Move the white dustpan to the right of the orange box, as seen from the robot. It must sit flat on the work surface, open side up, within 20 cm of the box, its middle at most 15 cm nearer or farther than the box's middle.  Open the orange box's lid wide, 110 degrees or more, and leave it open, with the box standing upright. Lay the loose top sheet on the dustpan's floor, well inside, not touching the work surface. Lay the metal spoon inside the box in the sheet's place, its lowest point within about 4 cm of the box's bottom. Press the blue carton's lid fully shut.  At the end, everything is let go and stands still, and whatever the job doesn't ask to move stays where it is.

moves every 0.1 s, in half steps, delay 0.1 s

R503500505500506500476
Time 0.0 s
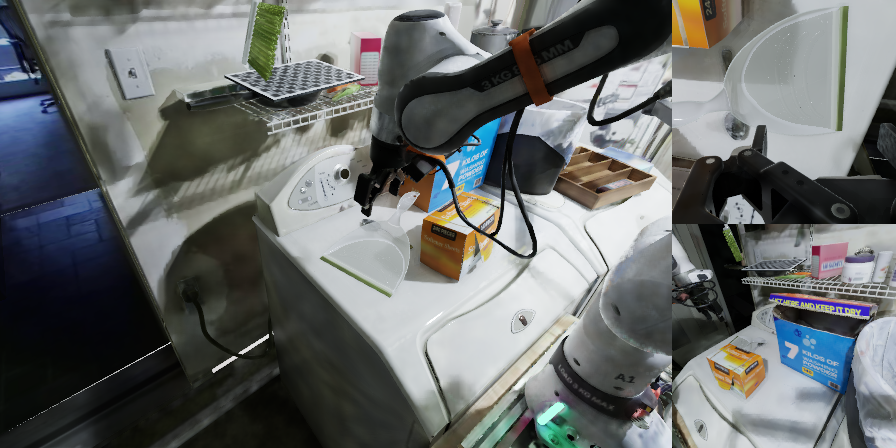C535 R524596399495598518430510429088e614494314

R505502511500510500476
R514504523501524502478
R520506538499538502487
R528508551499548502500
R527508557501552502500
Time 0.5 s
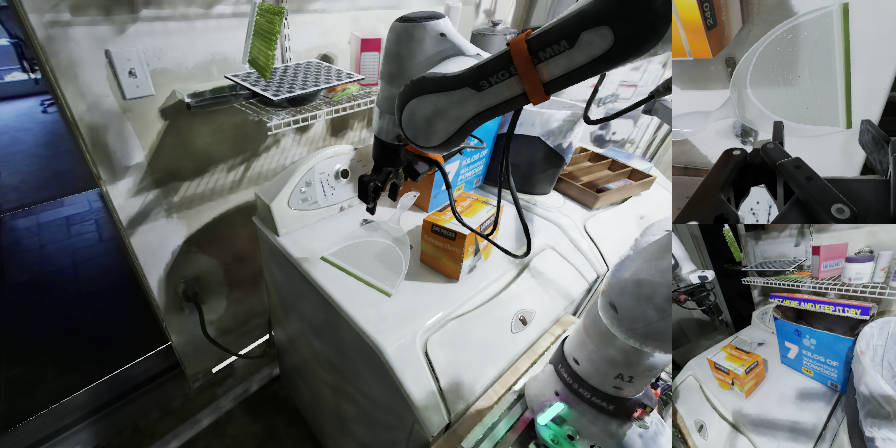C535 R526597402497598518421508440064e613494315

R526506559501554504500
R523504562501556504500
R523504562502556501500
R521504565502556501500
R521506563502556501500
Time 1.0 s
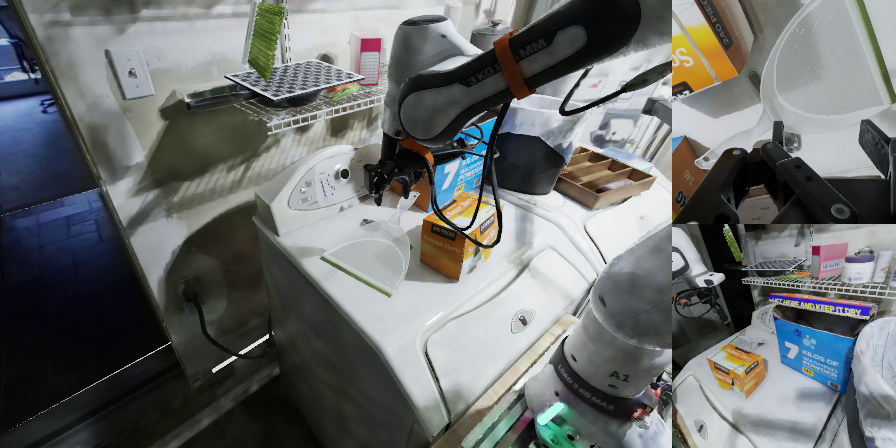C535 R533599411500599517405505470064e609494318

R521506563502556501500
R523506562501556502500
R523506564501556502500
R523506564501556502500
R523506564500556500500
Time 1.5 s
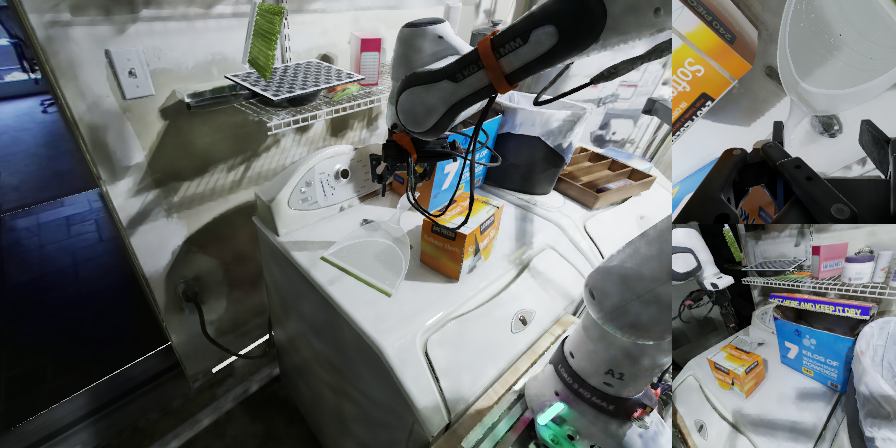C535 R538600421503599516400502505064e605493323

R523506562500556500500
R524504560500556500500
R524504558500554500500
R524504552498550499500
R520502542498540499500
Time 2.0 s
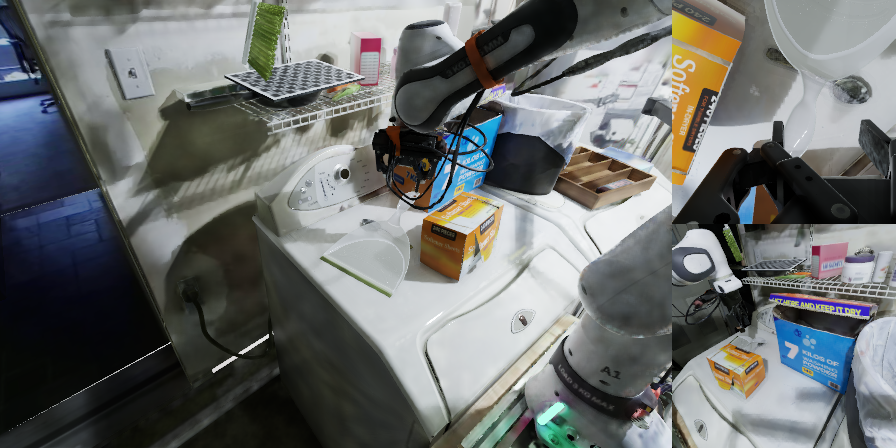C535 R543602431505599514408499538064e602493329

R516500537497534497500
R515498531499530496500
R513498527499526496500
R512498524499524496500
R512498522499520496500
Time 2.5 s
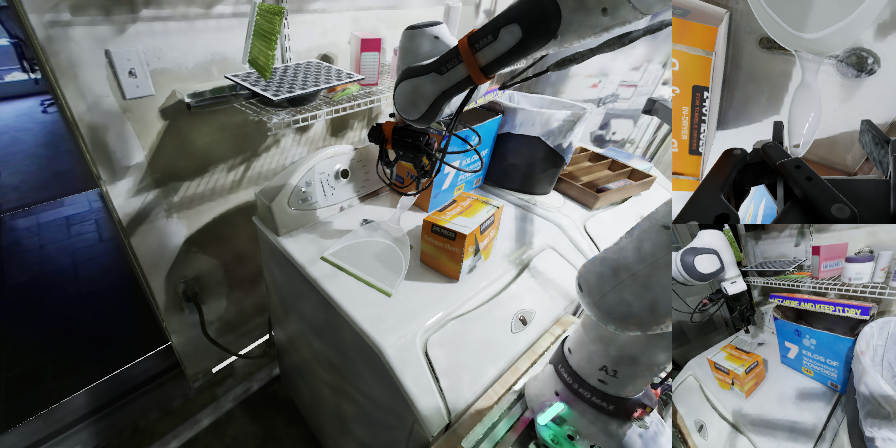C535 R545603436506599513416498554064e601493334

R512498522499520496500
R514498521499520496500
R511496518499514496500
R510496514499510496500
R506494509499506496500
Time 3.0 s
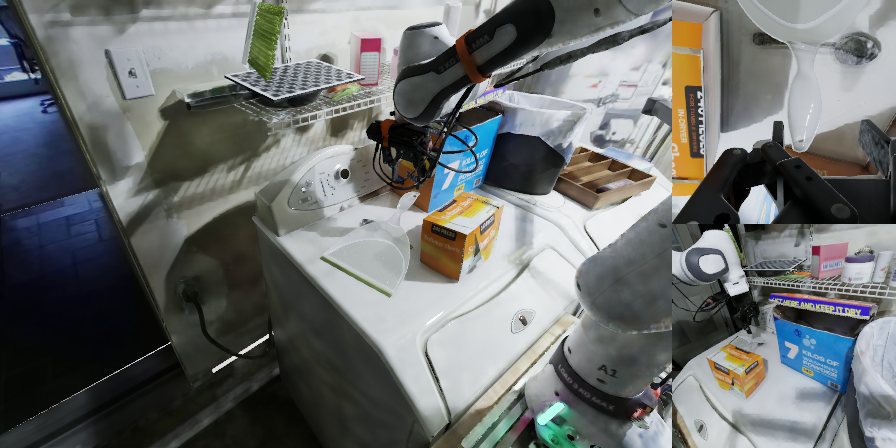C535 R546604438506599512421498561064e600494336

R506494507498504494500
R506494507498504494500
R506494507498504494500
R503496505
R503498503
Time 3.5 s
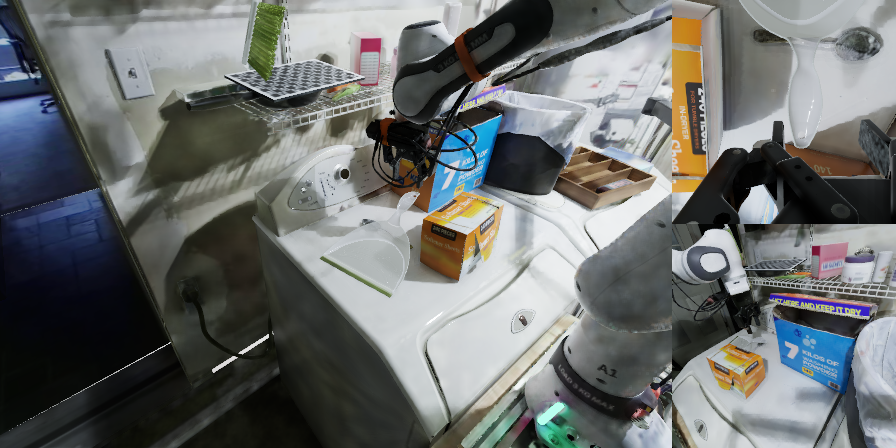C535 R547603439508599511422499563064e600494337

hold
hold
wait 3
R499512498
R501526498
R501554498
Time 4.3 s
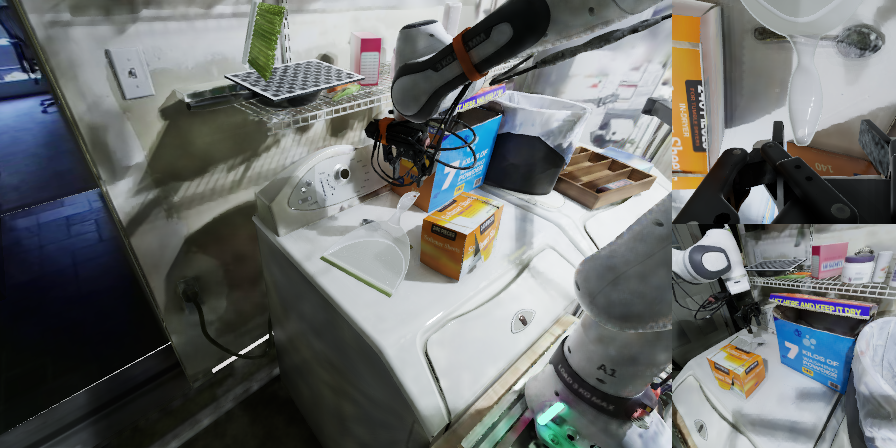C535 R547604439509599511423501563064e599494338

R501572498
R500570500
R500566500
R498556501
R498548501503500505500
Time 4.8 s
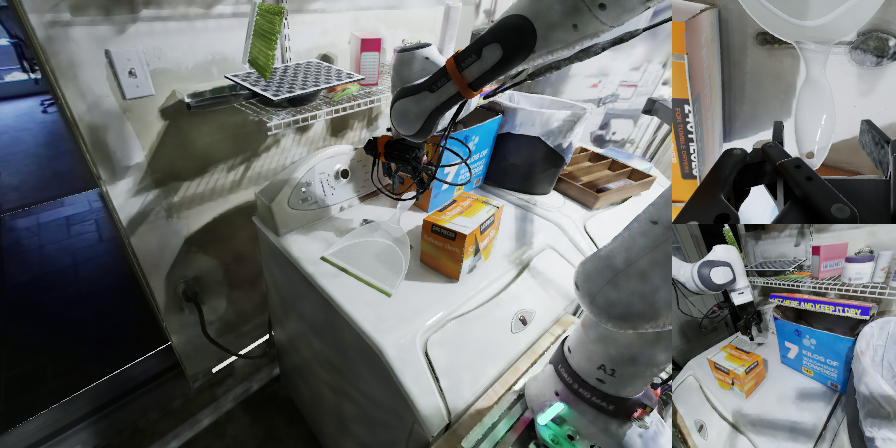C535 R547615439511599509423503563064e598495343

R498542501503500505500
R498536501505500505500
R499530502505498503500
R498528501
R498522501
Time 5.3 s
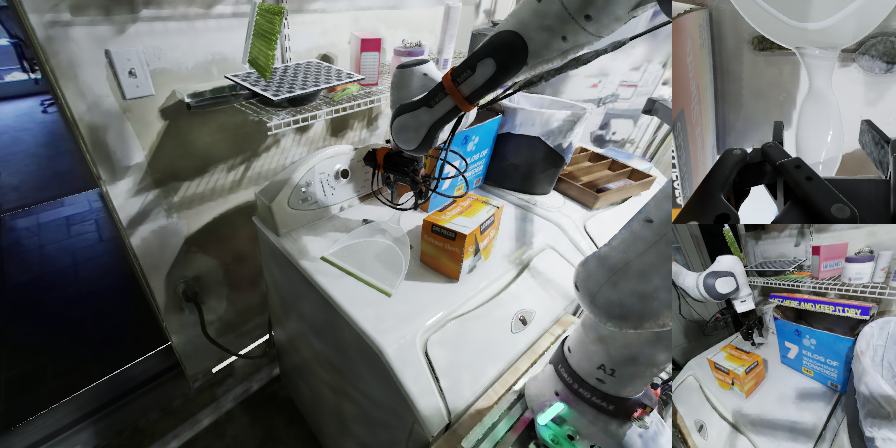C535 R547621439511599509423503563064e597496347

R498522501505500505500
R499524498505500505500
R499520498
R499514498
R500510500
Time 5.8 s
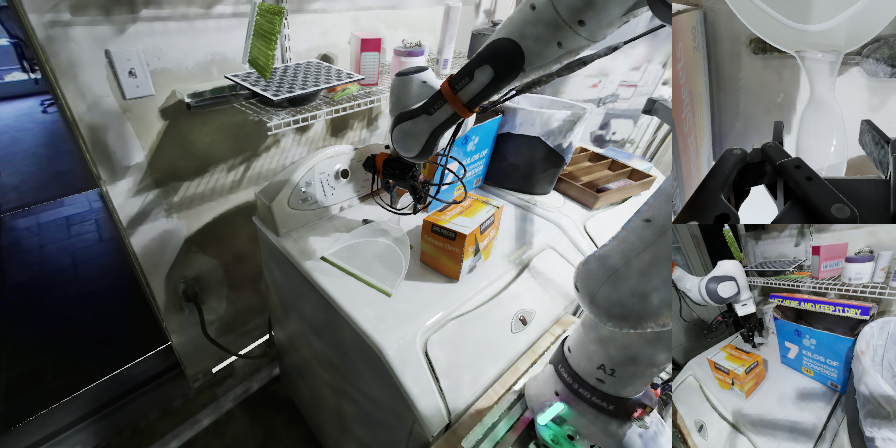C535 R547624439510599509423502563064e596496348

R500506500
R500506500
R500506500
R501504498
R503502497
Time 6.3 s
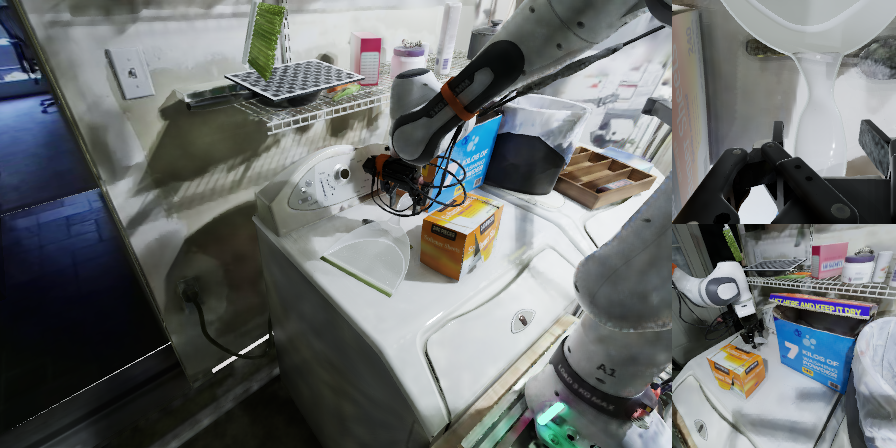C535 R547624439509599511422500563064e596496348

R504498499
R504496501
R504494501
R502494499
R501494498
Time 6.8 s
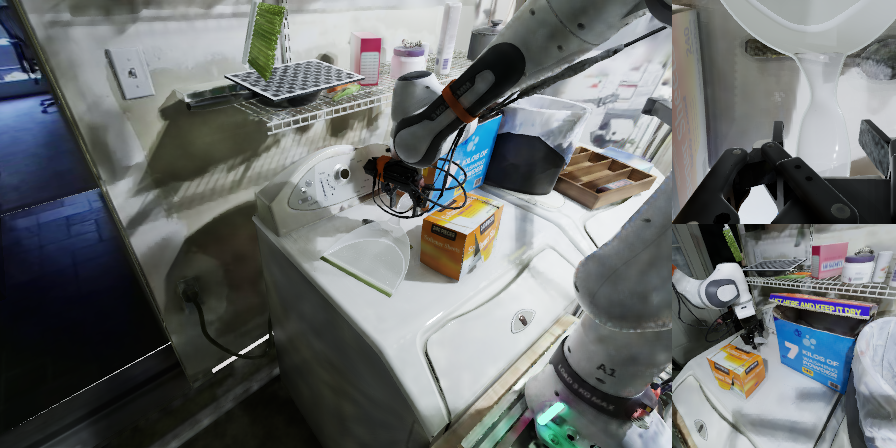C535 R547625439508599511423499563064e597496348

R501496498
hold
hold
hold
R499502498498500501460
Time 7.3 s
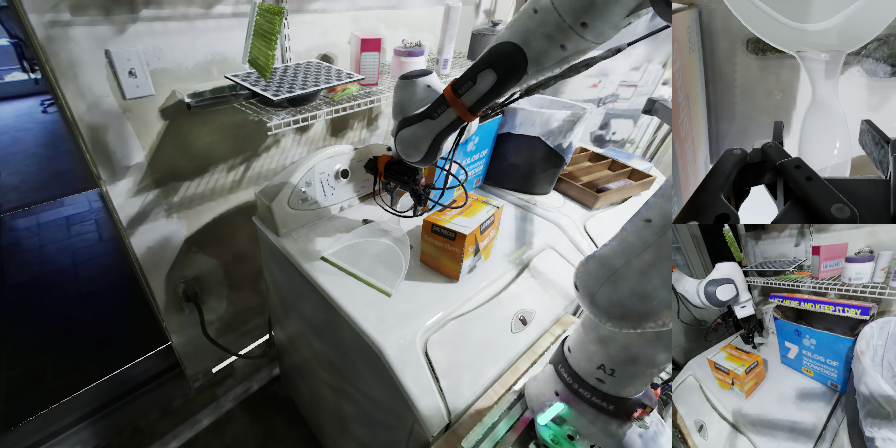C535 R547624439508599512423499563064e597496348

R498502499498500501460
R498500499498500501460
R498500499498500501460
R498500499498500501460
R498500499498500501466
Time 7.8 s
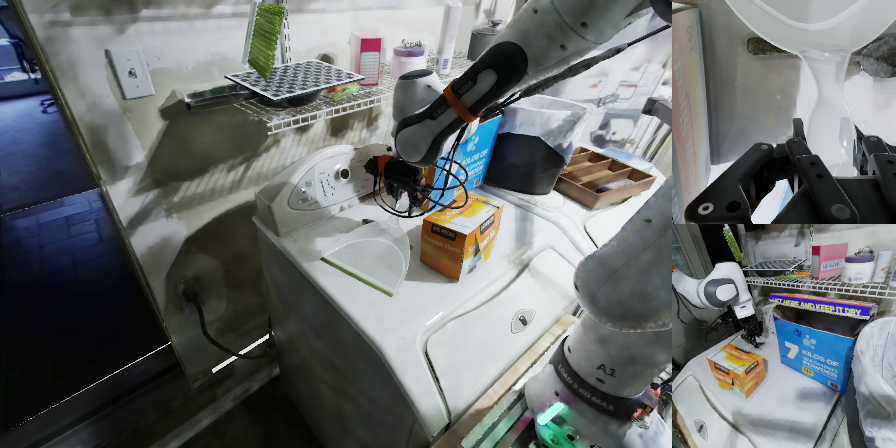C535 R547624439508599512423499563034e597496348

R498500499498500501466
R498500499498500501466
hold
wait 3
R498494501
R498488501
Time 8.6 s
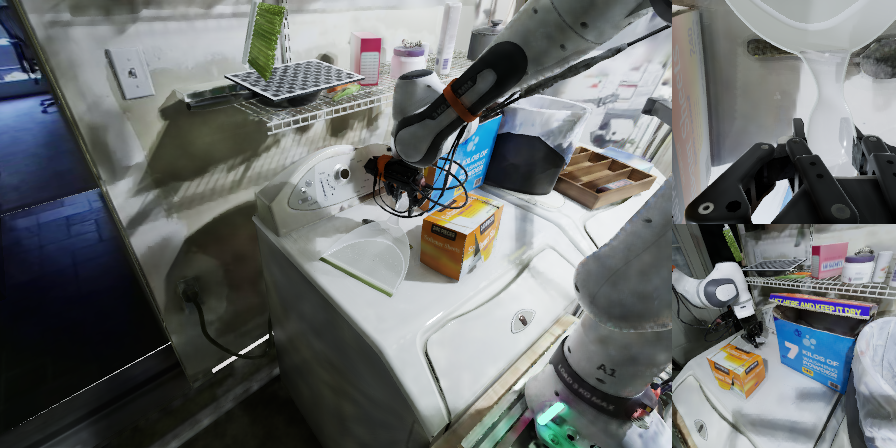C535 R547624439508599511423499564034e597496347

R499466502
R499444502
R501410504
R502386501
R504368501
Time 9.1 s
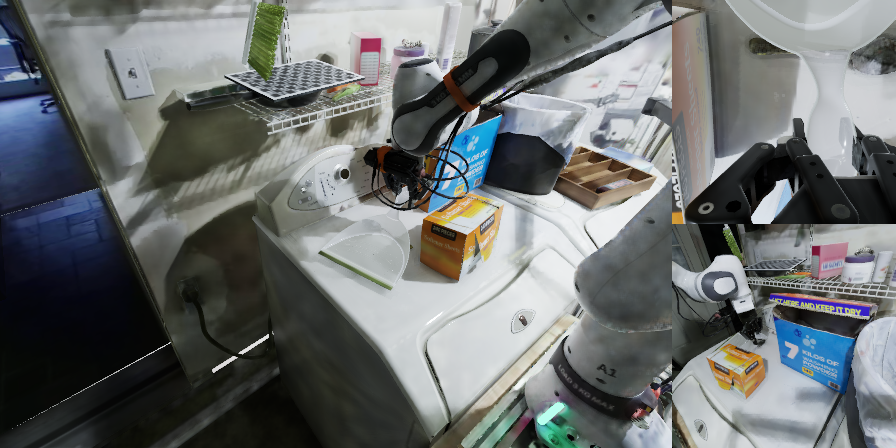C535 R547616439508599510423500564034e598495343

R504362499
R520368489502504499490
R536380480502510499490
R556408469502516499490
R570432461502522499490
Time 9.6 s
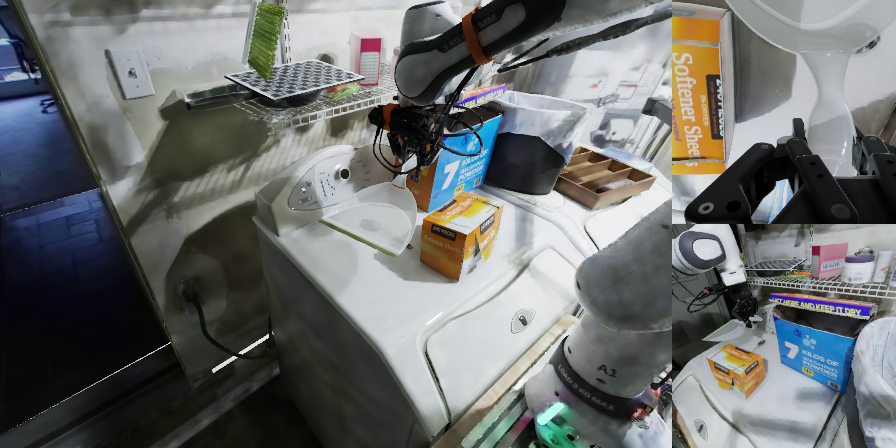C535 R550592437509599510425500567034e602493330

R576452457502526499490
R584472451502532499490
R589484447504538499490
R586490450504540499490
R589494447504544499490
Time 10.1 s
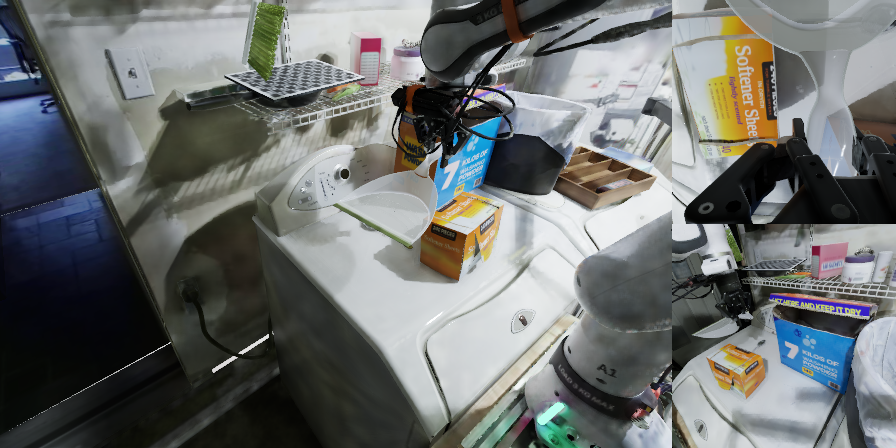C535 R563585428510599507437501578034e607494318

R591498447504546499490
R584500451503544497490
R586500450505544497490
R588500450505546497490
R581500454506544498490
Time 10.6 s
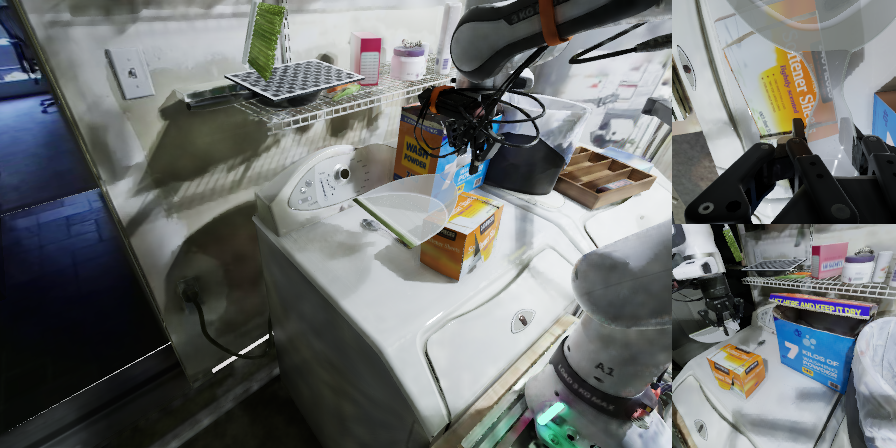C535 R577585419512599504457502590034e610496306

R585500453506546498490
R588500450506548498490
R583500455506544498490
R585500453506546498490
R588500450505548497490
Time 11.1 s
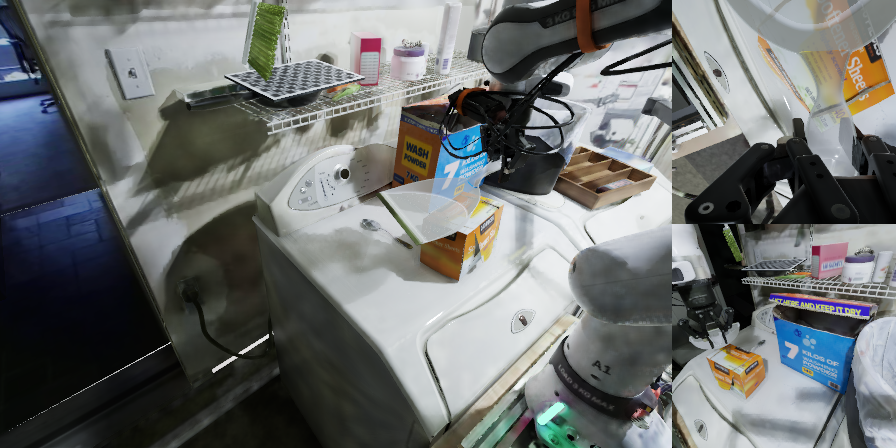C535 R590585411512599501480502598034e610500294

R581500454505544497490
R585500455505546497490
R592500455505550497490
R580500464505544495490
R578500481505548495490
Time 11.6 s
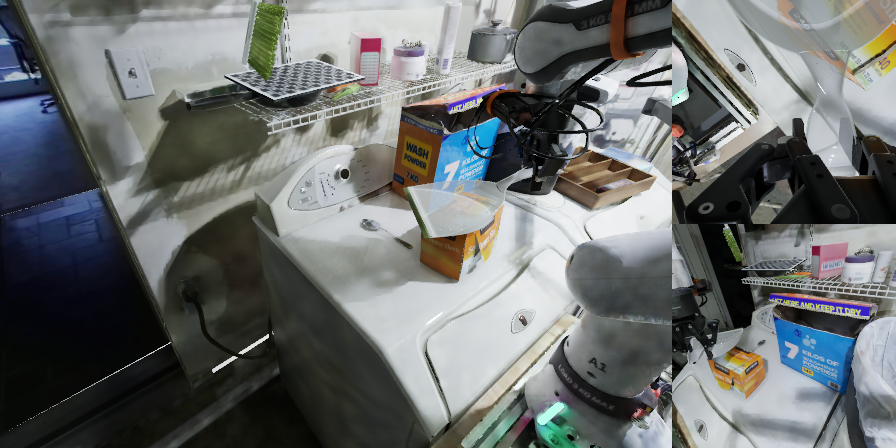C535 R604585402511599497505502600034e608505286

R578500496504554493490
R577500517504560493490
R575500534502564491490
R571500548500564492490
R566498563500564492490
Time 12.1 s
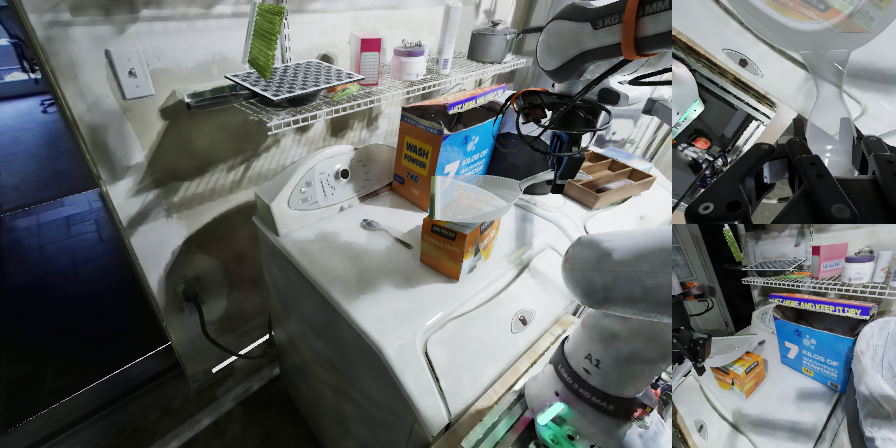C535 R614585401510599495536501593034e603505286

R565500572500564494490
R564500576500564494490
R561502575500562494490
R554500571500556494490
R546500562500548494490
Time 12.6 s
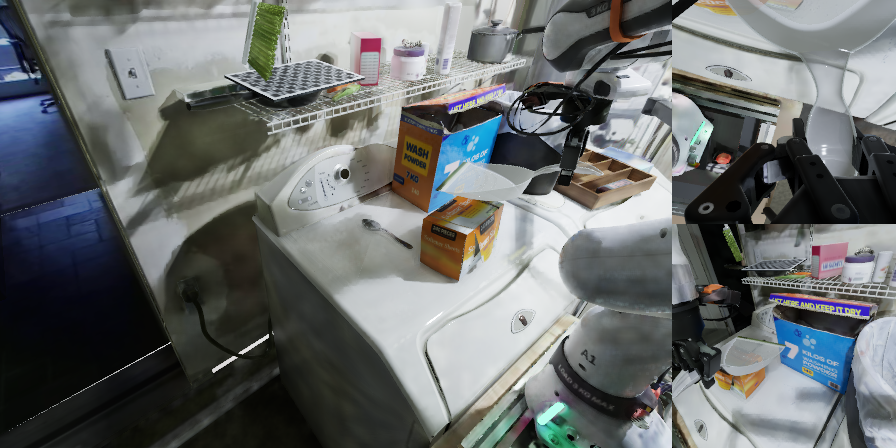C535 R623585410508599490566502575034e600499298

R538500556500542494490
R532500550503536495490
R528500544503530495490
R527500540503528495490
R527500538503524495490
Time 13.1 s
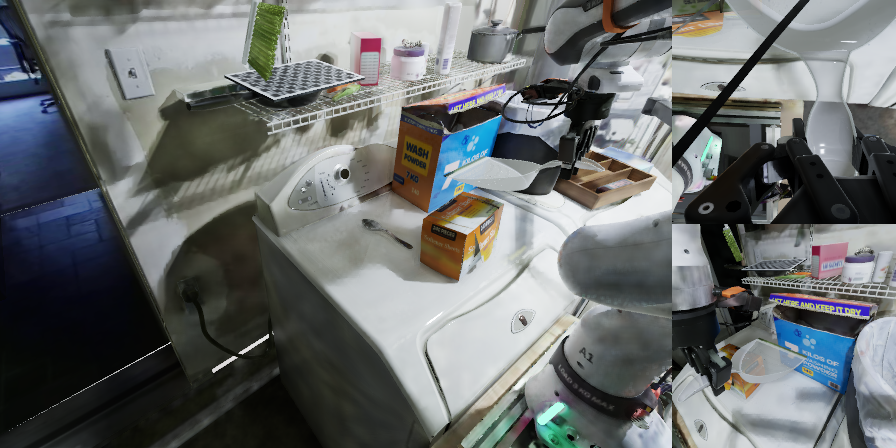C535 R627585415507599488579502561034e600496307

R526500536503524495490
R526500536503524495490
R523500531503520495490
R518502528503516495490
R515502525503512495490
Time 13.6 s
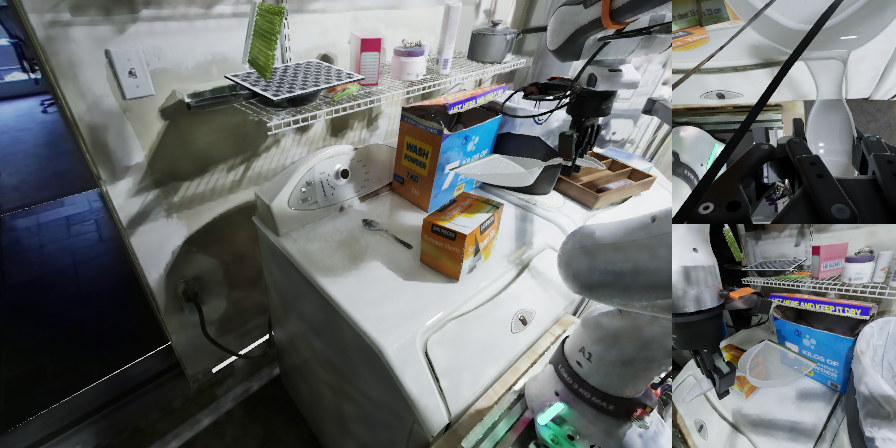C535 R629585417505599487584502554034e600495310

R512502522503510495490
R514500521503508495490
R513500519503508495490
R513500517503506495490
R508502514
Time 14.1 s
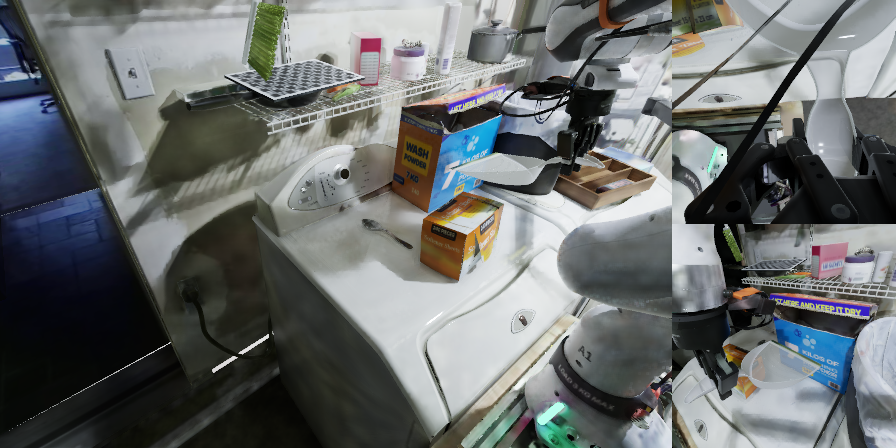C535 R630585419507599488586501552034e600495312

R504502507
hold
hold
hold
hold
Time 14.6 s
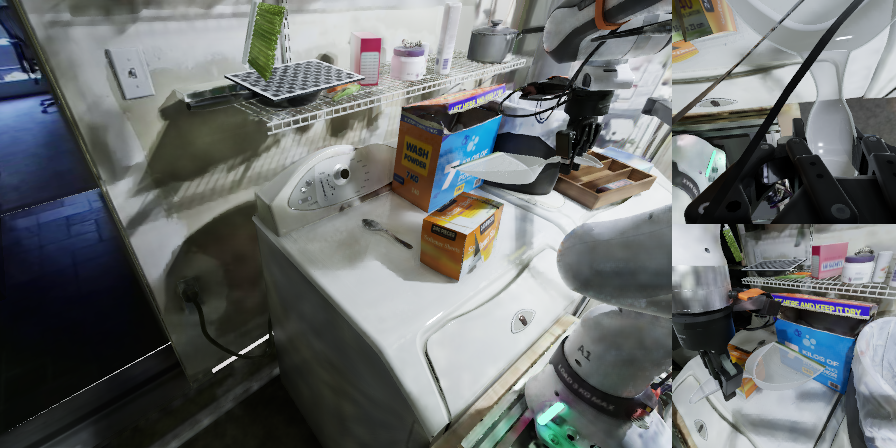C535 R631585420507599488586500551034e600494313

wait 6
R501510498
R503522497
R503550495
R503578495
R502600493
R503610495
R503588495
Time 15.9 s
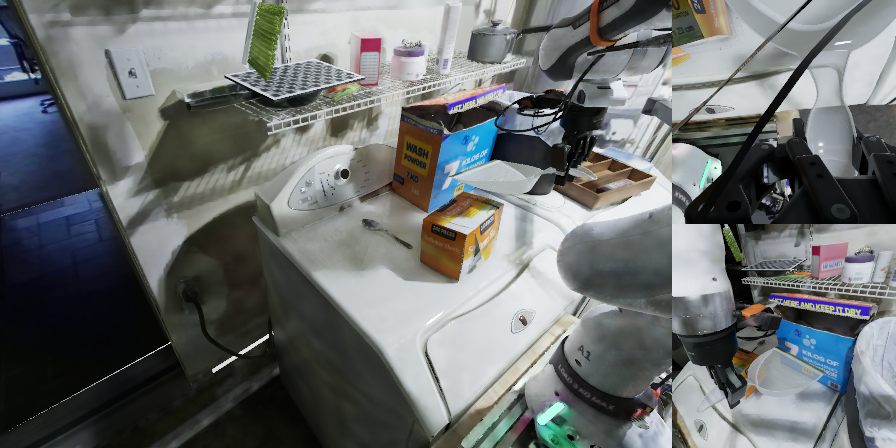C535 R631596420507599489586500551034e601494315

R503586497
R504586499
R504574499
R503572497
R503566497
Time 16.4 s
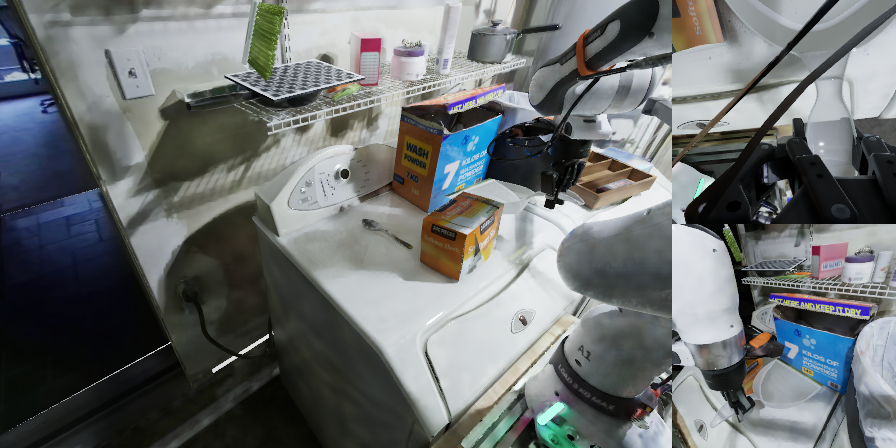C535 R631610420506599489586500551034e602493321

R503560497
R503546497
R505540497
R505536497
R505534497
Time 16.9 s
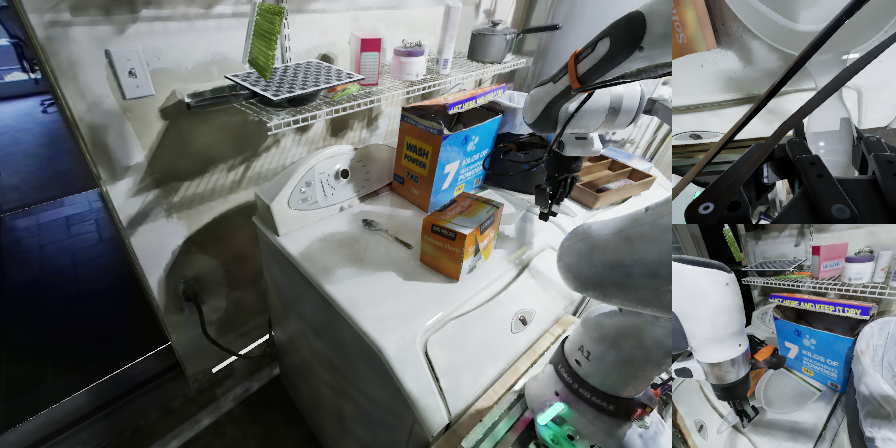C535 R631617420506599489586500551034e604493326

R505532495
R505532495
R505532495
R505526495
R505524495
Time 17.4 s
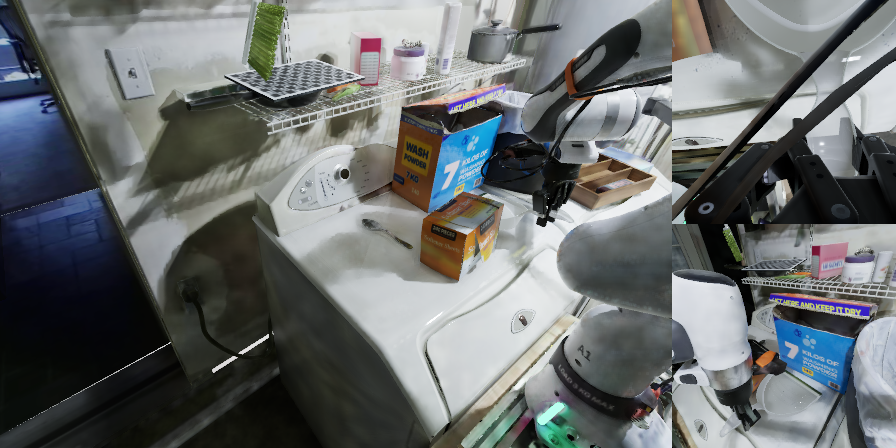C535 R631621420506599489586500551034e605493328

R505522495
R505518495
R505516495
R505514495
R503512495
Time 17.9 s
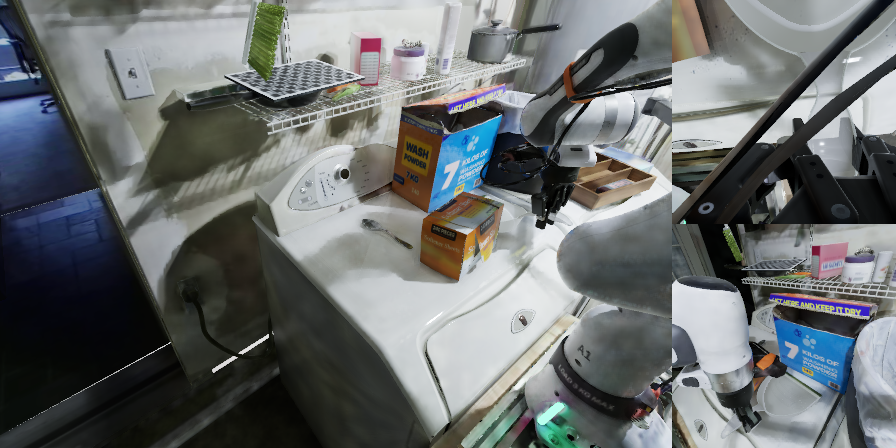C535 R631622420506599489586500551034e605493329

R503512495
R503512495
R503510495
R503508497
R501504498
hold
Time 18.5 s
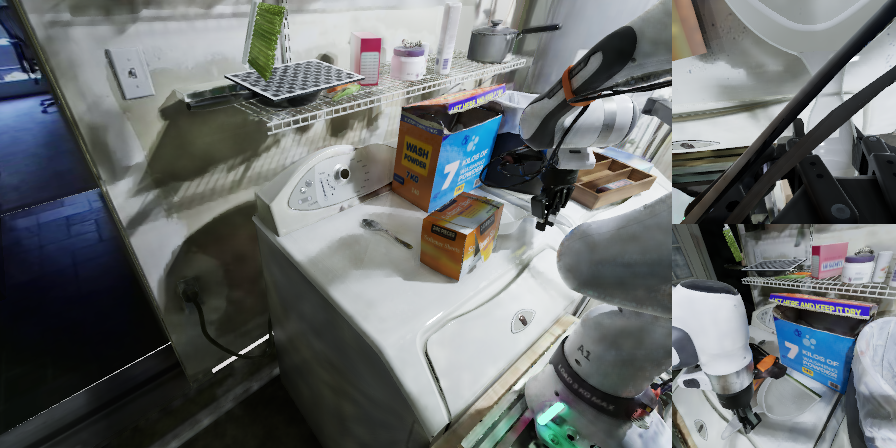C535 R631624420507599488586500551034e605493330

hold
R501502498500500500516
R501502498500500500516
R499500498500500500516
R500500500500500500511
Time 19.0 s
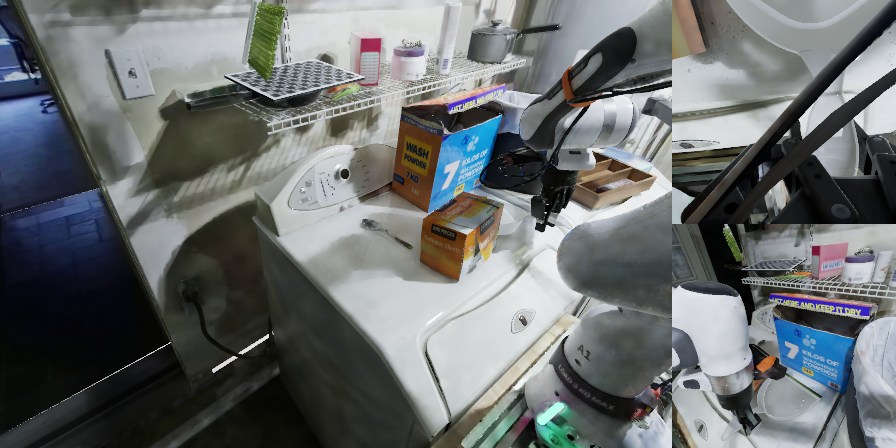C535 R631624419508599488586500551048e605493330

hold
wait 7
R501484502
R501468502
R496440499501496502500
R492416494501490502500
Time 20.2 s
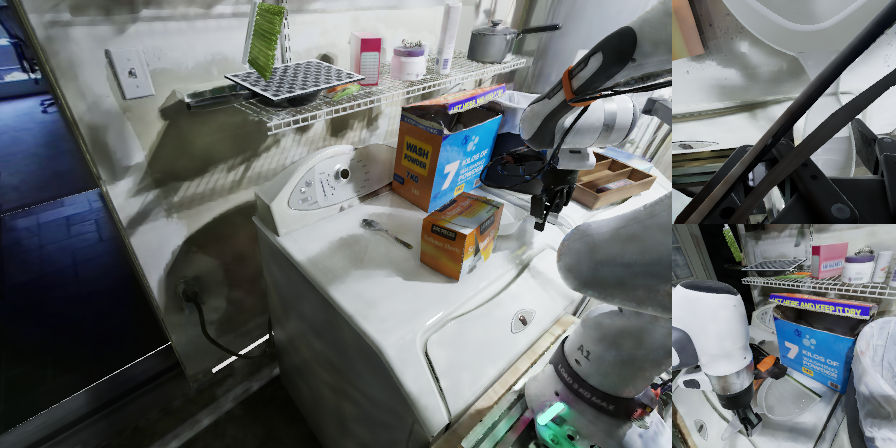C535 R632622421508599489586499551050e605493328

R481410484502474506500
R469412477504460509500
R459420471506450513500
R454428467505446517500
R451434463505444519500
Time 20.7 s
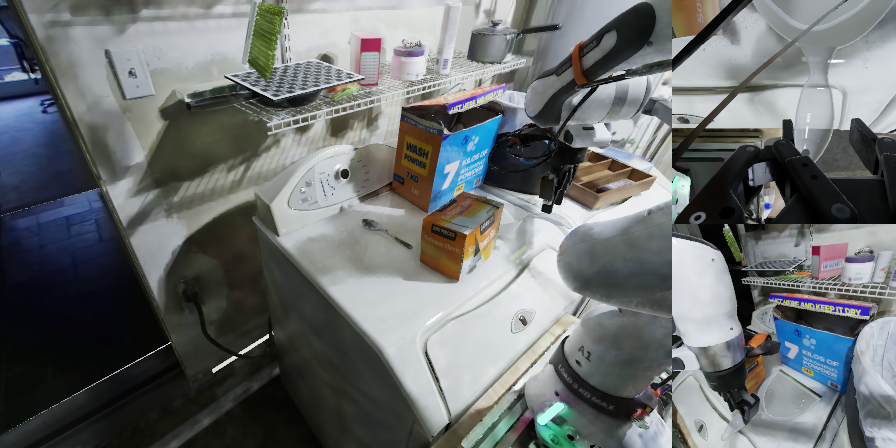C535 R630608421510599494574497568050e602494317

R449440462505442519500
R449444462507440519500
R447448462505440519500
R447460464503440518500
R447470464502438516500
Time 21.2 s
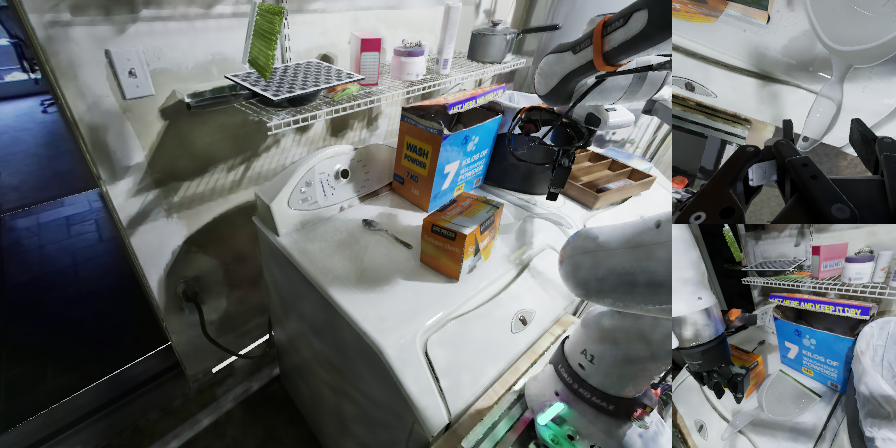C535 R624598417506600500546498589050e602497304

R448482466499438513500
R450490468497438513500
R450494468497438511500
R454494469496438509500
R456494468496438509500
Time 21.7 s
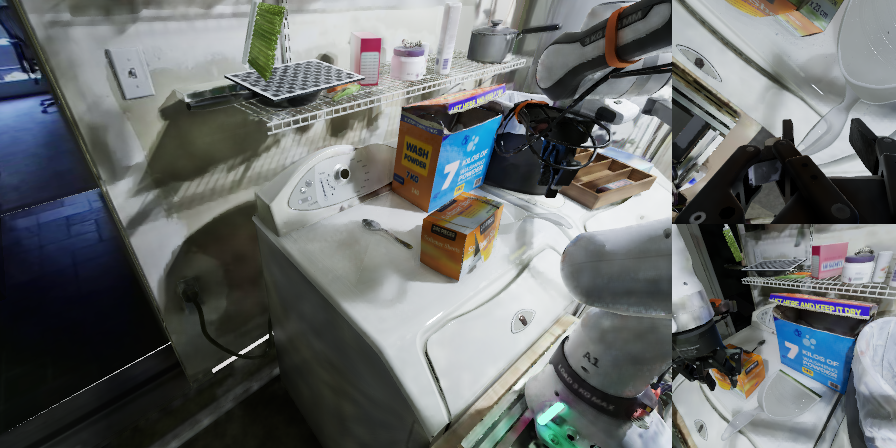C535 R618595415504600502512498599050e605499298

R458494468496438507500
R461492469496436507500
R463492469495436505500
R465492468495436505500
R465494468495436505500
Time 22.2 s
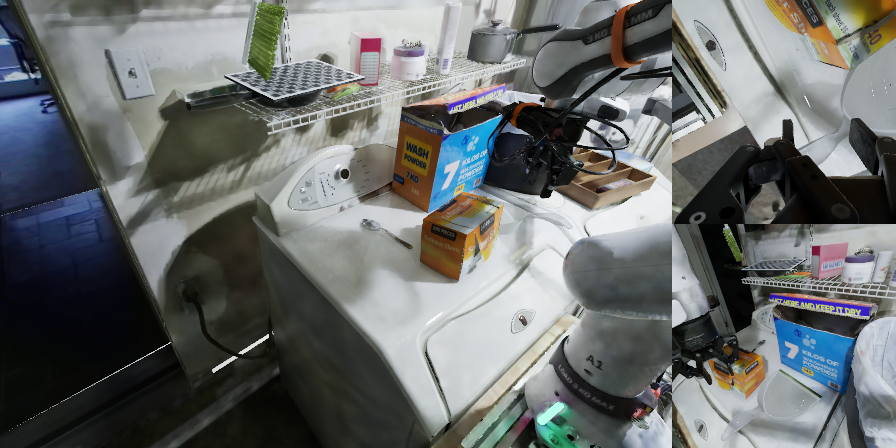C535 R611594413502600502476499597050e609500294

R465494468495436505500
R467494467495436505500
R467494467497436505500
R467494467497436505500
R468494467497436503500
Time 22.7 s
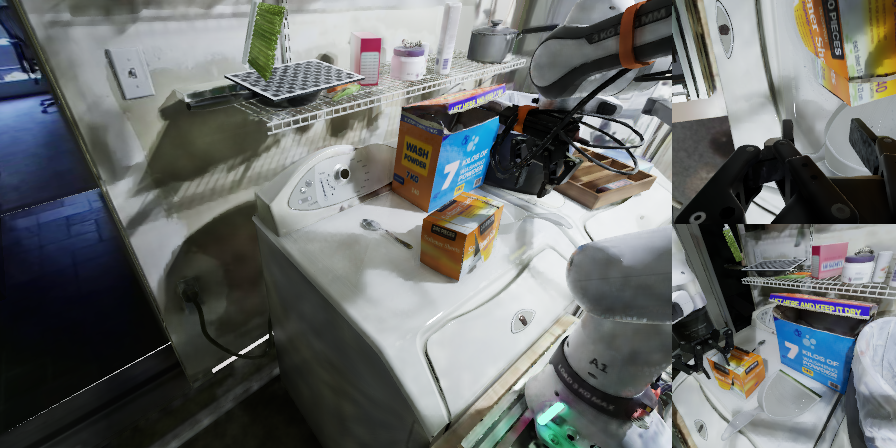C535 R606593411502600502443499582050e614502292

R469496469497436503500
R471498470497436503500
R471500470497436503500
R473500470497436503500
R473500470497436503500
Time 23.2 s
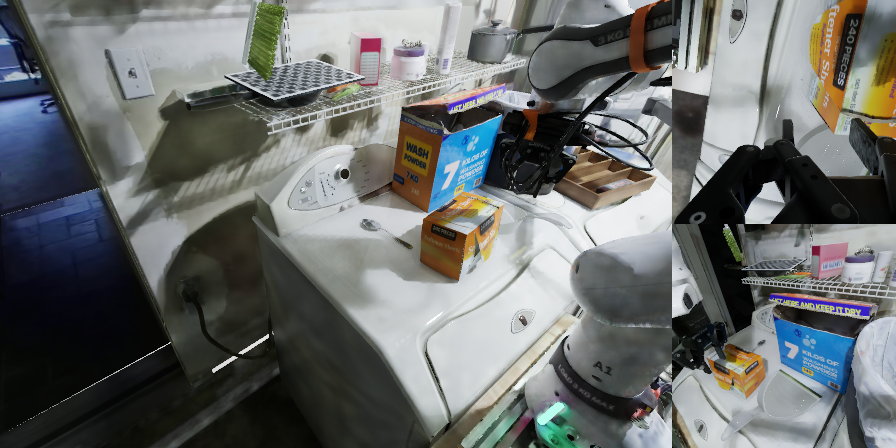C535 R601592409502600503417500556050e619503290

R474500472497436503500
R474502472495436503500
R474502472495436503500
R472502472495436503500
R472500472497436503500
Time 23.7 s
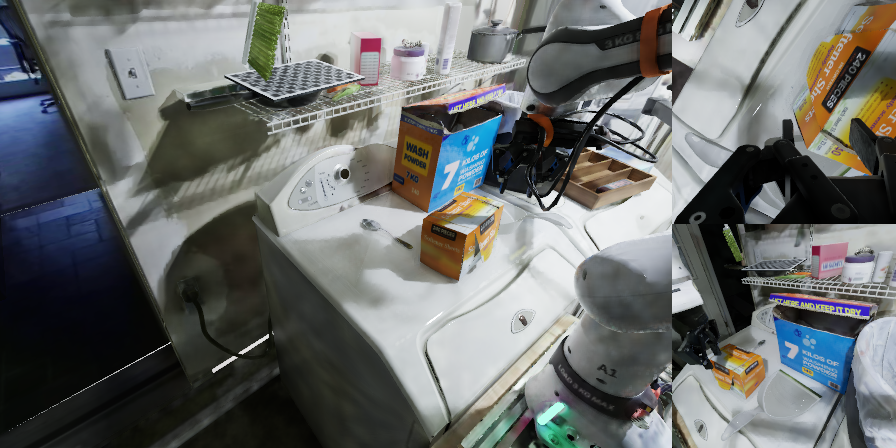C535 R596592407502600504403501523050e624505289

R474500472497434503500
R476500471497436503500
R478502473497440503500
R483502474497452503500
R483502475497454503500
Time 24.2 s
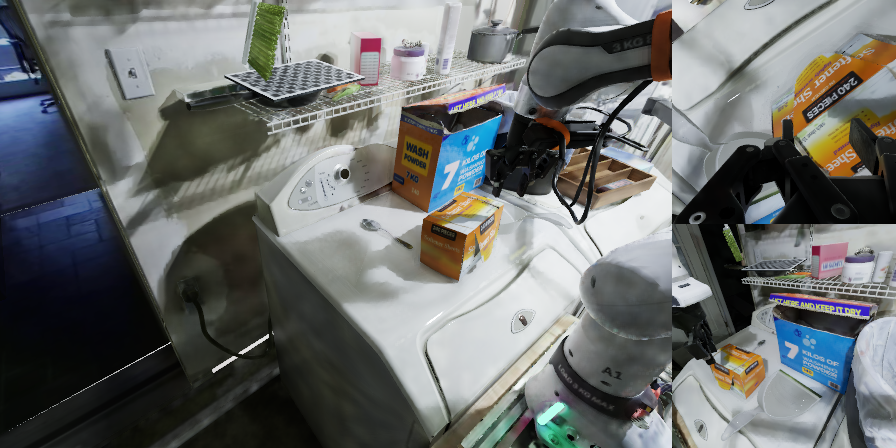C535 R592592405501600505401501489050e629506290

R483502475497452503500
R484502477495456503500
R486502477495462503500
R488502478495466503500
R492502479495474503500
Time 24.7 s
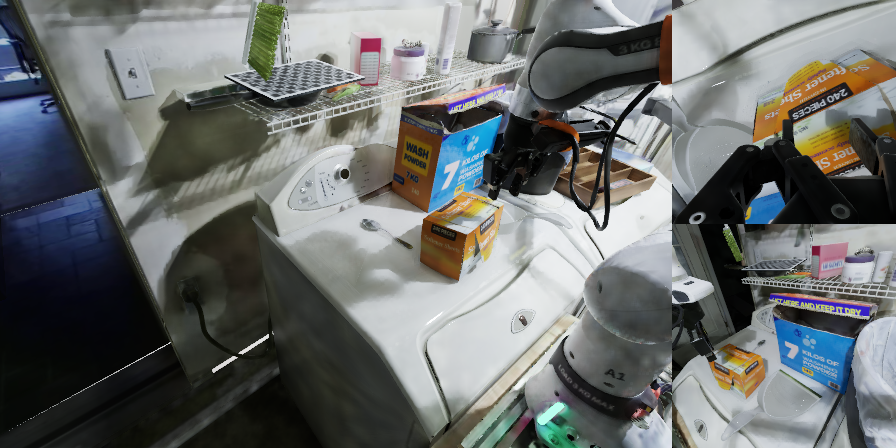C535 R589592404500600505405501469050e633507290

R497500480495482503500
R499500482495486503500
R499500482496490501500
R499502482496490501500
R499502482494490502500
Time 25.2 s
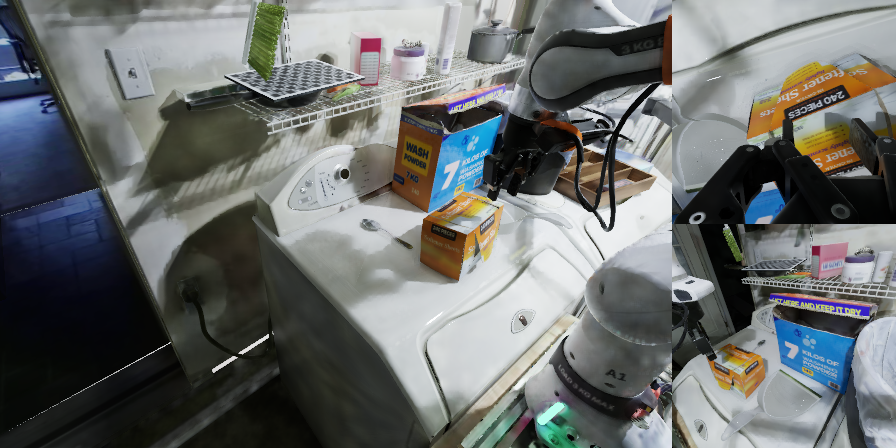C535 R589592404500600505407501464050e634507290

R498502486497492503500
R500500492
R499500496
hold
hold
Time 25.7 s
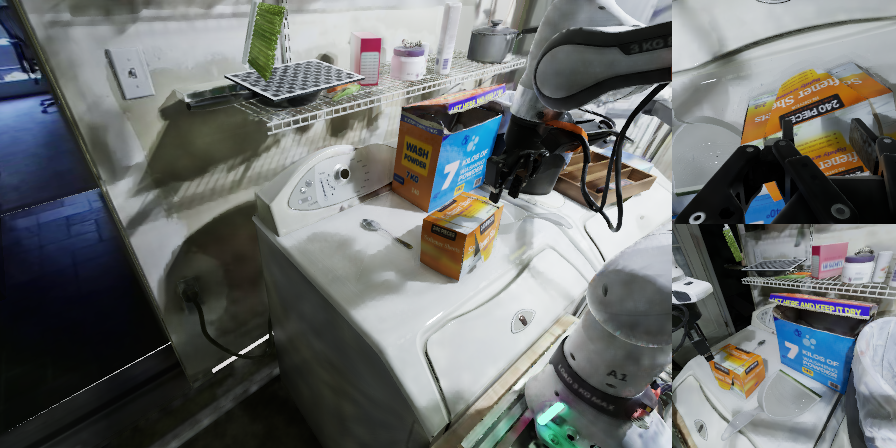C535 R588592402498600503408500461050e636508290

hold
hold
hold
R501508502500492500460
R501516502500484500460
R501528502500470500460
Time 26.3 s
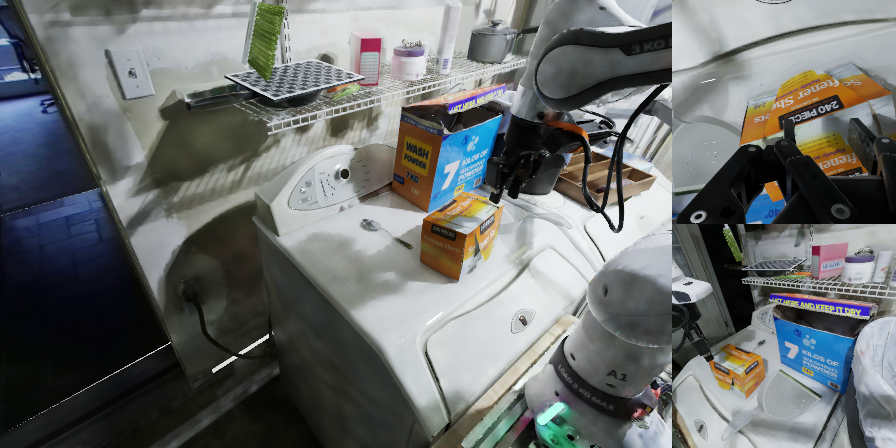C535 R589593401498600503409500458039e637509290

R501538502500460500461
R497544505501456502471
R496546507502454501479
R494552510502466501489
R493556512502476501500
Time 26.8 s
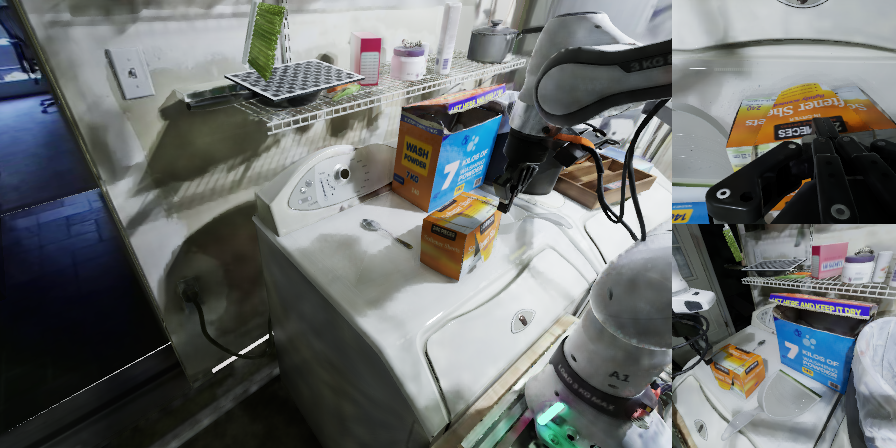C535 R590600400498600501423500436000e639508292

R493560512502488501500
R493556512502494501500
R495548514
R492540517
R491532519
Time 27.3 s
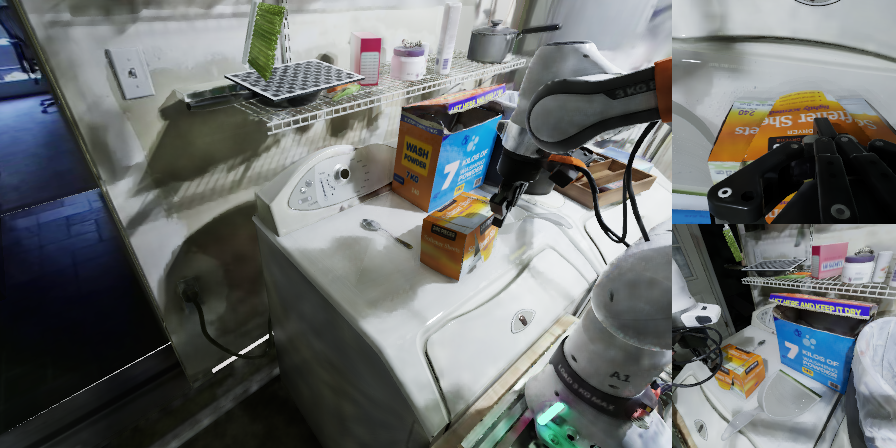C535 R589609400498600501427499432000e639507295

R491524519
R489518521
R488514524
R488510524e497484534
R486508526e497486534
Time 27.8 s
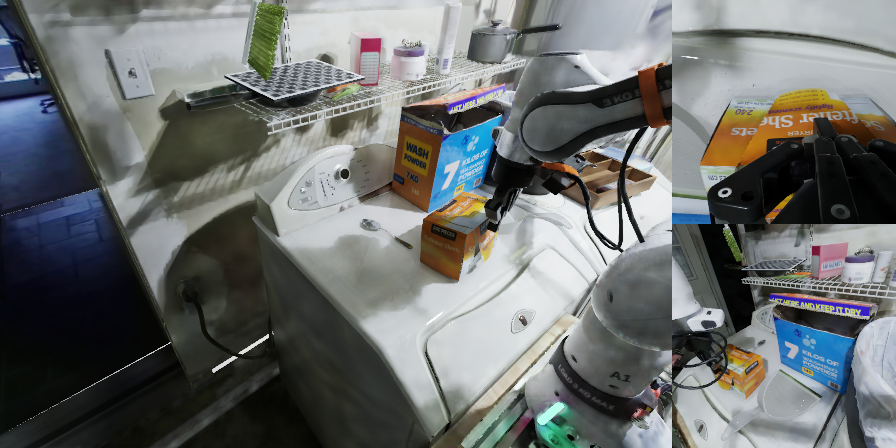C535 R587612401498600501428500431000e637505299

R486504526
R488502526
R492500525
R495500522
R495500520502506501500
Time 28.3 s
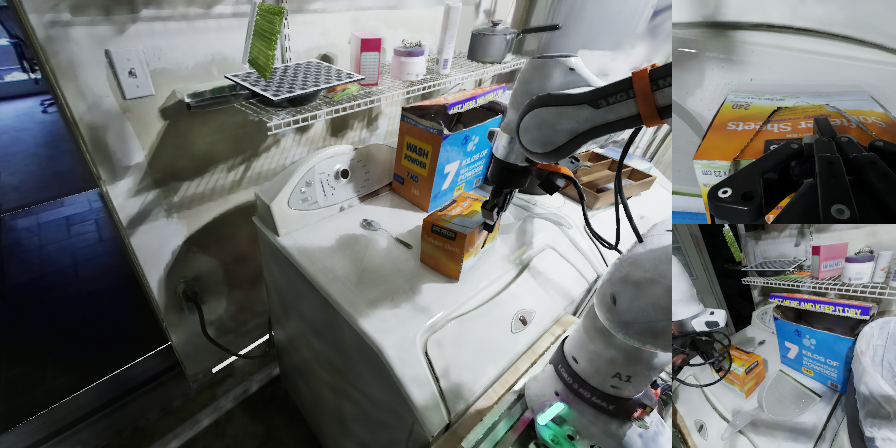C535 R586613402498600501429499430000e638504301

R495500520502506501500
R495498520502506501500
R496500516
R495500514
R496500507
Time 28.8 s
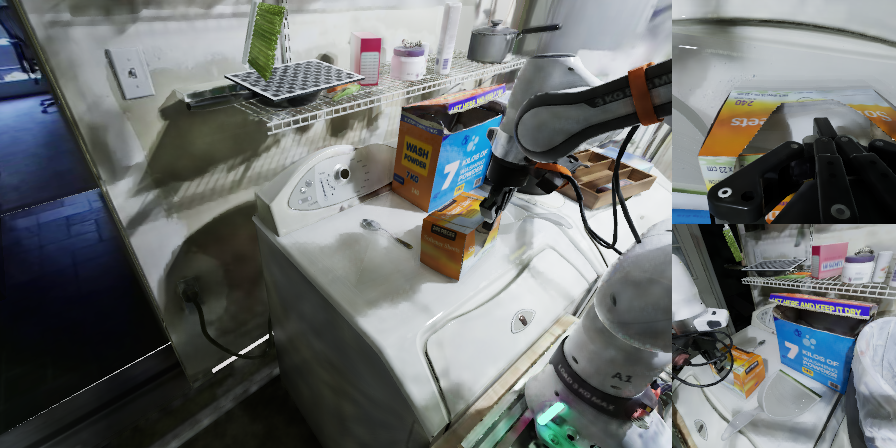C535 R586613404497600502427499431000e637503303

R497498505
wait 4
R499494498
R499490498
R499482498
R499476496
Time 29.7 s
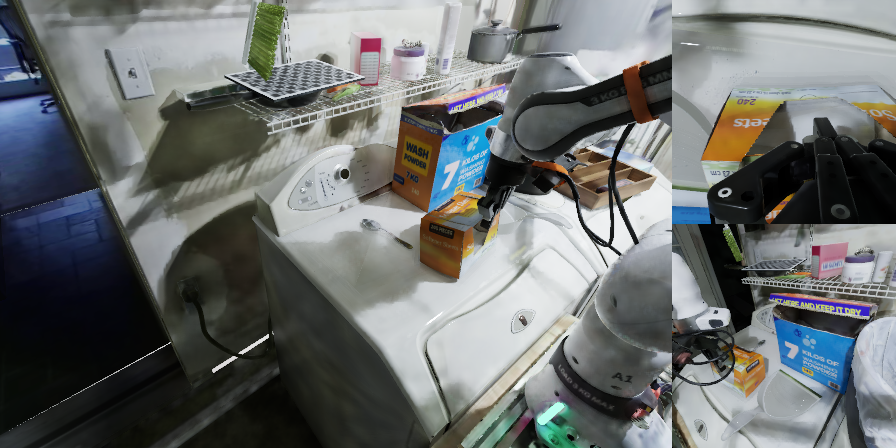C535 R586612405497600503427500432000e637502304

R497470497
R497466495
R494462493
R494460491
R490460492
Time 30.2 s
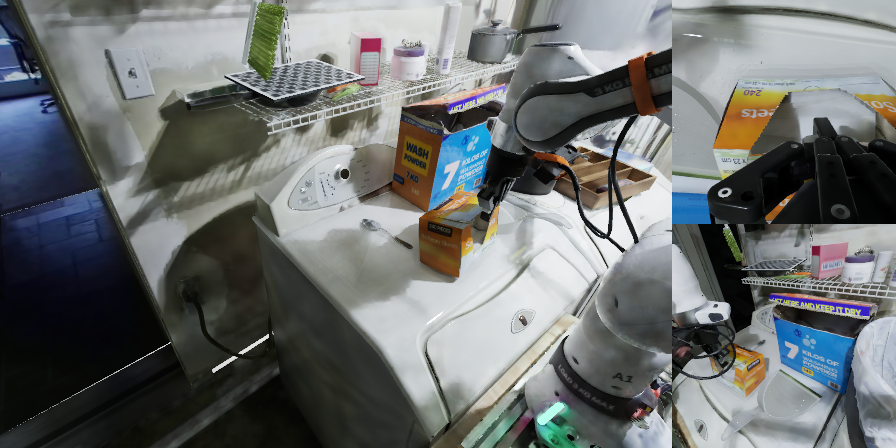C535 R585607408497600504427501432000e638503303

R488458493
R482456494
R481452497
R476452502
R472452505494500500500
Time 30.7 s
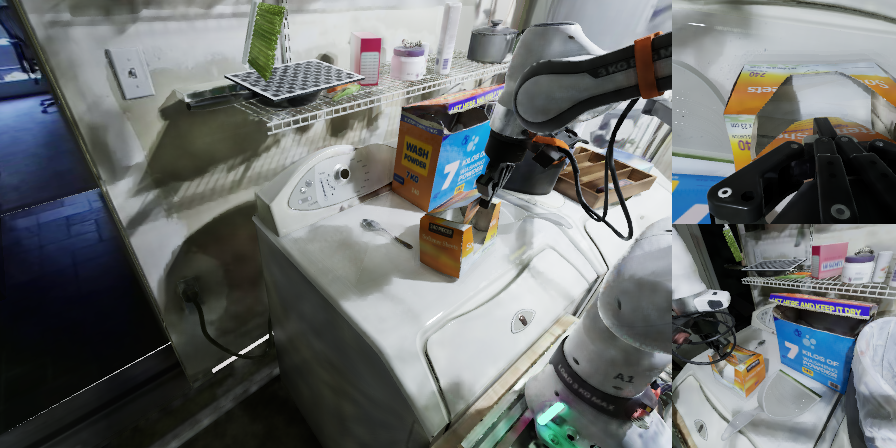C535 R583600411497600505427501432000e638503304

R463454516493500498500
R455454524491500498500
R447460535491500496500
R443464542491500496500
R440478547491500496500
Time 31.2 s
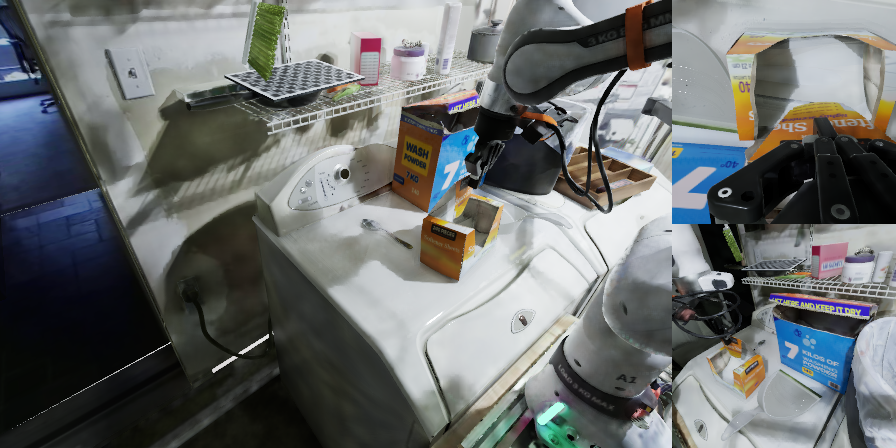C535 R575591418496600507427502432000e635500310

R440488547489500497500
R455496533489500497500
R460504529491500496500
R465508526491500498500
R466510521492500500500
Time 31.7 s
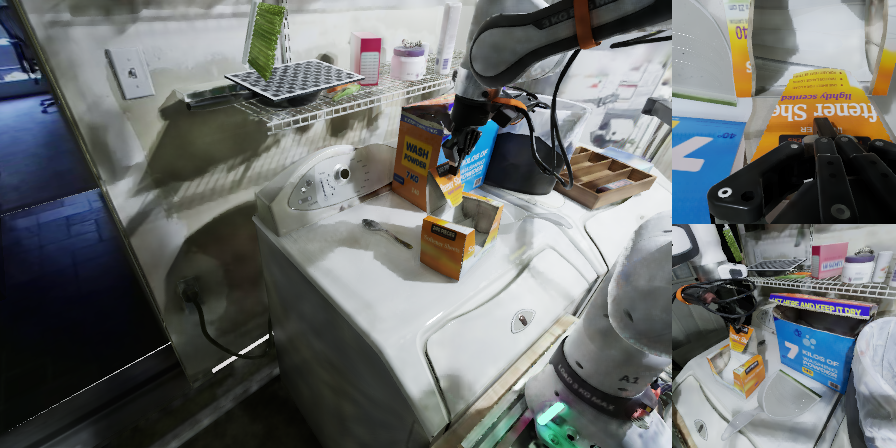C535 R567589426498600505427502432000e627496321

R468510519494500500500
R474508513
R478508510
R479508508
R481508505
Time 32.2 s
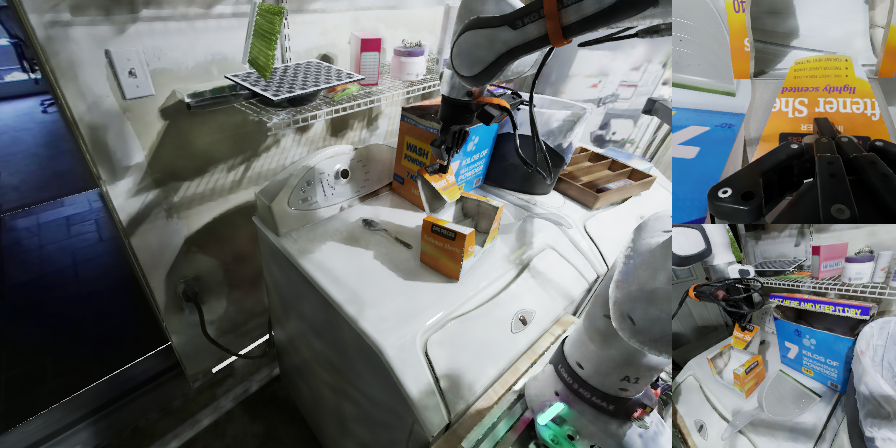C535 R564591430499600505427502432000e622494326

R481510505495500503500
R481510505495500503500
R483510505495500503500
R486508502
R489506497
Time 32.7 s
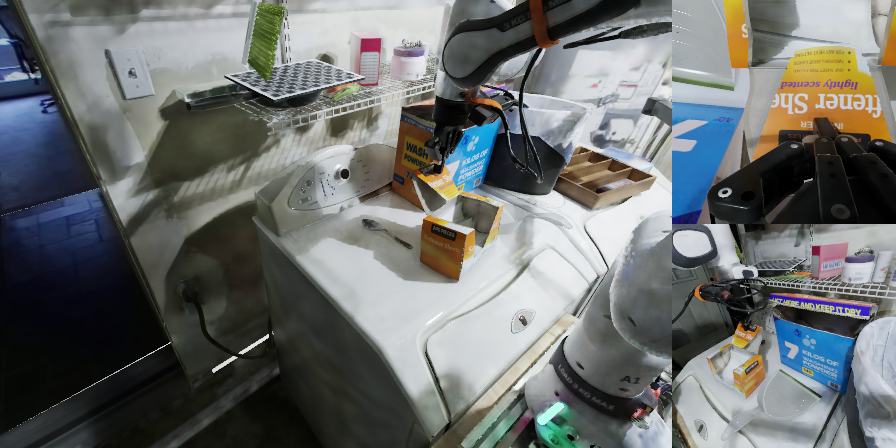C535 R561592432499600504427502432000e619494328

R492502494
R494502491495498503500
R494502491495498503500
R494502491495498503500
R496502493
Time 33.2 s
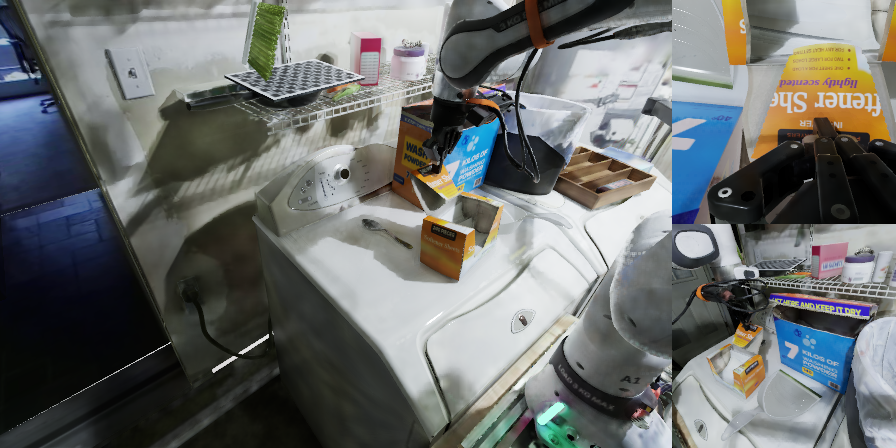C535 R561592433498600504426501433000e618494329

R498500494
R501500496
R503500497
R505500497
R505498497
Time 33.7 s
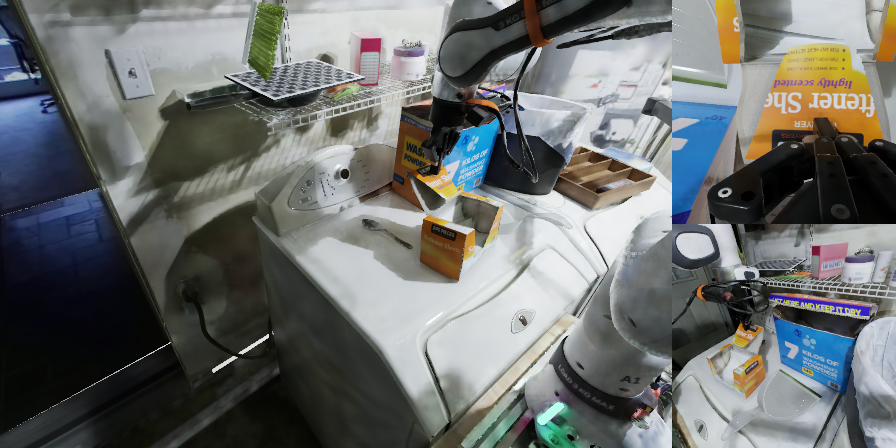C535 R560593432497600503427500431000e618494329

R505498497
R504498499
hold
hold
hold
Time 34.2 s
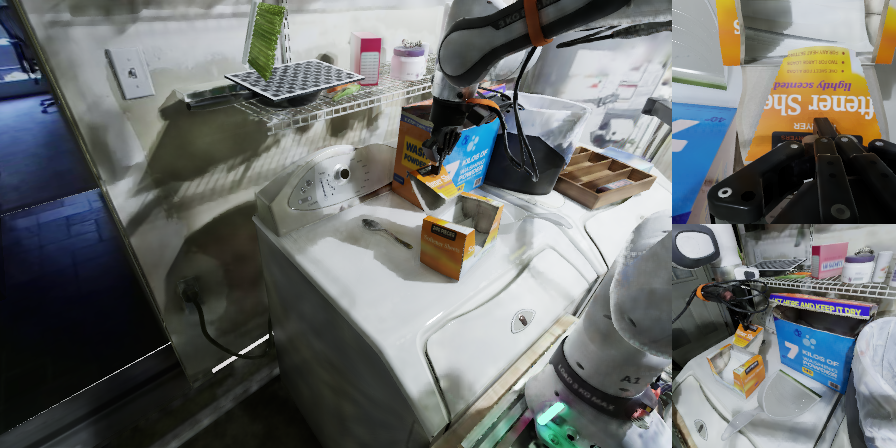C535 R560592432498600502427500431000e618494329

R505494497500506500522
R508486492500512500522
R518474483498524499520
R523460471497536497512
R528460464497548497500
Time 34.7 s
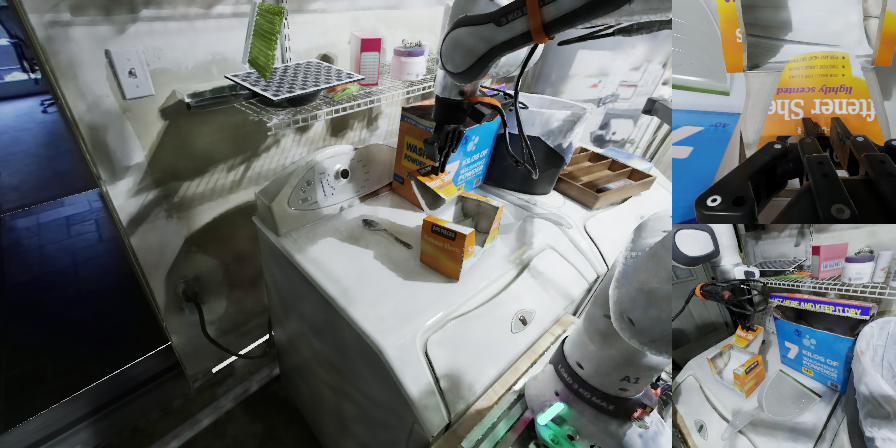C535 R563591431499600500423499437022e619494328

R529464459499554498500
R530478459501556498500
R532490456504558499500
R531502454504558499500
R533506452504558499500
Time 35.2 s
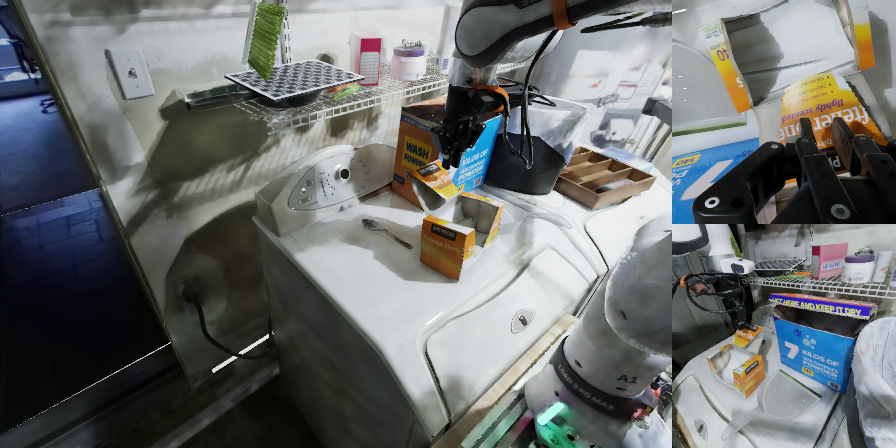C535 R568586426499600498406498465023e622495322

R535508451503558497500
R535508451503558497500
R533508452503560497500
R533508452504560499500
R531510454506560498500
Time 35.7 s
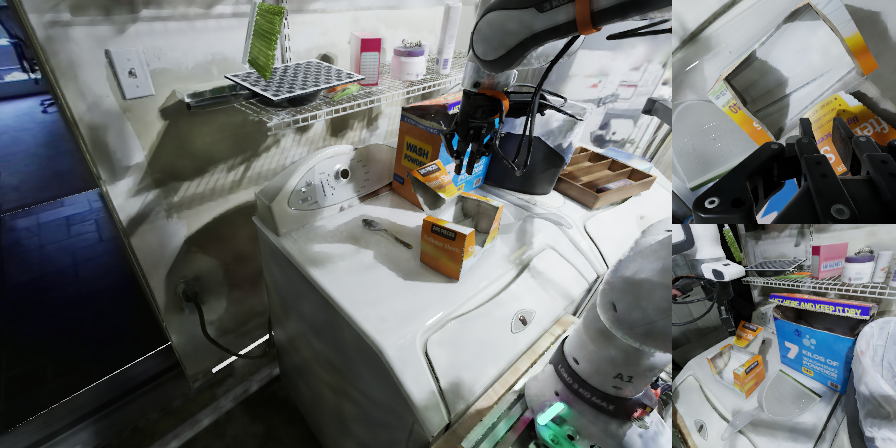C535 R573587420499600498400499498023e625496315

R532512456504558499500
R527520460504558499500
R524528465504560499500
R521534470504560499500
R518540475506560498500
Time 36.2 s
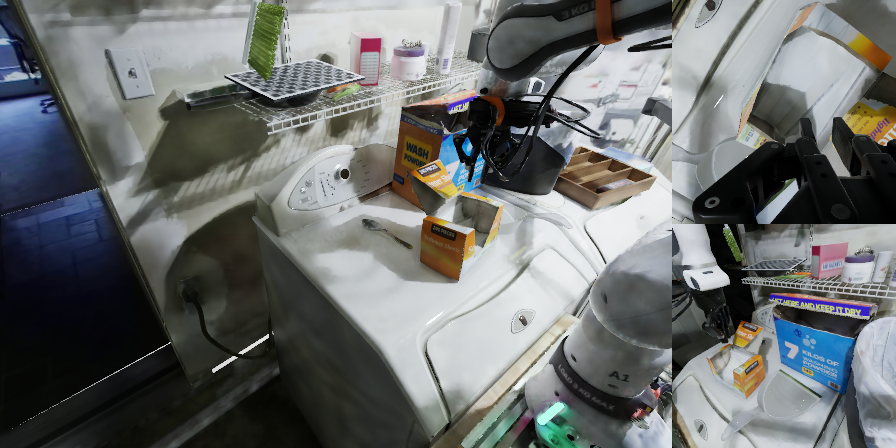C535 R579589414500600497405501532023e626498308

R515540479506558498500
R512538484508552500500
R509532487508544500500
R508526490508538500500
R506524490508536500500
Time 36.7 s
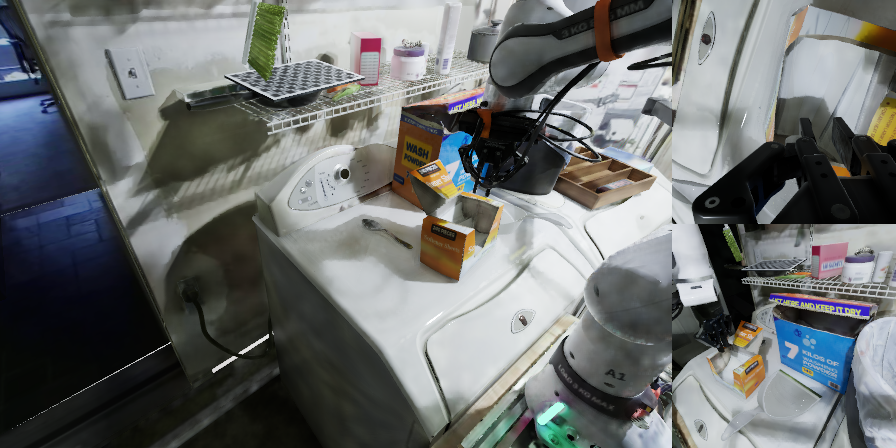C535 R582595411500600497418502557023e624498305

R506522490508534500500
R504522491508530500500
R504520493506526500500
R504518493506526500500
R503514495508520500500
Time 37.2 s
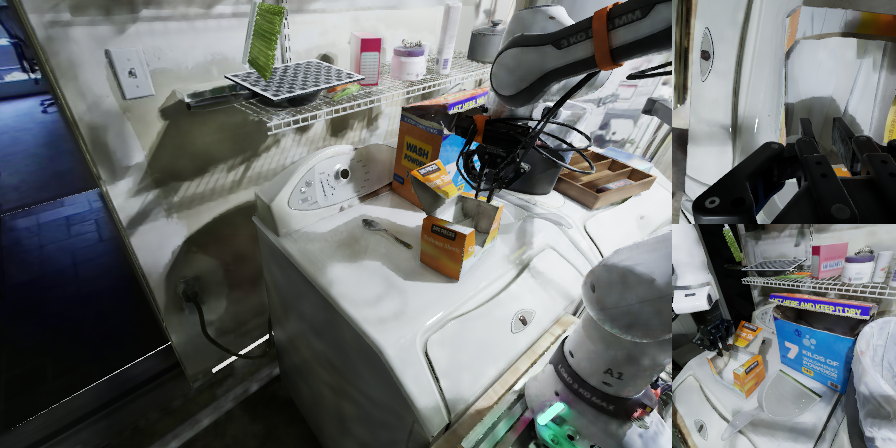C535 R583597410500600497427502569023e623498304

R499512496508514500500
R497510497508510500500
R497508497508508500500
R498508499506508500500
R498506499506508500500
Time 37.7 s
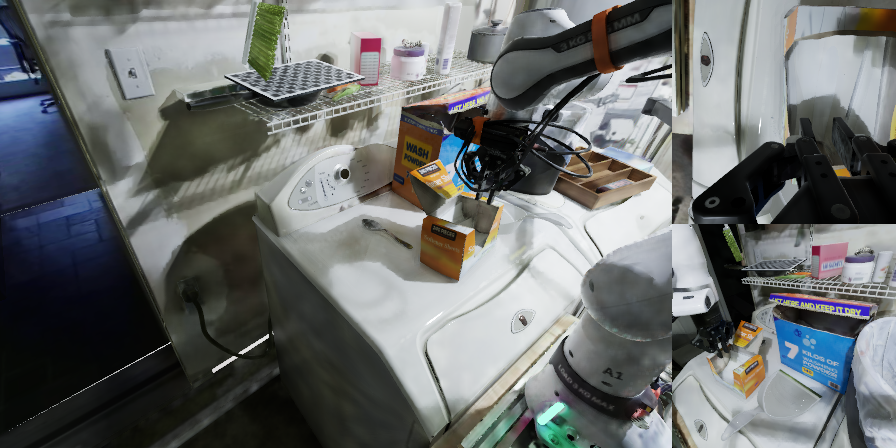C535 R583598410500600498430502571023e623498303

R499506496506506500500
R499504496
hold
hold
hold
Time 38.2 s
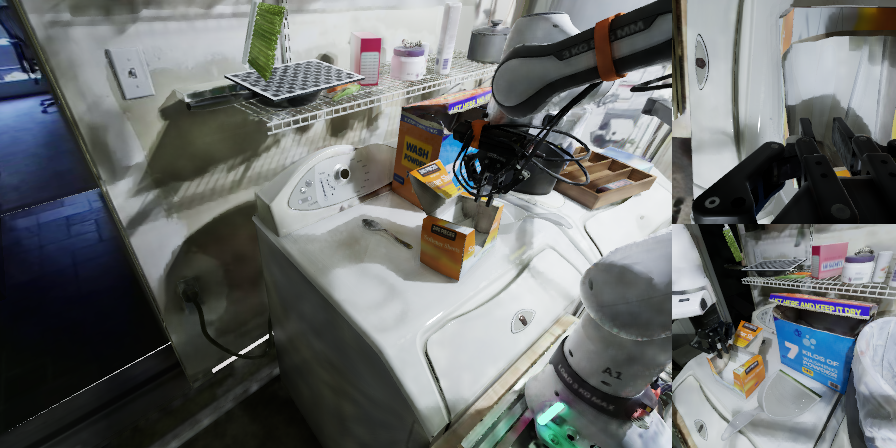C535 R583599409500600500432500573023e623499301

hold
hold
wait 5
R501522504
R501542504
R502570501
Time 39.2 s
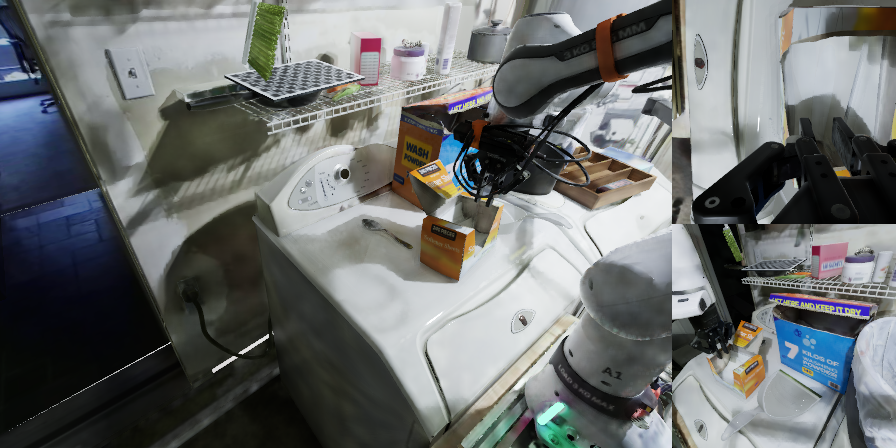C535 R583600410500600501432499573023e622499301

R504590499
R506578498
R508580498
R508582500
R509586502
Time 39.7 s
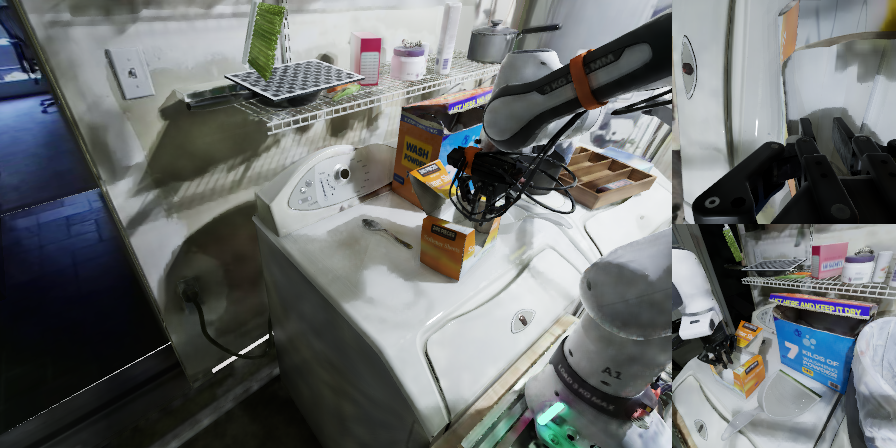C535 R582615409499600501432499574023e619496308

R510582499
R510566499
R510554499
R511544501
R511530501
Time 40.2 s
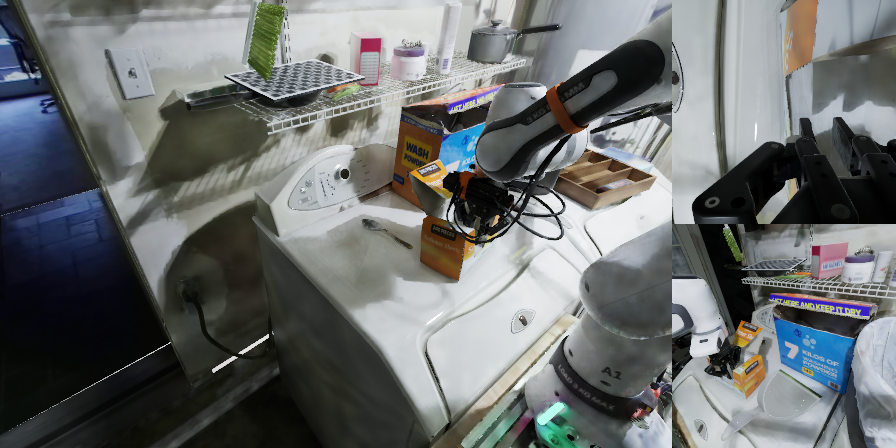C535 R583627409499600500433499574023e616494316

R511526501
R510524499
R510518499
R510518499
R510518499
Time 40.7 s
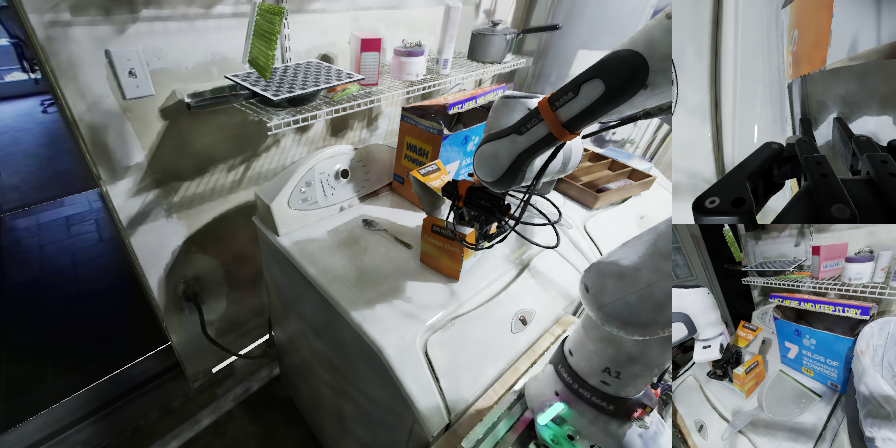C535 R583631409499600500433499574023e614494320

R510520499
R510522499
R511520501
R510520499
R512516497
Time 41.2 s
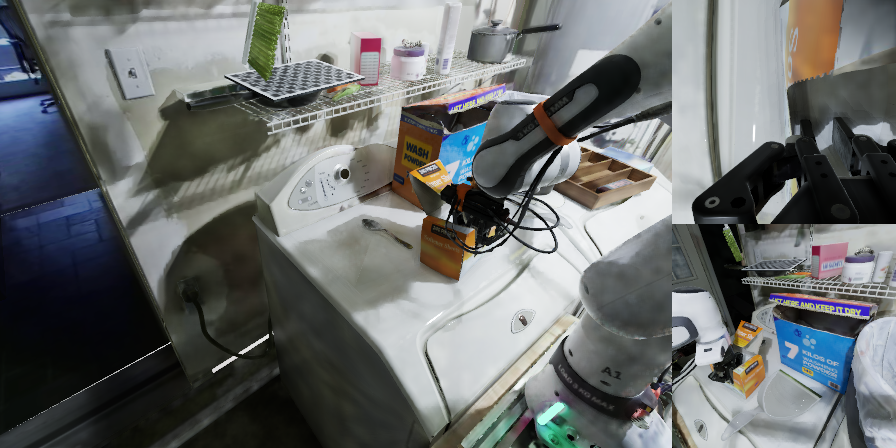C535 R583633409499600501433499574023e614493322

R512514497
R511512495
R511512495
R511512495
R511512495
R511510495
R509510496
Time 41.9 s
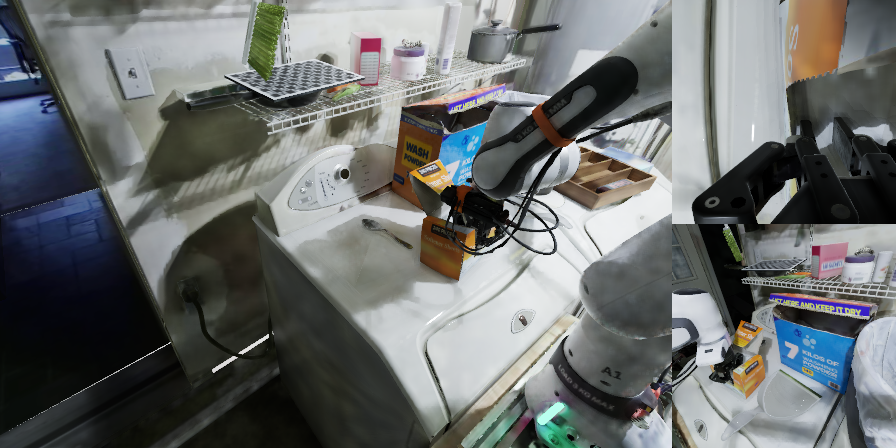C535 R583633409499600501433499574023e613493323

R509510496
R509510494
R509508494
R507508494
R506508492
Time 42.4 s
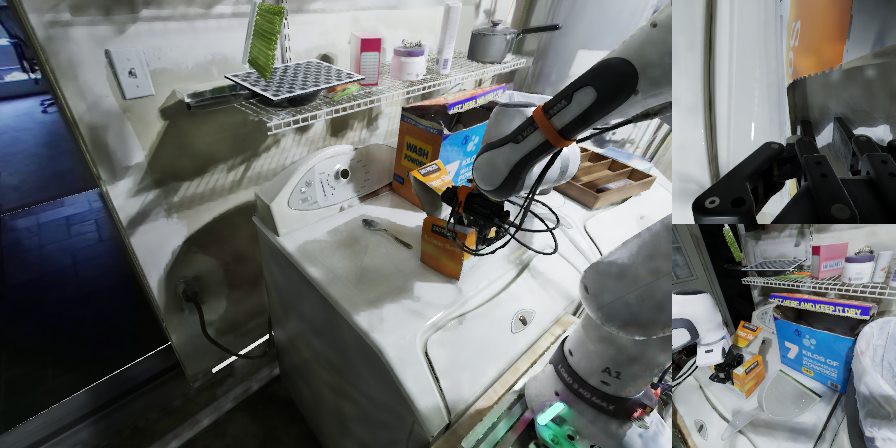C535 R584634410499600501432499574023e613493323

R506508492
R504508493
R504508493
R504508493
R504508493
R504508493
R504508493498498499478
R504508493498498499478
R504508493498498499479
R502508493498500499485
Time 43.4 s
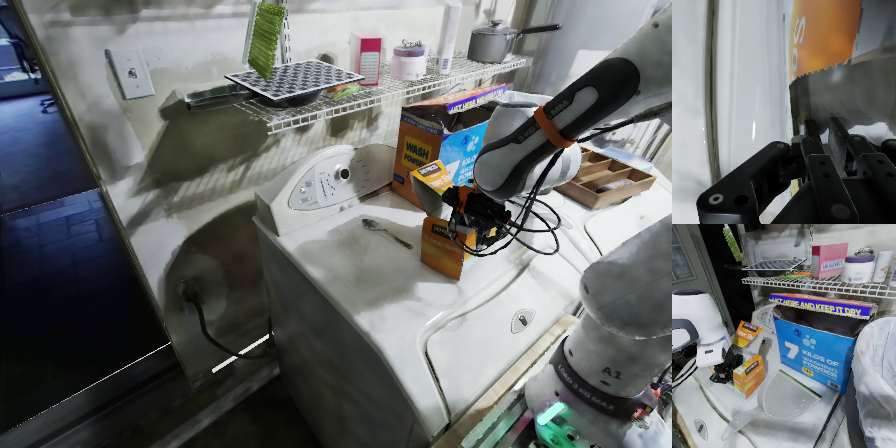C535 R584634409499600502432498573013e614493323

R500508494496500499487
R499510496496500499490
R499510496496500499491
R499510496496500499491
R499510496496500499491
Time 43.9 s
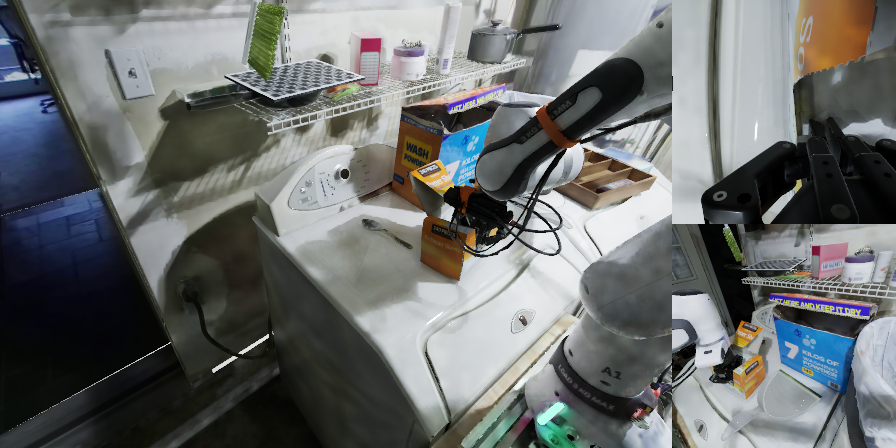C535 R585634409499600501432499573009e614493322

R497510497
R497510497
R497510497
R497510497
R497504497
R497498497
R495484497
R496470499
R496452499
R494436500
R492404502
R490378503
R488352501
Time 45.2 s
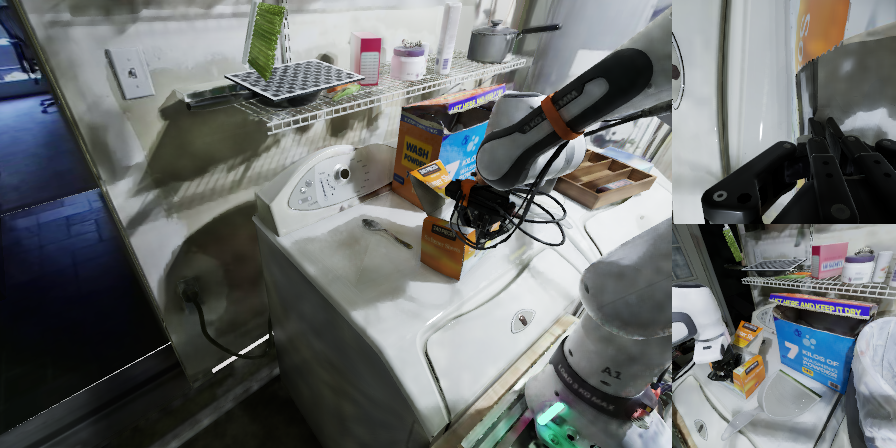C535 R586627409501600499432502574009e616494316

R487338499
R484332496
R483332492
R481336491
R480340489
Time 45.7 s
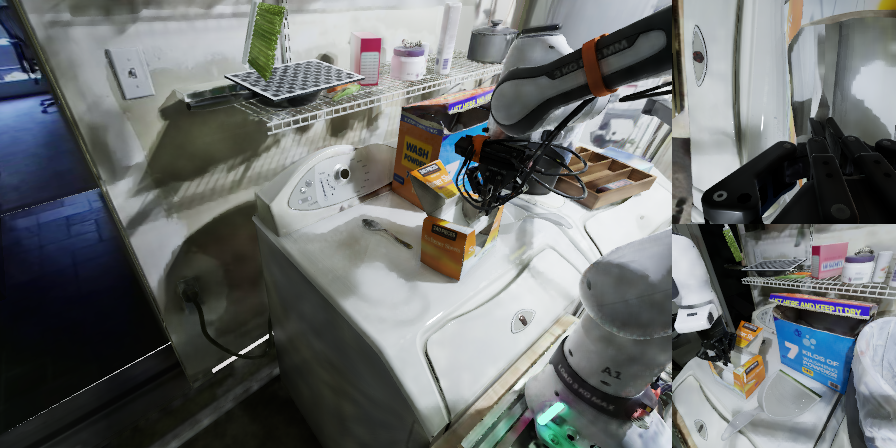C535 R587601411501600500432501574009e622498303

R478366487
R476388486
R473424484
R473450484
R473466482
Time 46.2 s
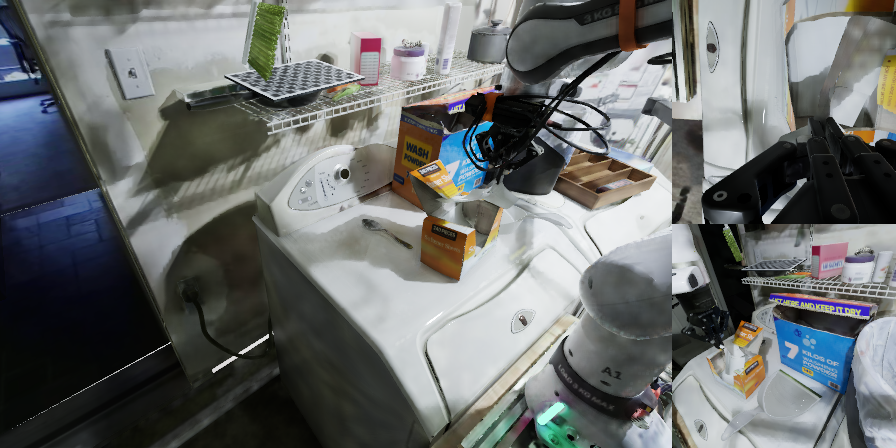C535 R587586412502600501432500574009e624500298

R473472482
R473474482
R473472482
R476474488
R485480491
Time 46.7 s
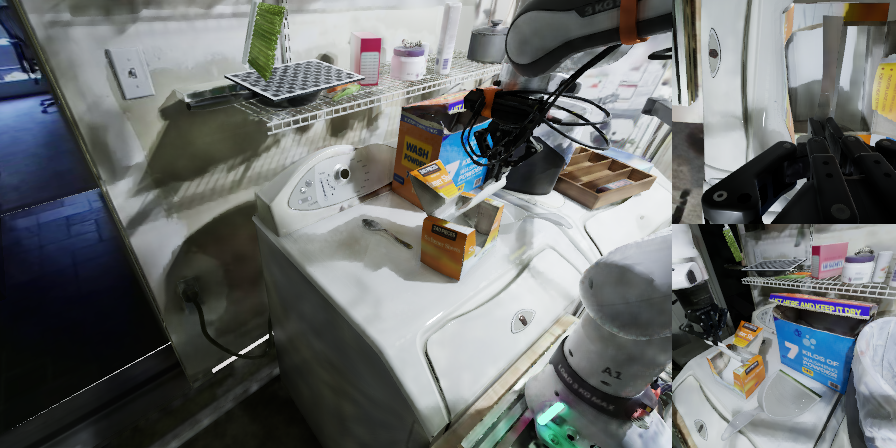C535 R584584410501600500432501573009e624501297

R495490495
hold
hold
R502504499
R502504499
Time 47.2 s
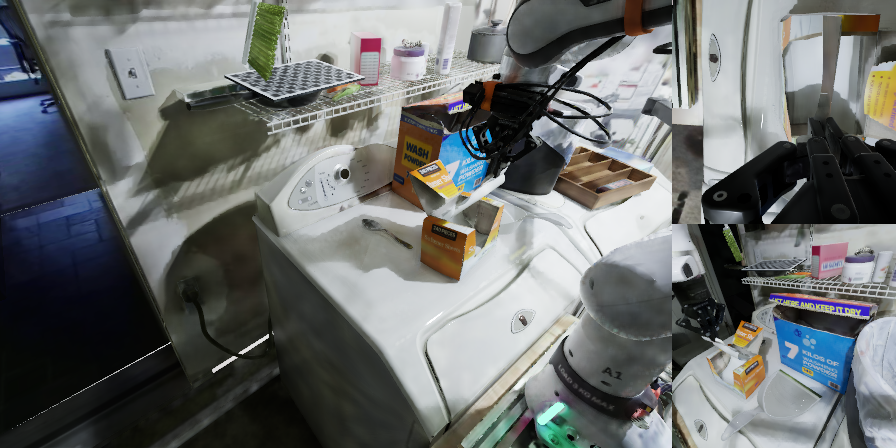C535 R583582409500600500432500573009e624501297

R502504499
R502504499
R502504499
R502504499
R502504499
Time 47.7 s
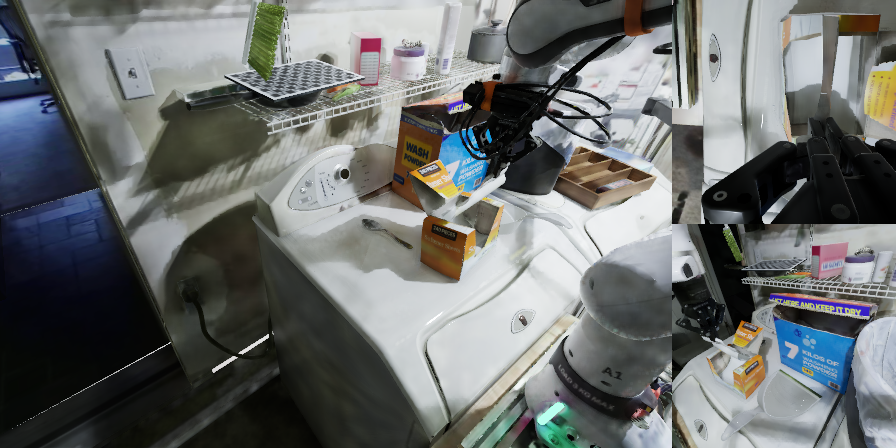C535 R583582409500600500432500573009e624501297

hold
hold
hold
hold
hold
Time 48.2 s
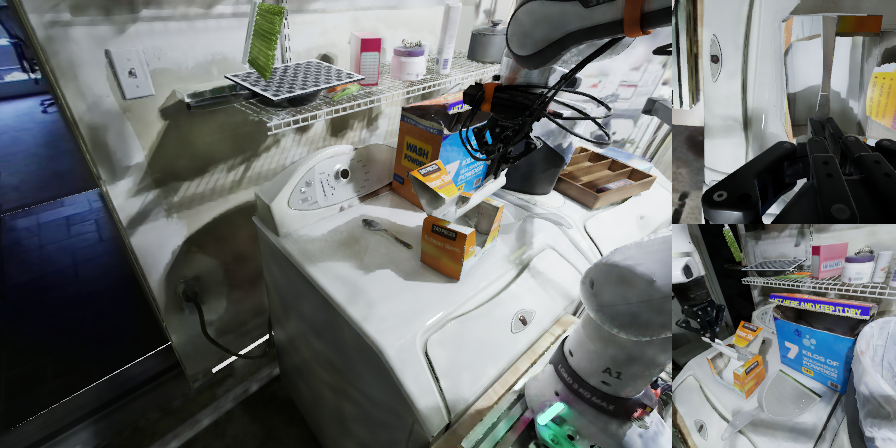C535 R584582409500600499432500573009e624501297

hold
hold
hold
hold
hold
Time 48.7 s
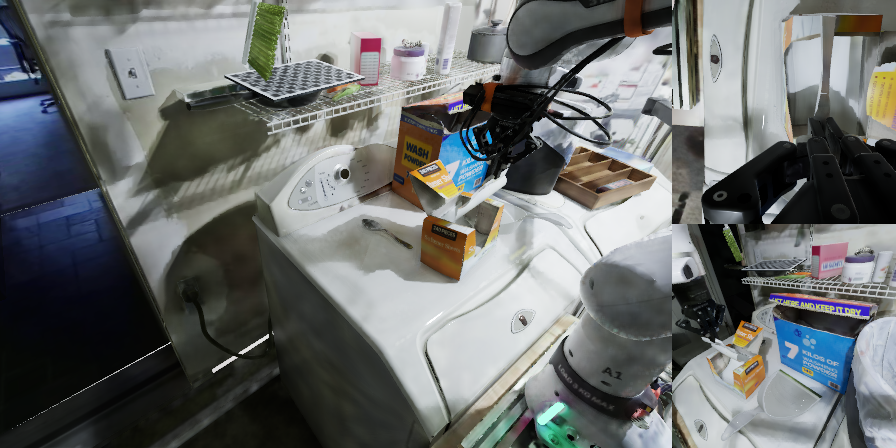C535 R584583409500600499432500573009e624501297

hold
hold
hold
hold
hold
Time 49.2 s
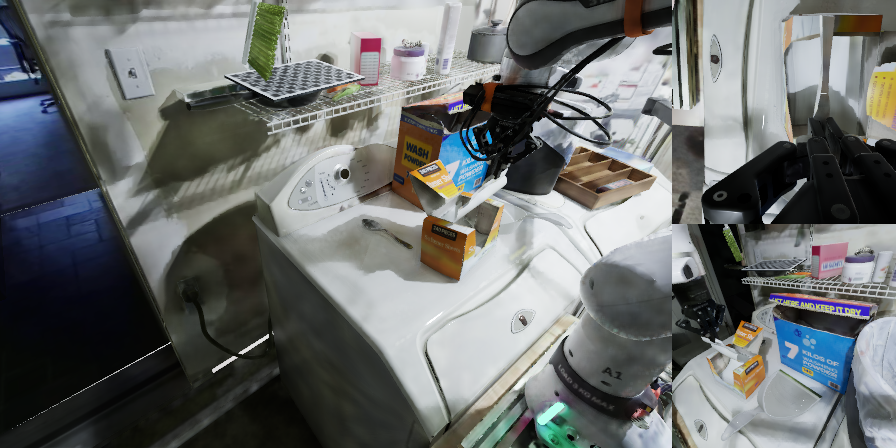C535 R584583409500600499432500573009e624501297

hold
hold
hold
hold
hold
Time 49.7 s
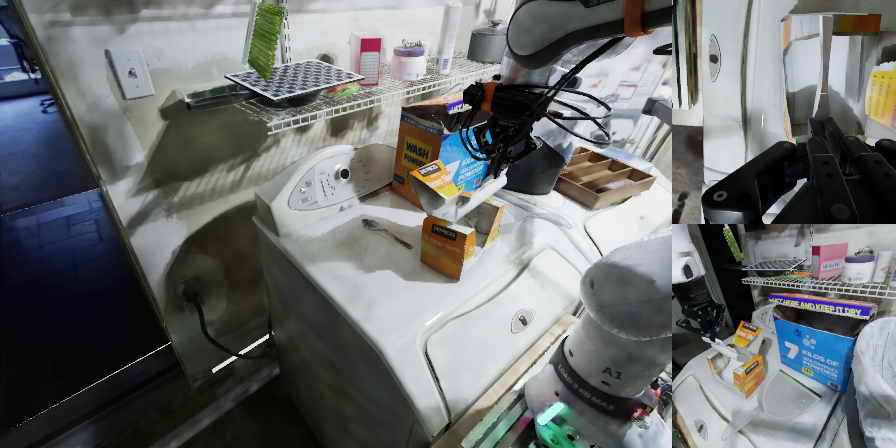C535 R584582409500600500432500573009e624501297

hold
hold
hold
hold
hold
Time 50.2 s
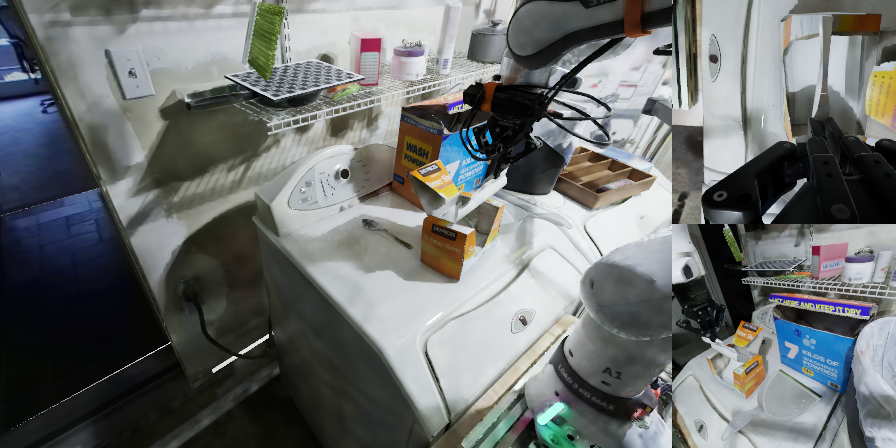C535 R584583409500600500432500573009e624501297

hold
hold
hold
hold
hold
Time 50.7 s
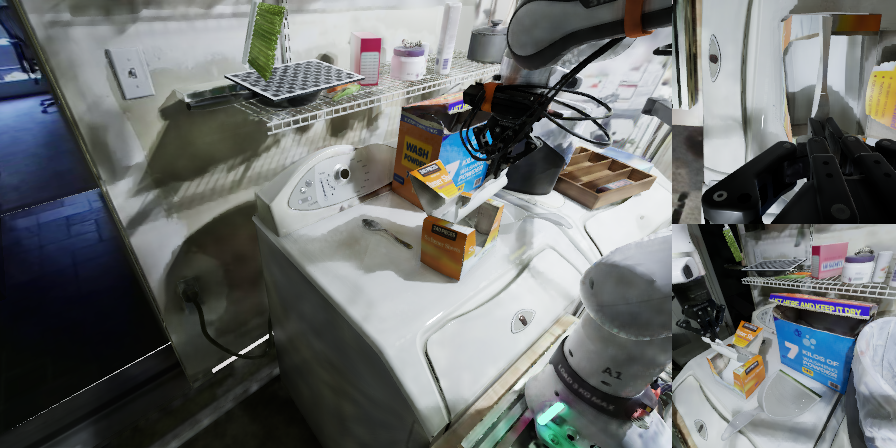C535 R584582409500600500432500573009e624501297

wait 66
R502490506
R504480509
R517466533
R529456554502502499492
R527462549
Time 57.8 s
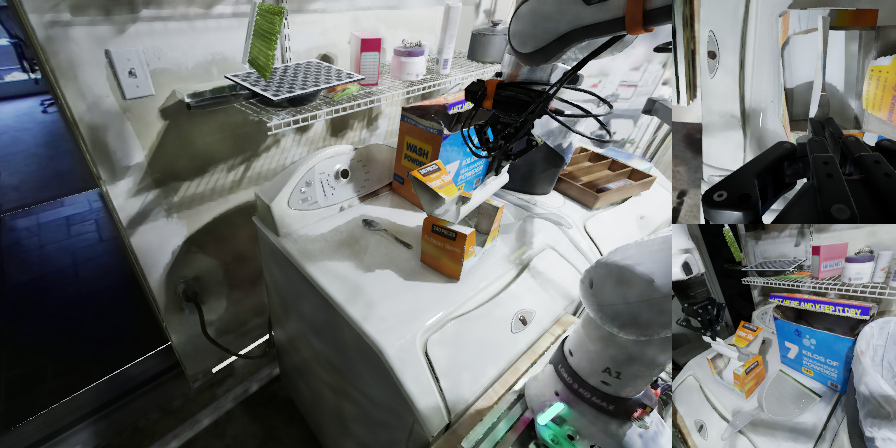C535 R585579412500600502432498573009e623500298

R534476559496504499492
R539488570493504498492
R545494583493506498492
R533498570493504498492
R533504576496504499492
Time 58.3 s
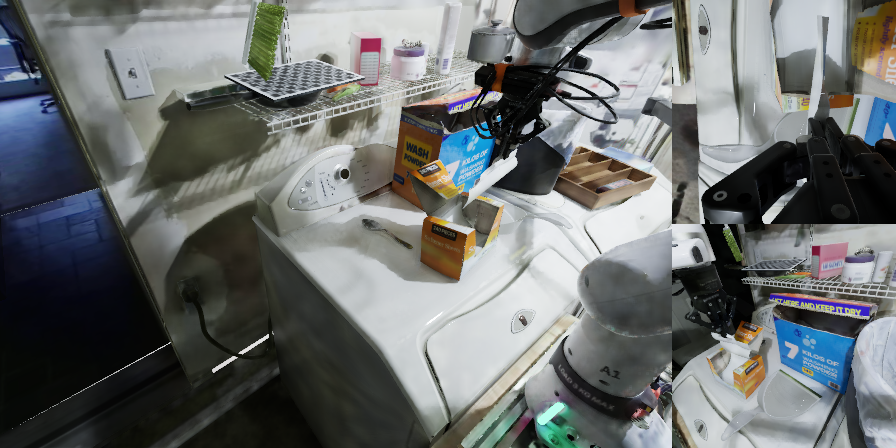C535 R593576422500600503434498575009e621498304

R534508582
R543510592498504499492
R534508574
R535518576
R535526578
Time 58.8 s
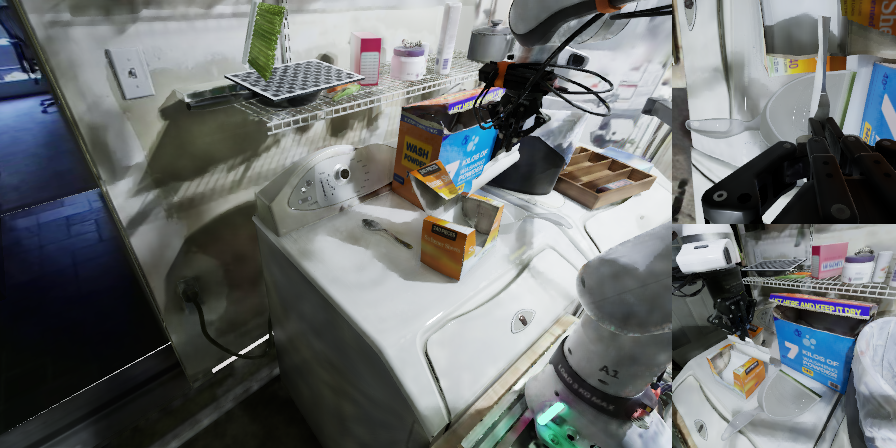C535 R599578434501600503436499577009e618495315

R540534587
R531528570
R531534570
R530540575
R534546580
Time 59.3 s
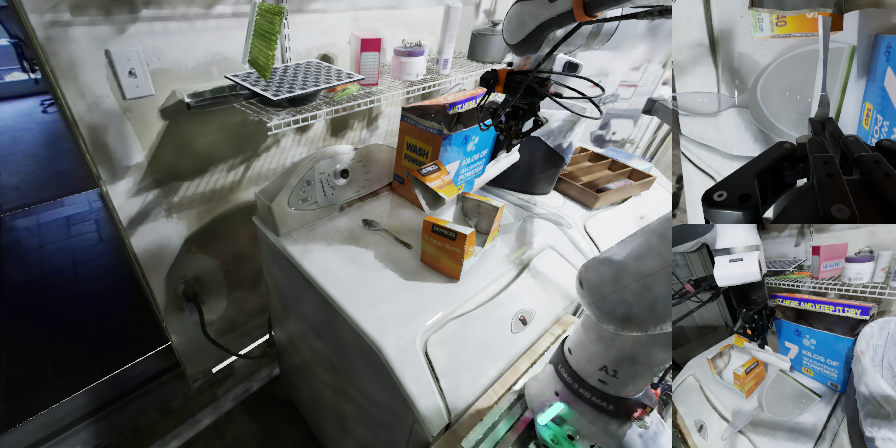C535 R606584445502600503435499576009e615493326

R531562577
R523574571
R510566555
R501574541
R492580531
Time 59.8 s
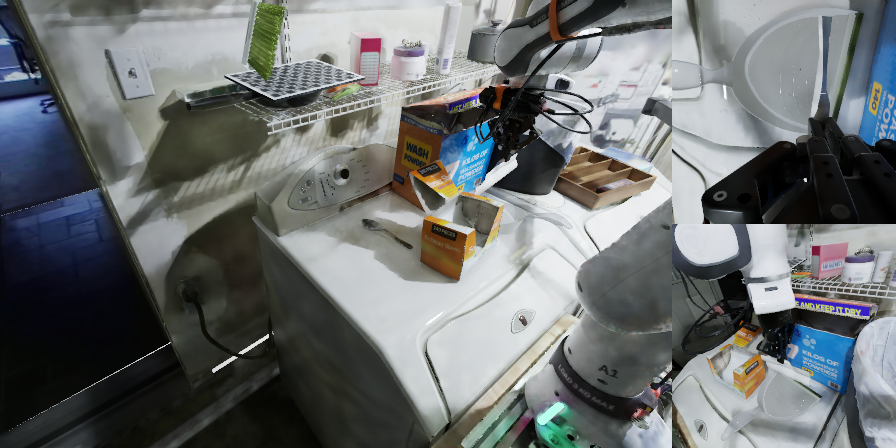C535 R612596455503600502435501576009e612494338

R489568521
R491578513499504504492
R491586506499504504492
R493568504500504506492
R497568495499502504492
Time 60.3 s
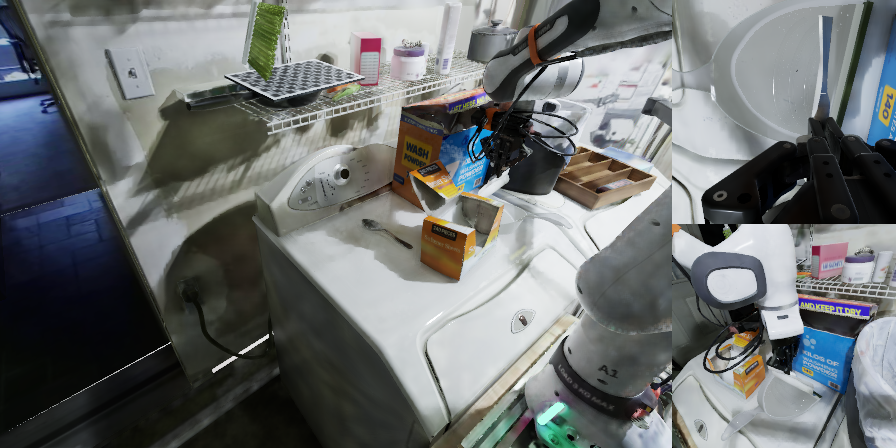C535 R611610457504600502436501576009e609495346

R501566489
R507568481
R510570475500502506492
R507550481500502506492
R509542481500504506492
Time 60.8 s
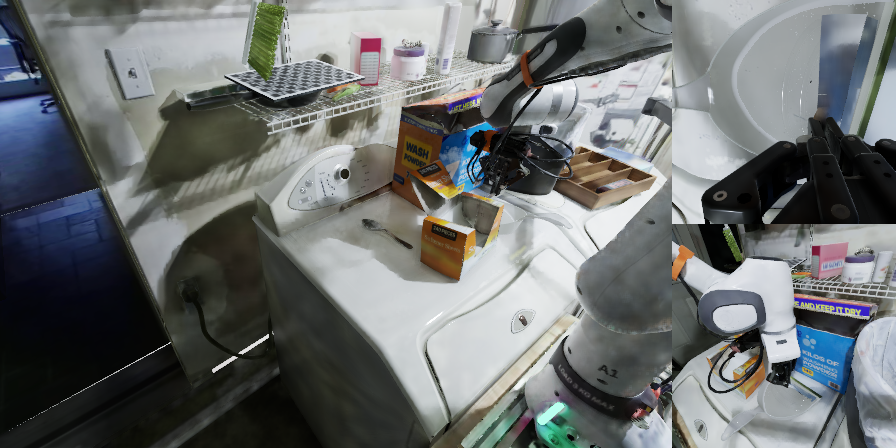C535 R613622453503600501435501576009e608496350

R507534481
R506532482
R506530482
R504528484
R505524486
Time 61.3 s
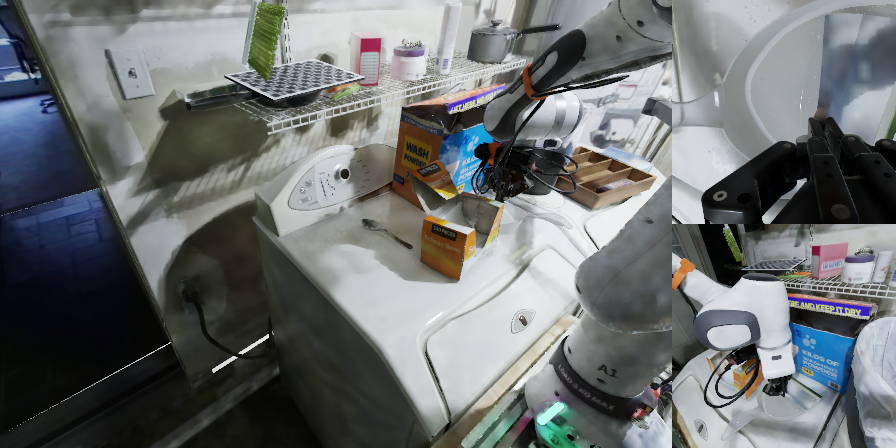C535 R616627450503600501435501576009e609496350

R503522489
R504520491
R502518491
R502518491
R500516494
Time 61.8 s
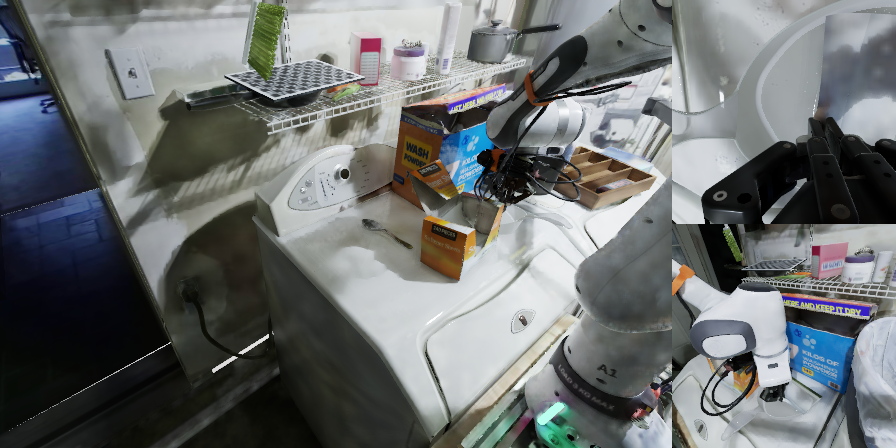C535 R617630447503600501435501576009e609496350

R499512498
R498508501
R499506502
R497506503
R497506503
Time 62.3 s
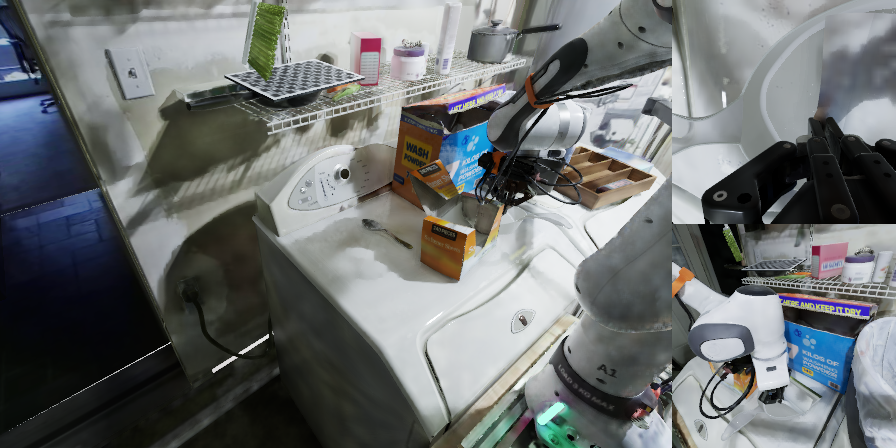C535 R617631447502600501436500577009e609496350

R499506502
R499504502
R497502503
R494500502
R494498502
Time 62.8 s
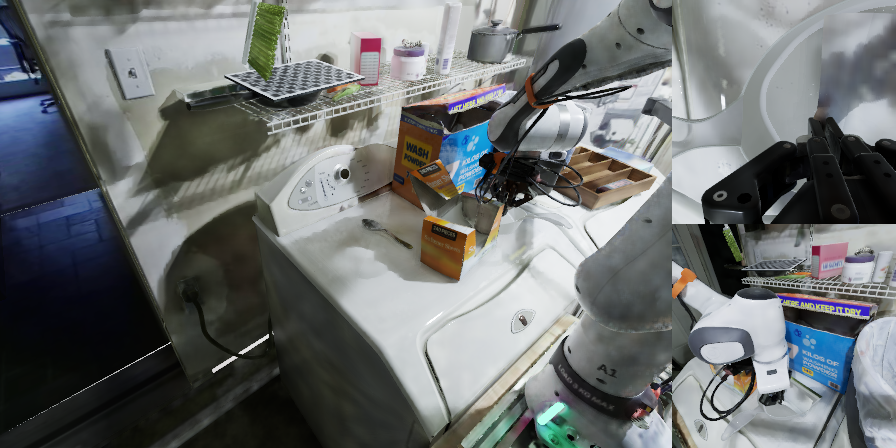C535 R618632447501600501437500577009e609496351

R497498503
hold
hold
hold
hold
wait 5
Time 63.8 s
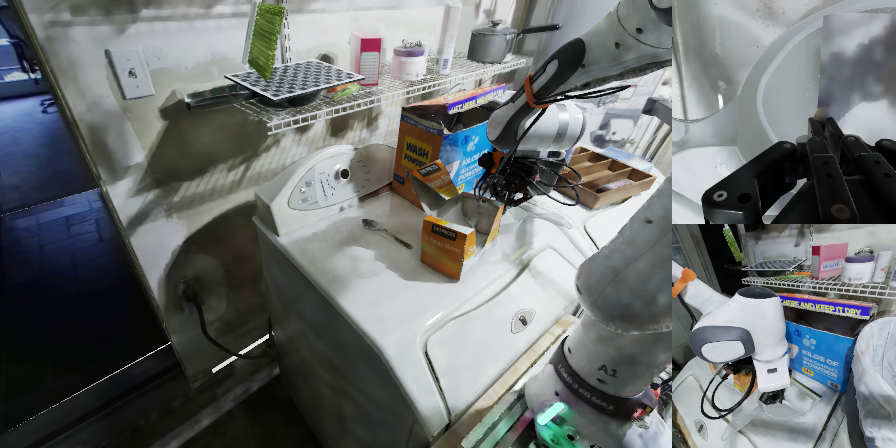C535 R617631447501600502436499577009e609496351

hold
R499500498499500498535
R499500498499500498535
R499500498499500498534
R501500498499500498525
R501500498499500498517
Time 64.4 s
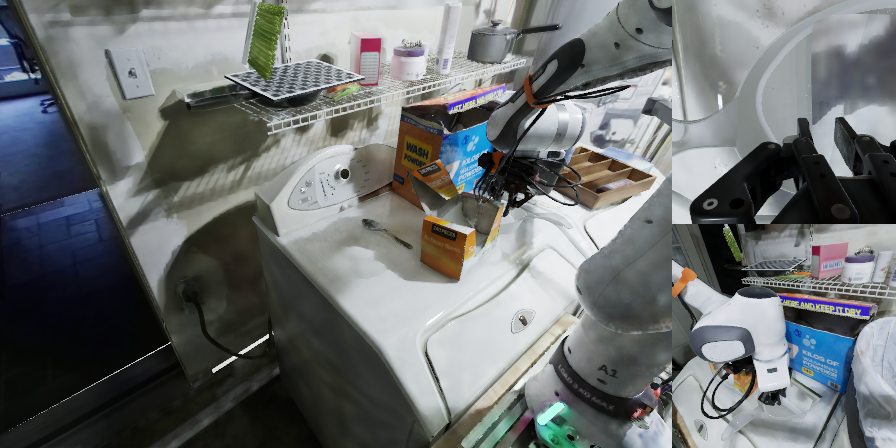C535 R617631447501600502436499577035e609496351

R501500498499500498509
hold
hold
hold
hold
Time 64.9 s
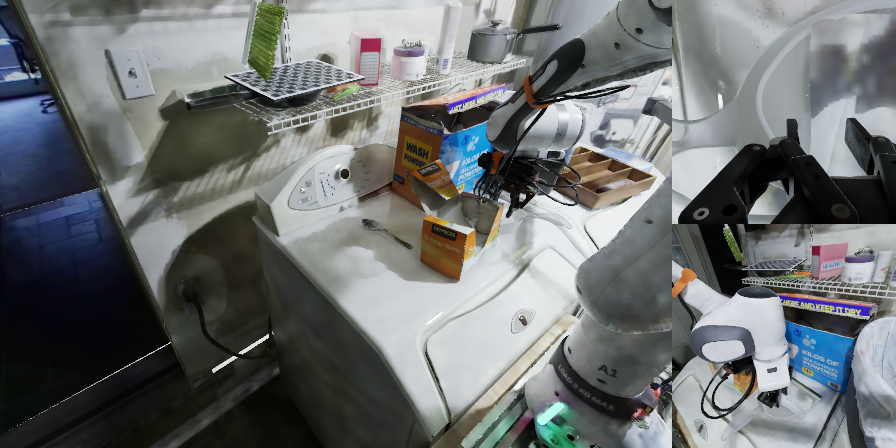C535 R617631447501600501436500577043e609496351

hold
hold
hold
R499492498
R499484498
R499462498
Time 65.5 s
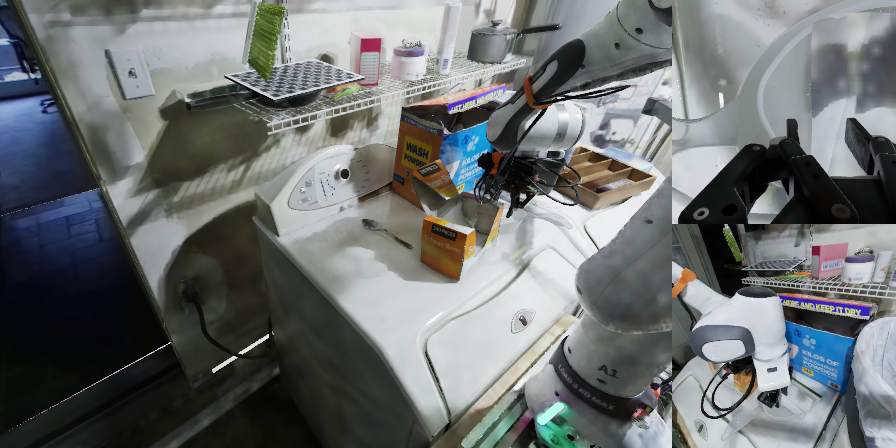C535 R617631447502600501436500577043e609496350

R498438499
R495404497
R495378495
R494354493
R491340490
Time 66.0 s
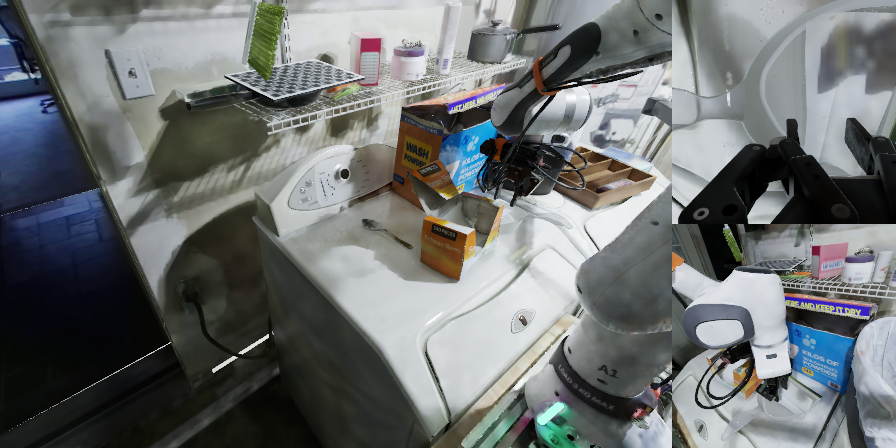C535 R617618448503600501436501577043e611495343

R486336485501502504500
R481340482501504504500
R466354472501514504500
R451368463499524502500
R434400455499532502500
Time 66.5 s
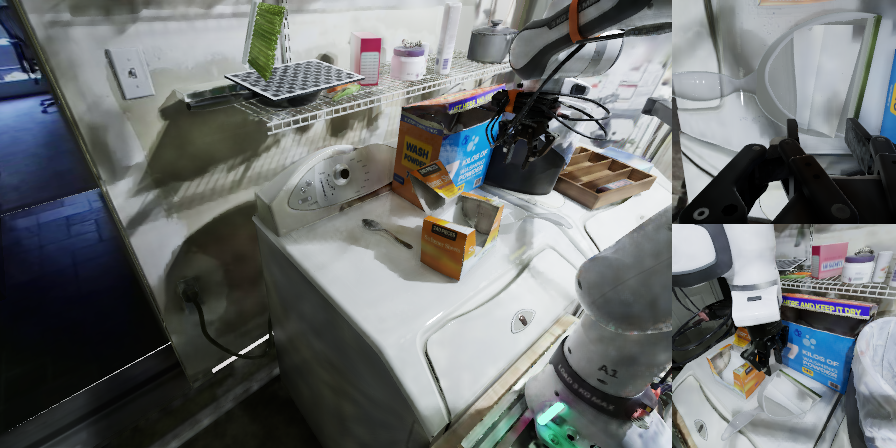C535 R614590445501600501442500581043e615493329

R425426452499534502500
R428448453498532501500
R423468452498534501500
R419480451501534502500
R414488450501534502500
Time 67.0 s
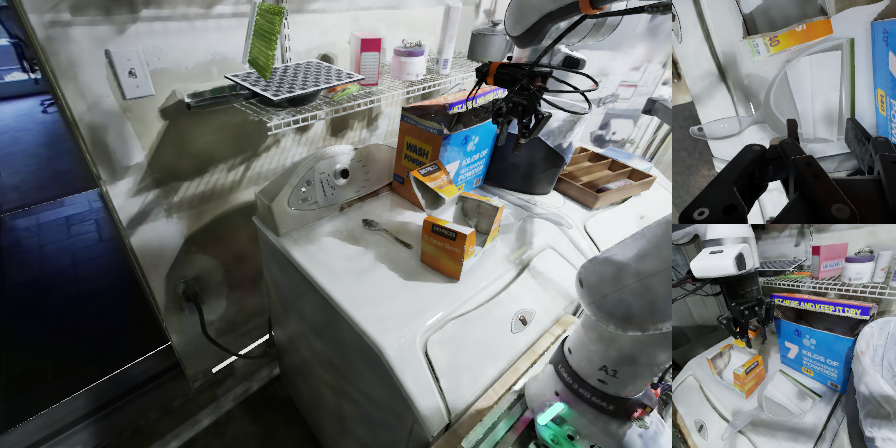C535 R601579439503600501461501592043e615494320

R410494447501534502500
R407494444499536504500
R407496444499536504500
R404496443500536506500
R404496443500536506500
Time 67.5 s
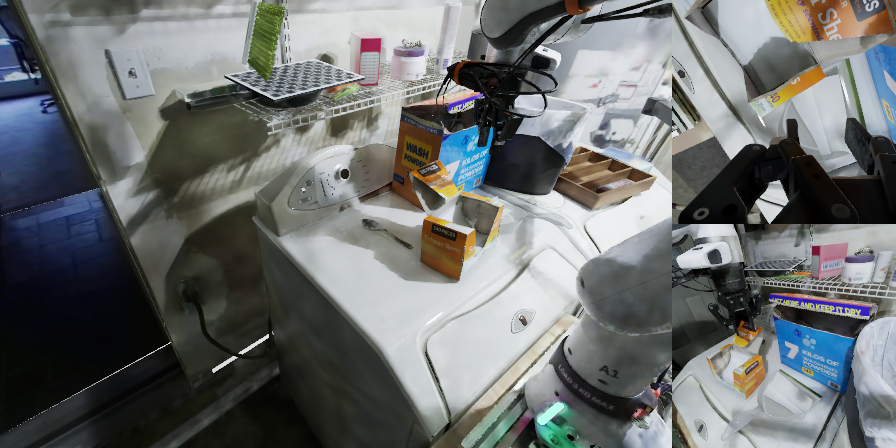C535 R585578432506600501483500599043e614494316

R404496443500536506500
R402496451499536504500
R400496460497538505500
R405498469497534505500
R404498488495534503500
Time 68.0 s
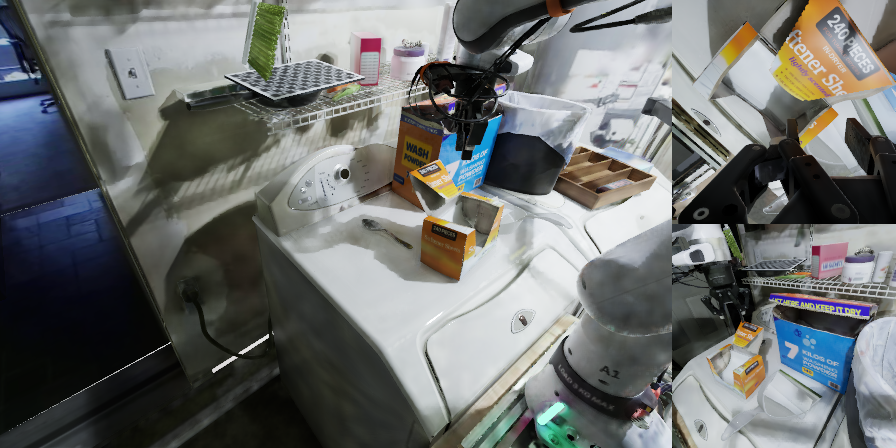C535 R569578425507600502507498600043e612494315

R401500508495536503500
R396500521492536502500
R390502531492536502500
R390504537490534501500
R389504540490534501500
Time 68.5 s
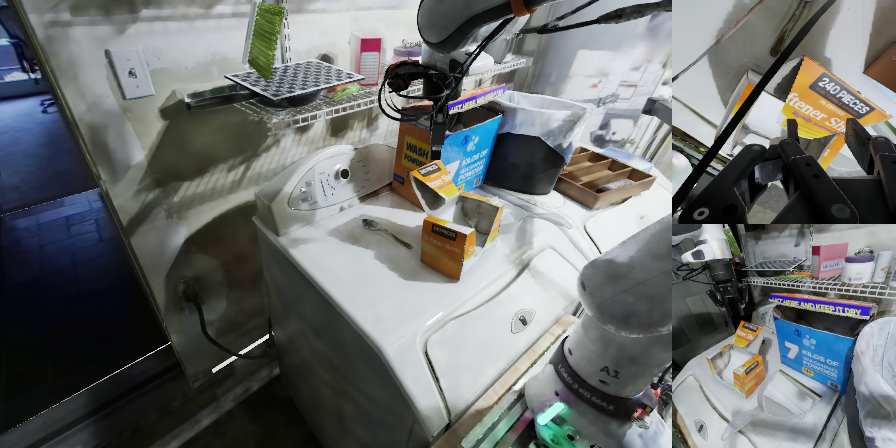C535 R553578427509600501529496596043e606493323

R416502533490524501500
R418510534490526501500
R416516535492528500500
R422516533492526500500
R433540528494522500500
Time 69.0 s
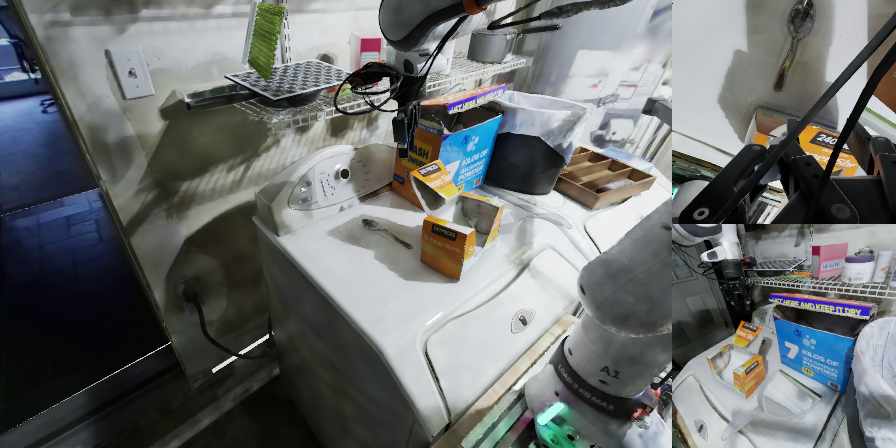C535 R539581433510599497547498588043e600494336

R447562525493518498500
R461562518496514499500
R471574516498510501500
R479580514499506504500
R486586510501504504500
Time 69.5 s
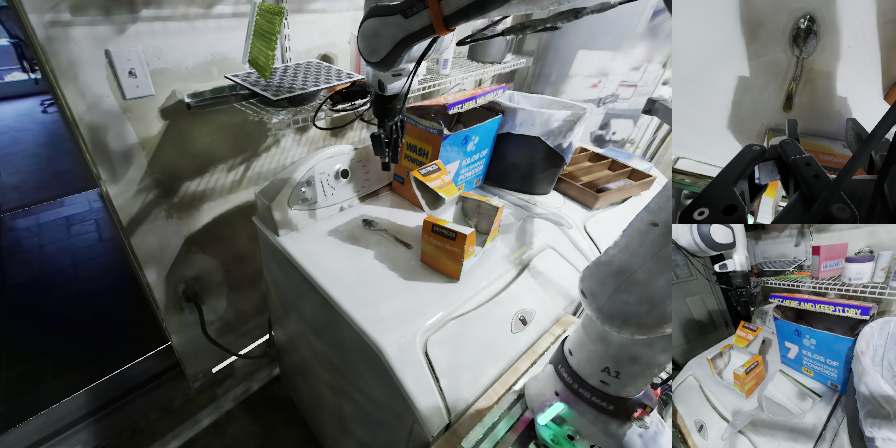C535 R533593435512599493555499583043e595496346

R491570506
R495564503
R495556503501502504500
R497552503
R497546503
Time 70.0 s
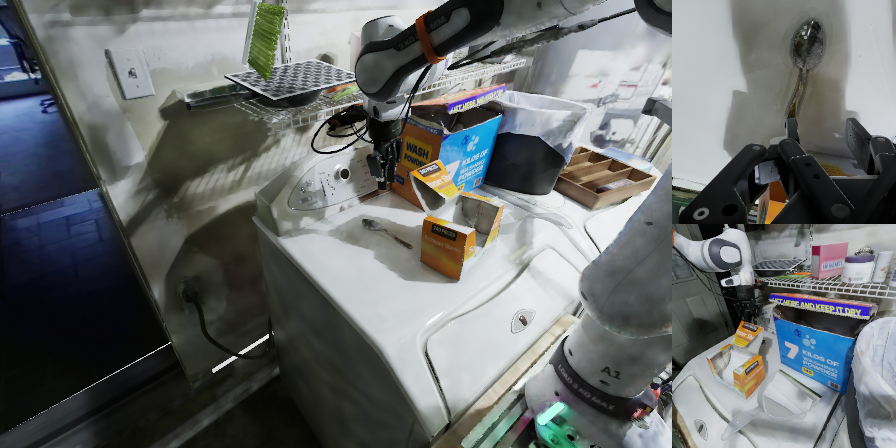C535 R533605435512599492557500582043e593497350

R497540505503502505500
R495534505
R497528505
R497524503
R497524503
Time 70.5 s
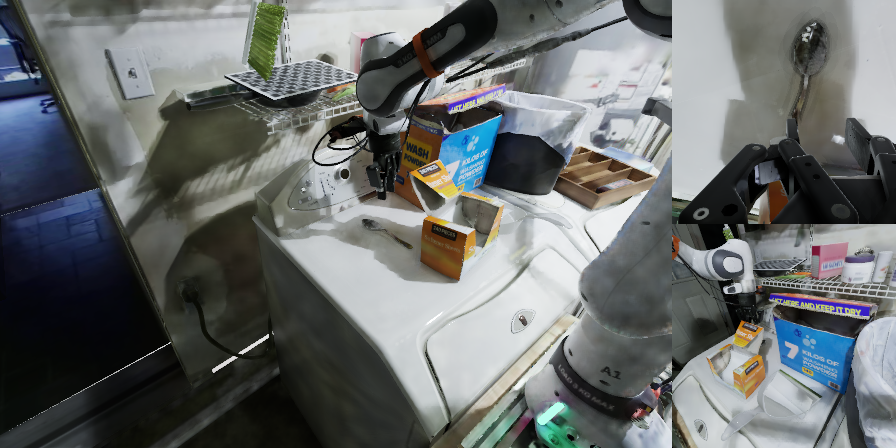C535 R533611435512599492557500582043e593498352

R495524503
R495522503
R495516505
R495510505
R495506505
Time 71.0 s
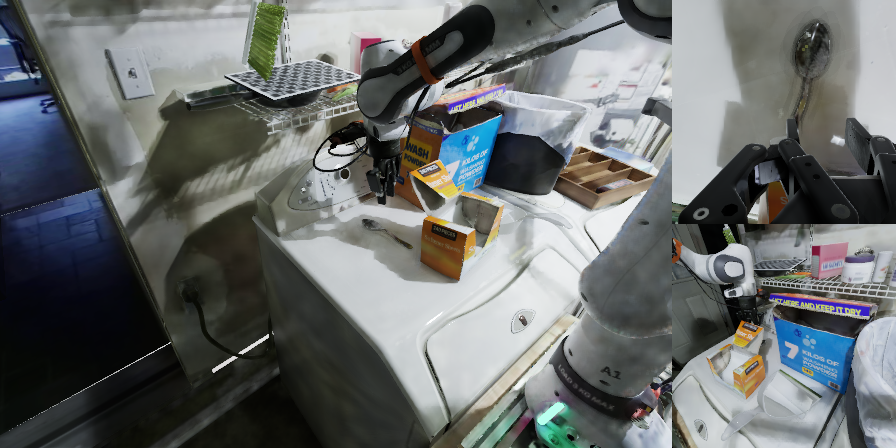C535 R534613435512599492557500582043e592498353

R495504503
R495504503
R494504502
R496504501
hold
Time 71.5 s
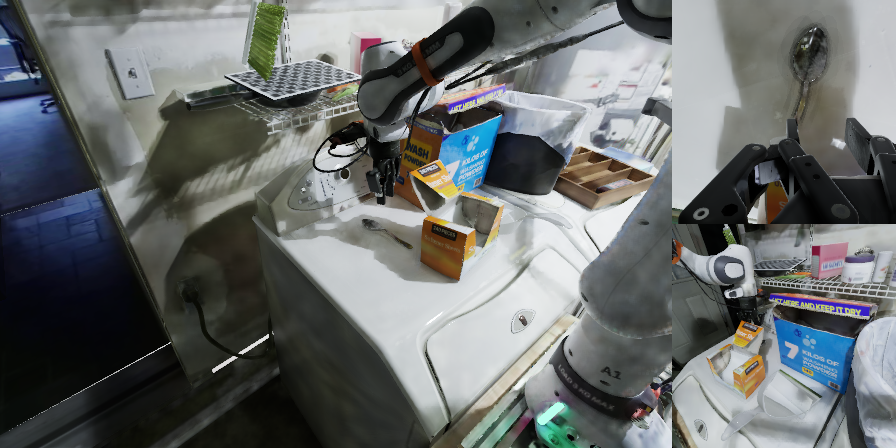C535 R533614436511599494557499582043e592498353

hold
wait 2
R499510496
R501520496
R502548493498502501500
R504570493
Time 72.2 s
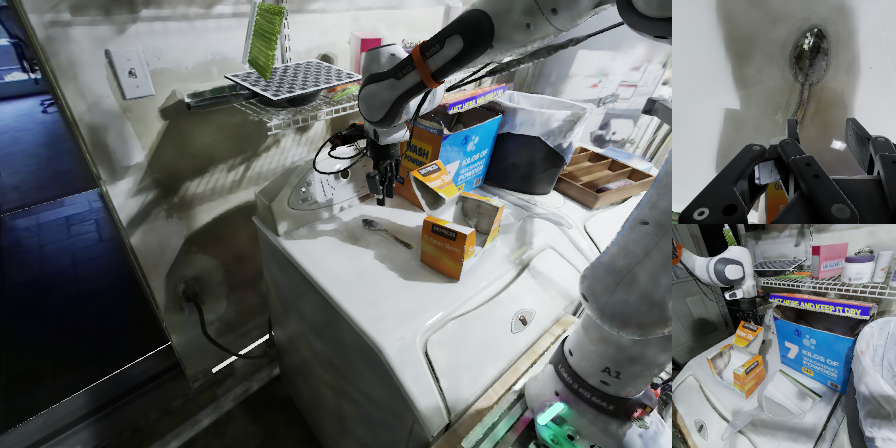C535 R533616436510599494558499582043e592499354

R504584491
R504584491
R502566493
R501552496
R499540498
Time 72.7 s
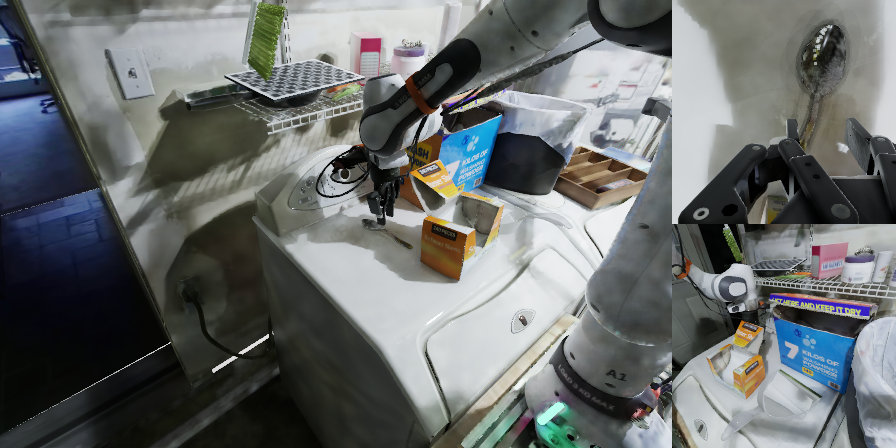C535 R535630434511599493558499582043e589501358

R498526501
R498524499
R498522499
R498518499
R498518499
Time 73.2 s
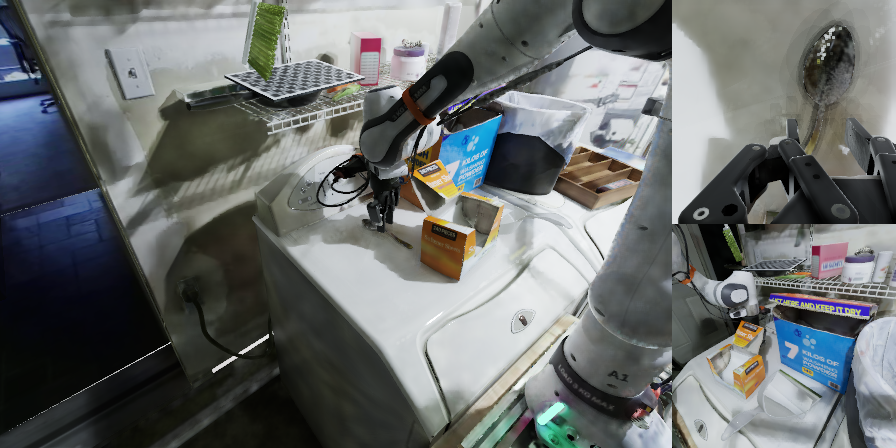C535 R535635434511599493558499582043e587502360

R498520499
R498520499e479506499
R498520499e477506498
R495516497
R495512497
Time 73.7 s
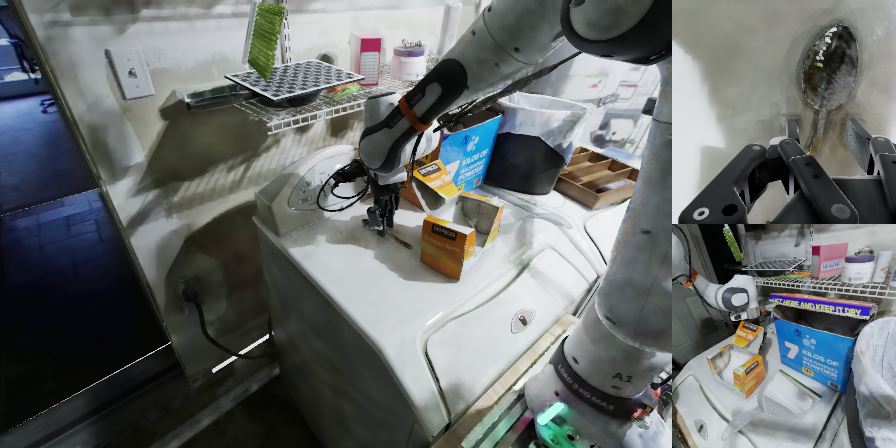C535 R535638434511599494559498581043e585503360

R498506499
hold
hold
hold
hold
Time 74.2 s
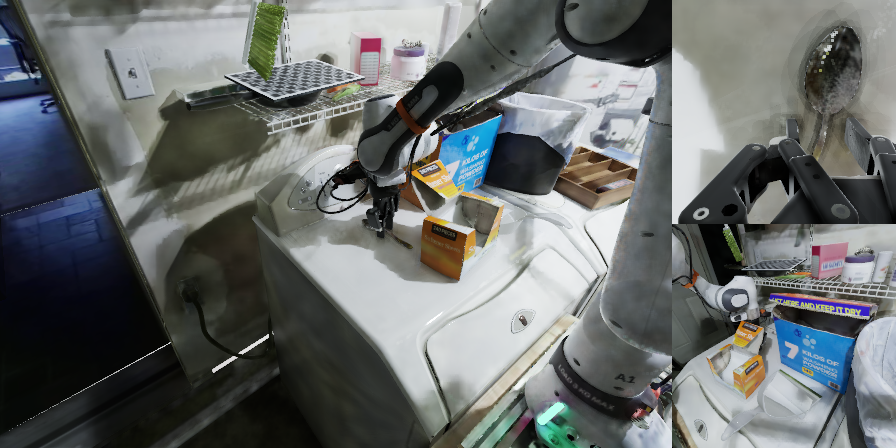C535 R535639434511599494559499581043e584503360

hold
hold
R498502501500500500460
R498502501500500500460
R498500501500500500460
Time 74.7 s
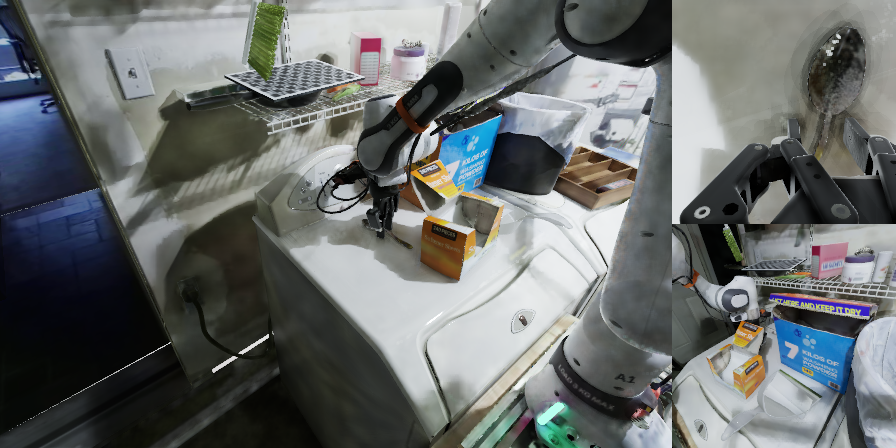C535 R535639434510599493558500581032e584503360

R500500500500500500468
R502502501500500500476
R502502501500500500476
R502502501500500500476
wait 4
R502494501
R502486501
R495466495
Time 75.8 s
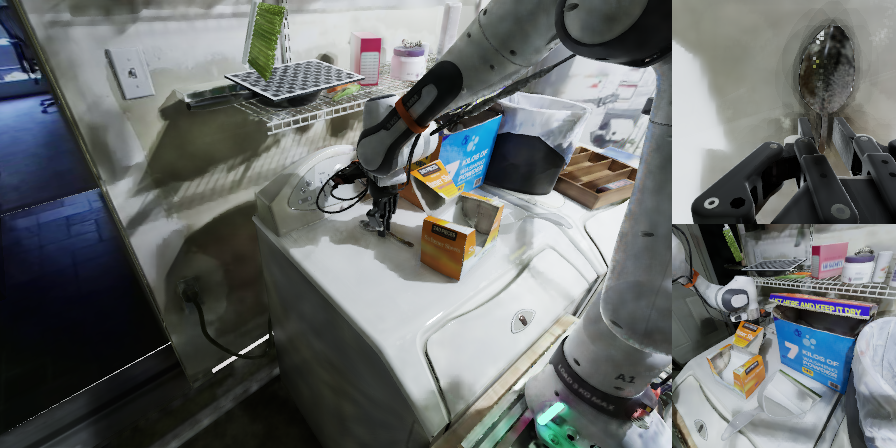C535 R535639434510599493558500581024e584503359

R484446488
R469418475
R459394461
R453370448
R456368443
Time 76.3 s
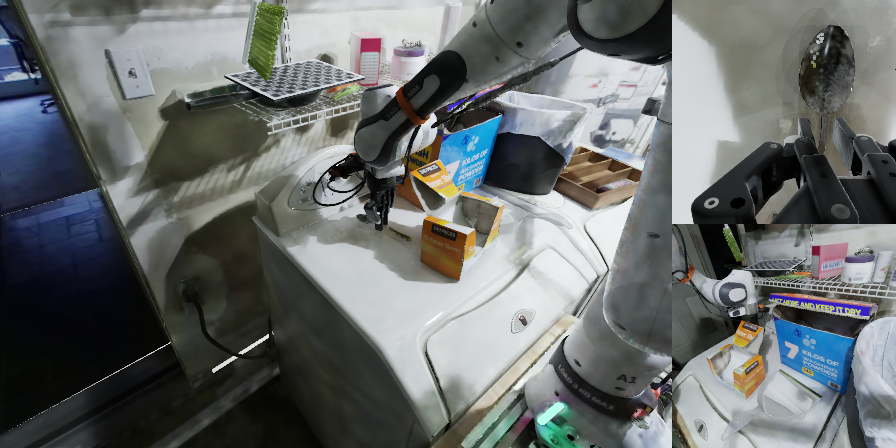C535 R531630433510599494557499582024e585501355

R463386448
R475398451496504499490
R486416456495506497490
R494430462495506497490
R495436466497506497490
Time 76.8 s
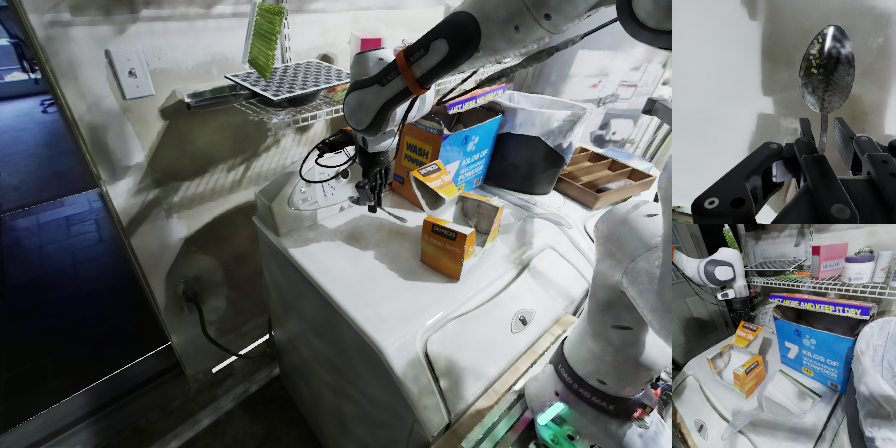C535 R526613427510599495556499583024e587497345

R492436463498506499490
R492434461496506499490
R496430460496506499490e483496430
R497442466496506499490e480498439
R498454476e478500450
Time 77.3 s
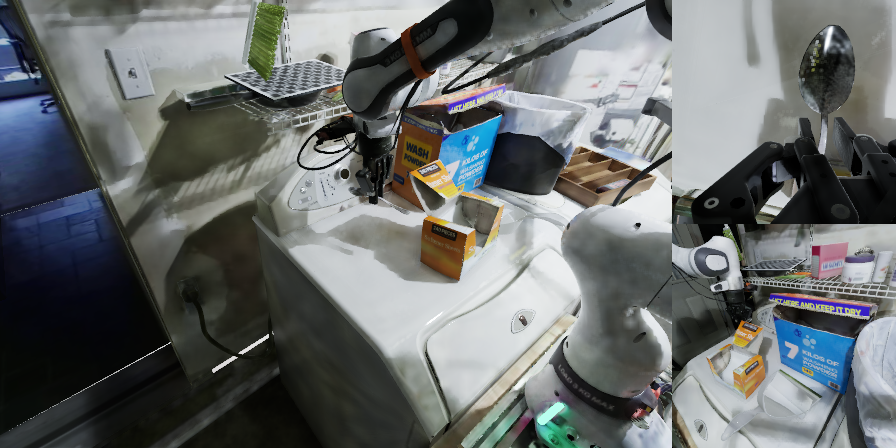C535 R525605423508599493558501581024e587496339

R500468485
R501480487
R503486487
R503490487495500497490
R503490487495500497490
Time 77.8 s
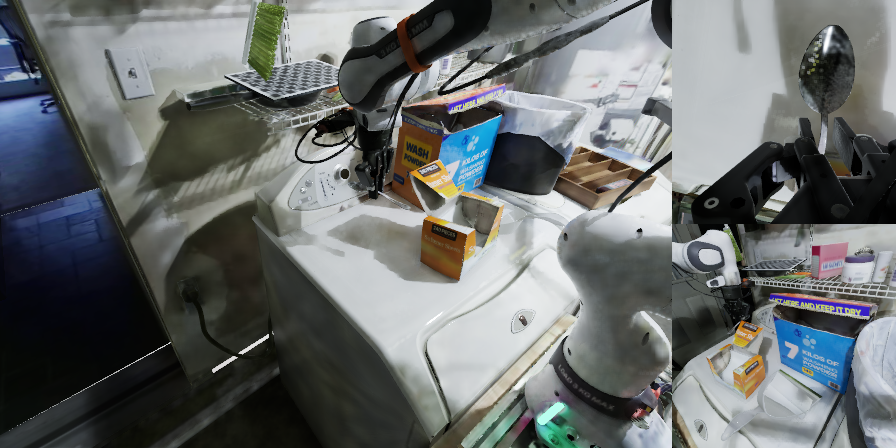C535 R525602423509599495558499581024e585496334

R499492490
R498492492
R497494497
hold
hold
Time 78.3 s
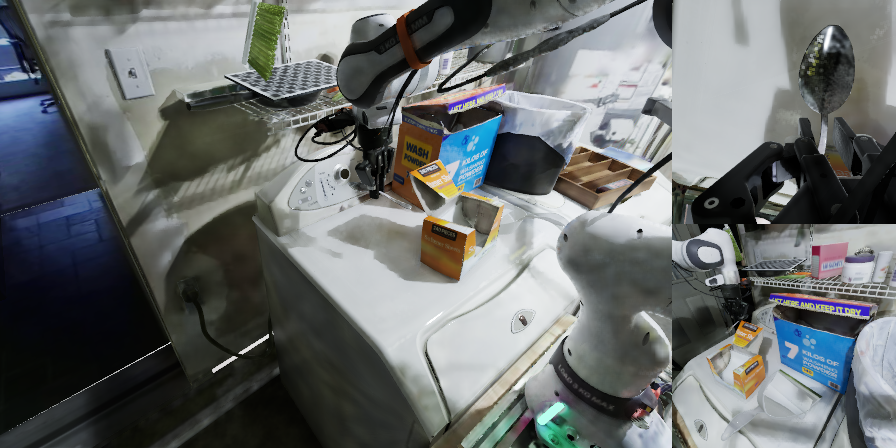C535 R525601421510599493558500581024e585496333

hold
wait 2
R505496488500498500490
R508488477501494502490
R519476454503486503490e458516387
R529468437505482503490e454526351
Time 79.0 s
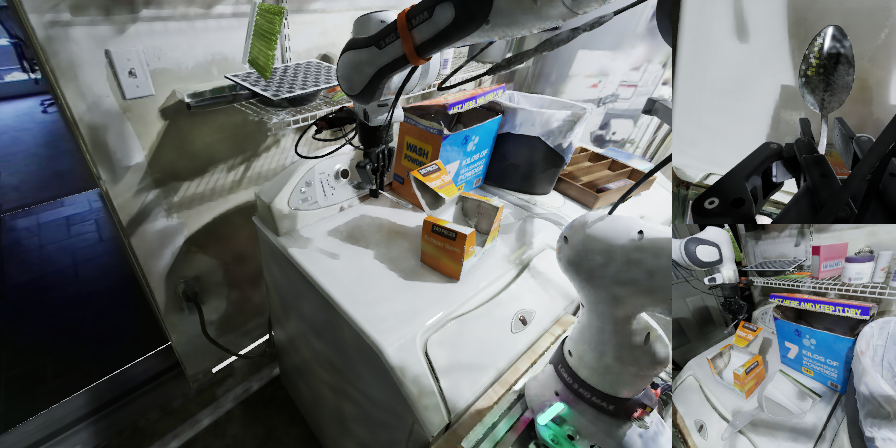C535 R525599418507599491556504583024e584497328

R535466437510482499490
R547462434515476500490
R554462432515472502490
R553472442511476503490
R563478450510470506490
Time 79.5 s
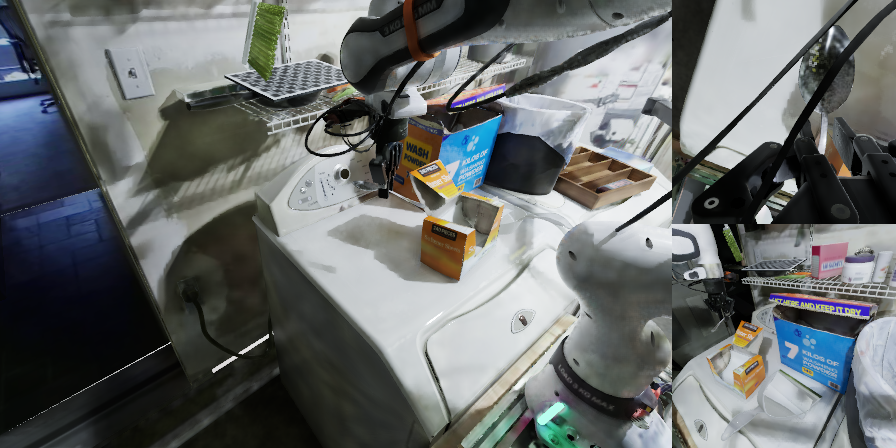C535 R529591405505600495543503590024e583500306

R571484456508464508490
R577488457507456513490e534538396
R579488456508454514490e540540400
R580490458508452514490
R580490460508452514490
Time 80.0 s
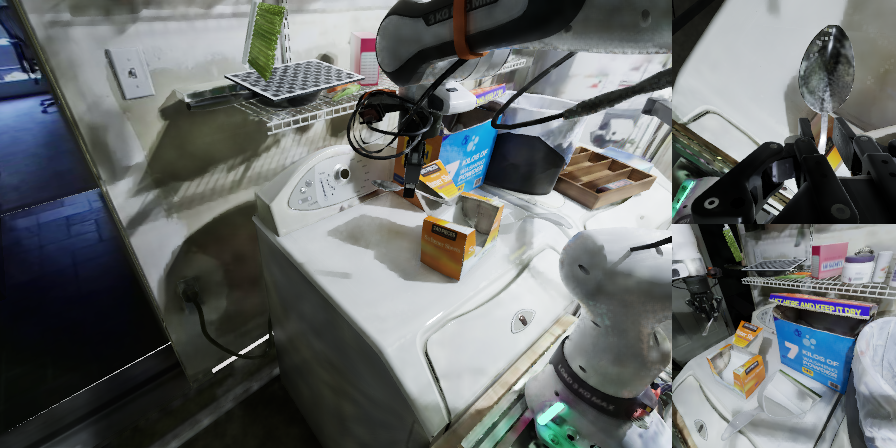C535 R540586398497600498517502599024e589505290

R577496469506452515490
R573502481502452516490
R570510492500452516490e513516472
R568516500498450517490e497508488
R568518507496452516490
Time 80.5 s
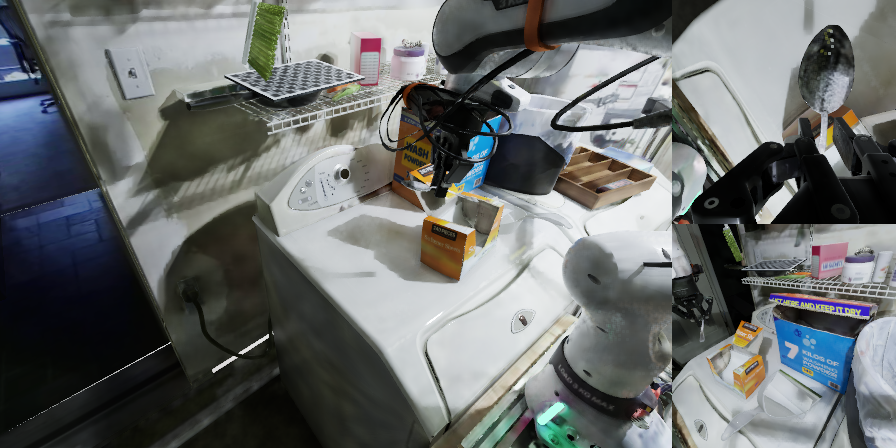C535 R552584394487599497484501599024e596509281

R569516511496452516490
R568518515496454518490e469490525
R568520521494452518490e460482537
R566530532494456518490
R560534538492460517490
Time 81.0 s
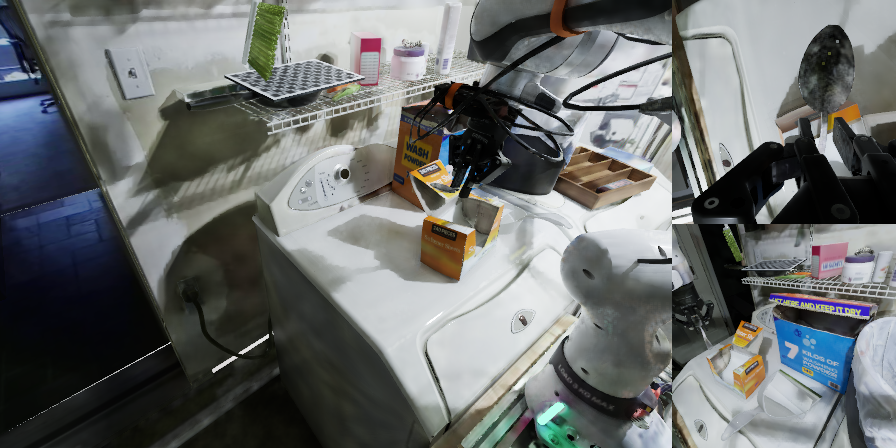C535 R564585395477597491454498589024e594507284

R546532533491468515490e463462578
R537530531489474513490e461466581
R531524531490478511490
R527520530492482508490
R522518527493484506490e461482564
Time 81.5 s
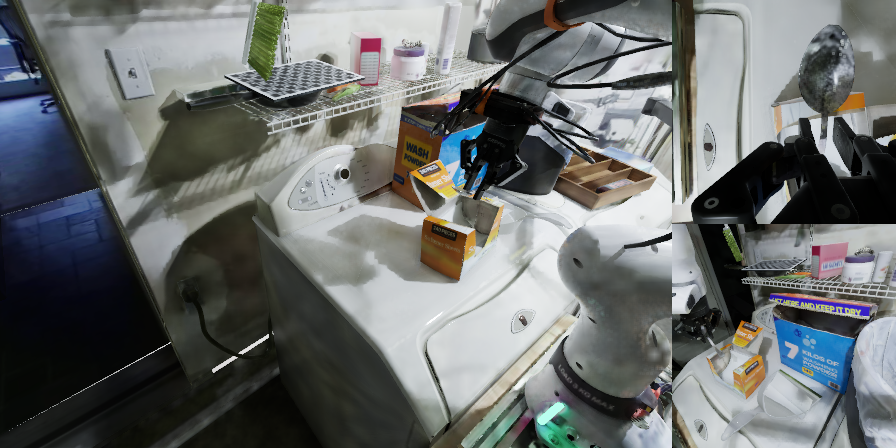C535 R571589400470594483439495579024e589503293

R517518525493486504490e458486559
R516516521494490502490
R517514518494492502490
R517514518495492503490
R517514518495492503490e473492546
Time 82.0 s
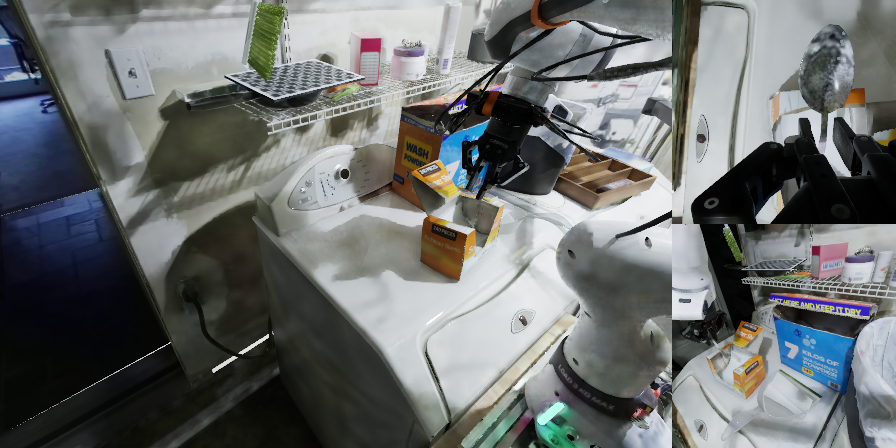C535 R572590402469593479434494575024e585501299

R516514514494494502490e473494540
R514512513
R511510510
R506508507
R506508507
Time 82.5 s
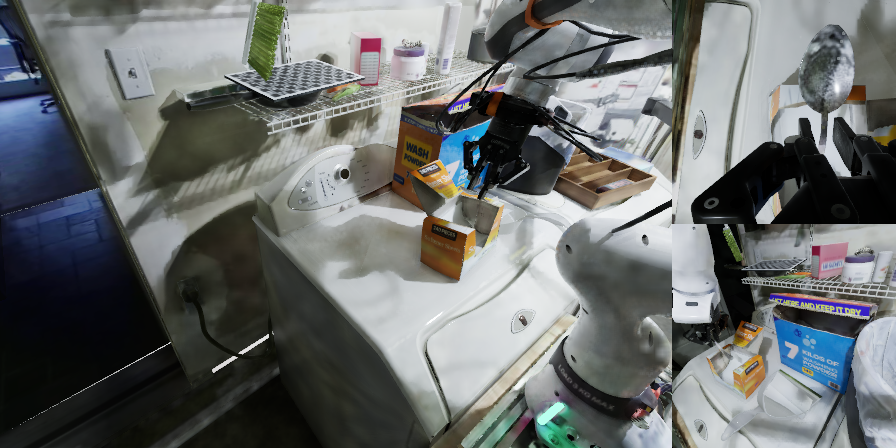C535 R573591403468592478432494573024e582501303

R508508506
R508508506
R505506505
R505504503
hold
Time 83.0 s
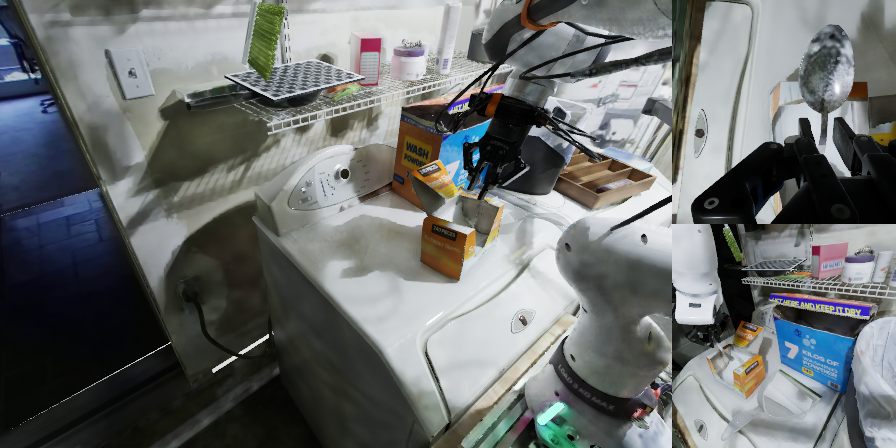C535 R574592404468592476432495573024e582501304

hold
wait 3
R503514497
R506528498
R509554502
R514578507e489496528
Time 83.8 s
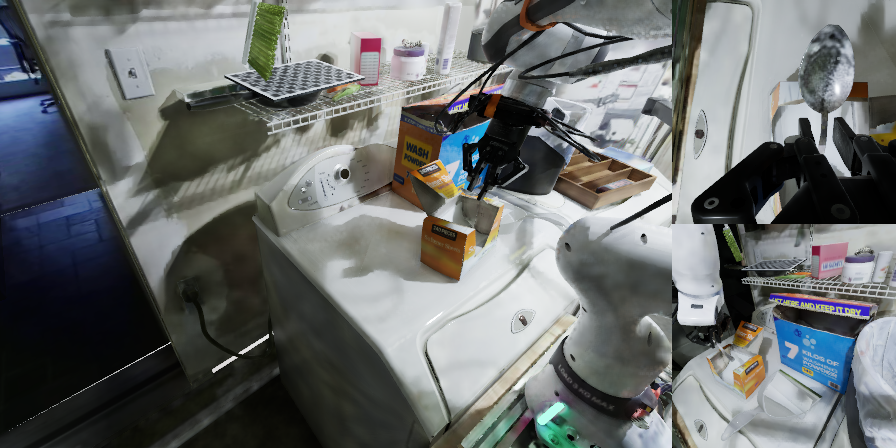C535 R574593404468592475431496573024e582500307

R525588518e493490545
R530588527
R534580536
R534574541503502503490
R526574535
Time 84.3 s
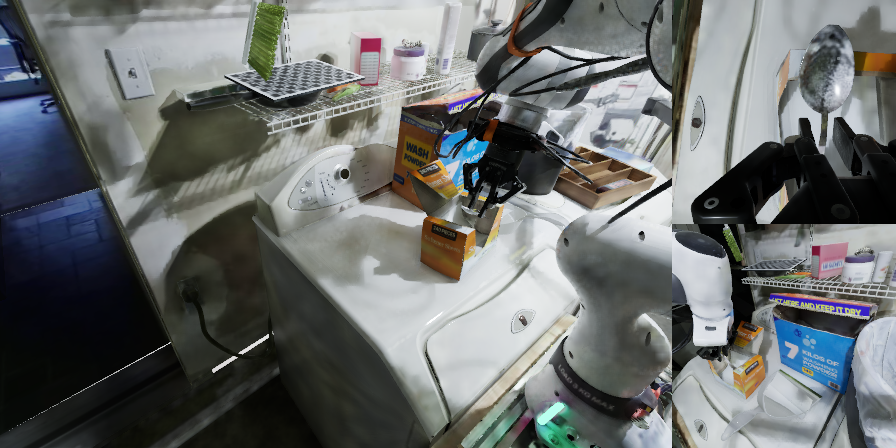C535 R579607408470592475431497572024e582498315

R521576525
R512576513504500499490
R508576506507500494490
R504568499513502486490e485504498
R501562496520502480490
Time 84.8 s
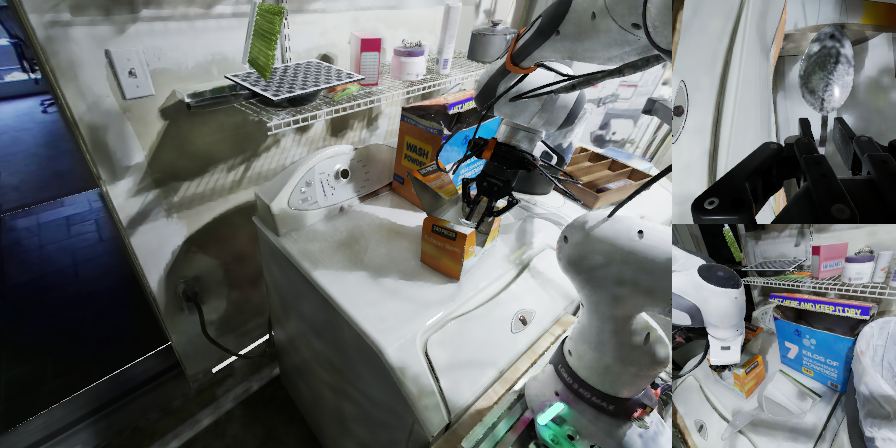C535 R581618411469592476431496572024e586496323

R500554494526504474490
R504546491530504471490
R510532489524506475490
R511526489524506475490
R512524491523508477490
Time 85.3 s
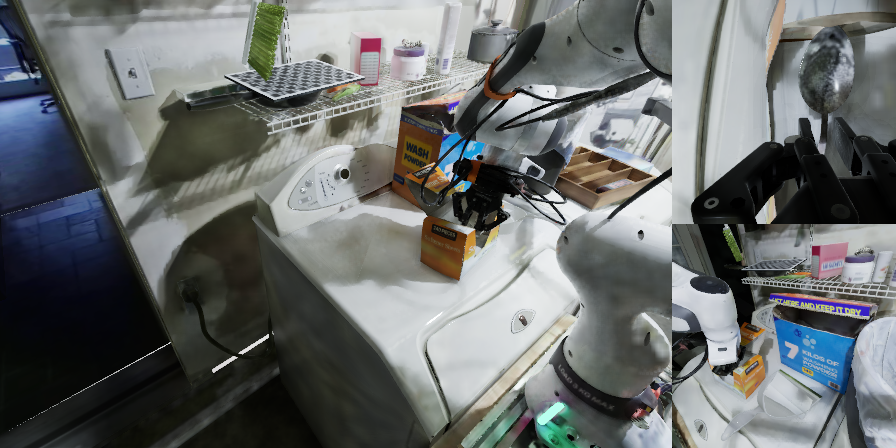C535 R579626410480597486429495570024e581498319

R513522493520510480490
R513522493520510480490
R513524494520510480490
R513524494520510482490e468524450
R513522493520510482490e468526450
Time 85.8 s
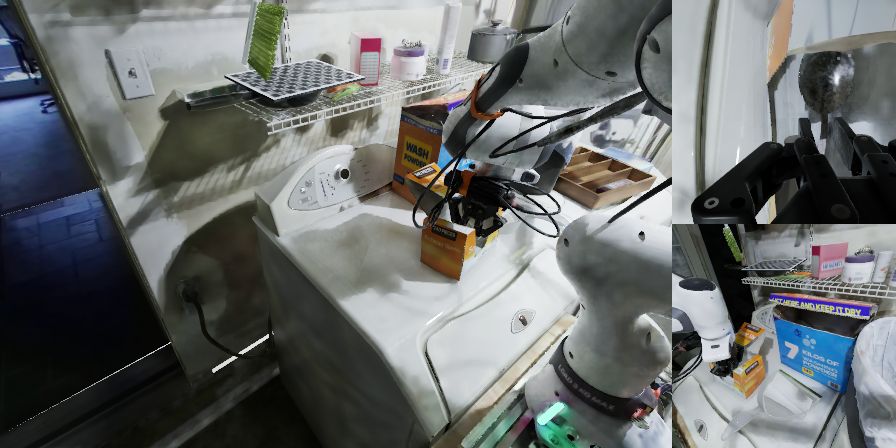C535 R578629410489599495429496570024e577500312

R514520492518510483490
R517516493515508486490
R517510493512508491490
R515508496509508496490
R515506496507510496490
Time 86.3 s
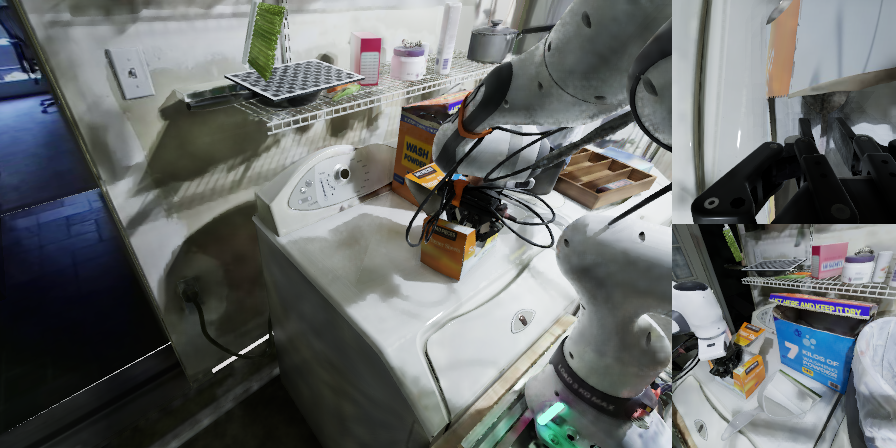C535 R578630410495600500429496570024e573503309

R514506496507508496490
R514506496507508496490
R511506495505506497490
R509504494504504499490
R507502496
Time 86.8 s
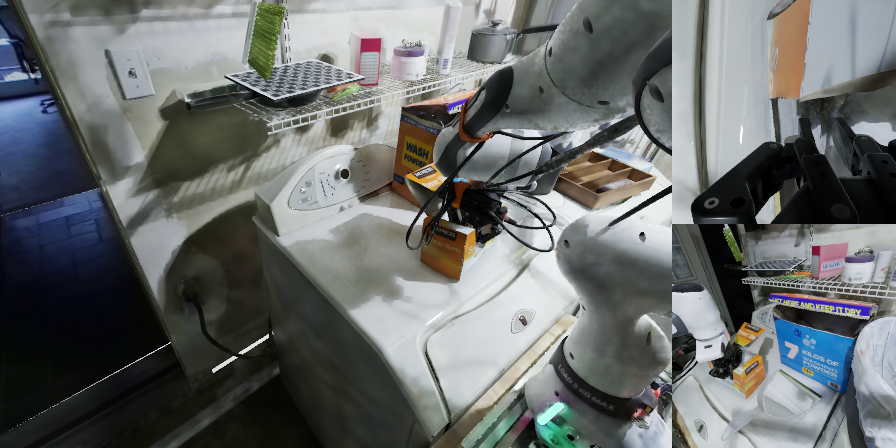C535 R579631410496600503431495572024e573503307

R505502497
R504500499
hold
hold
hold
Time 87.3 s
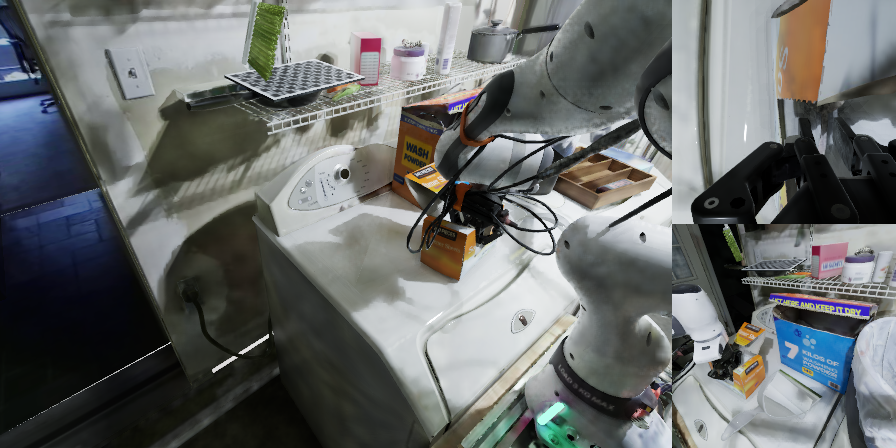C535 R580631409497600504431495573024e573503306

hold
hold
R496500499
R496500499
R496500499498500501514
R496502499498500501513
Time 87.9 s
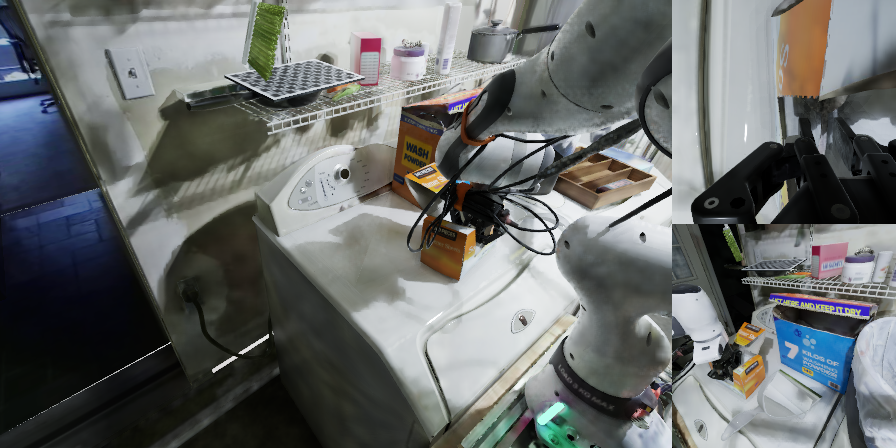C535 R581631409497600504432495573024e573503306

R496502499498500501513
R496500499500500500507
hold
R499496502
R499496504
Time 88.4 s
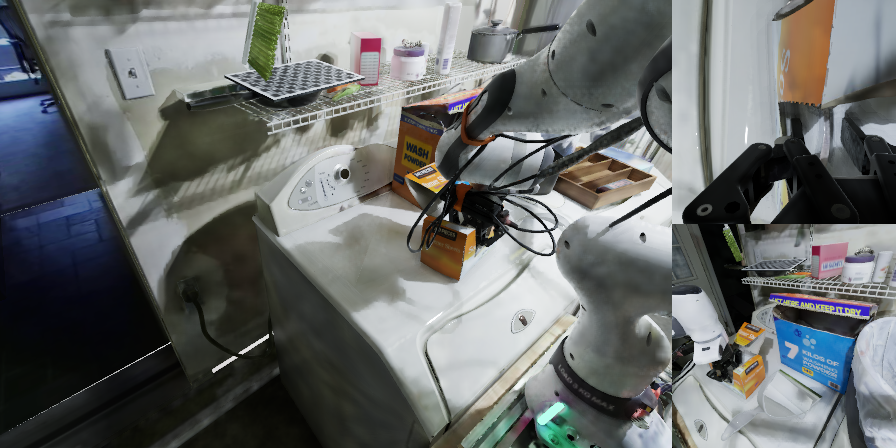C535 R580632409496600503431495573037e574503307

R501496504
R501496504
R501496504
R501496504
R501490504
R501484502
R500464500
R499444498
R501414498497498497500
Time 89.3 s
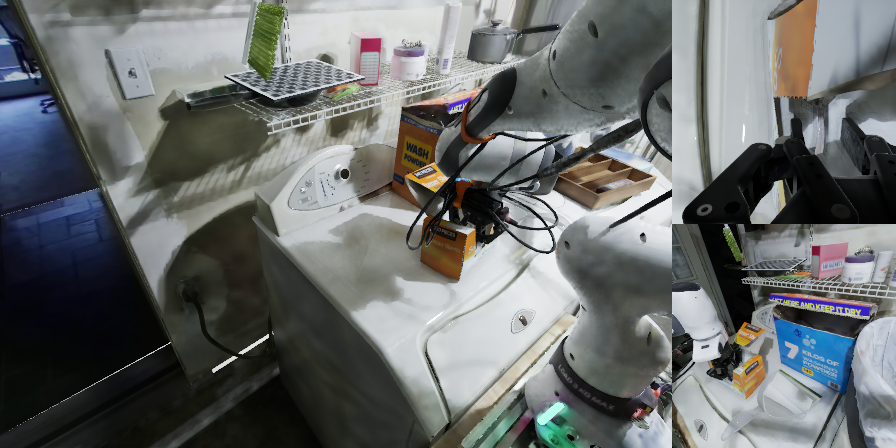C535 R579628410495600504432494573037e573505303

R505392497497498495500
R507372496496498493500e464554427
R507360496496498491500e463552437
R509358502497490488500
R513358509499484488500
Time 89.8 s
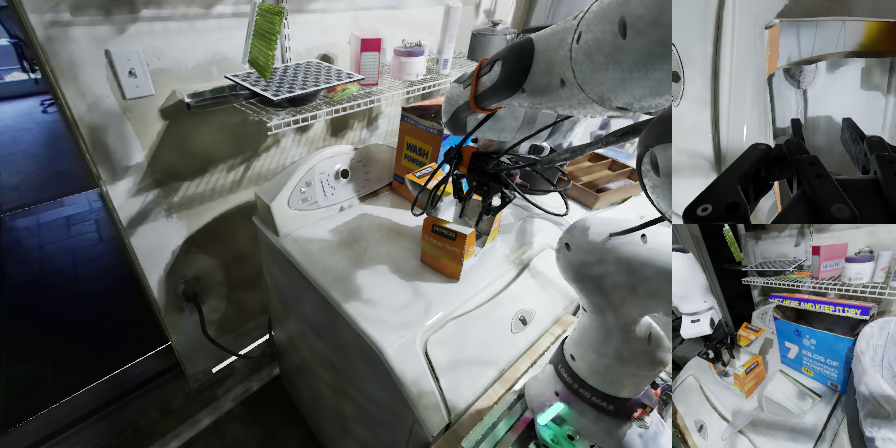C535 R578606410497600502430496571037e570511293

R516362523503472487500
R516366531505460488500
R522378546505450488500
R527386557506446490500e504476538
R536410567506448492500e506466552
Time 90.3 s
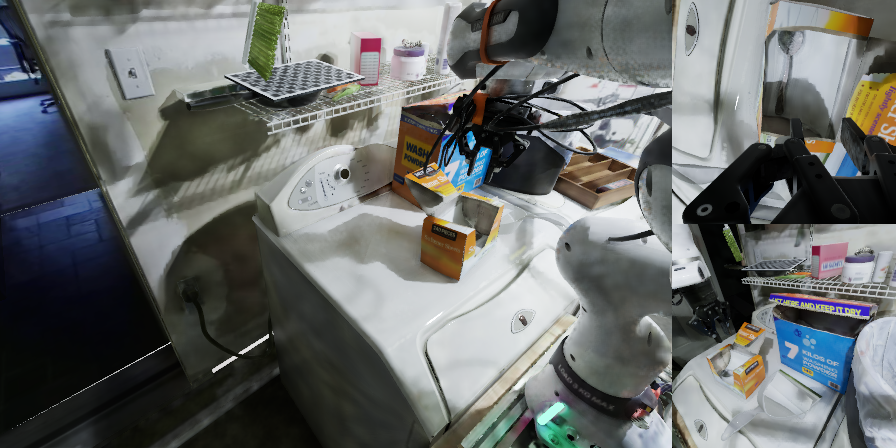C535 R579581416503599510416497554037e570513290

R545432575505452495500
R547450576503456495500
R551460584503458495500
R551464592505458497500
R552464594505458497500
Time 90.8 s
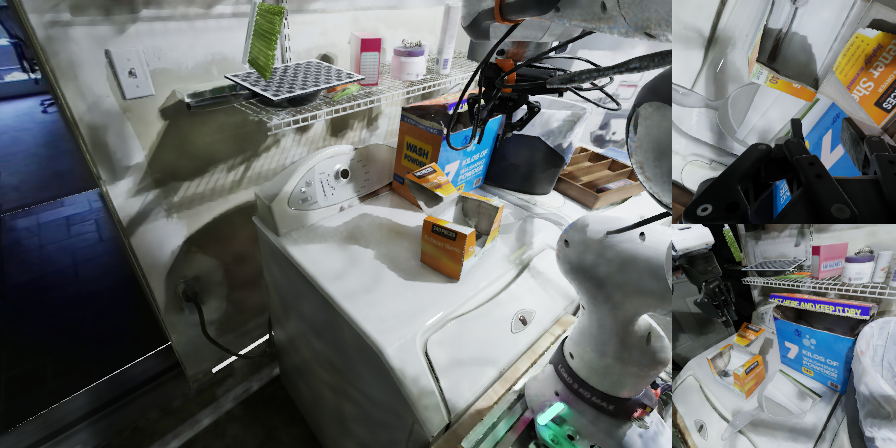C535 R586570428503598517405497532037e572508297

R552464596508458498500
R553464598508458498500
R551464598510458497500e537460583
R553464598510458497500e535464584
R553462600509458496500
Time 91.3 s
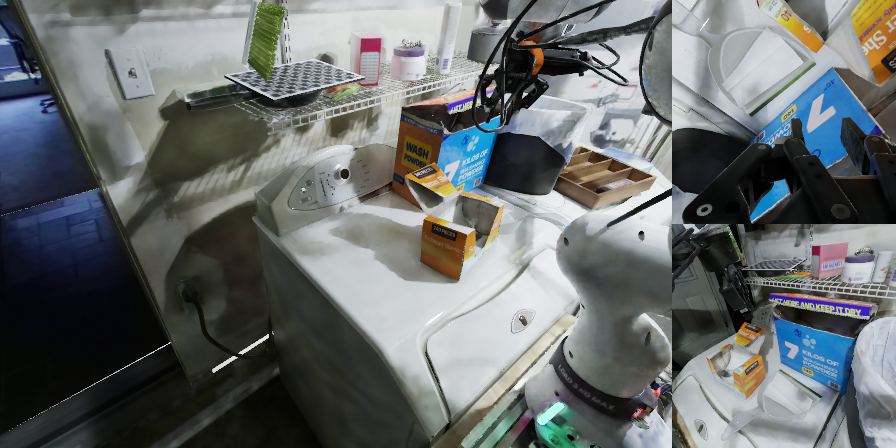C535 R594563443498597524401496510037e578501308

R551462598509458496500
R549460601511458495500
R549462601512456497500
R548464597512458497500
R537468602512454497500e557480588
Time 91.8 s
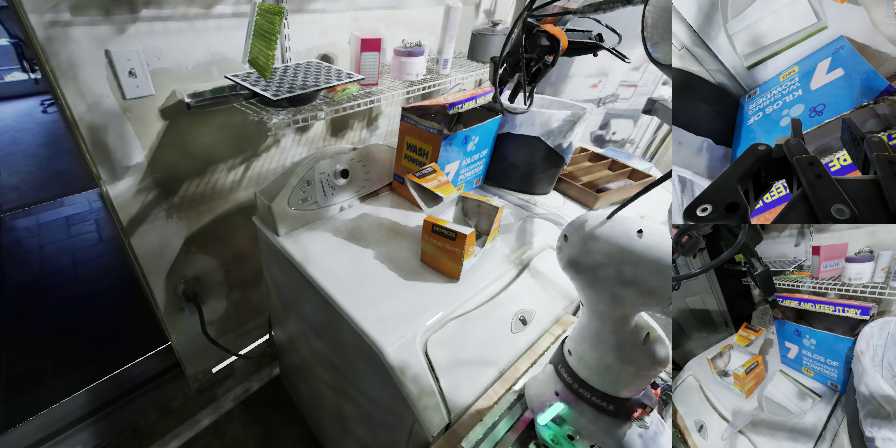C535 R601556458493595530401497487037e585497319

R527472609512448497500e560484594
R517480589510458497500
R493488585511458501500
R477496578511458501500
R469498572511460501500
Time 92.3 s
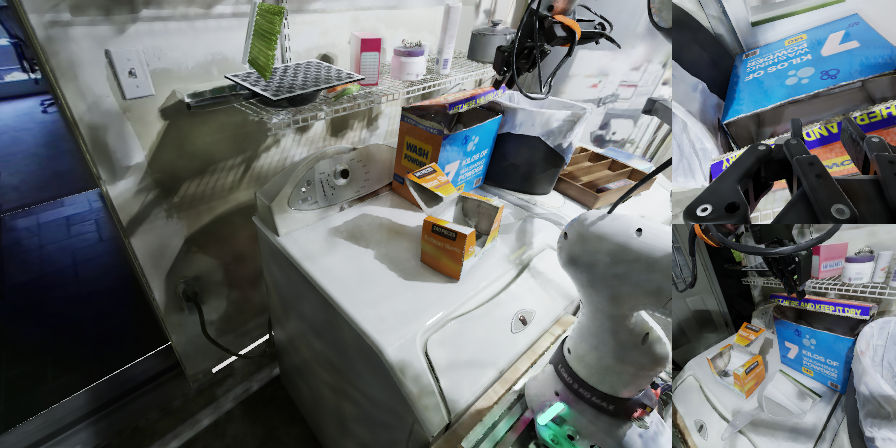C535 R603553471486593533407499464037e593494330

R466498567509464504500
R470498560509468504500
R475498554509472504500
R477498547507474502500
R480498541507478502500
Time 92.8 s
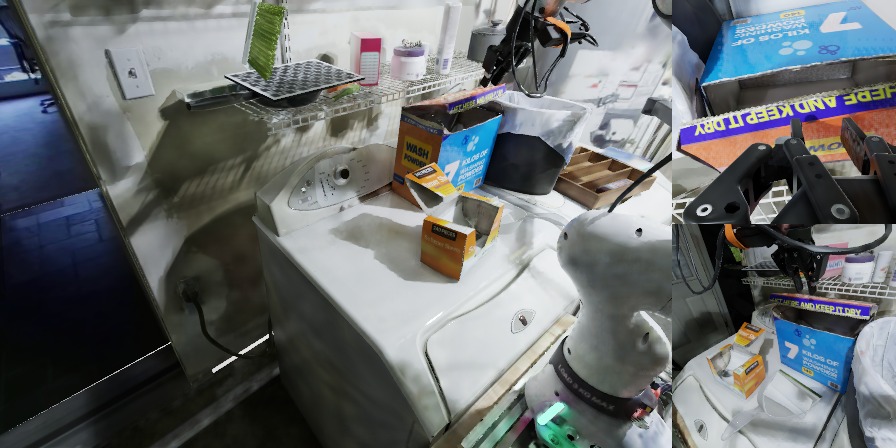C535 R598553478479592533414499450037e598494337

R483498536507480502500
R486498533506482500500
R486498533506482500500
R486498533506482500500
R489498530506484500500
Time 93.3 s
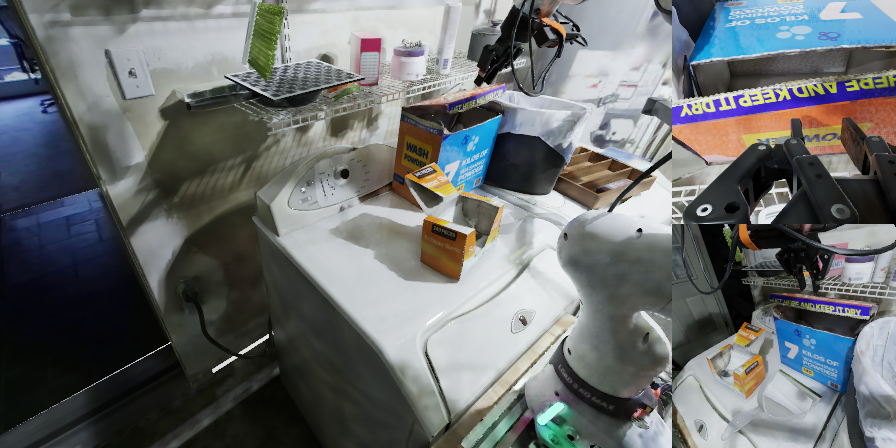C535 R595553482476591532418498443037e601494340

R494498524506488500500
R497498521506490498500
R499498519506492498500
R498498517506492498500
R498498517504492499500
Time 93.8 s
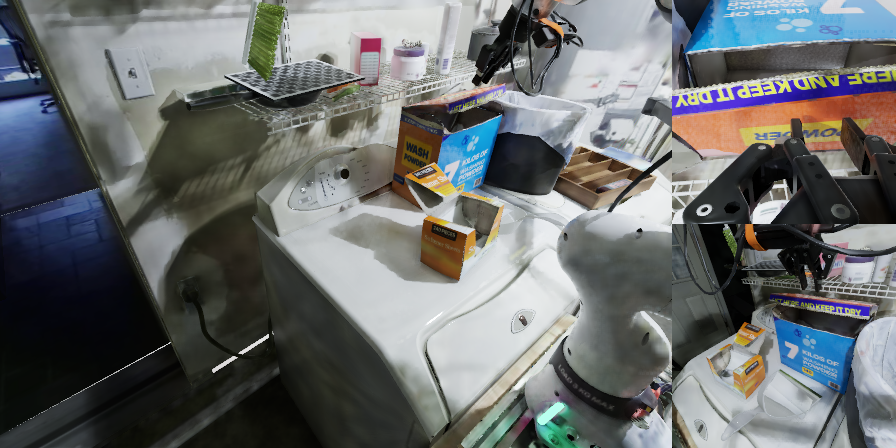C535 R595553483475591533419499441037e602494342

R500500515504494499500
R501500510
R502500506
hold
hold
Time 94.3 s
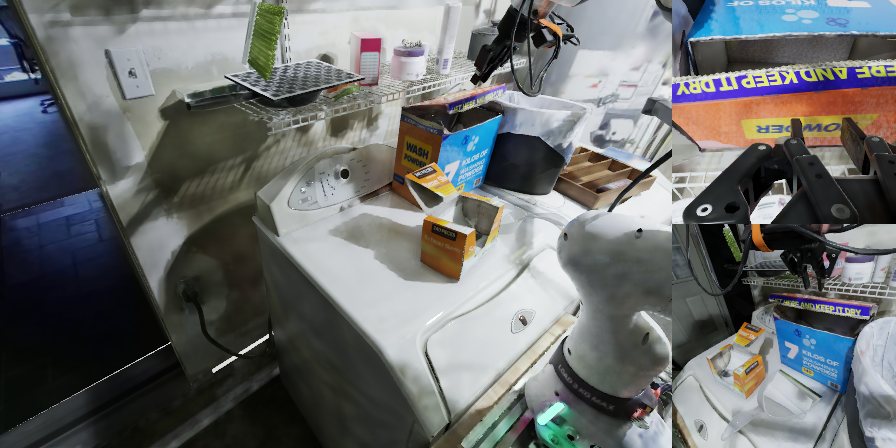C535 R594553485473590534421499439037e603494343

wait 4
R501508498
R501514498
R501532498
R501548498
R501562498
R501566496
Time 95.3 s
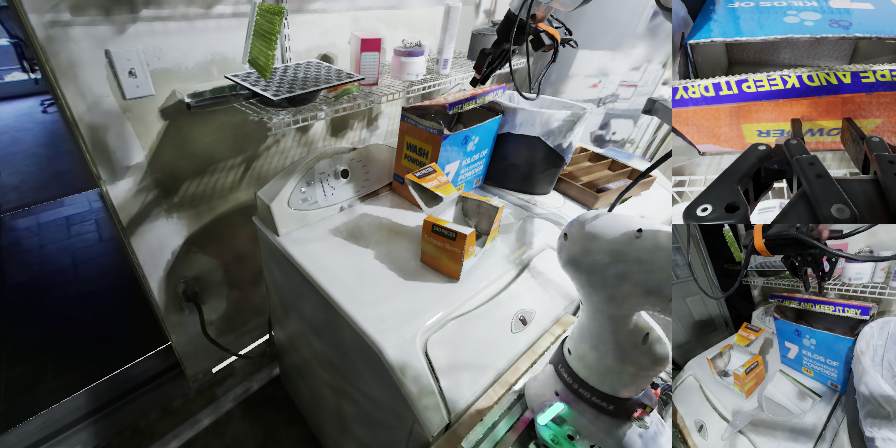C535 R594557485474591534421500439037e603494343

R501552496
R499546496
R499538496
R498534494
R498532494
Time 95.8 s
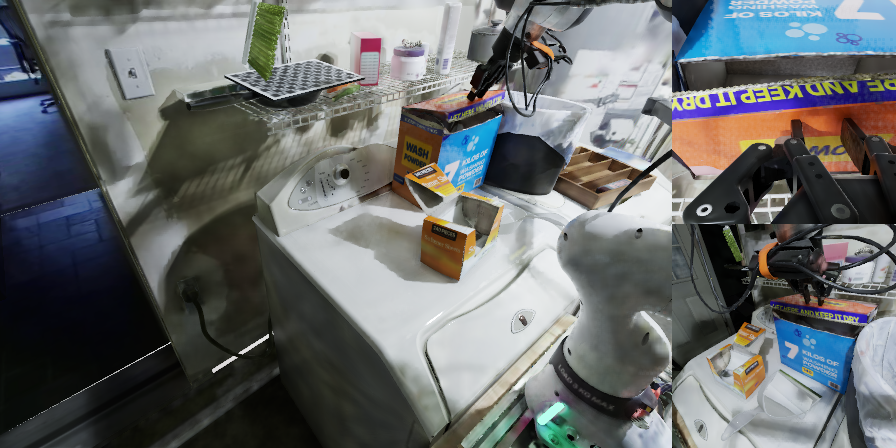C535 R595564485475591533421500439037e604495344

R498530494
R497526497
R497526497
R497526497
R497524497
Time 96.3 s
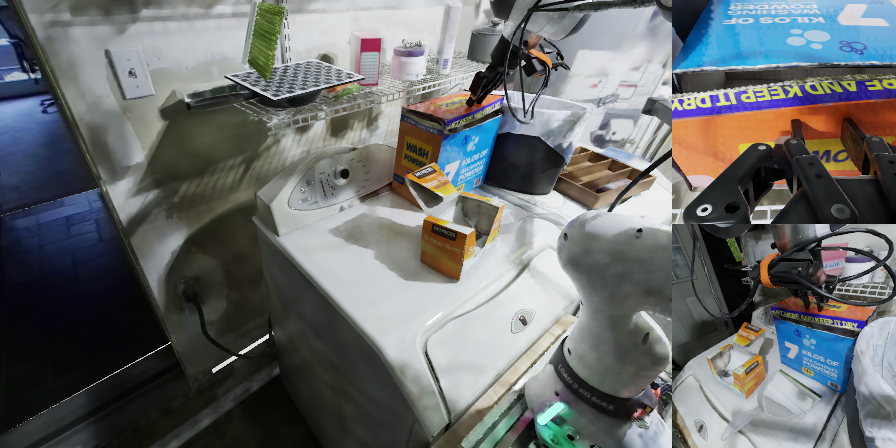C535 R595568485475591533421500439037e604495345

R497520497
R497518497
R497518495
R497518495
R497518495
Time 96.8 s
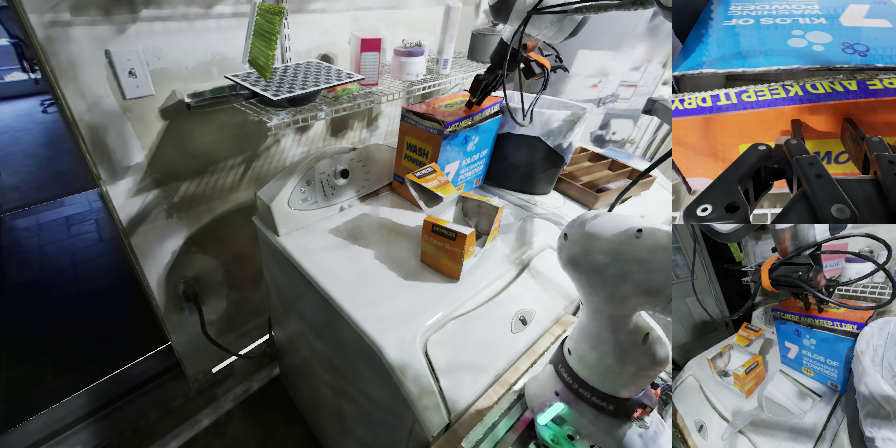C535 R595569486475591534421501439037e604495345

R497518495
R496518493
R496518493
R498518492
R497518490
R497518490
R497516490
R497516490
R497516490
R497516490
R497508490497500503540
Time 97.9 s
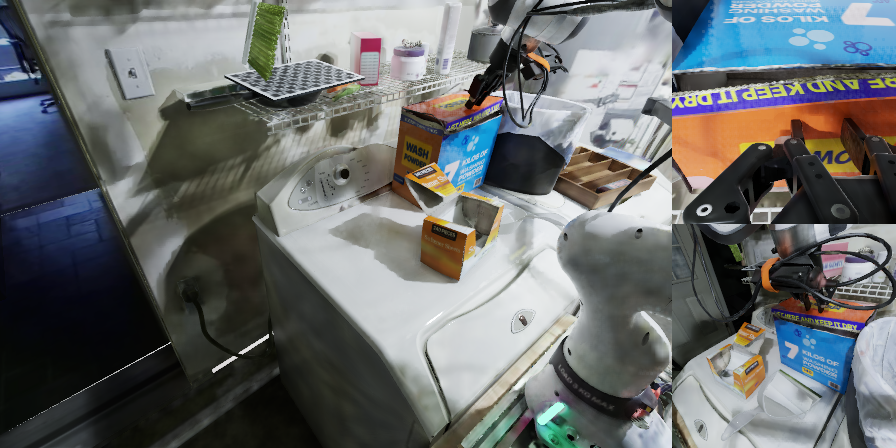C535 R595569486475590535421501439037e604495345

R499500488497500503540
R502478483497500503540
R509454479496500501540
R513434455494500500532
R516420429493500496524
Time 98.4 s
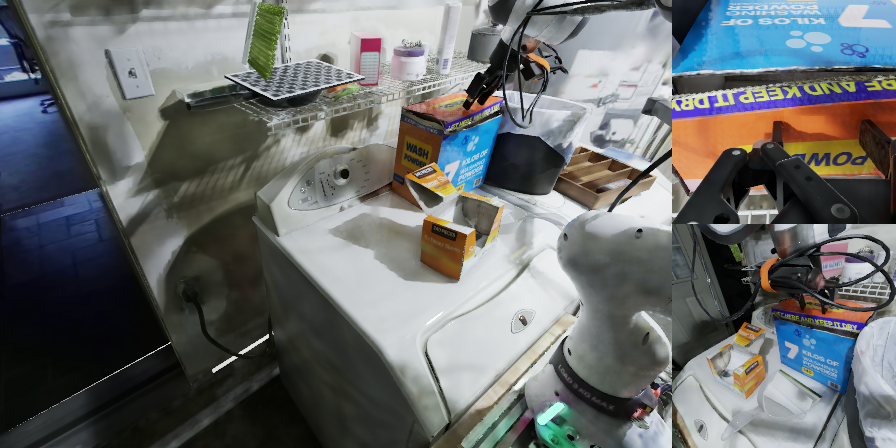C535 R595568484475591533421500439073e603494343

R517422409490500494515
R517432394490500492507
R518446388487500491500
R514464412490502494500
R511472418492502494500e439508442
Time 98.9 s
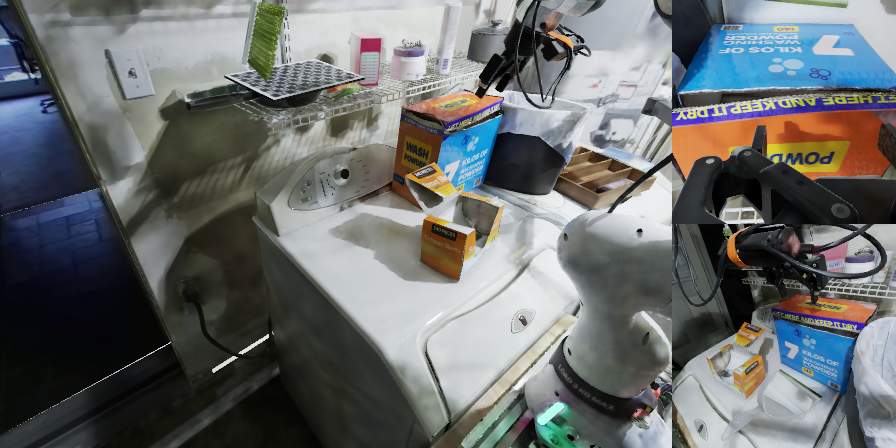C535 R598559470479594527421500439088e596494334

R511476425493502496500e441510449
R512476427493502496500
R511476433493502496500
R507478440495502495500
R506480451495502497500
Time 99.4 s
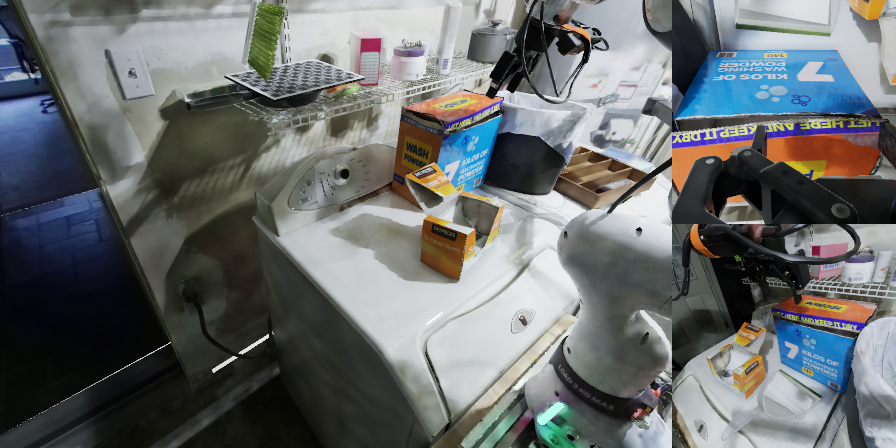C535 R599557460482596523421500439088e590495327

R505480457
R506480461496502499500
R507480463
R507478463e466510482
R507478463496500499500e464512483
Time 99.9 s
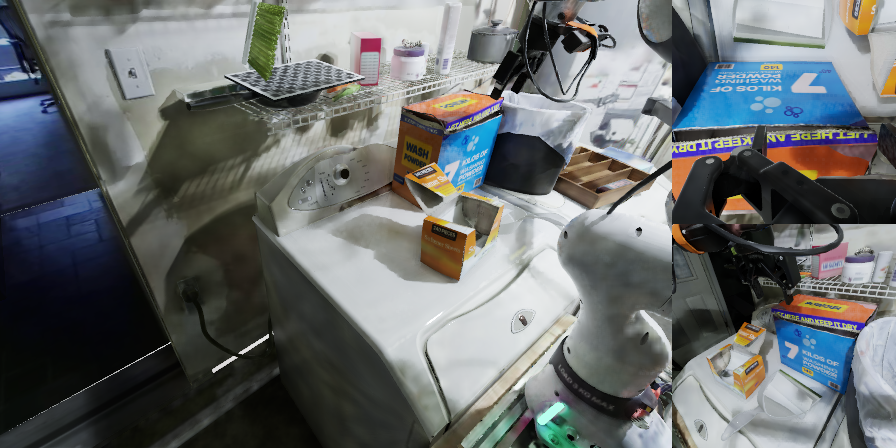C535 R600556456484596522421500439088e587496324

R506480467
R502482475
R497486482
R496486485
R496486486
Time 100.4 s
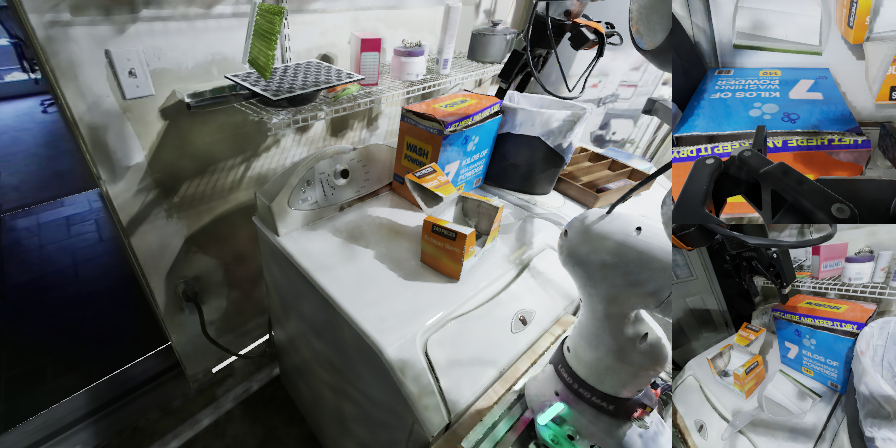C535 R601556453484597521421500438088e584496322

R499486488
R500488494
R499492498
R498496501
hold
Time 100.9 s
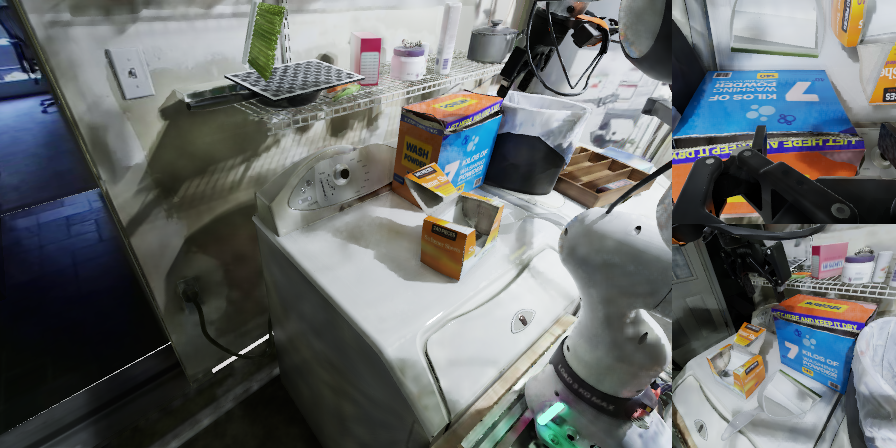C535 R601554451485597520421500439088e582497322

R499500504
R501500504
R499500504
R499500504
R499500504
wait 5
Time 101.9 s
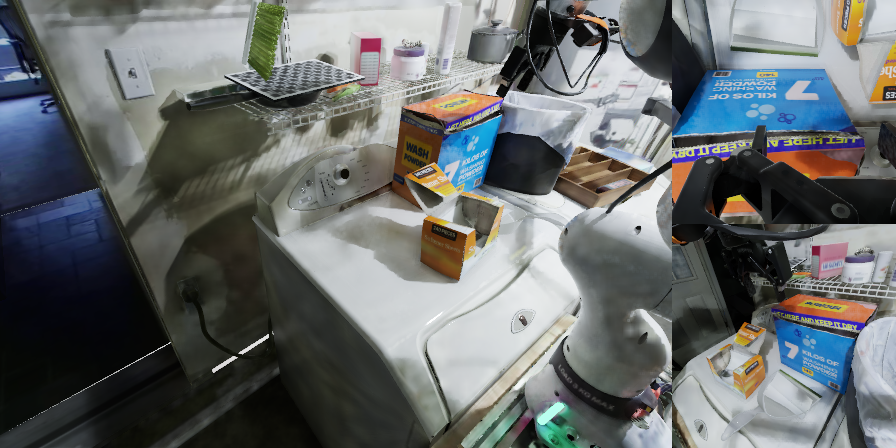C535 R601554452484597520421499439088e583497322

hold
hold
hold
hold
hold
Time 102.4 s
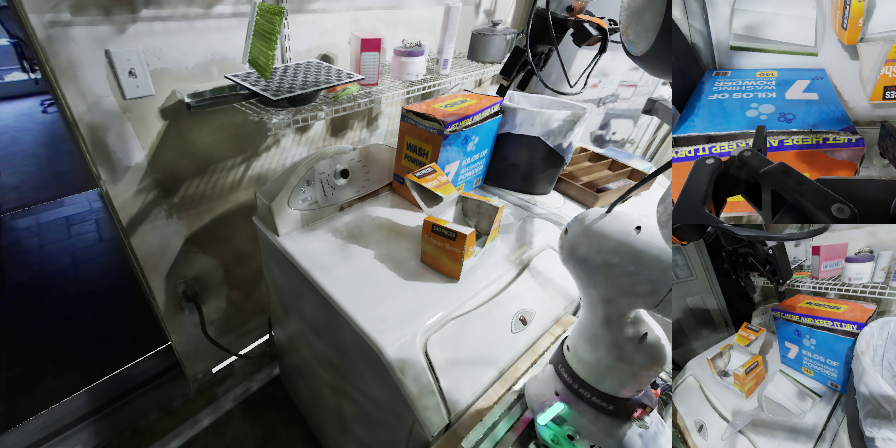C535 R601554452484597520421499439088e583497322

hold
hold
hold
hold
hold
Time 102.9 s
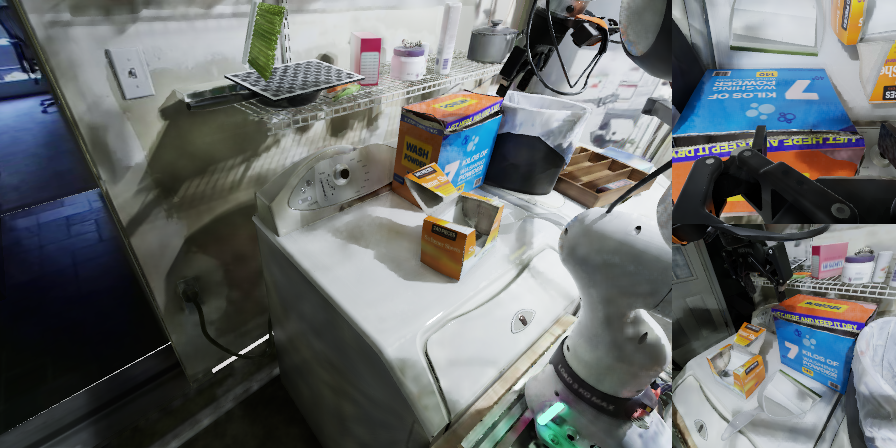C535 R601554452484597520421499439088e583497322

hold
hold
hold
hold
hold
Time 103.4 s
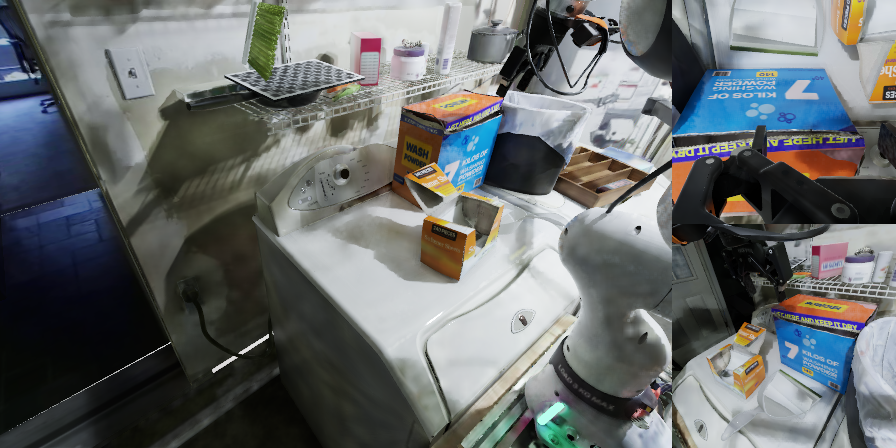C535 R601554452484597520421499439088e583497322

done
